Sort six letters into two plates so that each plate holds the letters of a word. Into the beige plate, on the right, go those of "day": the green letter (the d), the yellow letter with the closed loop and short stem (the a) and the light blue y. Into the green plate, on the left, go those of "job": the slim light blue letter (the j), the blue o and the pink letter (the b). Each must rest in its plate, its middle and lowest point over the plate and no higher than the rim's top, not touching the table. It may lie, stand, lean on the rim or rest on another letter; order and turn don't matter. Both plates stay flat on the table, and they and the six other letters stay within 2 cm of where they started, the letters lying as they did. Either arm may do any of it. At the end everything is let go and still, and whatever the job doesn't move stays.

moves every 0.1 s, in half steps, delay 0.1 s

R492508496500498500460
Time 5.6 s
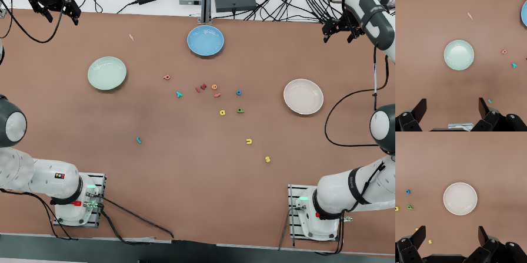C570 R631719420497599489600503501090e631650309 L381699423498600498599502489089e370646308

R484516494500496500460
R470532489502494500460
R458546485502490500476
R445558477504488500492
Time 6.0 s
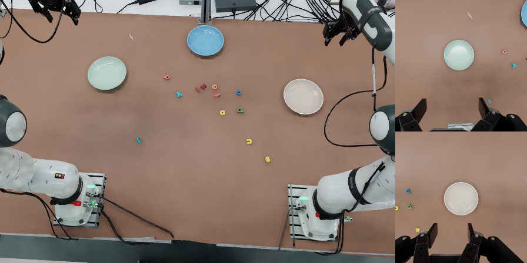C570 R629722420497599489600503503052e631650308 L381699423498600498599502489089e370646308

R439562470504486500500
R437562464506484500500
R439558458506484500500
R439556456506484500500
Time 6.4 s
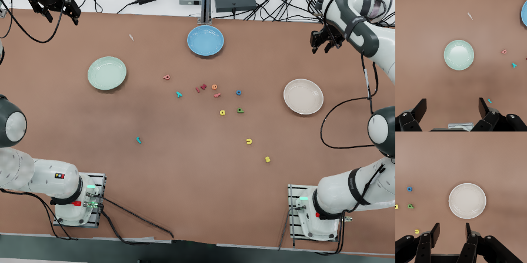C570 R620732418498599489600503509048e629650308 L381699423498600498599502489089e370646308

R441556456506484500500
R443556457506484500500
R443558457506484500500
R443558459506484500500
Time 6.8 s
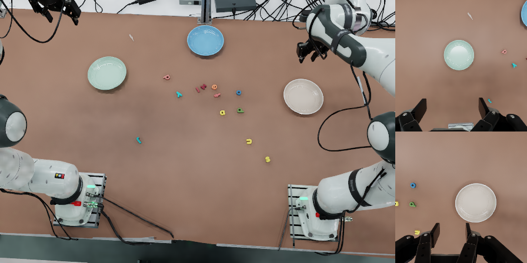C570 R610742414498599490599503517048e628649305 L381699423498600498599502489089e370646308

R443558459506484500500
R443556461506482500500
R443556461506482500500
R445556463506482500500
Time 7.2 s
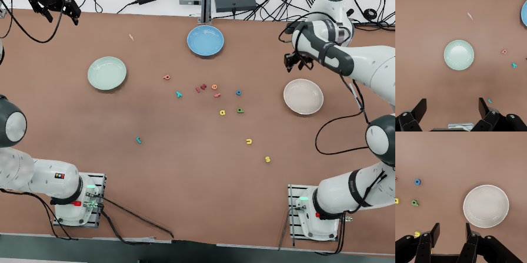C570 R600752410499600491597503524048e626649305 L381699423498600498599502489089e370646308

R445556463506484500500
R445558467506484500500
R445560469506484500500
R443564471506484498500
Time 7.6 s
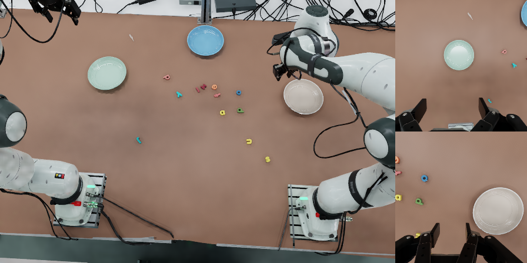C570 R590761405499600493595504531048e624649304 L381699423498600498599502489089e370646308

R443566473506482498500
R441568476506484498500
R441570478506484498500
R443570479506484498500
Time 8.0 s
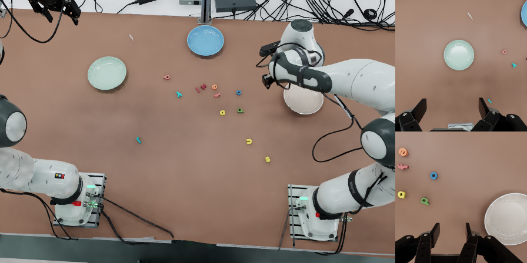C570 R581771401499600494592503540048e622650306 L381699423498600498599502489089e370646308

R443570479504486498500
R441568480504486498500
R439568480506488498500
R439568480506488498500
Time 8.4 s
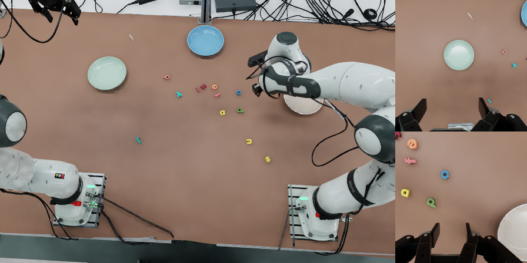C570 R572781398499600495588503548048e620652310 L381699423498600498599502489089e370646308

R439568478506488498500
R441570478504488498500
R441570480504488498500
R446570483504490498500
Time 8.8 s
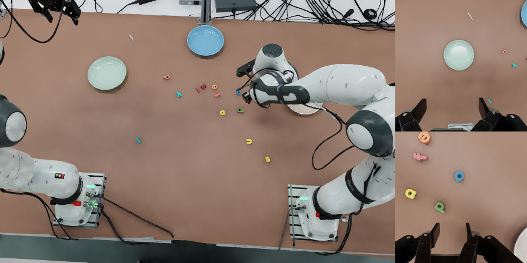C570 R563791394500600497584502554048e616655316 L381699423498600498599502489089e370646308

R452564487506492498500
R462548493504494500500
R470540497
R476532503504498500500
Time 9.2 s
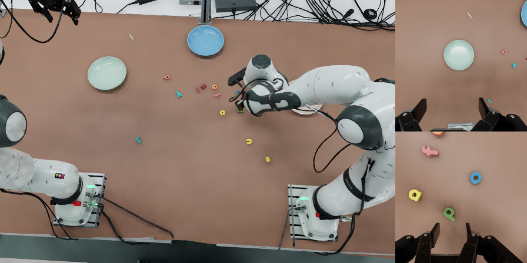C570 R556801390500600498581501559048e613659321 L381699423498600498599502489089e370646308

R478526505
R482520506
R484518506
R486518508
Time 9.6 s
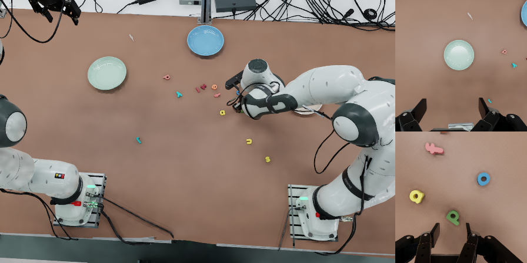C570 R554805389500600498580501560048e611661323 L381699423498600498599502489089e370646308

R488518508
R488518508
R490518510
R490516510
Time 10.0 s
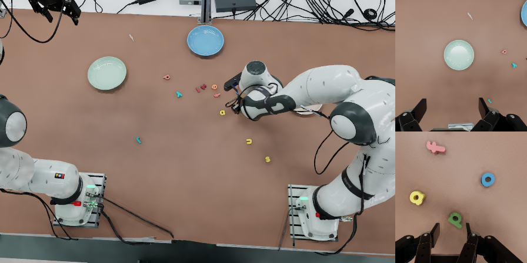C570 R553808389500600498580502561048e610662325 L381699423498600498599502489089e370646308

R492512512
R494508512
R496504512
R496502512
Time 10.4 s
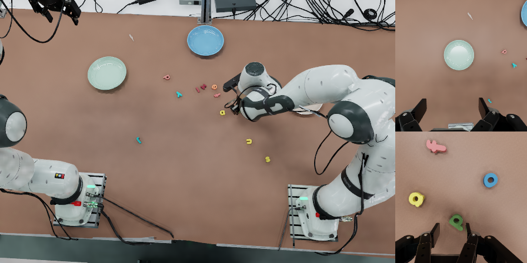C570 R552809389500600498580502560048e609663326 L381699423498600498599502489089e370646308

R496500512
R496500508
R498502506
hold
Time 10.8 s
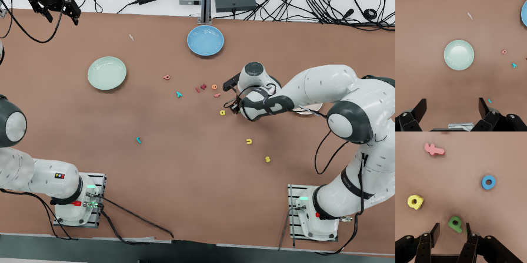C570 R552809390500600499580500560048e609663326 L381699423498600498599502489089e370646308

hold
hold
hold
hold
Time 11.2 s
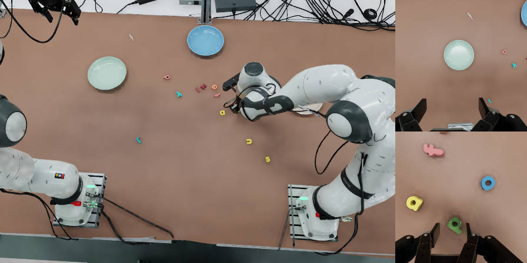C570 R552810390500600500580500560048e609663326 L381699423498600498599502489089e370646308

hold
R502502498500496500500
R504506496500492500500
R506512496500490500500
R506518496500488500500
R506518496498490500500
R506518496498492500500
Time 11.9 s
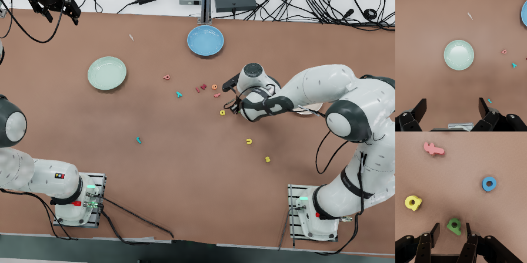C570 R552811390501600500579499561048e609664327 L381699423498600498599502489089e370646308

R506514498498492502500
R504512500500494502500
R504508500500494502485
R504504500500494500485
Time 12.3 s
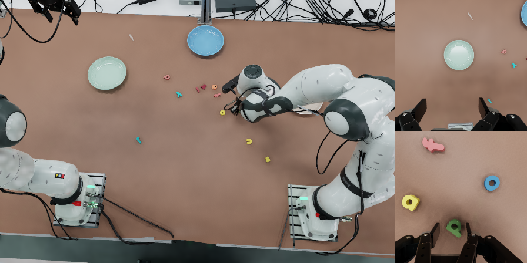C570 R552813390501600500578500562048e608665328 L381699423498600498599502489089e370646308

R504502498498494500486
R504500498
R504500498
R504500498
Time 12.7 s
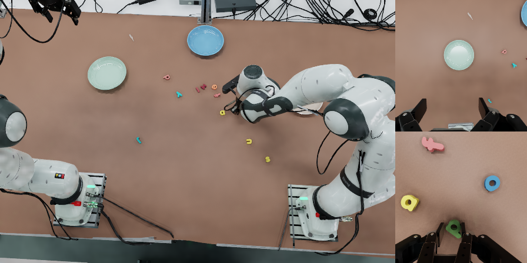C570 R552814390501600500578500562033e608665329 L381699423498600498599502489089e370646308

R504500498
hold
hold
hold
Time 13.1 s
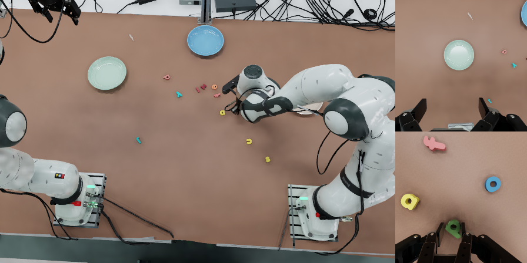C570 R552814390501600500577500564033e608665329 L381699423498600498599502489089e370646308

R502498496498502500467
R502498496498502500467
R500498496498502500468
R498498496500502500476
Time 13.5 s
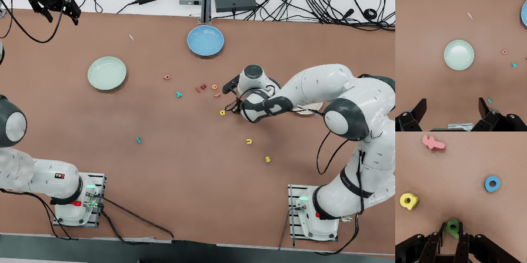C570 R553814390501600500577500564025e608665329 L381699423498600498599502489089e370646308

R498498496500500502476
R498496498500500502475
R498488498
R498478498
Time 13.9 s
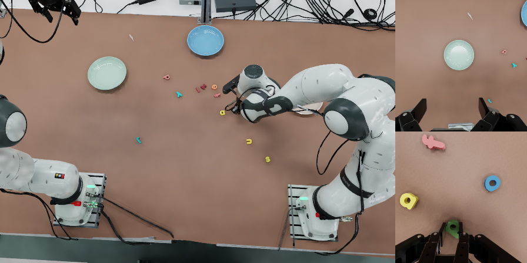C570 R553814390501600499577500564025e609665329 L381699423498600498599502489089e370646308

R502458500
R506440502
R530426507
R550420513
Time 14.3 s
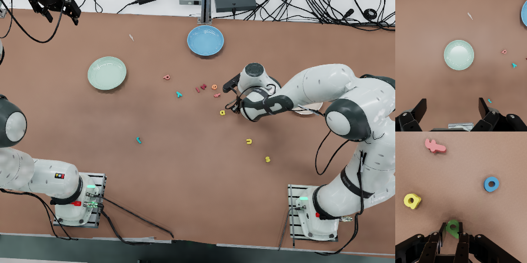C570 R552811391500600499577501564025e610664327 L381699423498600498599502489089e370646308

R574432516
R590446514
R598464511
R598476509
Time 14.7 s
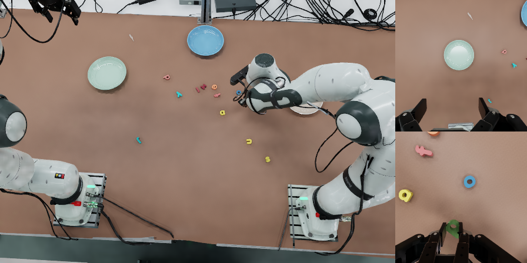C570 R561802395499600499577501564025e614660323 L381699423498600498599502489089e370646308

R596484509
R596486511
R596488515
R596488517
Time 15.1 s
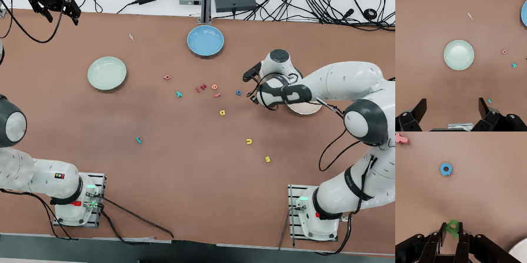C570 R575801399500600498577502564025e619658322 L381699423498600498599502489089e370646308

R597486519
R597486519
R595486520
R595486520
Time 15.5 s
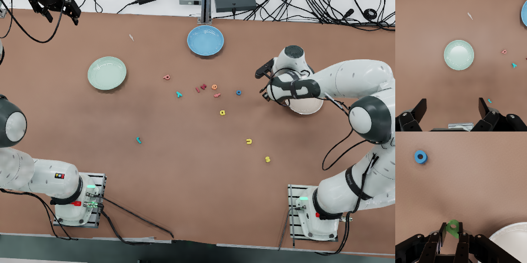C570 R589801403500600497577502564025e623657322 L381699423498600498599502489089e370646308

R595486520
R593486520
R593488522
R593488524
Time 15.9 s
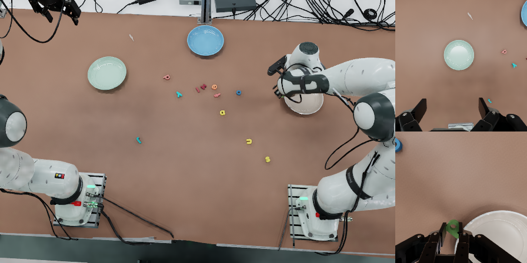C570 R603801406500600497577502564025e627657322 L381699423498600498599502489089e370646308

R591492526
R589494528
R563494524
R551508525
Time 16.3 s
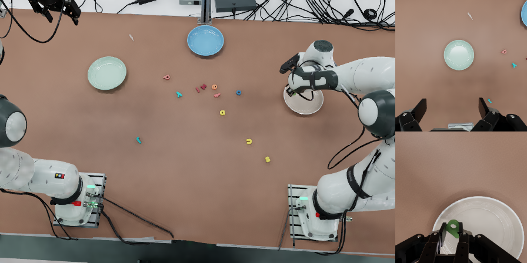C570 R617801409500600498577502564025e630657323 L381699423498600498599502489089e370646308

R541518523
R533524523
R527534521
R519538522
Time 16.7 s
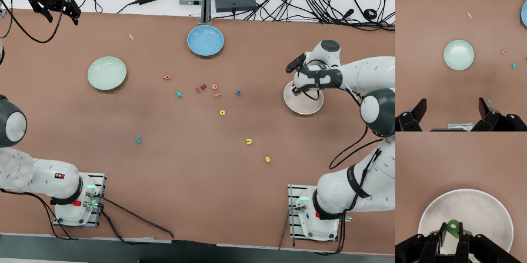C570 R623803410500600498577501564025e632658324 L381699423498600498599502489089e370646308

R513538522
R511530520
R509526520
R508522518
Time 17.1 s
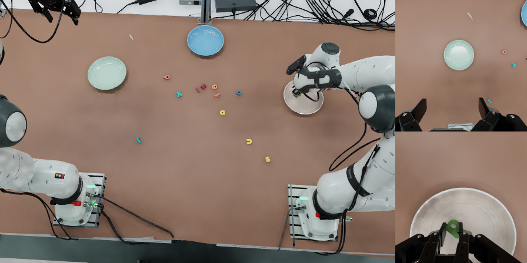C570 R624807411499600498577502564025e633660327 L381699423498600498599502489089e370646308

R506522518
R506520516
R506520516
R508518516
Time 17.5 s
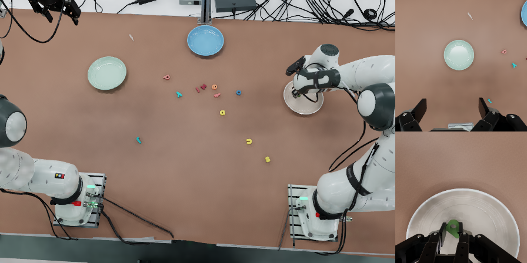C570 R624810411499600498577502564025e633661329 L381699423498600498599502489089e370646308

R508514516
R508510516
R508508516
R508506516
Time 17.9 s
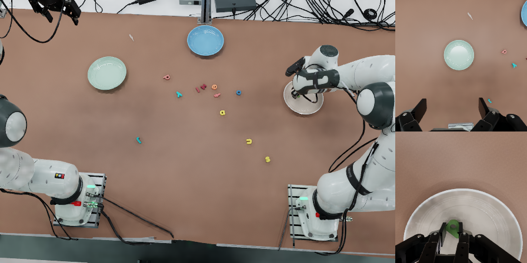C570 R624811411498600498577503563025e633662330 L381699423498600498599502489089e370646308

R506504514
R504504508
R502502504
hold
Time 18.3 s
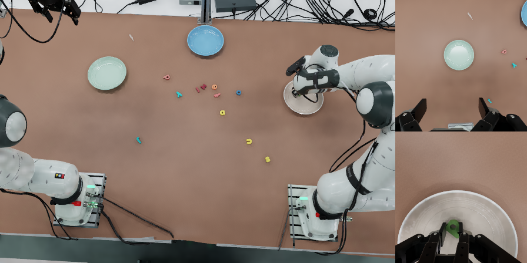C570 R625812413499600499577501564025e633663331 L381699423498600498599502489089e370646308

hold
hold
hold
hold
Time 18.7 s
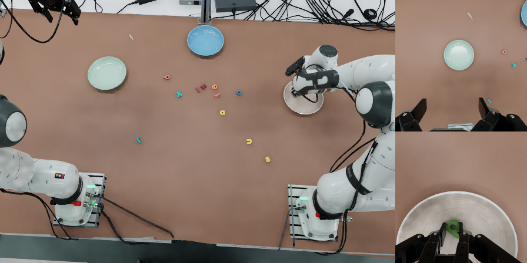C570 R625812413500600500576501565025e633663331 L381699423498600498599502489089e370646308

hold
R500498498500502498514
R500498498500502498514
R498498498500502500514
R498496498500502500507
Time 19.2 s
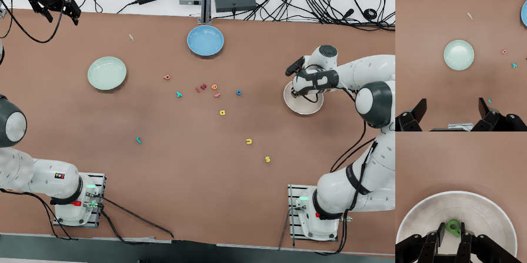C570 R625812413500600500577500564036e633663331 L381699423498600498599502489089e370646308

R500484500
R500474500
R492452496
R484434490
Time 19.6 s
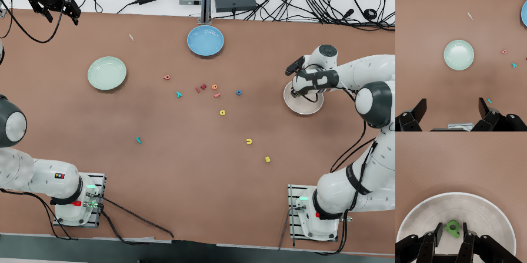C570 R625811414500600500577500564039e633662330 L381699423498600498599502489089e370646308

R459426479
R435428470498504500500
R413446460496508502506
R403464453496510502506
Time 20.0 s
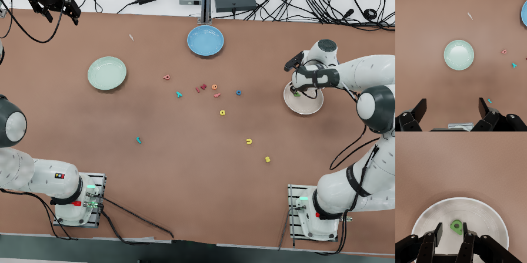C570 R620803415501600501577498563039e631660326 L381699423498600498599502489089e370646308

R403480447496514502505
R405488446496516502500
R409492448496516502500
R411490450496516502500
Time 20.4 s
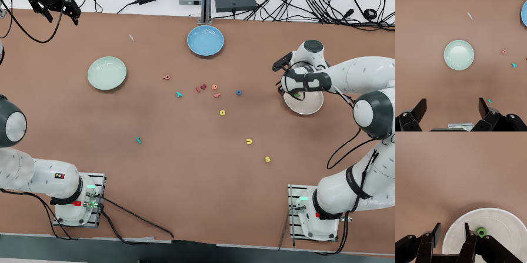C570 R605801411501600501582499558045e626658323 L381699423498600498599502489089e370646308

R411488452498516502500
R413488452498516502500
R413488452498516500500
R413488454498516500500
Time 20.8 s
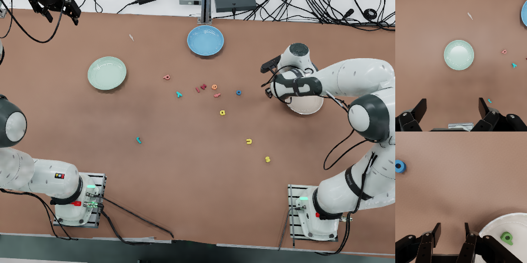C570 R591801406500600500586500551045e622658323 L381699423498600498599502489089e370646308

R415490454498516500500
R415490458498516500500
R415490460498514498500
R415490464498514498500
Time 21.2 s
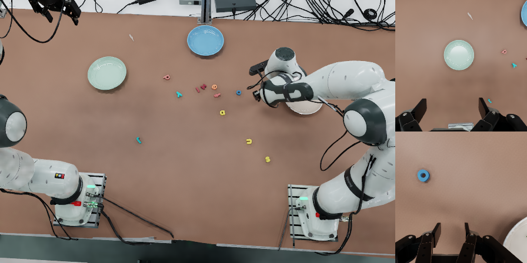C570 R577801401499600501590500543045e618658322 L381699423498600498599502489089e370646308

R413492468498514498500
R411494470496516498500
R409496472496516498500
R407502474496516500500
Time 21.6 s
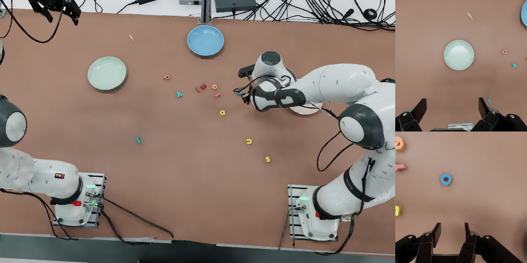C570 R563799396500600501594500535045e614658320 L381699423498600498599502489089e370646308

R405506474496514500500
R405508474496514500500
R407510476496514498500
R405512476496516498500
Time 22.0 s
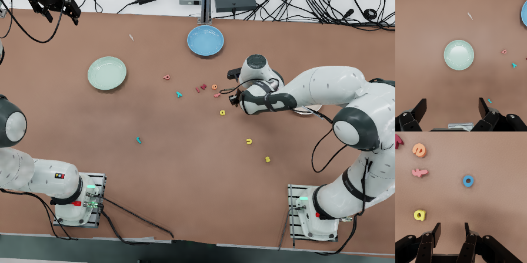C570 R549799392499600501596500528045e610659321 L381699423498600498599502489089e370646308

R411520478496514498500
R422524482496512498500
R442524488496508498500
R458530493496506498500
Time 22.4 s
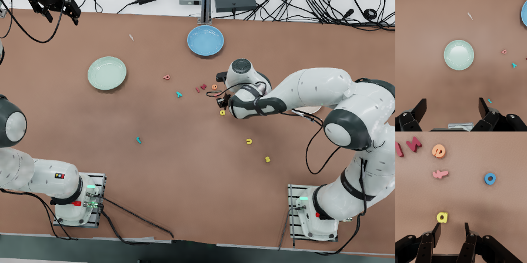C570 R536801389499600502598500520045e604662322 L381699423498600498599502489089e370646308

R470532495496506498500
R478532497496504498500
R482526498
R486524500
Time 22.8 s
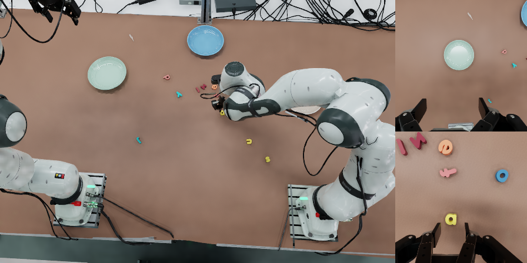C570 R532804387500600500598500517045e601665324 L381699423498600498599502489089e370646308

R490522502
R492524502
R494524502
R494524502
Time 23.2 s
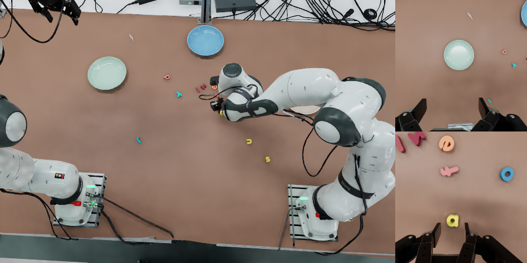C570 R531807387500600500599500517045e600667326 L381699423498600498599502489089e370646308

R494524504
R494518504
R492514504
R492508504
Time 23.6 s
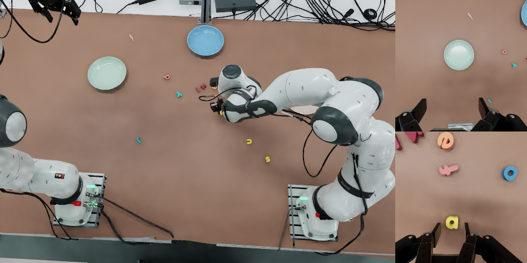C570 R531809387500600500599500517045e599668327 L381699423498600498599502489089e370646308

R494506504
R494506502
R496506502
R496506502
R496506502
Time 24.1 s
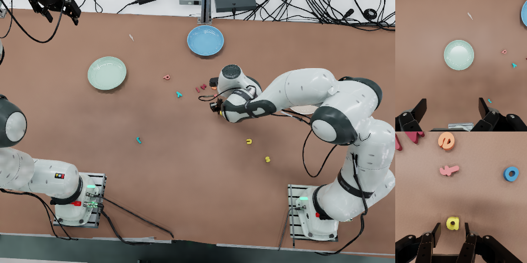C570 R531810387500600500598500517045e599668327 L381699423498600498599502489089e370646308

R498504502
hold
hold
hold
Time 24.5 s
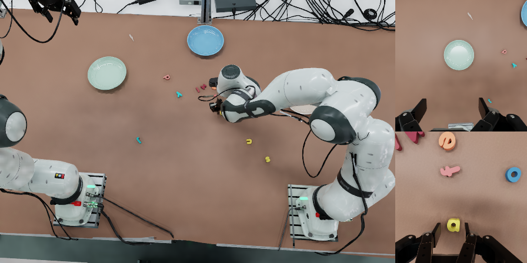C570 R530811388500600499598500517045e599669328 L381699423498600498599502489089e370646308

hold
R500502498
R500508498
R500514498
R500518498
R502518498
R500514500
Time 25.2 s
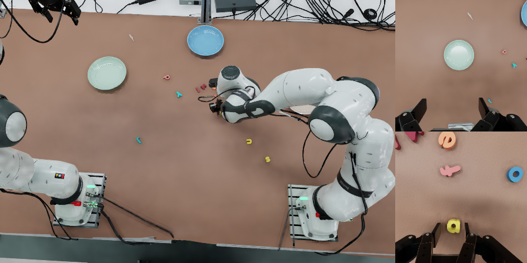C570 R530812387500600500598500518045e598670328 L381699423498600498599502489089e370646308

R500508500500502500486
R500504500500502500486
R500502500500500500486
hold
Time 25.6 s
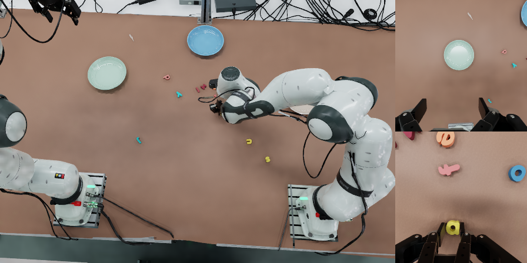C570 R530813387500600500599500517031e598670329 L381699423498600498599502489089e370646308

hold
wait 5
R500500500500500500470
R500498500500500500470
R500498500500500500472
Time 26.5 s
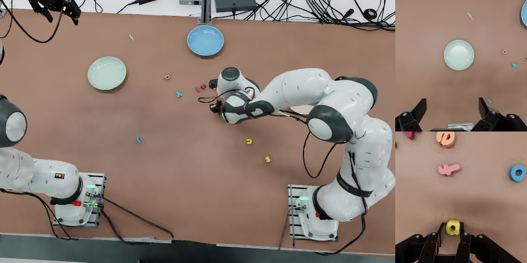C570 R530814387500600500599500517026e598670329 L381699423498600498599502489089e370646308

R500498500500500500478
R500498500500500500478
R500498500500500500478
R500488500
R500478500
R506460500
R512442498
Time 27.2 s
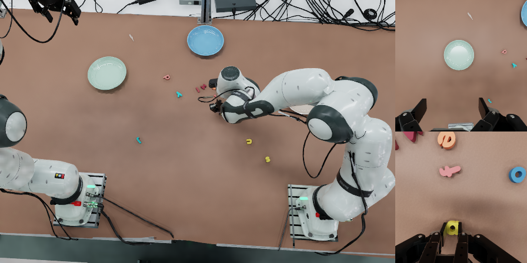C570 R530813388500600500599500517023e598670329 L381699423498600498599502489089e370646308

R538430495
R562420494
R588430492
R608444485
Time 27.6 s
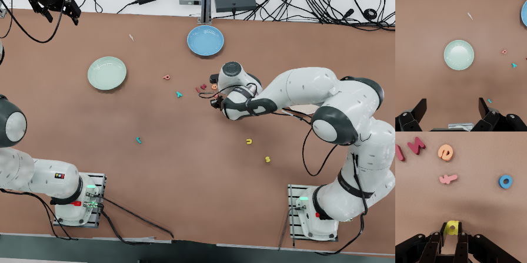C570 R532806391500600502599499517023e600667326 L381699423498600498599502489089e370646308

R617460479494500500490
R617472475492500502490
R613480477494498502490
R609484479496498504490
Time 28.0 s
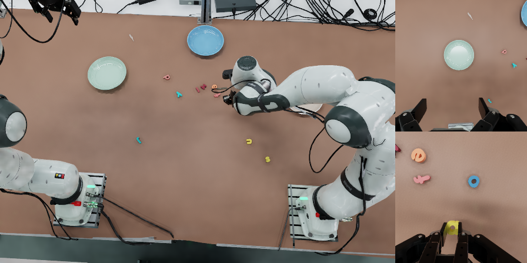C570 R547802393502600501599498516023e607662323 L381699423498600498599502489089e370646308

R608486481
R608486481
R608484483
R608482483
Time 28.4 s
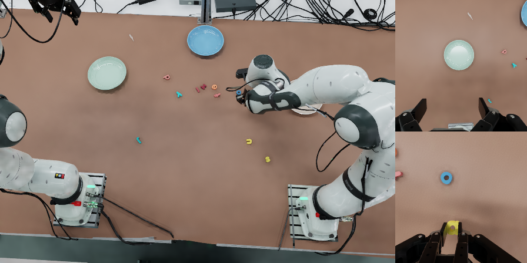C570 R562802394502600501599498517023e613659321 L381699423498600498599502489089e370646308

R606482483
R606482483
R606484483
R604484485
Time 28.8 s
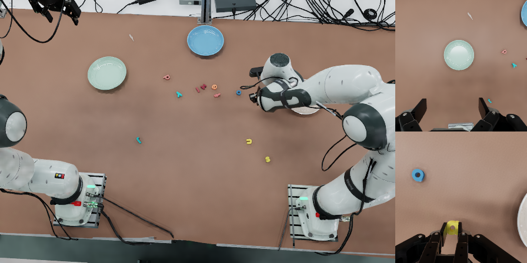C570 R577802396502600500599498517023e617656319 L381699423498600498599502489089e370646308

R604484485
R602484485
R602484485
R600484485
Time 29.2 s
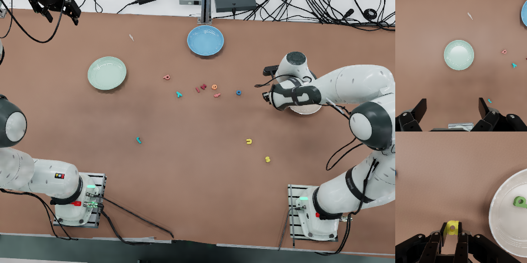C570 R592802397502600500599498517023e622655317 L381699423498600498599502489089e370646308

R600484485
R598484485
R598486485
R596486485
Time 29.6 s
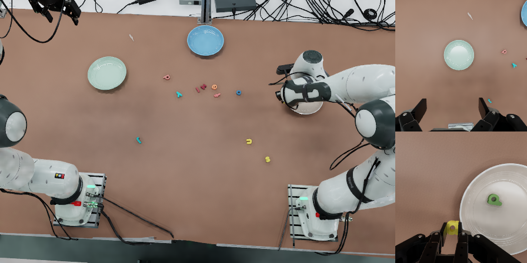C570 R607801399502600500599498517023e625654316 L381699423498600498599502489089e370646308

R596490485
R594494486
R564492484
R554504483
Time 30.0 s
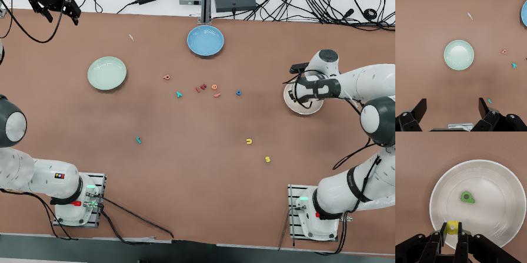C570 R622802400502600499599498517023e629654316 L381699423498600498599502489089e370646308

R542512483
R534516483
R526526485
R518534488
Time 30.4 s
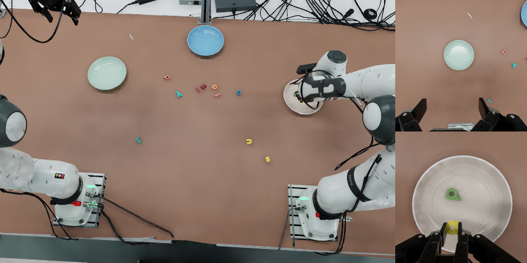C570 R629803400502600500599498517023e631654317 L381699423498600498599502489089e370646308

R510536488
R506532488
R504528488
R504522490
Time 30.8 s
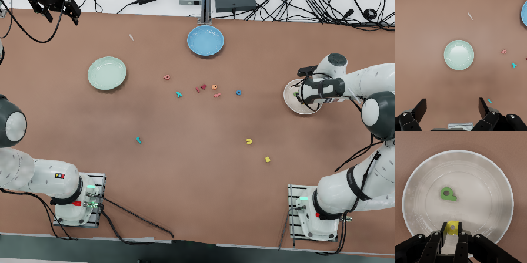C570 R631807400502600500599498517023e631656320 L381699423498600498599502489089e370646308

R502520492
R502518492
R502518492
R502518492
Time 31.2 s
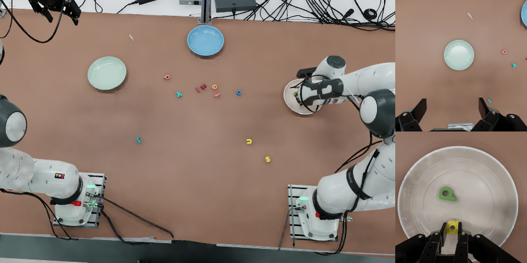C570 R631810399502600500599498517023e631657322 L381699423498600498599502489089e370646308

R504512492
R504508494
R504504494
R504502494
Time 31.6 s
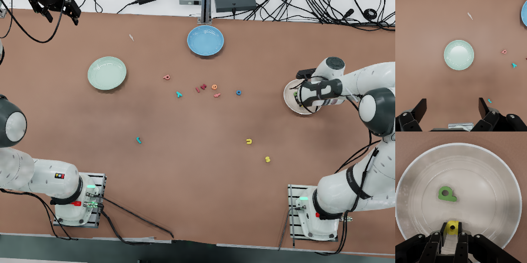C570 R631812399502600500599498517023e631657323 L381699423498600498599502489089e370646308

R502502494
R502502494
R502502494
R500502494
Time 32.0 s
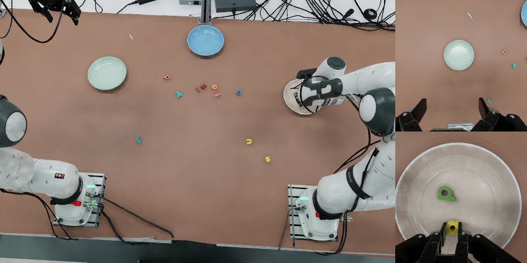C570 R631812399501600500599499517023e631657323 L381699423498600498599502489089e370646308

R498502494
R496502494
R494500494
R496500496
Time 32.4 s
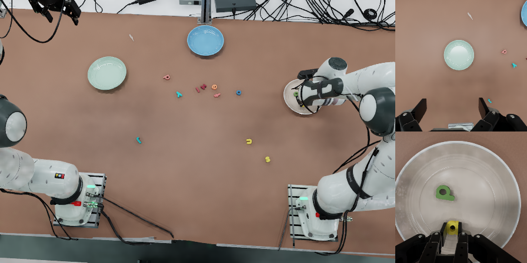C570 R632812399500600500599500517023e632658323 L381699423498600498599502489089e370646308

hold
hold
hold
hold
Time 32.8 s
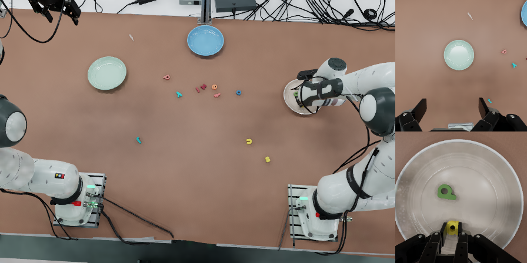C570 R631812398500600500599500517023e632658323 L381699423498600498599502489089e370646308

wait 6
R500496500500500500514
R500496500500500500514
R500496500500500500514
R500496500500500500507
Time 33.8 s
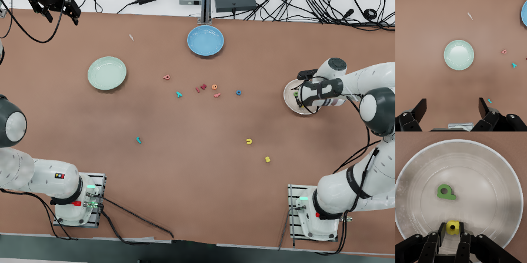C570 R631812398500600500599500517033e632658323 L381699423498600498599502489089e370646308

R500484500
R500472500
R492452500
R484434498
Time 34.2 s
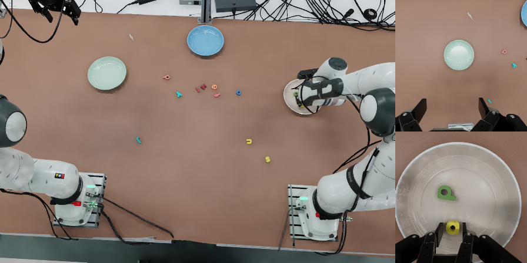C570 R631811399500600501599500517037e632657322 L381699423498600498599502489089e370646308

R458432495
R438436496498498500500
R416454496498496500507
R404472497498494500507
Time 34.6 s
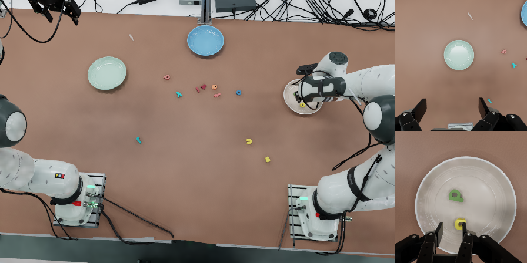C570 R626802400499600501598500520037e630654317 L381699423498600498599502489089e370646308

R400488499498494500507
R402496501498494500500
R404498505498492498500
R406500510500492498500
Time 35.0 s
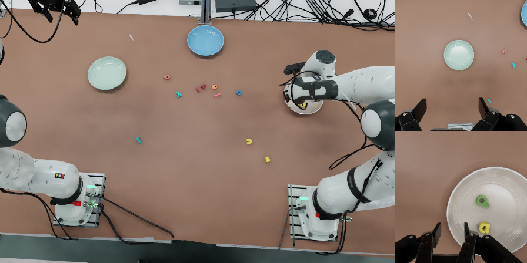C570 R611800399498600502597501525044e627653314 L381699423498600498599502489089e370646308

R404502515500492498500
R406504518500490498500
R407508520500490498500
R407514522498490498500
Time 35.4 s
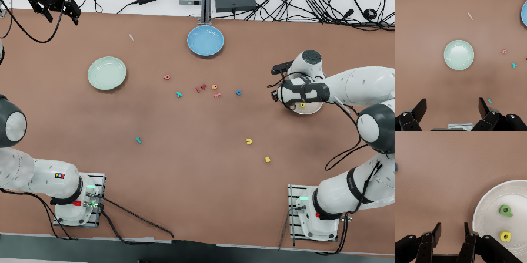C570 R597798400496600504595502532044e624653314 L381699423498600498599502489089e370646308

R405516523498490496500
R405518523498490496500
R403518523500490496500
R405518523500490496500
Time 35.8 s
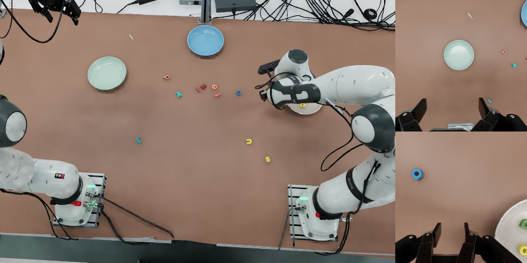C570 R582797401495600504592503538044e621654316 L381699423498600498599502489089e370646308

R405518525500490494500
R405518525500490494500
R403518525500490494500
R403518525500490496500
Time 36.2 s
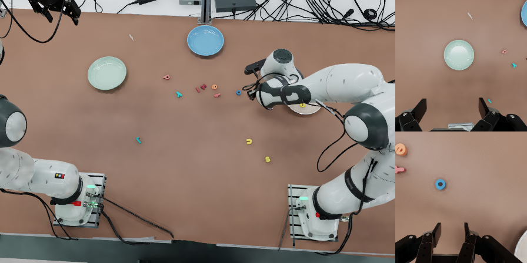C570 R568797402494600505589503545044e617657319 L381699423498600498599502489089e370646308

R403520525500490496500
R405520525500490496500
R405520525500490494500
R403520525500490494500
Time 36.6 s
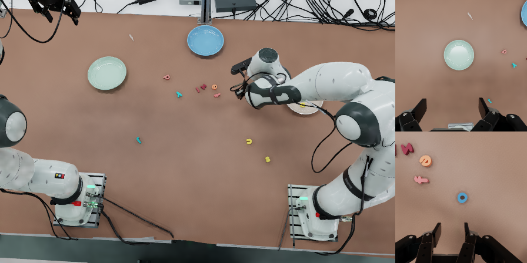C570 R553797403492600506586504551044e613660323 L381699423498600498599502489089e370646308

R401520525502490494500
R401522525502490494500
R401524525502490494500
R403524525502490494500
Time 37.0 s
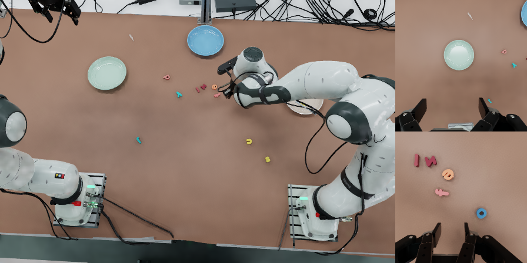C570 R539797404491599506582504557044e608664326 L381699423498600498599502489089e370646308

R403524527502490494500
R403524527502490494500
R401524527502490494500
R401526527504490494500
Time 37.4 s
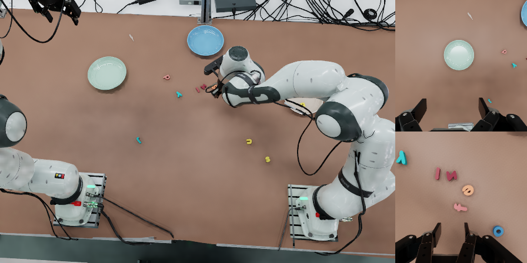C570 R525797405490599507578504563044e602668329 L381699423498600498599502489089e370646308

R401526527504490494500
R401528527504490494500
R401528527504490494500
R401528527504490494500
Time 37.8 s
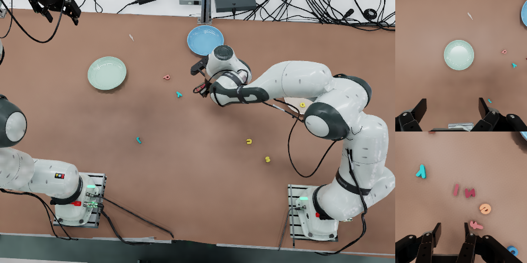C570 R510797406488599507573504568044e596675332 L381699423498600498599502489089e370646308

R401528529504490494500
R399528529504490494500
R399532529504488494500
R399536529506488494500
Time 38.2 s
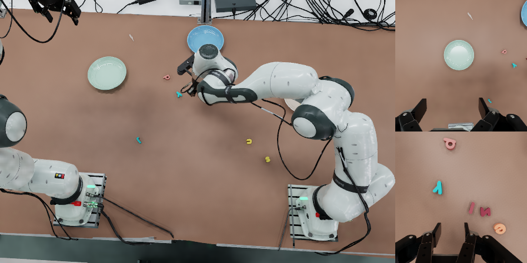C570 R496796408487599507569504572044e589682334 L381699423498600498599502489089e370646308

R405544527506488494500
R417550526506488494500
R439550526506490494500
R455554525506492494500
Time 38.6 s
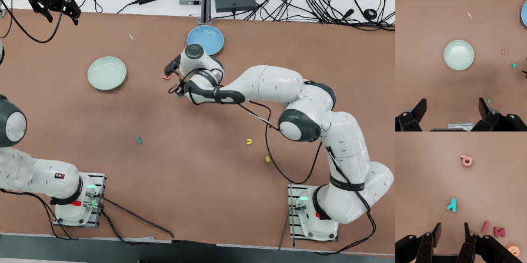C570 R482798409486599507565504576044e582692336 L381699423498600498599502489089e370646308

R467556523504494494500
R474554519504496492500
R480548515504496492500
R486546512506496492500
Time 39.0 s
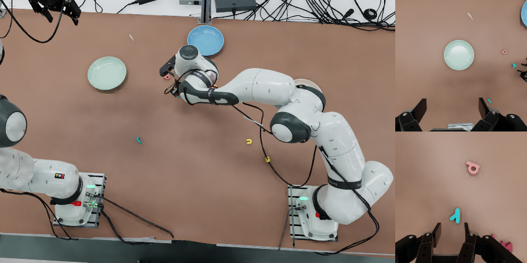C570 R477802410485599507563504578044e579700337 L381699423498600498599502489089e370646308

R492544510506498492500
R496546508506498492500
R498544508506498492500
R498544510506498492500
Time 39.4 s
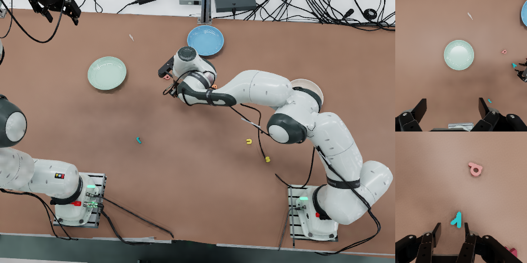C570 R476804411485599507563504578044e578703337 L381699423498600498599502489089e370646308

R498544510506498492500
R498540510506498492500
R500536508506498492500
R500532508506498492500
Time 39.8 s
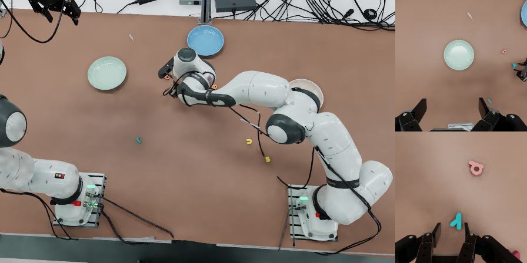C570 R476807411485599507563504578044e577705338 L381699423498600498599502489089e370646308

R502530508506498492500
R502528508506498492500
R502528508506498492500
R500526506506498494500
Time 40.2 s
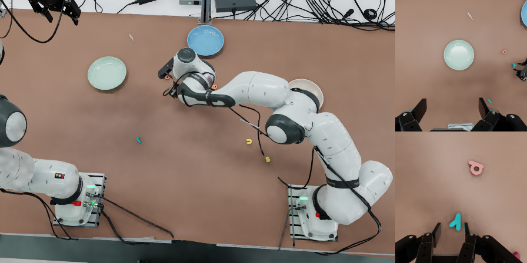C570 R476808411486599507562503578044e577706338 L381699423498600498599502489089e370646308

R500518506504500496500
R500508506
R500500504
R502494502
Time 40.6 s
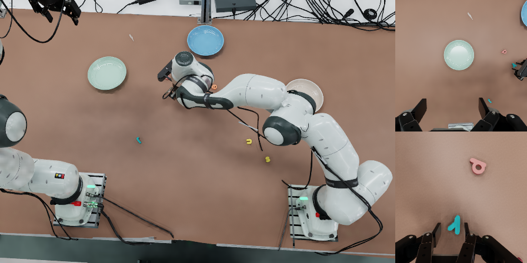C570 R475811412488599509561501579044e575709337 L381699423498600498599502489089e370646308

R502494500
R504496498
R504498496
R504498496
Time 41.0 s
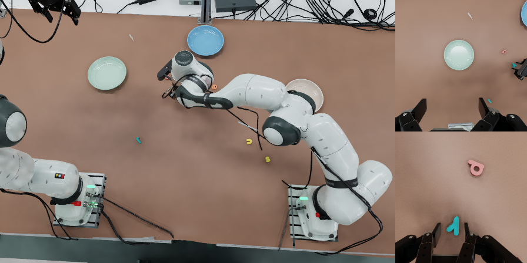C570 R475811412488599509562500579044e575710337 L381699423498600498599502489089e370646308

R504498496
R504498496
R504498496
R504498496
R504502496
R502508496
R502512496
R500514496
R500516498
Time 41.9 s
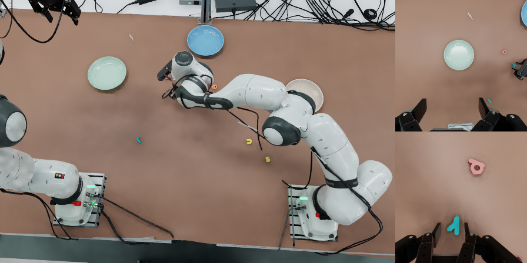C570 R475811412488599509562500578044e575710337 L381699423498600498599502489089e370646308

R498516500
R498514502500500500486
R496512502500500500486
R496512502500500500486
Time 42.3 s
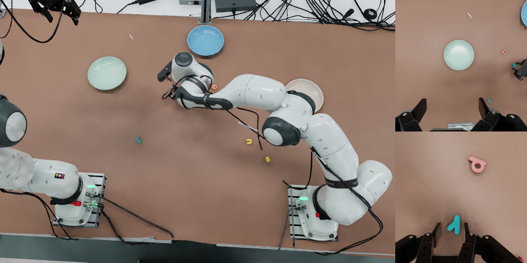C570 R476812411489599509562500578037e575710337 L381699423498600498599502489089e370646308

R496510502
R494510504
R494510504
R494506506
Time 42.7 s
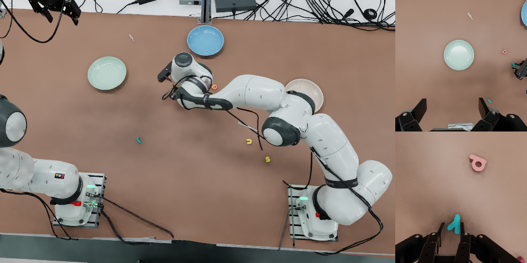C570 R476813411489599509562500579030e575710337 L381699423498600498599502489089e370646308

R492504506
R492500506
R494498504
R498498502500500502471
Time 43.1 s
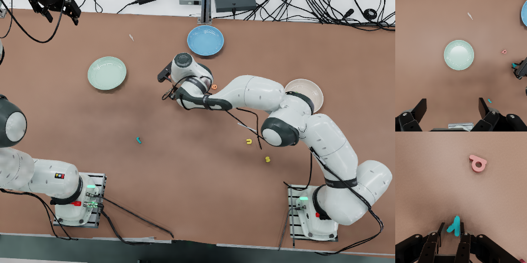C570 R475813411489599509562500578030e575711337 L381699423498600498599502489089e370646308

R500498500500500500471
R502498500500500500472
R502498500500500500479
R502500498500500500479
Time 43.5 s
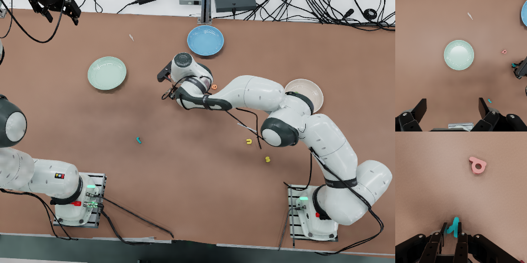C570 R475813412488599509562500578022e575711337 L381699423498600498599502489089e370646308

R502498498500500500479
R502490498
R502480498
R506462498
R510444498
R534432497
R560428492
R590442486
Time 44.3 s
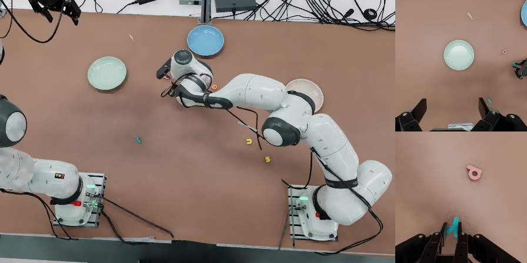C570 R475807414487599511562499578022e576708337 L381699423498600498599502489089e370646308

R610454481
R617470475
R619480469496496500490
R619486465496494500490
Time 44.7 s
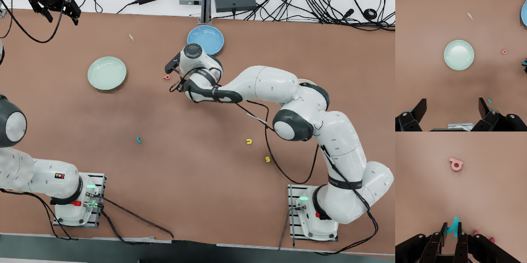C570 R487802416489599512564498577022e582696338 L381699423498600498599502489089e370646308

R617488463494494500490
R615488461494494502490
R611488463494494502490
R609486463496494502490
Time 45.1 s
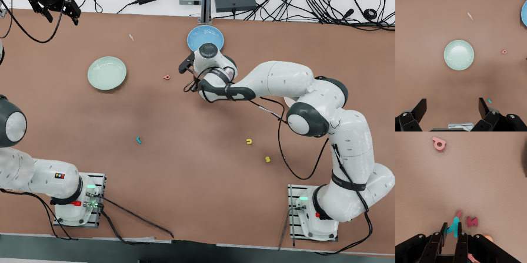C570 R502802416490599511564498577022e590686338 L381699423498600498599502489089e370646308

R609486463496494504490
R607486463496494504490
R609486463496496504490
R609484465494496504490
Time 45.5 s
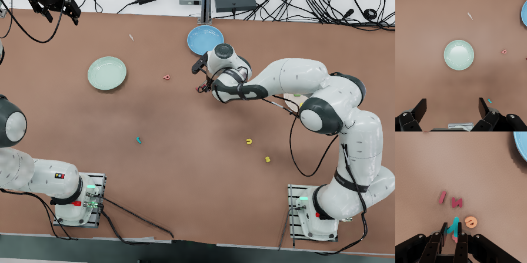C570 R516802416490599512563497577022e598679337 L381699423498600498599502489089e370646308

R607484465494496504490
R605484465496496504490
R603484465496496504490
R603484465496496506490
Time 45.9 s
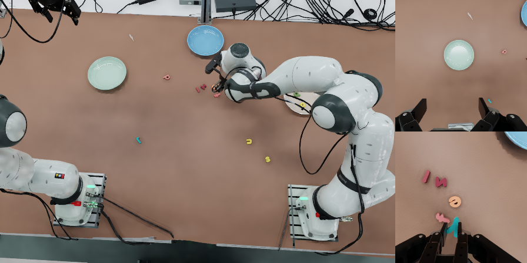C570 R531802416491599511563497577022e605673335 L381699423498600498599502489089e370646308

R603484465496496506490
R603484467496496506490
R603484467
R601484467
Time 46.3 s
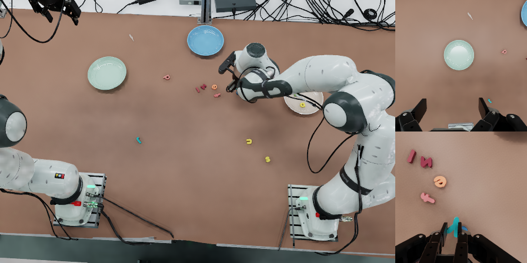C570 R546802416490599510563499578022e611668334 L381699423498600498599502489089e370646308

R599484467
R599484467
R599484467
R599484469
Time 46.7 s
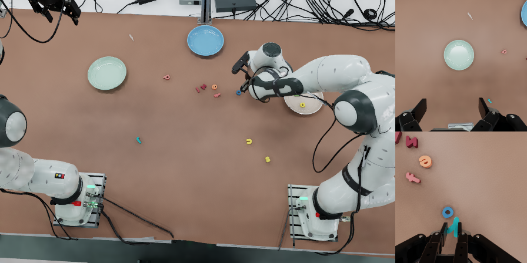C570 R560802416490599509563499578022e617665331 L381699423498600498599502489089e370646308

R599484469
R599484471
R599484471
R599484471
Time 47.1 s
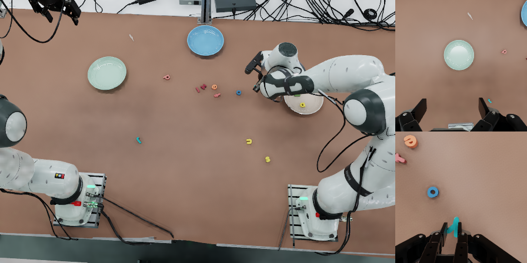C570 R575802416489599509562500578022e623662329 L381699423498600498599502489089e370646308

R597484471
R597484471
R595484471
R595484471
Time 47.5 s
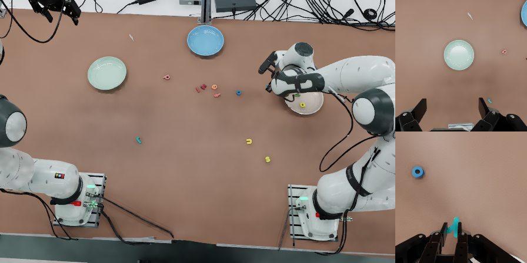C570 R589802415489599508562500578022e628660327 L381699423498600498599502489089e370646308

R595486473
R595486473
R593486474
R593486474
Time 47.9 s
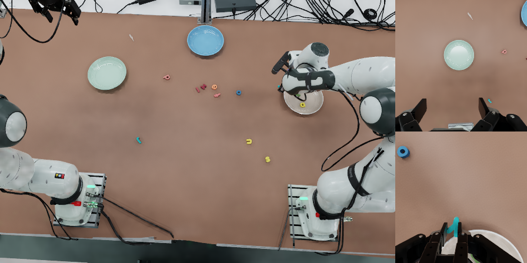C570 R604802415489599508562501578022e632659325 L381699423498600498599502489089e370646308

R591484476
R591484476
R591486476
R591490474
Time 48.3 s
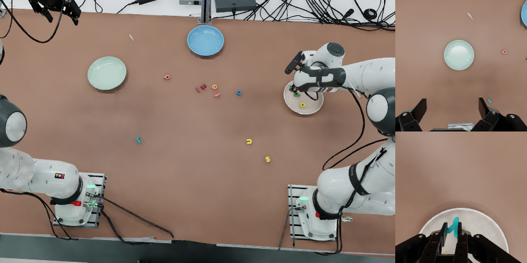C570 R618801415489599508562501578022e636658324 L381699423498600498599502489089e370646308

R591494472
R563494472
R555504473
R545512475
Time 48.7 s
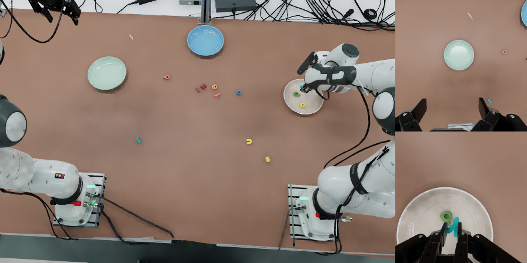C570 R631802415489599509562500578022e640658323 L381699423498600498599502489089e370646308

R537514475
R527524479
R518532482
R512536486
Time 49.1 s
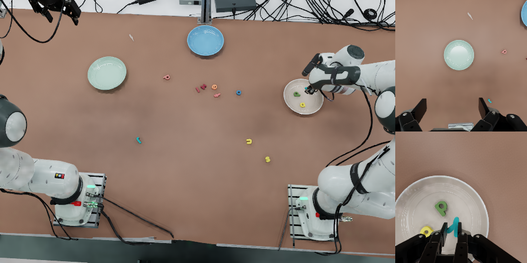C570 R636803414489599508562500578022e642658323 L381699423498600498599502489089e370646308

R508532488
R506528488
R506524490
R506522492
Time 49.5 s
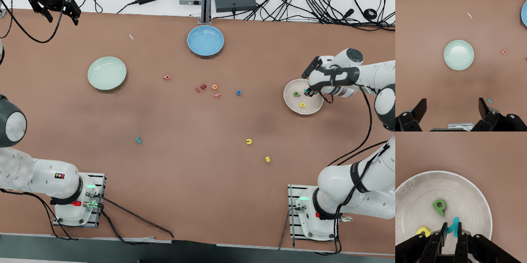C570 R637808413488599508562501578022e643660325 L381699423498600498599502489089e370646308

R506518492
R506518492
R504516492
R504512494
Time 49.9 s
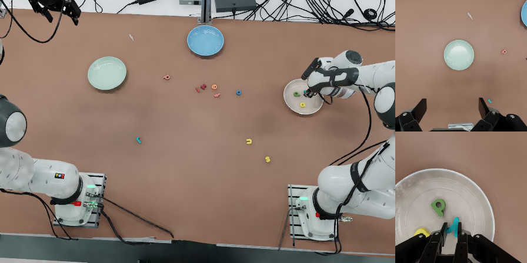C570 R637810413488599508563501578022e644661327 L381699423498600498599502489089e370646308

R504510494
R504506494
R506504494
R506504494
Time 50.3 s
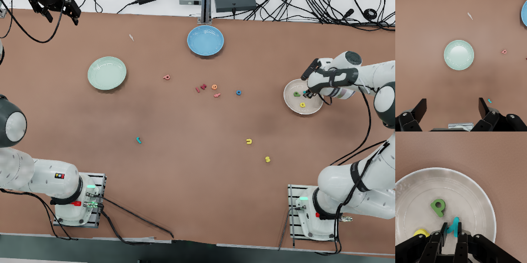C570 R637811413488599508563501578022e644662327 L381699423498600498599502489089e370646308

R506504494
R504504494
R502502492
R498502492
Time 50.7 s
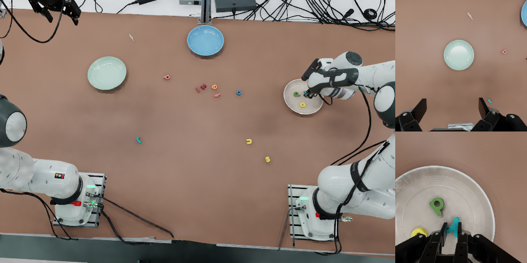C570 R638811413488599509562501579022e644662328 L381699423498600498599502489089e370646308

R498500494
R498498496
R498496498
R498496498
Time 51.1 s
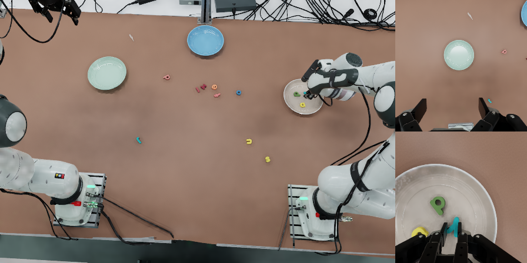C570 R638812412488599509562501579022e644662328 L381699423498600498599502489089e370646308

R498496498
R498496498
R498496498
R498496498
R498496498
R498496498
R498496498
R498496498500500498514 L504508494500498500460
R498496498500500498514 L508518488500496500460
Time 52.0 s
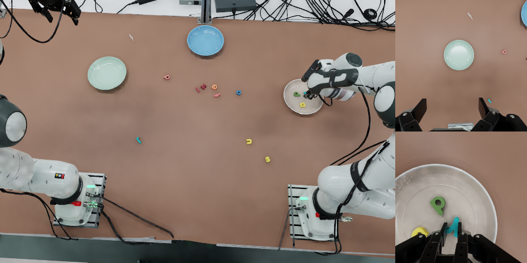C570 R638812412487599509562501579022e644662328 L381699423498600498599502489089e370646308

R500494500500502498514 L517536474500492500460
R502494500500502500507 L525552461500488500463
R504484500 L535568449502484500478
R504474500 L540574437504480500488
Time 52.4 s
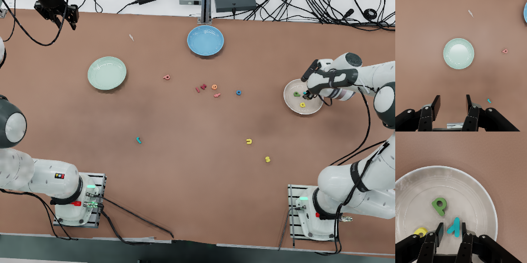C570 R637811412488599509561500579036e644661327 L382704422497600497600502491044e371646307

R504450498 L542576429504480498500
R502430496 L542576423504478498500
R504414494498500500540 L542576423506478498500
R510406492498500500540 L540578423506478498500
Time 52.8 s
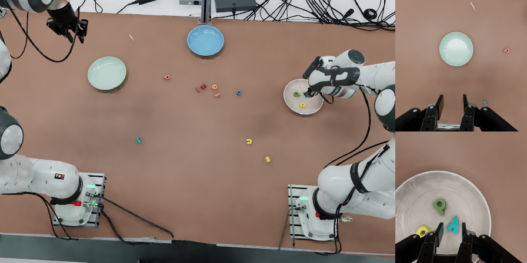C570 R637805413488599510562500578036e642659323 L387714415497600496600503499037e371645300

R520406489498498500540 L542578425506478498500
R526408487498498500540 L540578425506478496500
R536414487498498500527 L540578427506478496500
R544418489498500500514 L538576427504478496500
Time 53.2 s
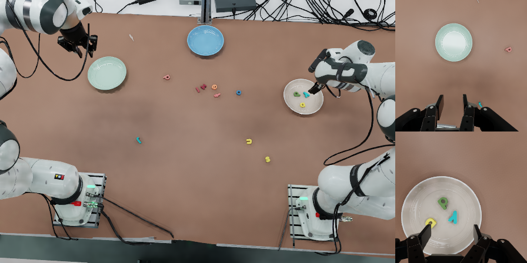C570 R639791413488599510562499578081e639653314 L393726406497600497600503508037e371645293

R550428491 L538576427504478498500
R554434493 L538574427506478498500
R550448497 L538574429506478498500
R542460501 L538574429506478498500
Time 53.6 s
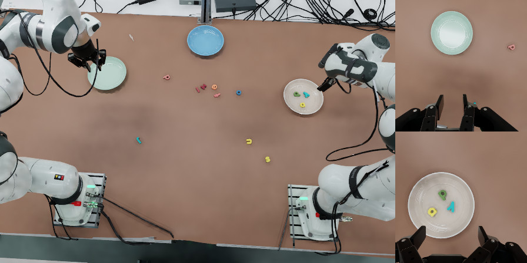C570 R646780411489599511563498578089e636650306 L398737398498600497598503517037e371645287

R530474505 L536574429506478498500
R518486508 L536574429506478498500
R512492510 L536572429506478498500
R510494510 L534572431506478498500
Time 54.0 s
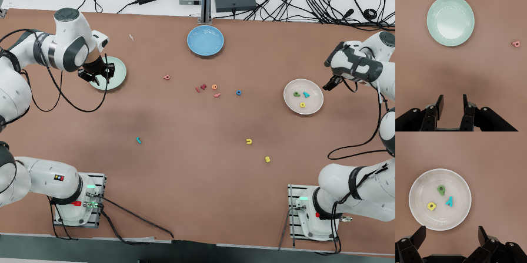C570 R649777410490599511563498578089e635649304 L404749390498600497597503526037e371645283

R510494510 L534570431506476498500
R510494510 L532570431506476498500
R508496512 L532570431506478498500
R506500510 L532570433506478498500
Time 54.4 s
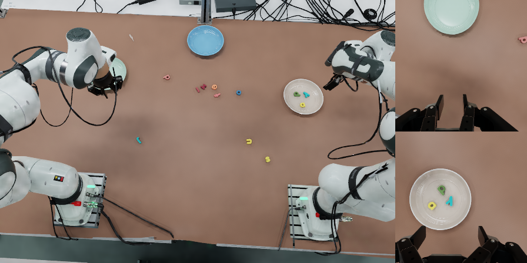C570 R650776410489599510562499578089e635649304 L410760382499600497594502535037e372646281

R502504508 L530570433506478498500
R500508506 L530570433506476498500
R498510506 L530570435506476500500
R498508504 L530572435504478500500
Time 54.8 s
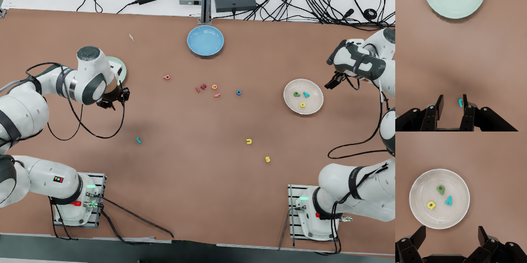C570 R650775411489599510562499578089e636649304 L415771374499600498590502543037e373646280

R500506504 L530572437504478500500
L532576439504478498500
L532580441502478498500
L532584441502478498500
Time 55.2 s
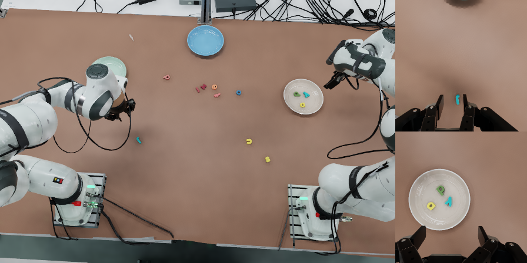C570 R650776411488599509562500578089e637649305 L420780365499600500586501551037e374646280

L532586441500478498500
L535588443500478498500
L533586445500478498500
L529580451500480498500
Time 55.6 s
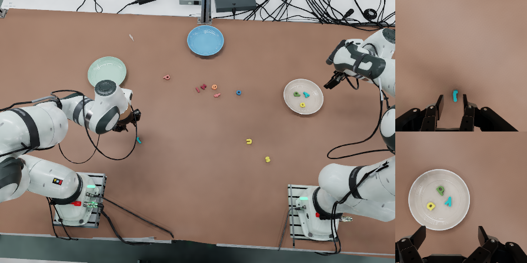C570 R650776412488599509562500578089e637650305 L425791358499600501581500558037e377646285

L521564461498484498500
L515554468498486498500
L511546476498488498500
L507542478500490500500
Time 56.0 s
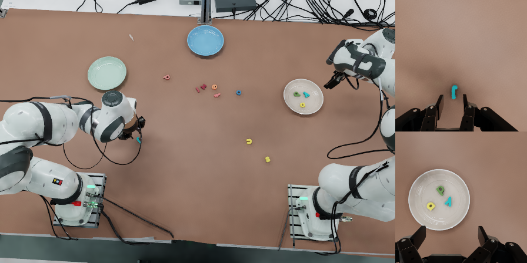C570 R650776412488599509562500578089e637650305 L428800353500600500577500563037e381646293

L504534482500492500500
L500530484
L498528488
L496528490
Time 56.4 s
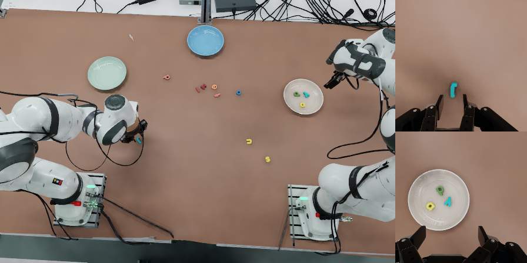C570 R650776412488599510562500578089e637650305 L430804351501600499576500565037e383646299

L496528490
L494528490
L494526490
L492522490
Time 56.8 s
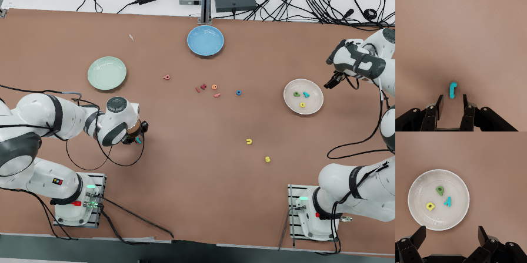C570 R650776412488599510562500578089e637650305 L431807350501600500576500565037e384647302

L492516492
L492512494
L492508494
L492506494
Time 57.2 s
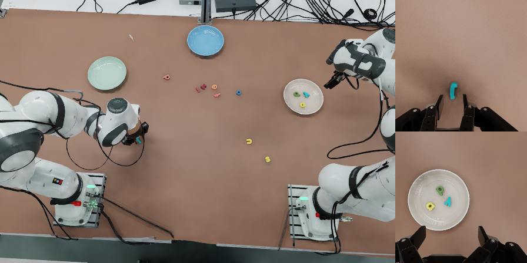C570 R650776412488599510562500578089e637649305 L431808350501600499576500565037e384647305

L492506494
L492506496
L494506496
L496504498
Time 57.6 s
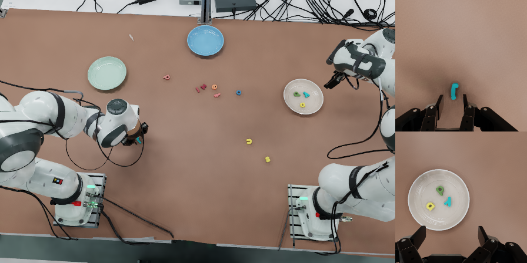C570 R650776412488599510562500578089e637649305 L430808349500600500575500566037e384647305

hold
hold
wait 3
L502504502
L502510502
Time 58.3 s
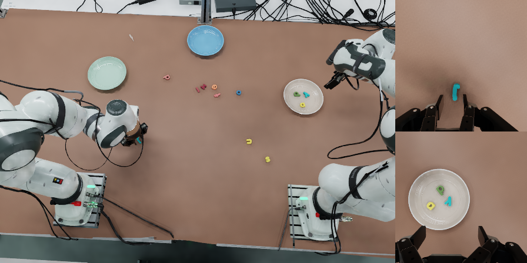C570 R650776411488599510562500578089e636649305 L430809349500600500575500566037e384648305

L502516502
L502520500
L500520500
L500520502
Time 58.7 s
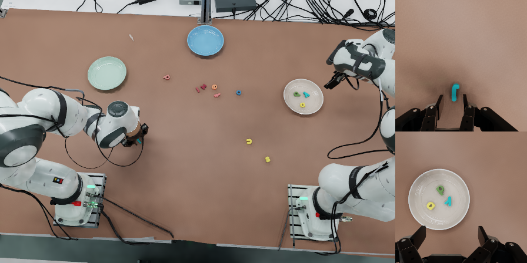C570 R650776411488599510562500578089e636649305 L430811349500600501575499566037e385648308

L498516504
L498514506
L500508506500500500486
L502504506500500500486
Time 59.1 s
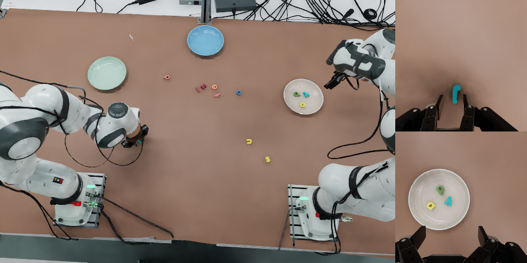C570 R650776411488599510562500578089e636649305 L430813348500600500575500566037e385649311

L502502506500500500486
L504500506
L502500506
L504500506
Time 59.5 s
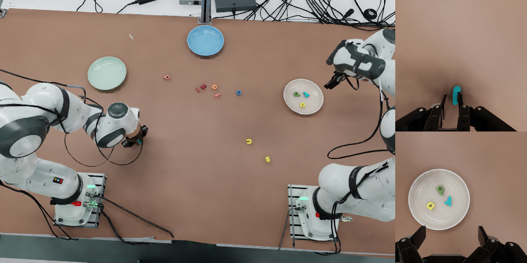C570 R650776411488599510562500578089e636649305 L430813349500600500575500566023e385649312

L504500504
L504500502
hold
hold
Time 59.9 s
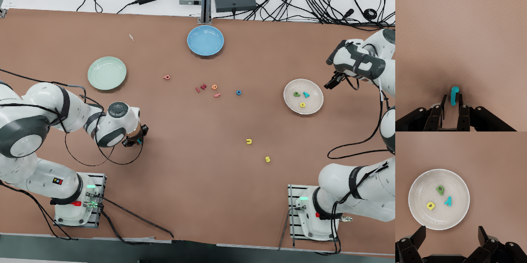C570 R650776411488599510562500578089e636649305 L430813349501600501575499566023e385649313

hold
L498500500500500502477
L498500500500500502477
L498500500500500500477
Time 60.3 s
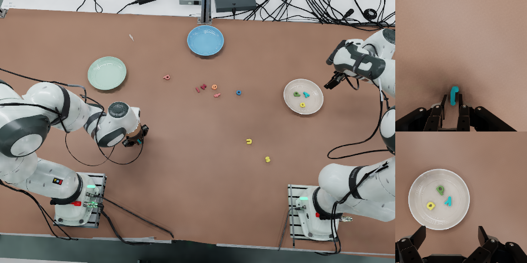C570 R650776411488599510562500578089e636649305 L430813349500600501575499566016e385649313

L500498498498500500492
L500498498498500500492
L500498498498500500492
L500488498
L498478498
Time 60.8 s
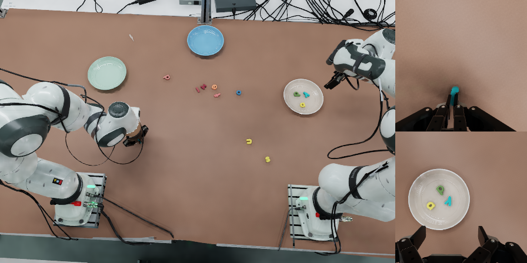C570 R650776411488599510562500578089e636649305 L430813349500600500575500567008e385649313

L496460504
L488442512
L475428537506502502492
L461418557508502504492
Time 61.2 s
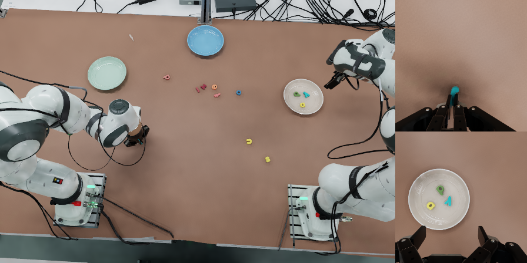C570 R650776411488599510562500578089e636649305 L432811348502600496574501567008e385649309

L450426577510502504492
L442440588508502504492
L440458592506502502492
L440474594
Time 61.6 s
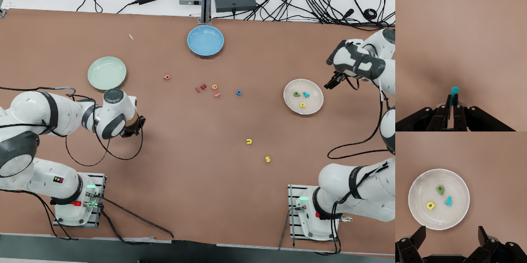C570 R650776411488599510562500578089e636649305 L428802358501600499574500567008e382647301

L440484594
L444490593
L448496591
L452502591
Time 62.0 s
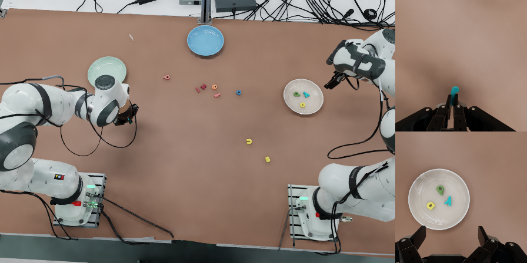C570 R650776411488599510562500578089e636649305 L420799371500600501574499567008e380647303

L452506591
L452508593
L452508593
L452506593
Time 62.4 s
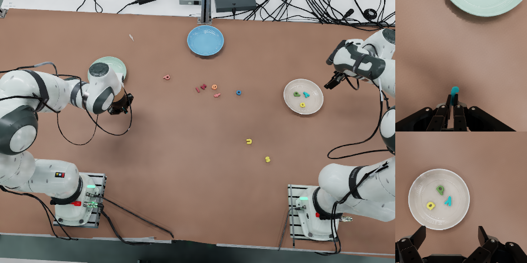C570 R650776411488599510562500578089e636649305 L413799384500600501574499567008e378648311

L454504593
L454504593
L452504593
L452504595
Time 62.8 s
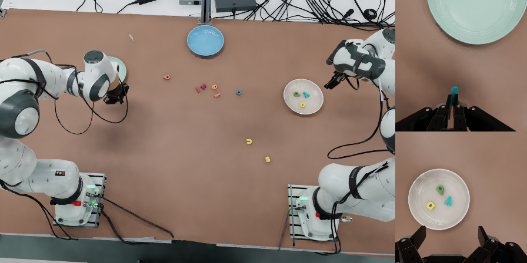C570 R650776411488599510562500578089e636649305 L407799397501600501574499567008e376650319

L450504595
L450504595
L450504595
L452504595
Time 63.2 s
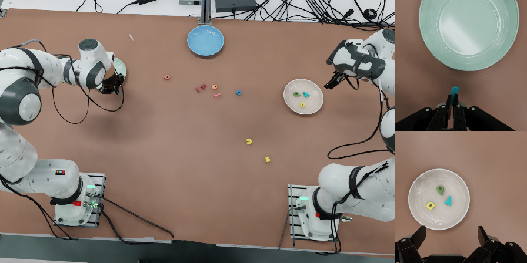C570 R650776411488599510562500578089e636649305 L400799410501600501574499567008e373653327

L452508595
L452512595
L464512569
L468522561
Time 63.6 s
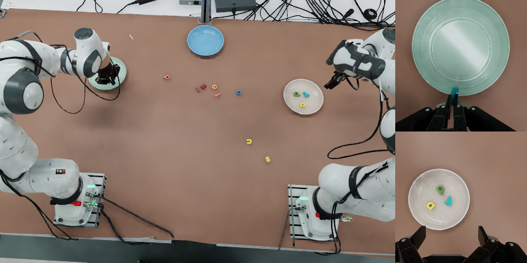C570 R650776411488599510562500578089e636649305 L394800422501600501574499567008e371657335

L473526553
L475524545
L479528535
L483530526
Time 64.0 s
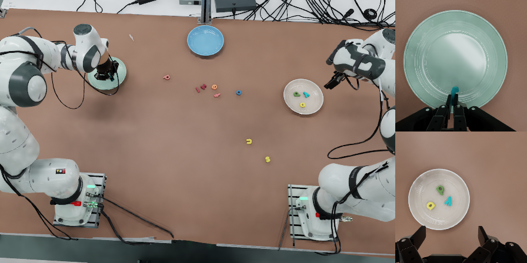C570 R650776411488599510562500578089e636649305 L391804429501600500574499567008e370661341

L487530520
L488522518
L490518516
L490516516
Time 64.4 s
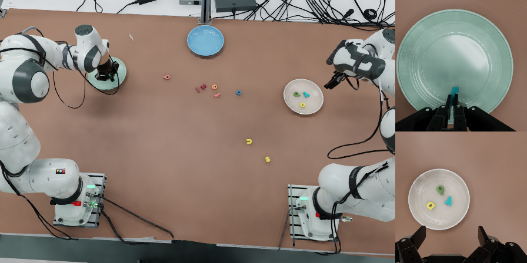C570 R650776411488599510562500578089e636649305 L390808430501600498574500567008e369664344

L490516514504504502492
L492514514504504502492
L492514514506504502492
L494514516506504502492
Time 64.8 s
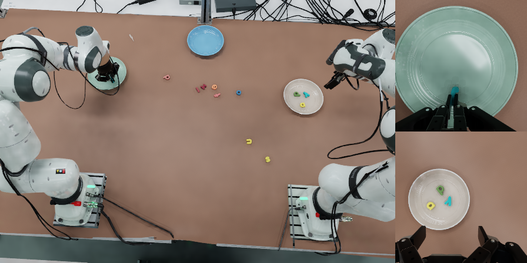C570 R650776411488599510562500578089e636649305 L390810430501600498574501567008e369665346

L494510516506504502492
L494506514506504502492
L492502516506504502492
L492500516506504504492
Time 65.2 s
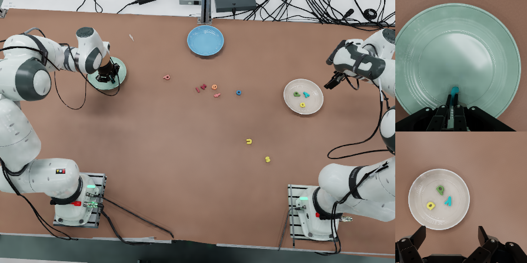C570 R650776411488599510562500578089e636649305 L390812430501600498574501567008e369666347

L492500516506504504492
L494500514506504502492
L496500512
L498500506
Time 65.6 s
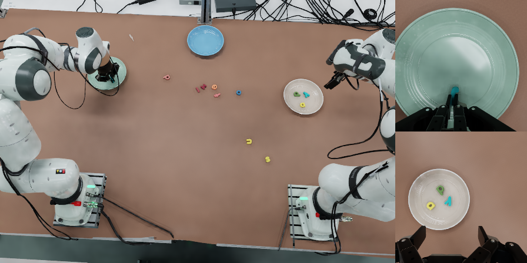C570 R650776411488599510562500578089e636649305 L389812431501600499575500567008e369666347

hold
hold
hold
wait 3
L500498500500500500521
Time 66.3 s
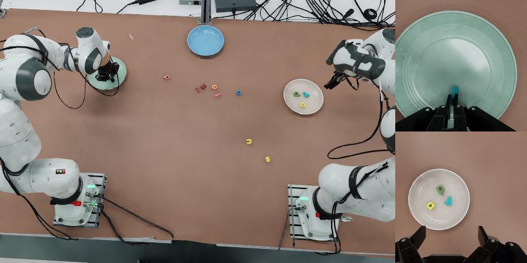C570 R650776411488599510562500578089e636649305 L389812432500600500575499566008e369666347

L500498500500500500521
L500498500500500500521
L500498500500500500512
L500486500
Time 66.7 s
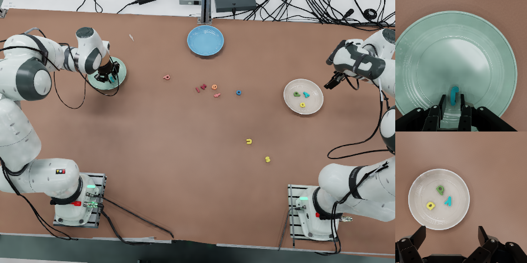C570 R650776411488599510562500578089e636649305 L389812432500600500575499566029e369666347

L500474500
L508454498
L516434494
L542428485498502500500
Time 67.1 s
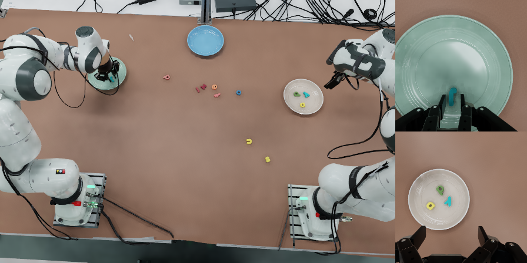C570 R650776412488599510562500578089e636649305 L389810433500600502575499566029e369666346

L563426476498506500500
L585442470500510500517
L597458467500512500517
L597474463500516500516
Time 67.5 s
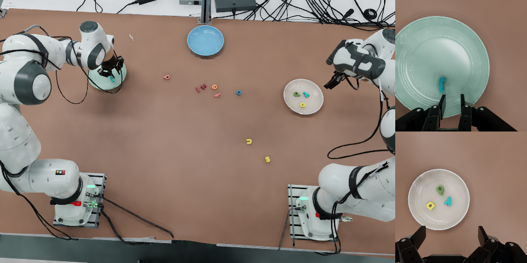C570 R650776412488599510562500578089e636649305 L398802434500600504579497561035e372663343

L595484463502518500500
L589488466504520500500
L587488472506522500500
L587490474508524500500
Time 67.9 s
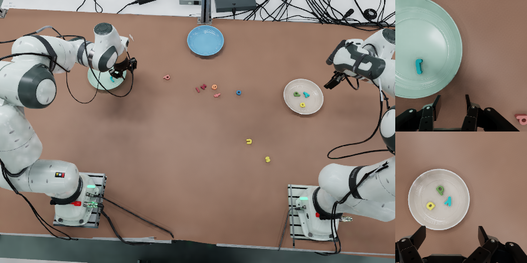C570 R650776412488599510562500578089e636649305 L414801431501600505586496551045e377662342

L587492476510524500500
L587494476510524500500
L589496476508524500500
L589500478508524500500
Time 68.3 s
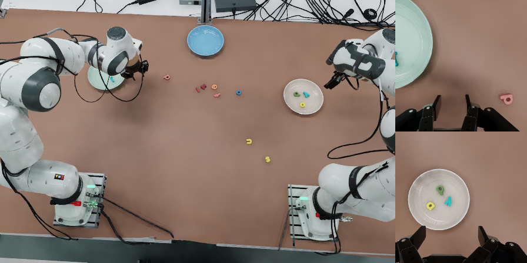C570 R650776412488599510562500578089e636649305 L427800429502599510592494539045e381662341

L591502480508524500500
L594504484508524498500
L596504487508524498500
L598504491508524498500
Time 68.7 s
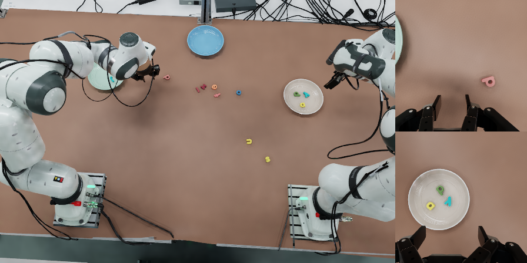C570 R650776412488599510562500578089e636649305 L441799426504599514597493525045e385663340

L600504493508526498500
L600504495508526498500
L602504495508526498500
L600504495508526498500
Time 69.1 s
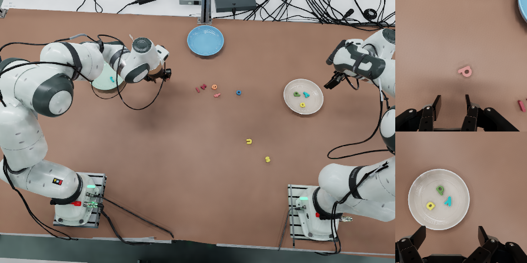C570 R650776412488599510562500578089e636649305 L455799424506598518599492511045e389665341

L602504495508526498500
L602504495508526498500
L602504495508526498500
L602504497506528498500
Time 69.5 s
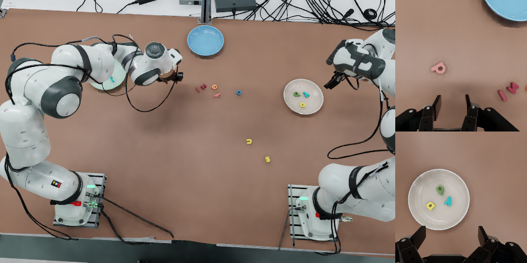C570 R650776412488599510562500578089e636649305 L469799422509597522600491497045e395668342

L600504497506528498500
L600504497508528498500
L600504497508526498500
L602504497508526498500
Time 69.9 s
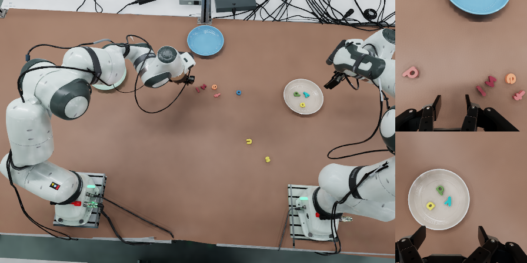C570 R650776412488599510562500578089e636649305 L483799421513596524598492482045e400672343

L604504497508526498500
L604504497508528498500
L604504497508528498500
L602504499506526498500
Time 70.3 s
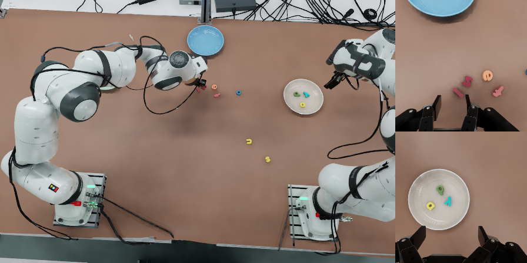C570 R650776412488599510562500578089e636649305 L498799419517595527594492467045e405676344

L602504499506526498500
L602502499506526500500
L602504497508526500500
L602502497506526502500
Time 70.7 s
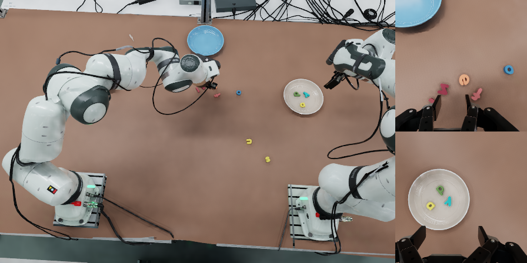C570 R650776412488599510562500578089e636649305 L512800418522593529588493454045e411682345

L602502495506526502500
L602502497506526502500
L602502499506526500500
L600506499506524500500
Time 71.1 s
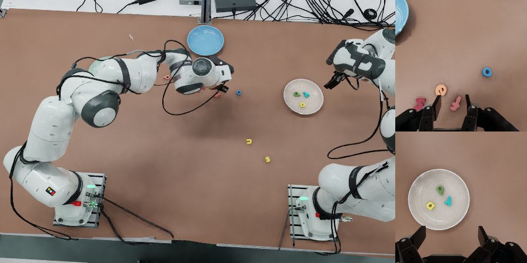C570 R650776412488599510562500578089e636649305 L527799416527592529580496441045e417689345

L600508499506524500500
L594514502506522500500
L586518502504520500500
L566518504502514500500
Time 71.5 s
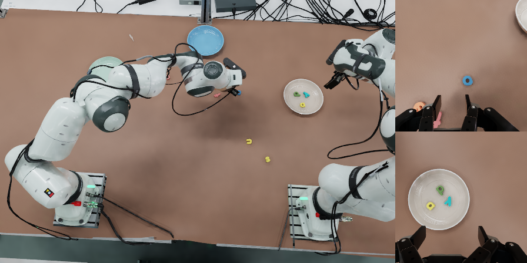C570 R650776412488599510562500578089e636649305 L541801414531591529571499430045e423698345

L550522507502510500500
L538522509
L530522509500504500500
L522516507
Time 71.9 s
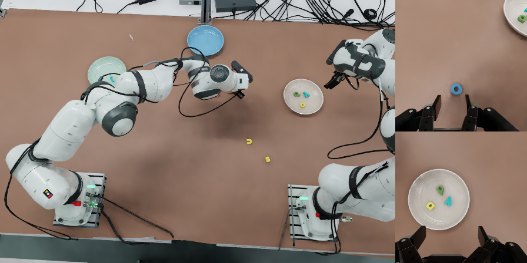C570 R650776412488599510562500578089e636649305 L548804413533590529566500425045e427706344

L516514508
L510514508
L508514506
L506514506
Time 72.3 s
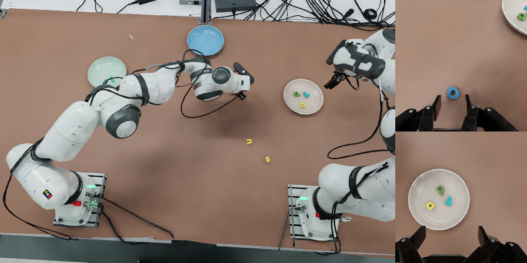C570 R650776412488599510562500578089e636649305 L550807414534589529565500424045e429711344

L504514506
L502514506
L502508506
L502502506
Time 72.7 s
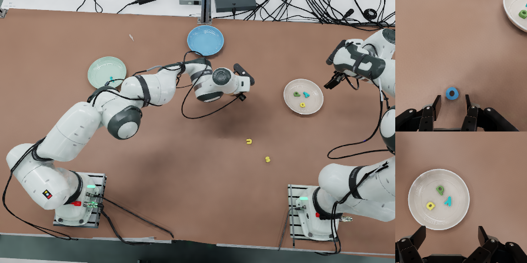C570 R650776412488599510562500578089e636649305 L551810414534590529565500424045e429713344

L502498506
L502496506
L500496504
hold
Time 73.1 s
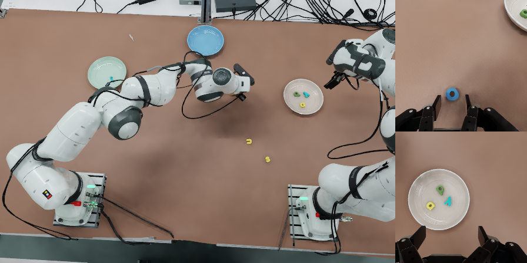C570 R650776412488599510562500578089e636649305 L551810414533590529566500424045e429714344

hold
hold
hold
hold
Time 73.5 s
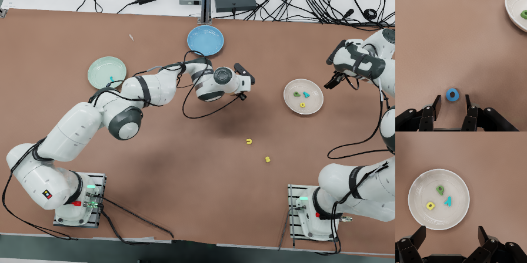C570 R650776412488599510562500578089e636649305 L551810414533590529566500425045e430715344

hold
hold
hold
hold
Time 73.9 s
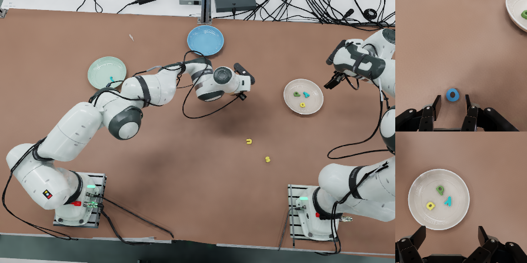C570 R650776412488599510562500578089e636649305 L551810414533590529566500425045e429715344

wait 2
L500502502
L500506506
L502510510
L504512514
L506514514
L508514510
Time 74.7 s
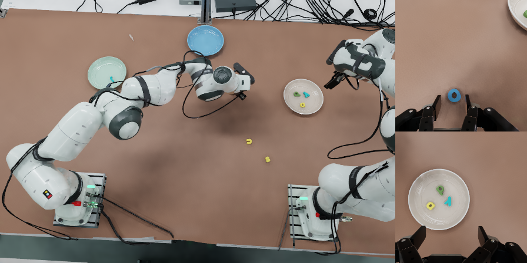C570 R650776412488599510562500578089e636649305 L551811415532590529566500425045e429716344

L510512506
L510510504
L510506502500502500486
L510502500500502500486
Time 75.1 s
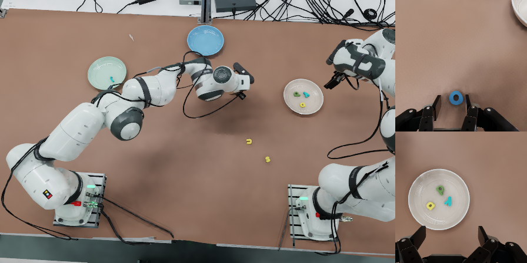C570 R650776412488599510562500578089e636649305 L551813417533590529566500425045e430719344

L508500498500502500486
L508500498
L508500498
L508500498
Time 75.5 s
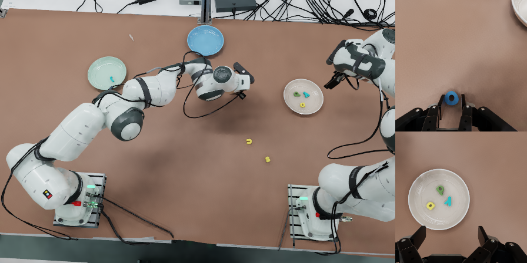C570 R650776411488599510562500578089e636649305 L551813417533590529566500425031e430720344

L506500496
L504502498
hold
hold
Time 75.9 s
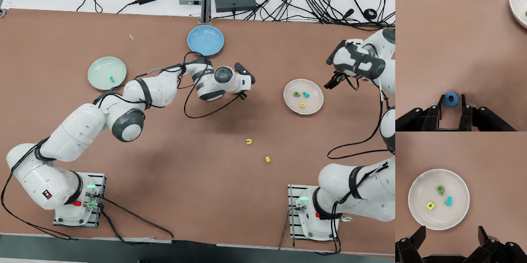C570 R650776411488599510562500578089e636649305 L552812417533590529566500425031e430721344

hold
L498502498500498500469
L498502500500498500469
L498502500500500500469
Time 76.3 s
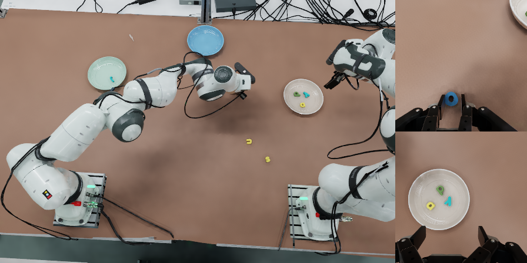C570 R650776412488599510562500578089e636649305 L552812417533590528566499425024e431721344

L496506496500500502483
L494506498
L494504498
L494494498
L494484498
L490466498
L486448500
L462432503
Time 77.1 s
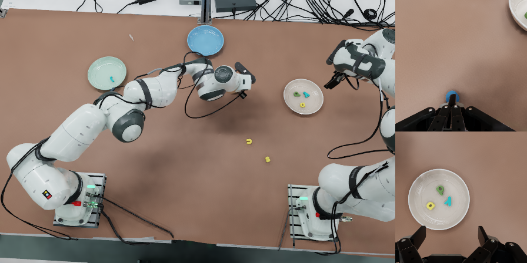C570 R650776412488599510562500578089e636649305 L553812417533590528566499425000e430720344

L440420508
L412426512
L396436513
L386452507
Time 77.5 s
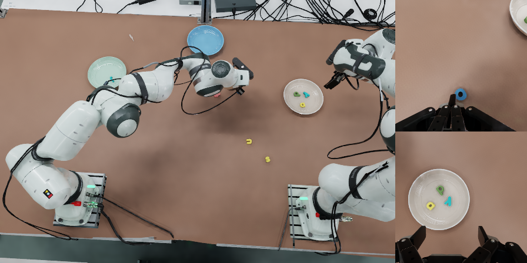C570 R650776412488599510562500578089e636649305 L547805419533590529566500425000e427712346

L384466501
L384472497
L386474495
L388472495
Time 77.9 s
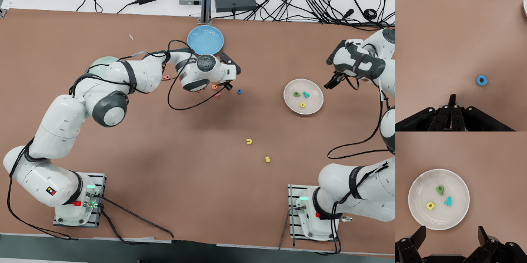C570 R650776412488599510562500578089e636649305 L533803423532591528567499426000e419700350

L390470495
L392468495
L392468497504504498500
L394468497504504498500
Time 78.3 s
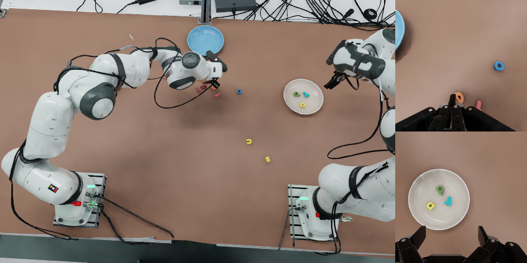C570 R650776412488599510562500578089e636649305 L518804426532591528568499426000e411691352

L394468497504506500500
L396470495504506500500
L398468495504506498500
L400468493504506498500
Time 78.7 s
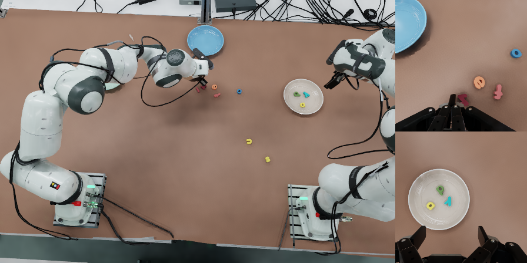C570 R650776412488599510562500578089e636649305 L503804429531591528568499427000e403685352

L402468491504506498500
L404468489504506498500
L406466488504506498500
L408466488502506496500
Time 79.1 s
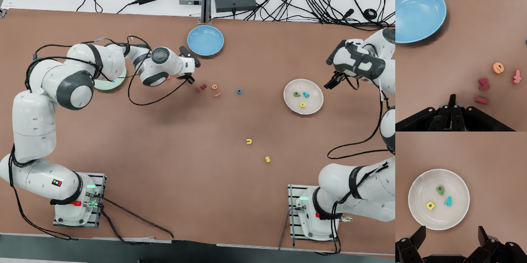C570 R650776412488599510562500578089e636649305 L488804432531591528568500427000e396680353

L408466490502506496500
L408466490502506496500
L408468490504506496500
L410468490504506498500
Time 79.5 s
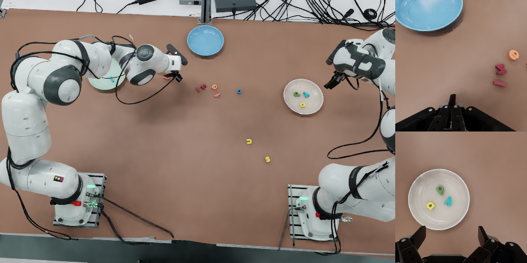C570 R650776412488599510562500578089e636649305 L473804434531591528568500426000e387676353

L412468488504504498500
L414466488502504498500
L414466490502504496500
L412466492502506496500
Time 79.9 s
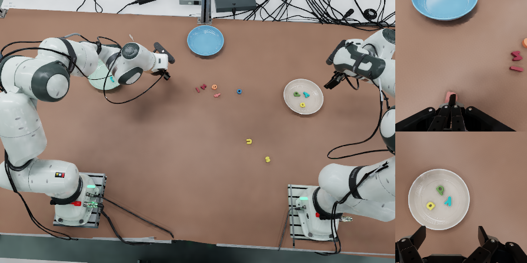C570 R650776412488599510562500578089e636649305 L459804436531591528568500426000e379674353

L412468492504506496500
L412468494504504496500
L414468492504504498500
L416468492504504498500
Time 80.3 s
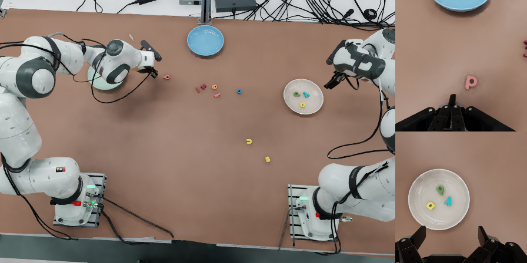C570 R650776412488599510562500578089e636649305 L444804439531591527567499426000e369672353

L418468494506504498500
L416468494506504498500
L416468494506504498500
L416468496504504498500
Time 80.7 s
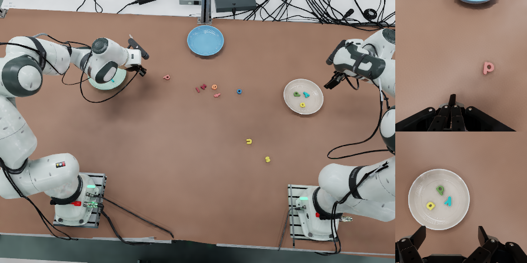C570 R650776412488599510562500578089e636649305 L430803441532591528568499426000e360672352

L418468496504504498500
L418470498504504498500
L418474496
L420478496
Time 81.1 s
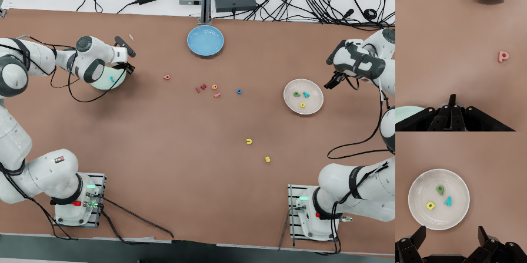C570 R650776412488599510562500578089e636649305 L416802443532590529568499427000e351671349

L422480498
L424486500
L428492504502506498500
L456492499502506498500
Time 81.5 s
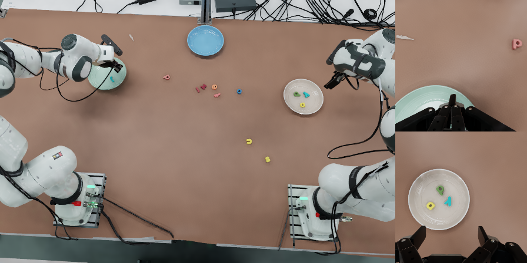C570 R650776412488599510562500578089e636649305 L400801445531591529568500427000e343671346

L468502501502506496500
L476506501502506496500
L484504502502506496500
L488510506502506498500
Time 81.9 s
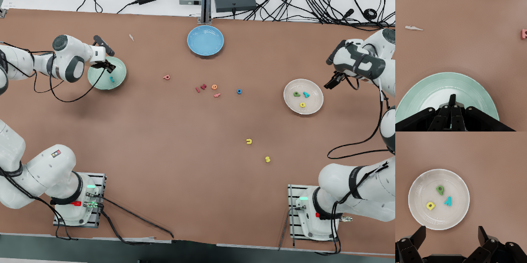C570 R650776412488599510562500578089e636649305 L392804445531591529568500426000e338672345

L494512508
L500514510
L504510510
L506508512504504500500
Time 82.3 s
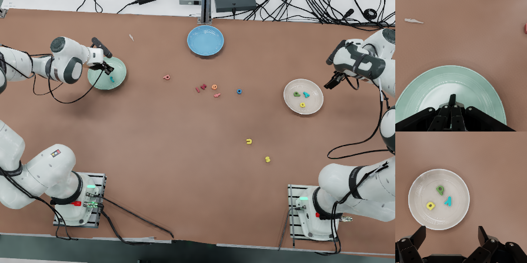C570 R650776412488599510562500578089e636649305 L389807444532591527568498426000e336675346

L510506512506504500500
L512506514506504500500
L512504514508506500500
L512502516508504500500
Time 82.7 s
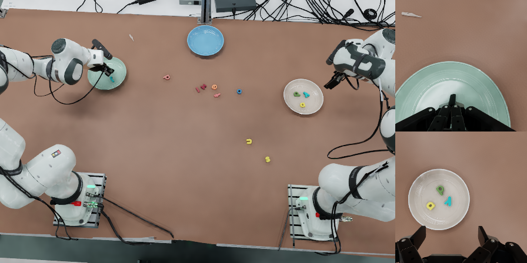C570 R650776412488599510562500578089e636649305 L389810444532591526568497426000e335676347

L512500516508504500500
L512496516508506500500
L512490516508506500500
L512488516510506500500
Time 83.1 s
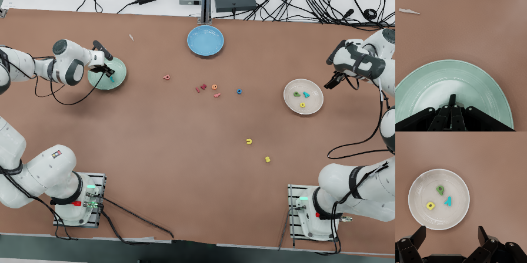C570 R650776412488599510562500578089e636649305 L389812444532591526568497426000e336677349

L512486516510504500500
L512486514510504500500
L510488510506504500500
L506492506
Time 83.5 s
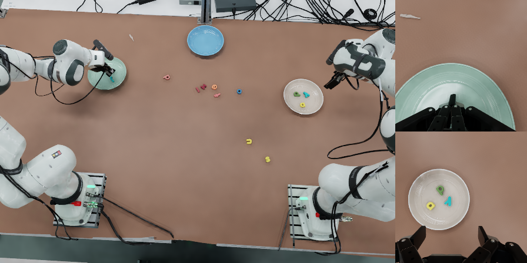C570 R650776412488599510562500578089e636649305 L390811445532590528566499425000e336678349

L504496504
L504496502
L504498500
L504498500
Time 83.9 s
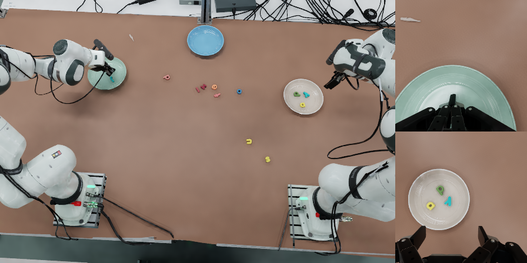C570 R650776412488599510562500578089e636649305 L390811446532590529565501424000e336678349

hold
hold
hold
hold
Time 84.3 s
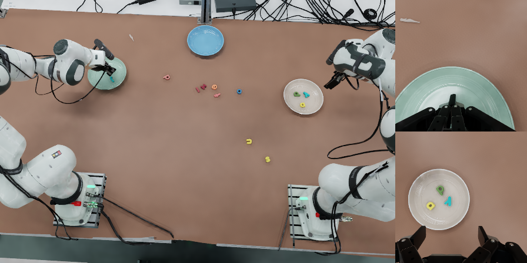C570 R650776412488599510562500578089e636649305 L391811446533590529566500425000e336678349

hold
L498488498
L498476498
L506456496500500500540
L514444492498500500540
L536444481496500502540
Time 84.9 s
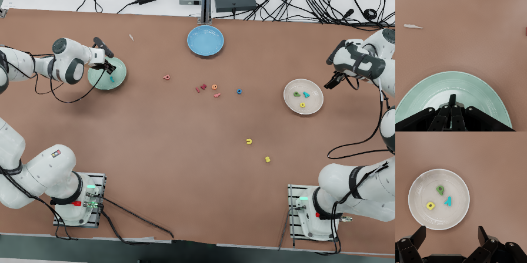C570 R650776412488599510562500578089e636649305 L392807447534589530566500425006e335677348

L553448471496500504533
L569462464494500508521
L579476456494500508509
L581486454494498510500
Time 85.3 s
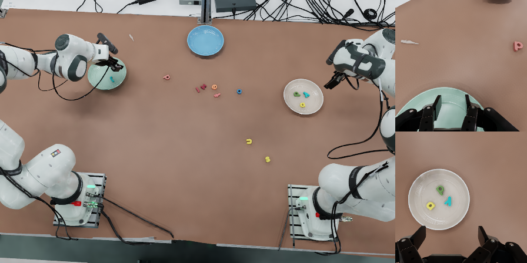C570 R650776412488599510562500578089e636649305 L402801448537588531565498424045e337675347

L581490458496498510500
L575494462498496510500
L571492468500496510500
L569490470500496508500
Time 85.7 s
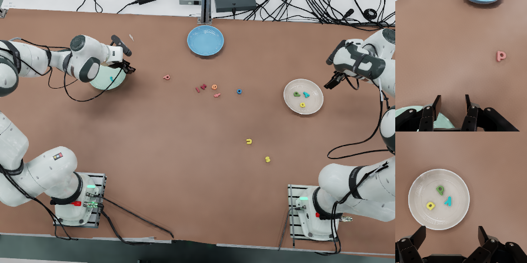C570 R650776412488599510562500578089e636649305 L418801443537589528565497424045e346673349

L569488472502496508500
L569486476502496508500
L570486480502496508500
L572484482504496508500
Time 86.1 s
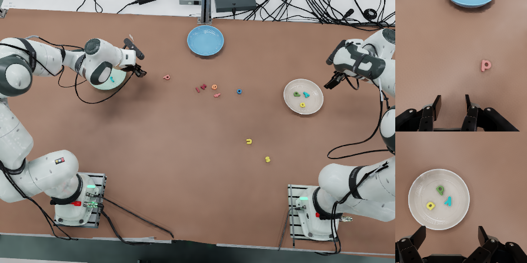C570 R650776412488599510562500578089e636649305 L431802439537589527565497424045e356672351

L574480488504496506500
L576480490504496506500
L576480490504496506500
L576480492504496506500
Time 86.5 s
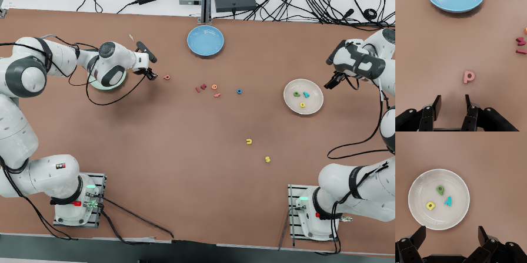C570 R650776412488599510562500578089e636649305 L445802435536589527565497424045e366672352

L578480492504496506500
L578478494504496504500
L580478494504496504500
L578480494504496504500
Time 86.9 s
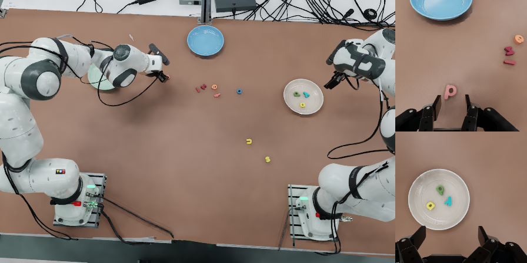C570 R650776412488599510562500578089e636649305 L459802433536589527565497424045e376672352

L580482494504496504500
L582486494504496504500
L584488496502496504500
L586490496
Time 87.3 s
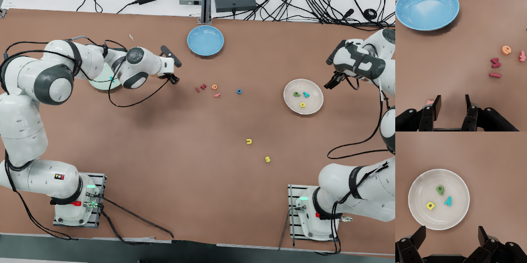C570 R650776412488599510562500578089e636649305 L473801430536589529565498424045e385673351

L588494498
L590496500
L592498500
L592498500
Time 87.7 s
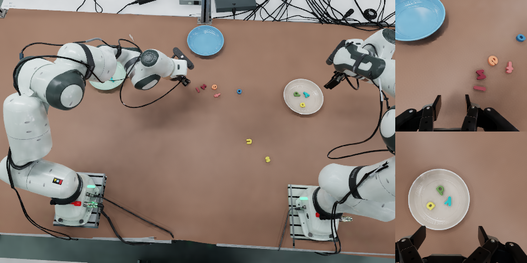C570 R650776412488599510562500578089e636649305 L486800427536589529565499424045e393675350

L594496500
L594496500
L596494499
L598494499
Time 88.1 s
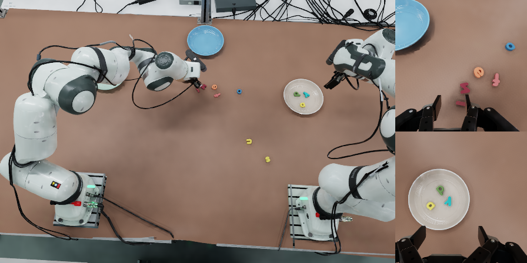C570 R650776412488599510562500578089e636649305 L500800424535589529565499424045e401679349

L598494499502496502500
L600492499
L600492499
L602492499
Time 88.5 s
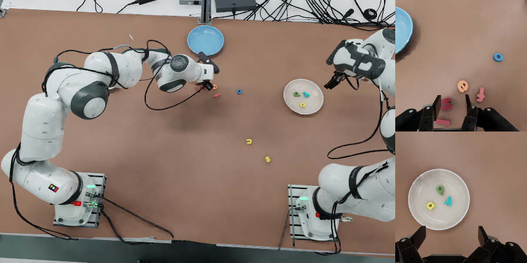C570 R650776412488599510562500578089e636649305 L514801422535589529565499424045e409684348

L604492497
L604492497
L606492497502498500500
L608494495
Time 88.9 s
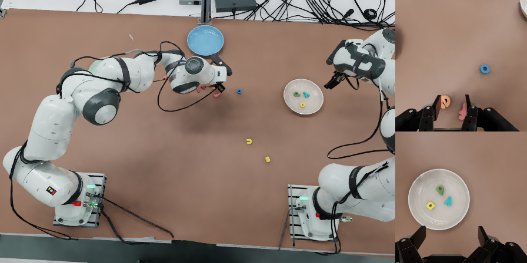C570 R650776412488599510562500578089e636649305 L528801420535589529565499424045e416691347

L608494495
L604500495
L596504495
L576504498
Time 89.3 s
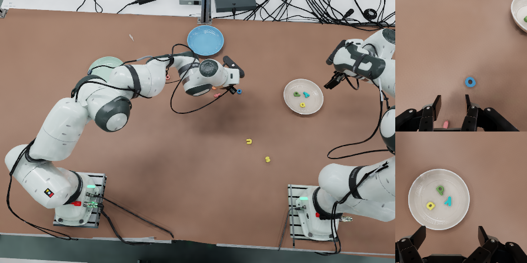C570 R650776412488599510562500578089e636649305 L541802418535589529566499425045e423700346

L562508500
L550508501
L544506499
L538500497
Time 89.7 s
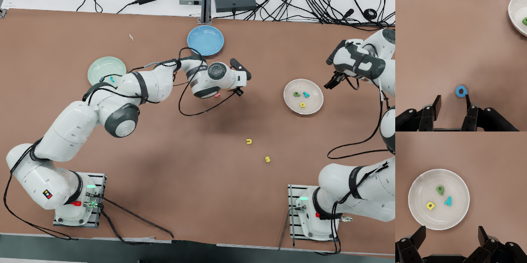C570 R650776412488599510562500578089e636649305 L548806418535589530566499425045e428709344

L532498495
L526498495
L522498495
L520498493
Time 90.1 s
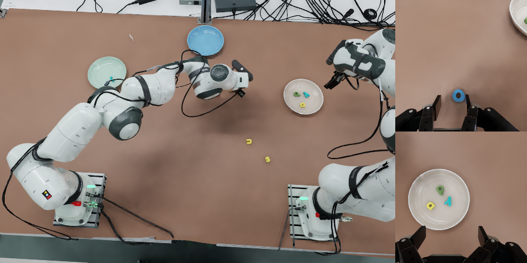C570 R650776412488599510562500578089e636649305 L550809418535589530567499425045e430714344

L520498493
L520498491
L520492491
L518488492
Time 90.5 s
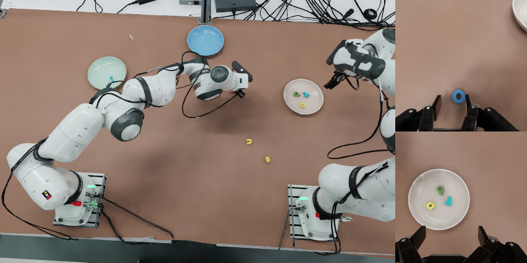C570 R650776412488599510562500578089e636649305 L550811419535589530567499426045e430717344

L518482492
L518480492
L518480492
L518480492
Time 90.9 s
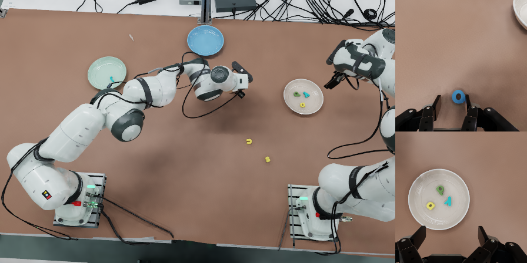C570 R650776412488599510562500578089e636649305 L551812419535589530567499426045e430718344

L516482490
L510488494
L502494498
L496500502
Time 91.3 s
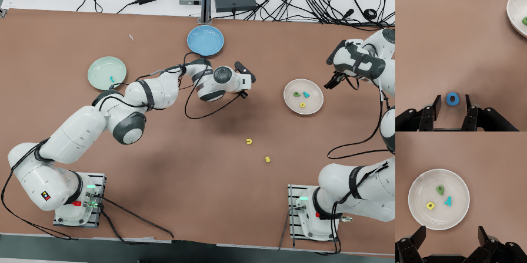C570 R650776412488599510562500578089e636649305 L553810417535589531566500425045e432718342

L492502504
L494502502
hold
hold
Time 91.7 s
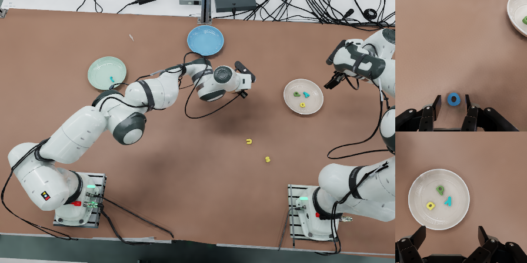C570 R650776412488599510562500578089e636649305 L553809418534589531566500425045e432718342

hold
L498504500
L500508500
L502514500
L504518502
L508518502
L510516506
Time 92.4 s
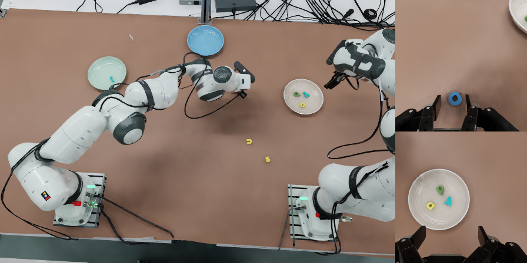C570 R650776412488599510562500578089e636649305 L552811418534589530566500425045e432719342

L512512506
L514510506
L514506502500500496486
L514502500500500496486
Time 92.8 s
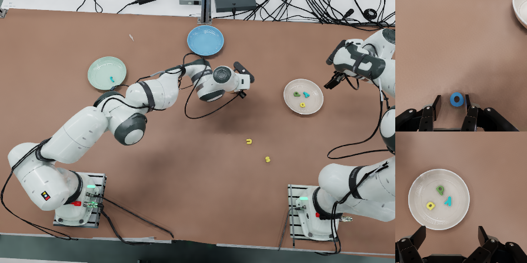C570 R650776412488599510562500578089e636649305 L552813419534589530566501425045e432721342

L514500498500500498486
L514498498
L514498496
L512502496
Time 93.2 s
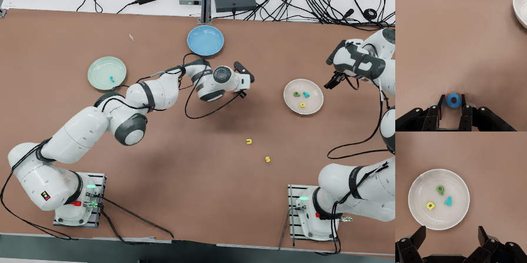C570 R650776412488599510562500578089e636649305 L552813419534589530566500425031e432722342

L508504498
L504502500
hold
hold
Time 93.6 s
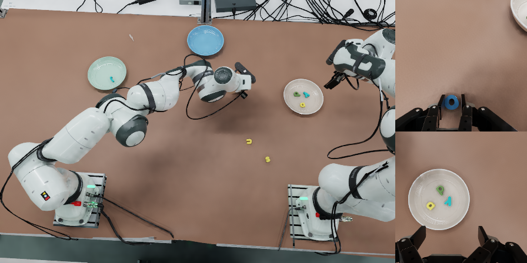C570 R650776412488599510562500578089e636649305 L554813419535589530566500425031e433724341

hold
hold
hold
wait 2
L498500498500500500469
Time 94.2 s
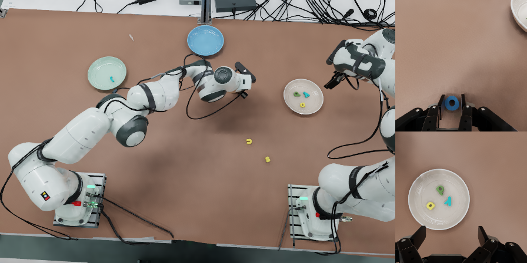C570 R650776412488599510562500578089e636649305 L554813419535589531566500425031e433724341

L498500498500500500469
L498498498500500500469
L498498498500500500476
L498498498500500500476
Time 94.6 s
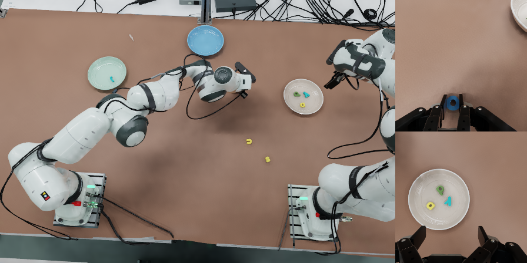C570 R650776412488599510562500578089e636649305 L554813419535589531566500425024e433724341

L498498498500500500476
L498488498
L498478498
L494460498
L488446498
L462438503
L438436506
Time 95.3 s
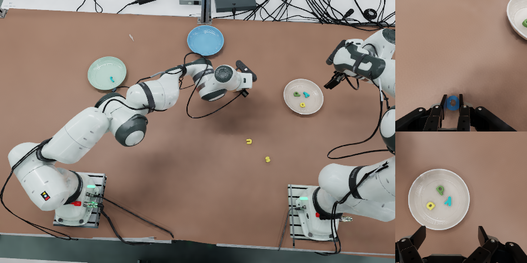C570 R650776412488599510562500578089e636649305 L555809419535588531566500425024e432720342

L412448510
L394460511
L384474507
L382486501
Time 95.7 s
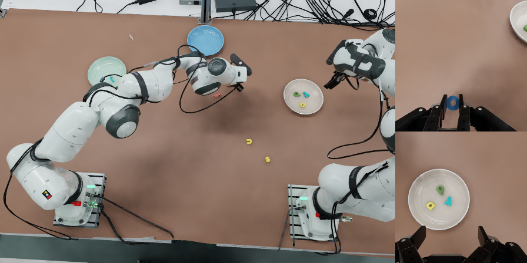C570 R650776412488599510562500578089e636649305 L546801422535588531566500425024e427707344

L382492499
L386494497
L386492499
L388490501
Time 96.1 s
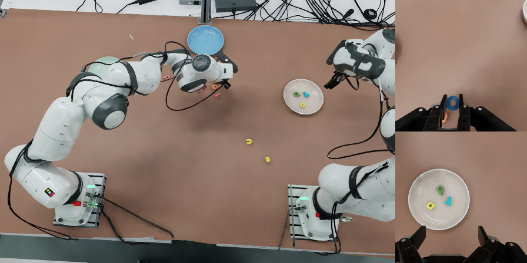C570 R650776412488599510562500578089e636649305 L531801425535589530567499426024e419695347

L390488501
L390488503
L392488501
L394486503
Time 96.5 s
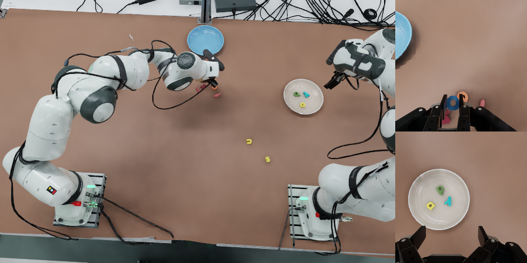C570 R650776412488599510562500578089e636649305 L516801427534589530567499426024e412687348

L394486503
L396486503
L396486503
L396486503
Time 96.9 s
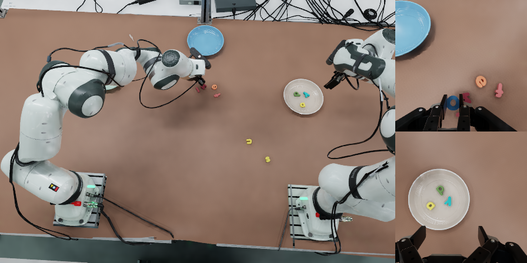C570 R650776412488599510562500578089e636649305 L501802429534589530567499426024e404681349

L398484505
L398484505
L400484505
L400484505
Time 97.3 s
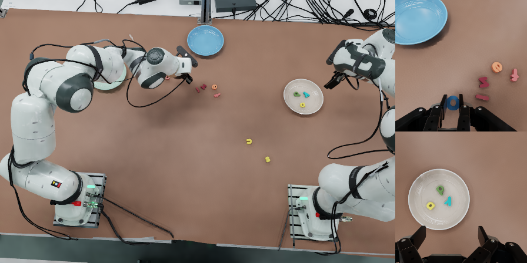C570 R650776412488599510562500578089e636649305 L486802431534589530567499426024e396677350

L400484505
L400484505
L400484507
L402484507
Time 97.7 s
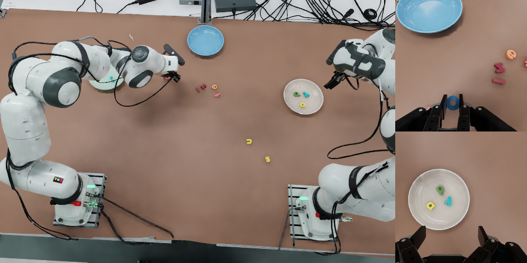C570 R650776412488599510562500578089e636649305 L472802433534589529567499426024e388674351

L402484507
L404482507
L404482507
L404482509
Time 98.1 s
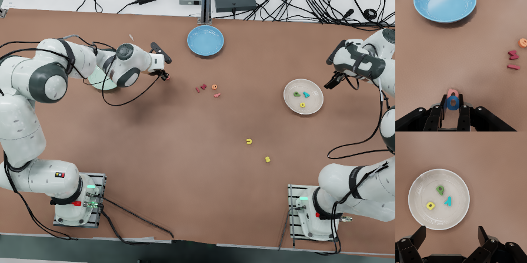C570 R650776412488599510562500578089e636649305 L457802436534589529566499425024e379672351

L404482509
L404482509
L404482509
L404482509
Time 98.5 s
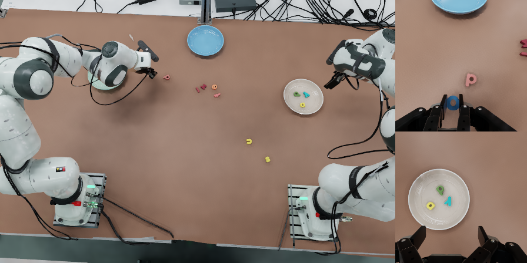C570 R650776412488599510562500578089e636649305 L443802438534589529566499425024e369670351

L406482510
L406484510
L406484510
L406486510
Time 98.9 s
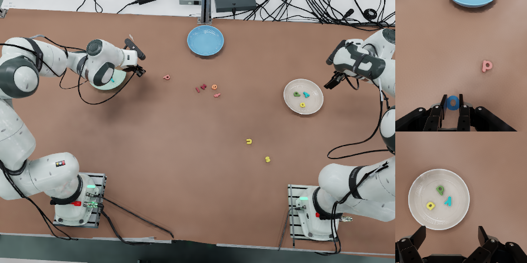C570 R650776412488599510562500578089e636649305 L428801440534589529566499425024e359670350

L406488510
L406490512
L408494512
L410496514
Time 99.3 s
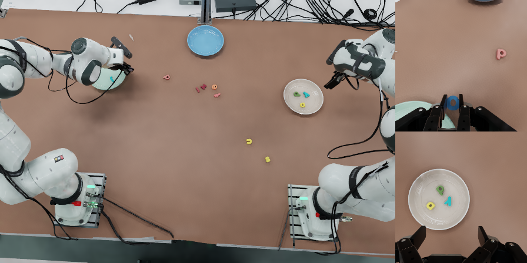C570 R650776412488599510562500578089e636649305 L413800442534589530566500425024e350669347

L414500516
L416506516
L446506513
L454514515502500494490
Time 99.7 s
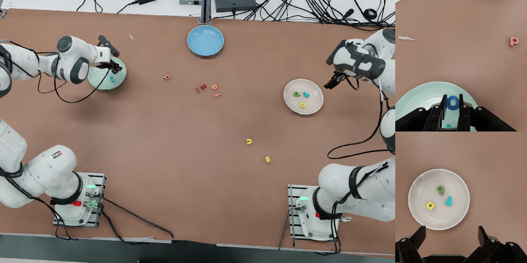C570 R650776412488599510562500578089e636649305 L399800443533589530566501425024e342669344

L464520515502502494490
L470520517
L476526519
L483528520
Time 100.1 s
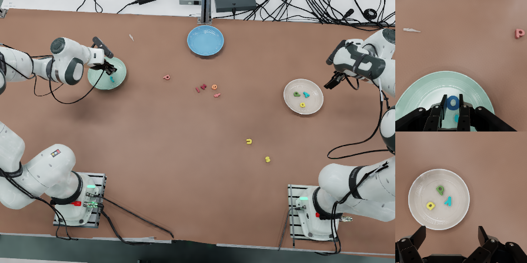C570 R650776412488599510562500578089e636649305 L393803443534589530566500425024e337671344

L489530522
L493524524
L495522524
L499520526
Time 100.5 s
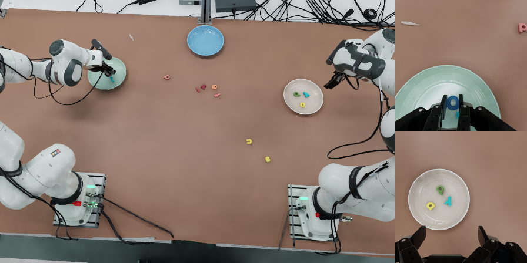C570 R650776412488599510562500578089e636649305 L391807442535589528566498425024e335674345

L501522526506500498490
L501520526506500498490
L501518526506500498490
L501516526506500498490
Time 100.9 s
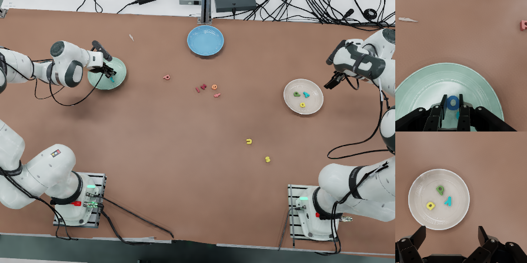C570 R650776412488599510562500578089e636649305 L391809442535590528566498425024e335675346

L499512526508498498490
L499508526508498498490
L499506526508500498490
L501504524506500500490
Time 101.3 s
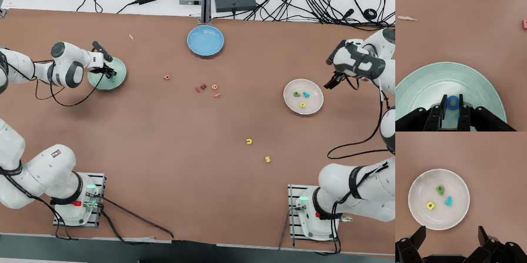C570 R650776412488599510562500578089e636649305 L390811443535589528566498425024e335676347

L501502524506500500490
L501502524506500500490
L501504520
L500504514
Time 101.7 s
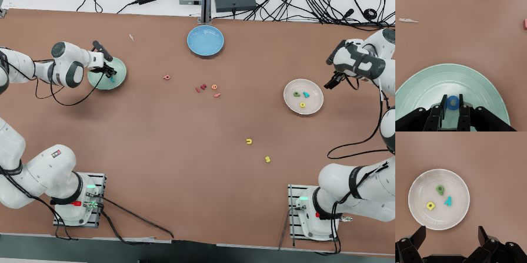C570 R650776412488599510562500578089e636649305 L390810444535589530565500424024e335677348

L500504508
hold
hold
L500496498
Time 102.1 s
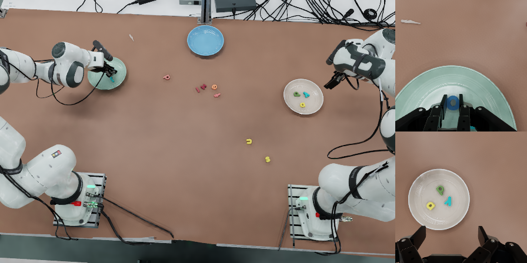C570 R650776412488599510562500578089e636649305 L390811446535588531565500424024e335679349

L500496498
L500496496
L500496496
L498496496
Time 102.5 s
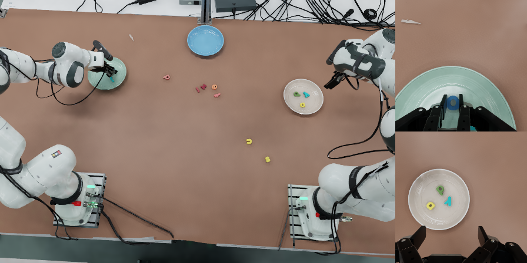C570 R650776412488599510562500578089e636649305 L391811446535588531566500425024e335679349

L498496496
L498496496
L498496496
L498496496500500500514
L498496496500500500513
L498494496500500500513
L498494496500500500508
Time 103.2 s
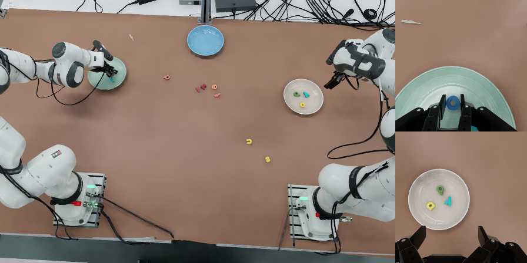C570 R650776412488599510562500578089e636649305 L391811446535588531566500425033e335679349

L498482496
L498472496
L508454494
L516442488
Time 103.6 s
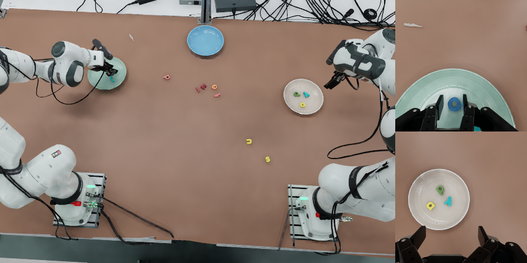C570 R650776412488599510562500578089e636649305 L391809447536588532566501425037e335678348

L539444479494500504500
L559450474490502506500
L577468472488504510508
L587480474486504514508
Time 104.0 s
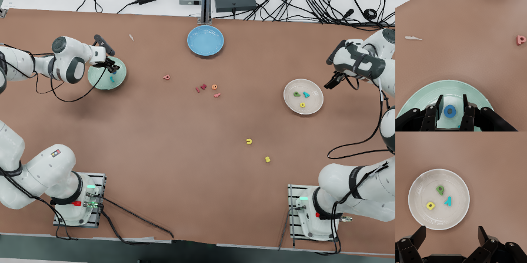C570 R650776412488599510562500578089e636649305 L397801447535588532565501424037e338673346

L593492476484506516508
L589498480483506520500
L586500490483506520500
L584500498485506520500
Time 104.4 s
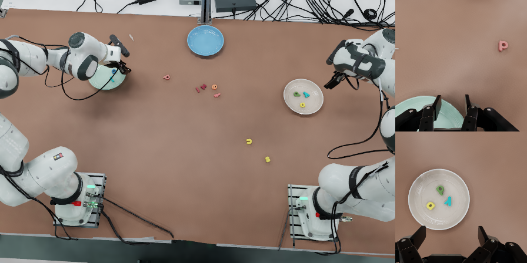C570 R650776412488599510562500578089e636649305 L412800442530592525562501421045e349669347

L584500500485506520500
L584502500485506520500
L584504500485508520500
L586504500485508520500
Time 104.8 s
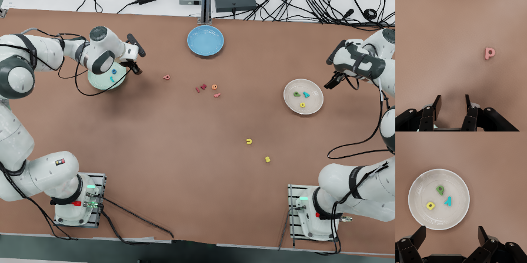C570 R650776412488599510562500578089e636649305 L426799440522596517558501419045e360669349

L588508500485508520500
L590512502483508520500
L592520502482508518500
L596530505482510518500
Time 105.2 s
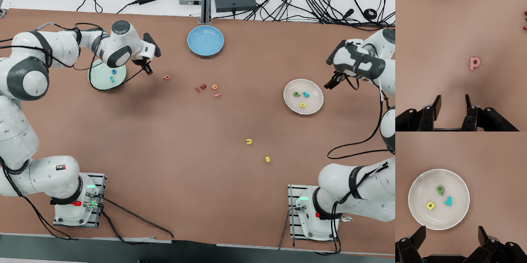C570 R650776412488599510562500578089e636649305 L439796437512599511555503416045e370670350

L592542508482508516500
L582552508484508514500
L562552510486506510500
L544558511488504508500
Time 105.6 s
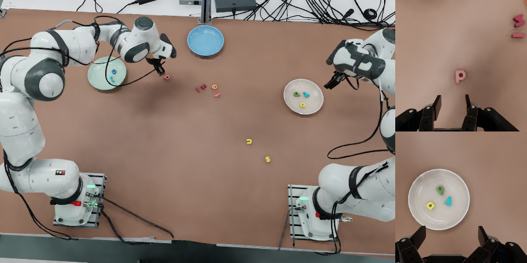C570 R650776412488599510562500578089e636649305 L452797436504600505551502414045e379675354

L530558511490502506500
L524556511490502506500
L518548510492502504500
L514544508492502504500
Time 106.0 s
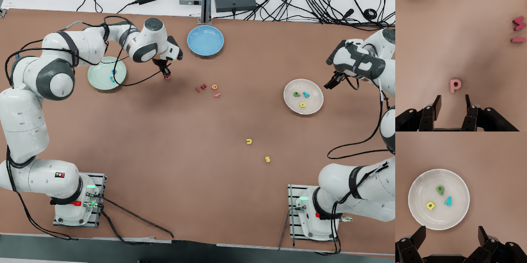C570 R650776412488599510562500578089e636649305 L457802436501600502550501413045e383680357

L510544506494502502500
L506544504494500502500
L506544504494500502500
L506544504
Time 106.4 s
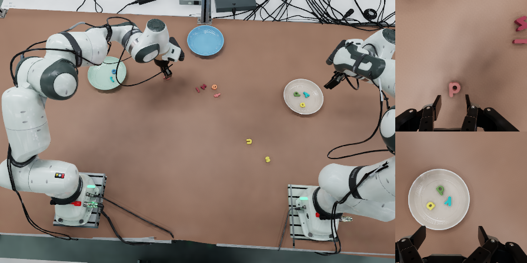C570 R650776412488599510562500578089e636649305 L458804436501600502549501413045e384683359

L508546504
L508540504
L508536506
L508532506
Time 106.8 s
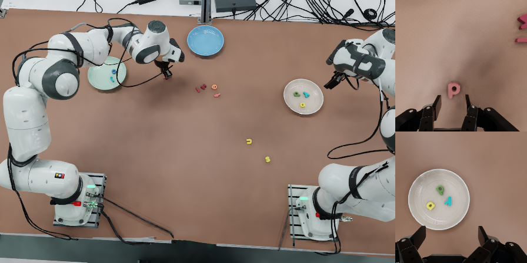C570 R650776412488599510562500578089e636649305 L458806436500600501550501413045e385684359

L508530506
L508528506
L508528506
L506526504
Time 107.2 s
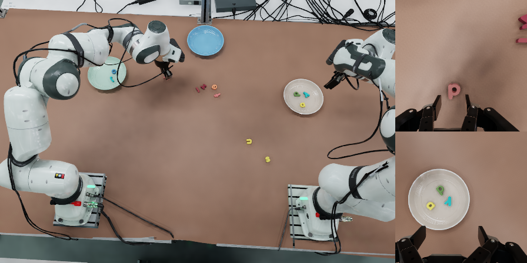C570 R650776412488599510562500578089e636649305 L458807436500600501550500413045e385685360

L504520502
L500510502
L498500500
L496494500
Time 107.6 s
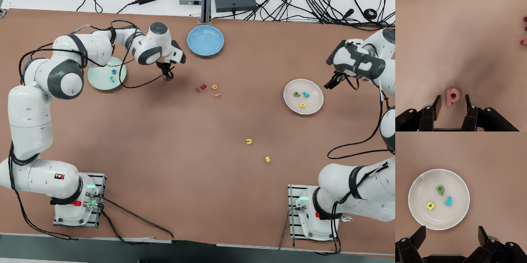C570 R650776412488599510562500578089e636649305 L459811437501600499550499413045e386688361

L496490498
L498492496
L498494496
L498494494
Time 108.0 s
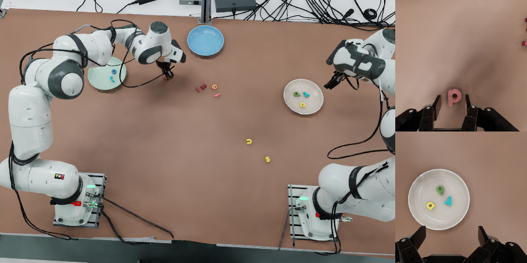C570 R650776412488599510562500578089e636649305 L459811437500600499550499413045e386688362

L498494496
L496494496
L496494496
L496494496
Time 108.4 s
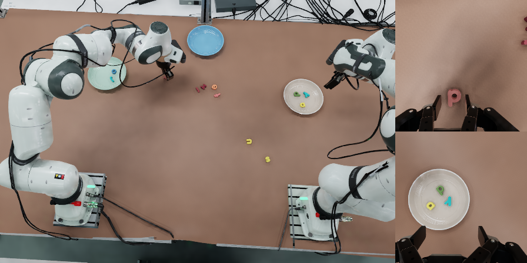C570 R650776412488599510562500578089e636649305 L459811437500600499549499413045e386688362

L498496494
L498498494
L498502494
L498502494
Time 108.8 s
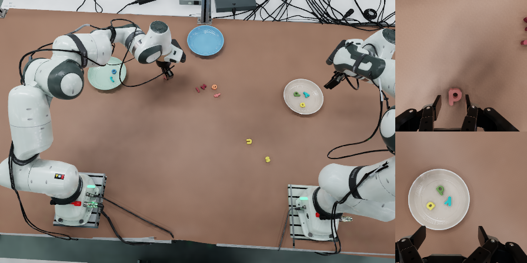C570 R650776412488599510562500578089e636649305 L459810438500600500549500413045e386688361

L498502494
hold
hold
hold
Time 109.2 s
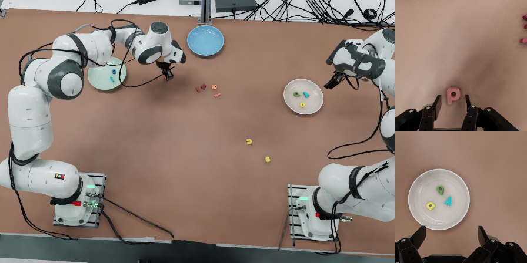C570 R650776412488599510562500578089e636649305 L459810437500600499549500413045e386688361

hold
hold
hold
hold
L504500500
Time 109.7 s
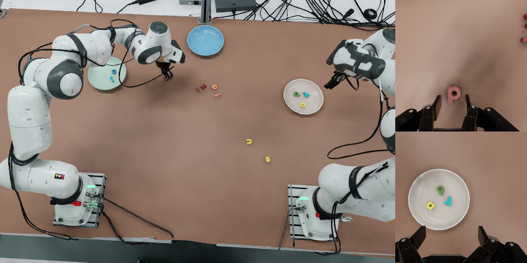C570 R650776412488599510562500578089e636649305 L458810437499600499549500413045e386687361

L504500500
L506500500
L504506500
L504512498
L502518498
L502520500
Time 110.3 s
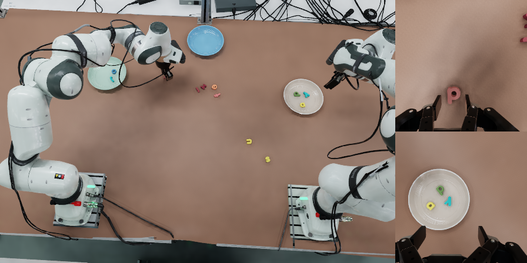C570 R650776412488599510562500578089e636649305 L459810436500600499549499413045e386687361

L500522502
L502522504
L502518506500500500486
L504516506500500500486
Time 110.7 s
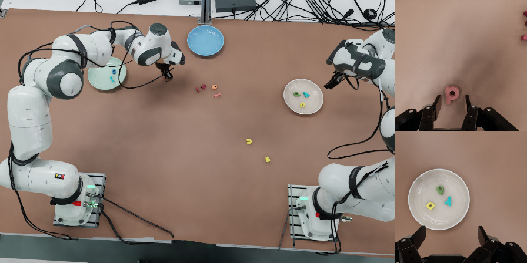C570 R650776412488599510562500578089e636649305 L458812436500600499549499413045e386687361

L504514508500500500486
L504514508
L504514508
L506514508
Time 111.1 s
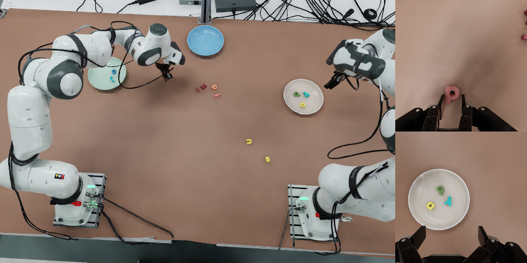C570 R650776412488599510562500578089e636649305 L458812436500600499549499413031e386687361

L506512508
L508510508
L506504510
L506500510
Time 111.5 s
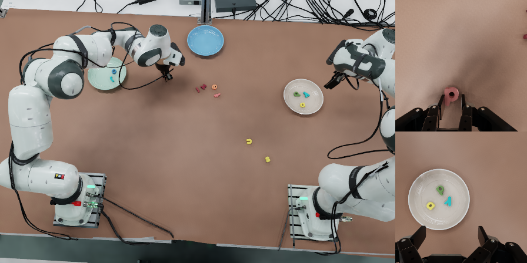C570 R650776412488599510562500578089e636649305 L458814436500600498549499413031e386688362

L502498508
L500498504502500500469
L496498500502500502469
L496498498500500502469
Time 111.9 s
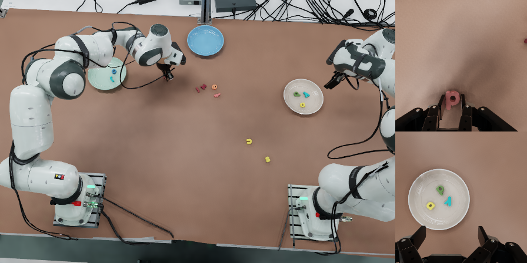C570 R650776412488599510562500578089e636649305 L459814437501600499549499413027e387689362

L496498498500500502476
L496498498500500502476
L496498498500500502476
L496488498
L496478498
L494460498
L490444496
L468430491
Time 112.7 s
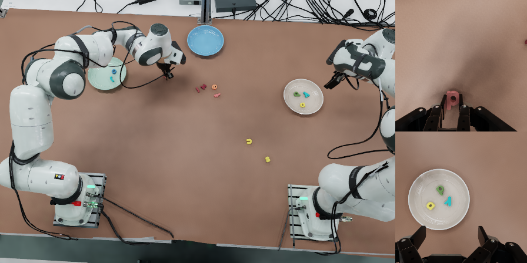C570 R650776412488599510562500578089e636649305 L459813438500600500549500413024e386689362

L448422485
L425430478
L407444470
L397462463494500498490
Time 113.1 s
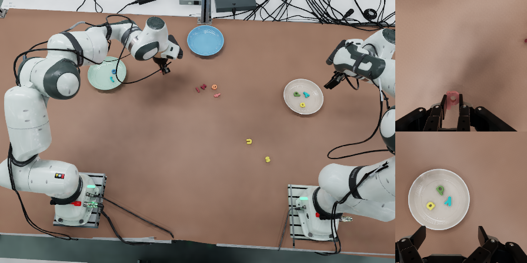C570 R650776412488599510562500578089e636649305 L454804441499600502549503413024e384684359

L395474459494500496490
L401482459494502496490
L405484458496502494490
L407486460496502494490
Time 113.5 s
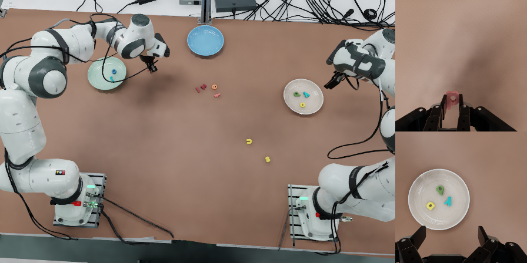C570 R650776412488599510562500578089e636649305 L438802440497600501549502413024e377677356

L409486462498500494490
L409484462498500494490
L409484464
L409484464
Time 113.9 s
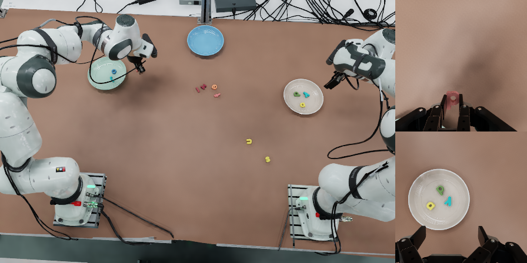C570 R650776412488599510562500578089e636649305 L424802439498600500549501413024e370673354

L409484466
L409484466
L409484466
L409486466
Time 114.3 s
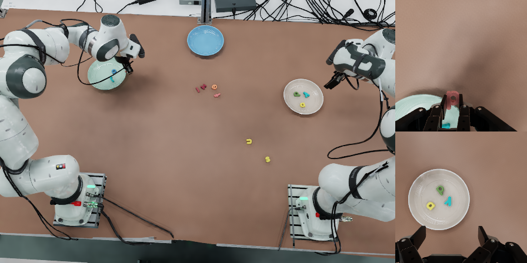C570 R650776412488599510562500578089e636649305 L410802438498600500549501413024e365670350

L409486468
L409486468
L409486470
L409492470
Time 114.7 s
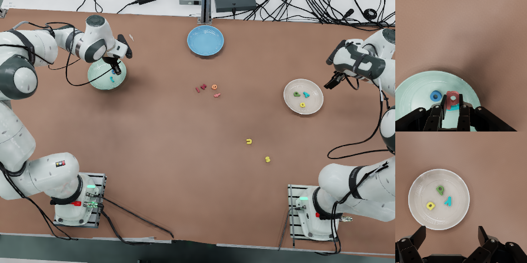C570 R650776412488599510562500578089e636649305 L397801437499600500549500413024e360667347

L411496470
L437496472
L449506473
L459512473
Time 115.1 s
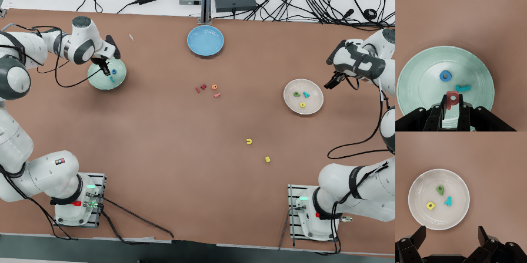C570 R650776412488599510562500578089e636649305 L384802436499600499549500413024e356666345

L467512475
L475518479
L483522480
L490524484
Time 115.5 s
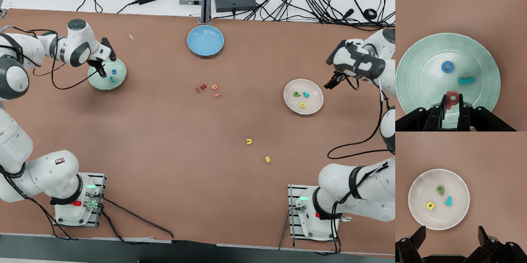C570 R650776412488599510562500578089e636649305 L379805435499600499549500413024e355666345

L494524486
L498524488
L500526490
L500526492
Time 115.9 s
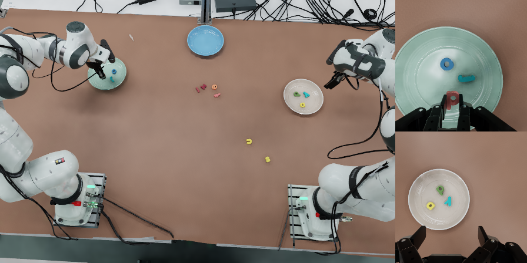C570 R650776412488599510562500578089e636649305 L378807434499600499550500413024e354667346

L502524492
L502522492
L502520494
L502516494
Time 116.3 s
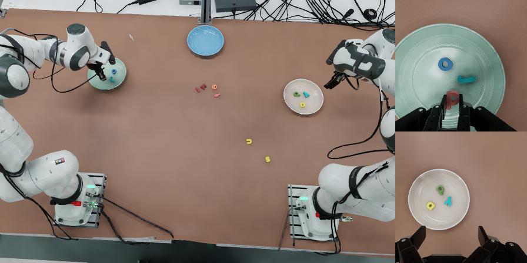C570 R650776412488599510562500578089e636649305 L378810434500600499549499413024e354668347

L502512496
L502508496
L502506496
L502506496
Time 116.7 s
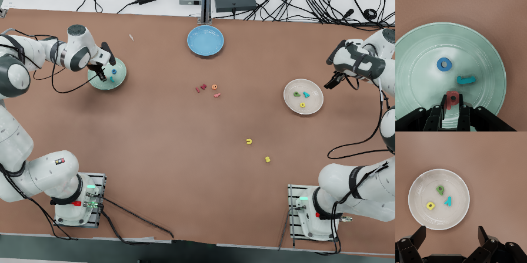C570 R650776412488599510562500578089e636649305 L378811434500600499549499413024e354669347

L502506496
L502506494
L500504494
L500502494
hold
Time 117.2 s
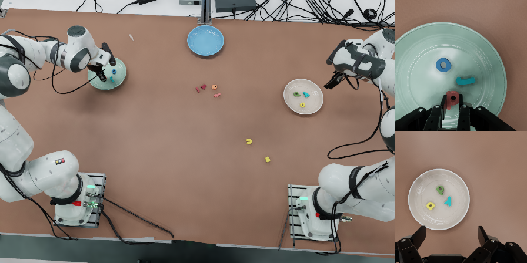C570 R650776412488599510562500578089e636649305 L378812433500600500549500413024e353669348

hold
hold
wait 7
L498496500500500502514
L498496500500500502513
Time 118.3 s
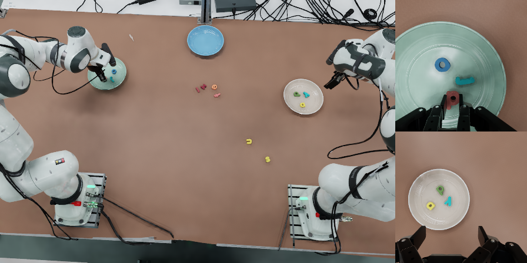C570 R650776412488599510562500578089e636649305 L378812433500600500549499413024e353669348

L500496500500500500513
L500496500500500500509
L500484500
L500472500
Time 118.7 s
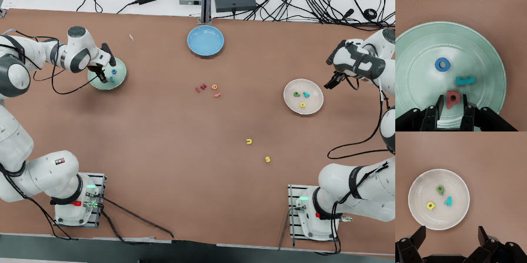C570 R650776412488599510562500578089e636649305 L378812433500600500549500413037e354668347

L500448500
L502430496
L504406490496500500540
L504388484494500498540
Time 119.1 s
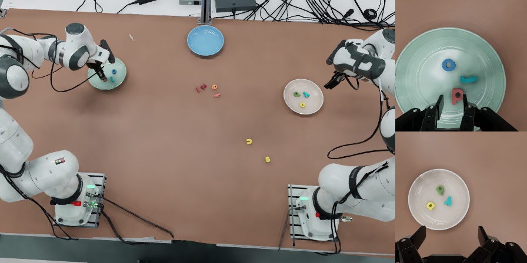C570 R650776412488599510562500578089e636649305 L378806435499600502549502413037e354666345

L502378482494502498540
L501374480494502498540
L501388480494504498528
L503404480494504496516
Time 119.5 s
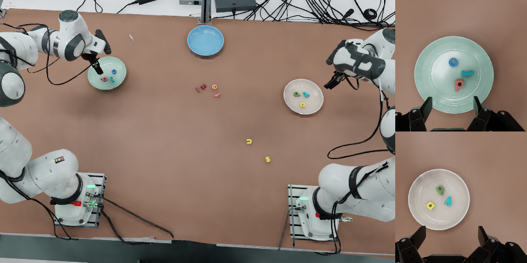C570 R650776412488599510562500578089e636649305 L377789436498600502550502414079e357659336

L506428482494504496500
L508448486494504494500
L508470488494504494500
L510484490494504492500
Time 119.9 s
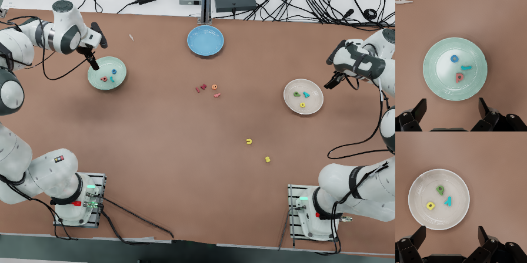C570 R650776412488599510562500578089e636649305 L377778435497600502550503414089e361655330

L510494490494504492500
L512496492494504492500
L512496492494502492500
L512496492494502492500
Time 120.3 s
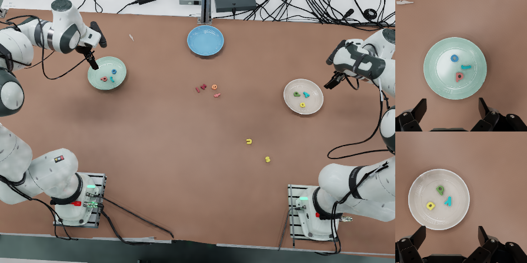C570 R650776412488599510562500578089e636649305 L377777434497600502550503414089e361654329

L508496494496502494500
L504494498
L502496502
L502496504
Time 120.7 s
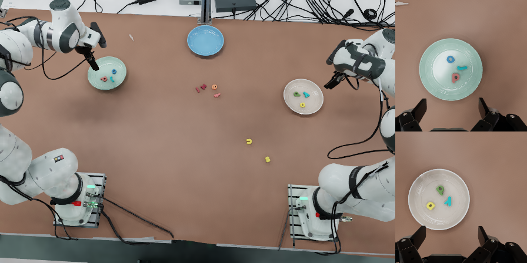C570 R650776412488599510562500578089e636649305 L378777433500600500549500413089e360654329

L502496504
hold
hold
hold
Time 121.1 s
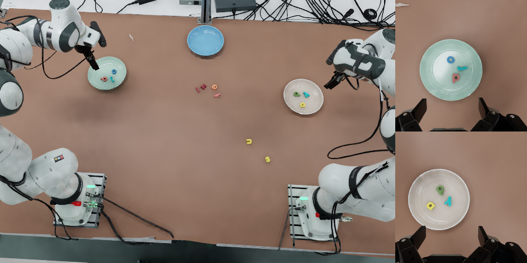C570 R650776412488599510562500578089e636649305 L378776433500600500549499413089e360654329

hold
hold
hold
hold
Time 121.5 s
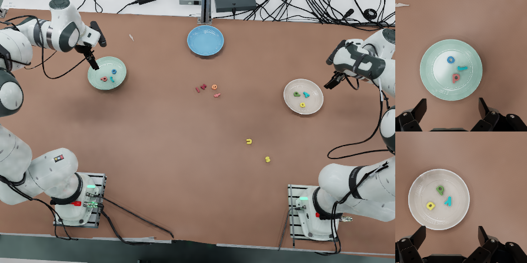C570 R650776412488599510562500578089e636649305 L378776433500600500549499413089e360654329

hold
hold
hold
hold
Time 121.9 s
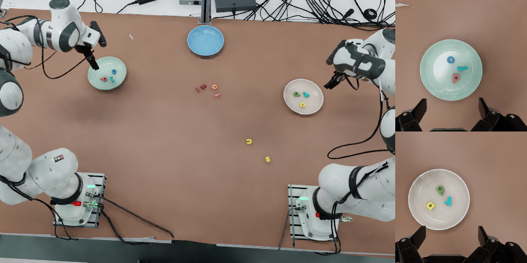C570 R650776412488599510562500578089e636649305 L378776433500600500549499413089e360654329

hold
hold
hold
hold
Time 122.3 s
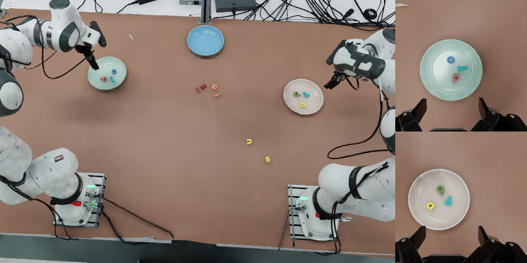C570 R650776412488599510562500578089e636649305 L378776433500600500549499413089e360654329

done
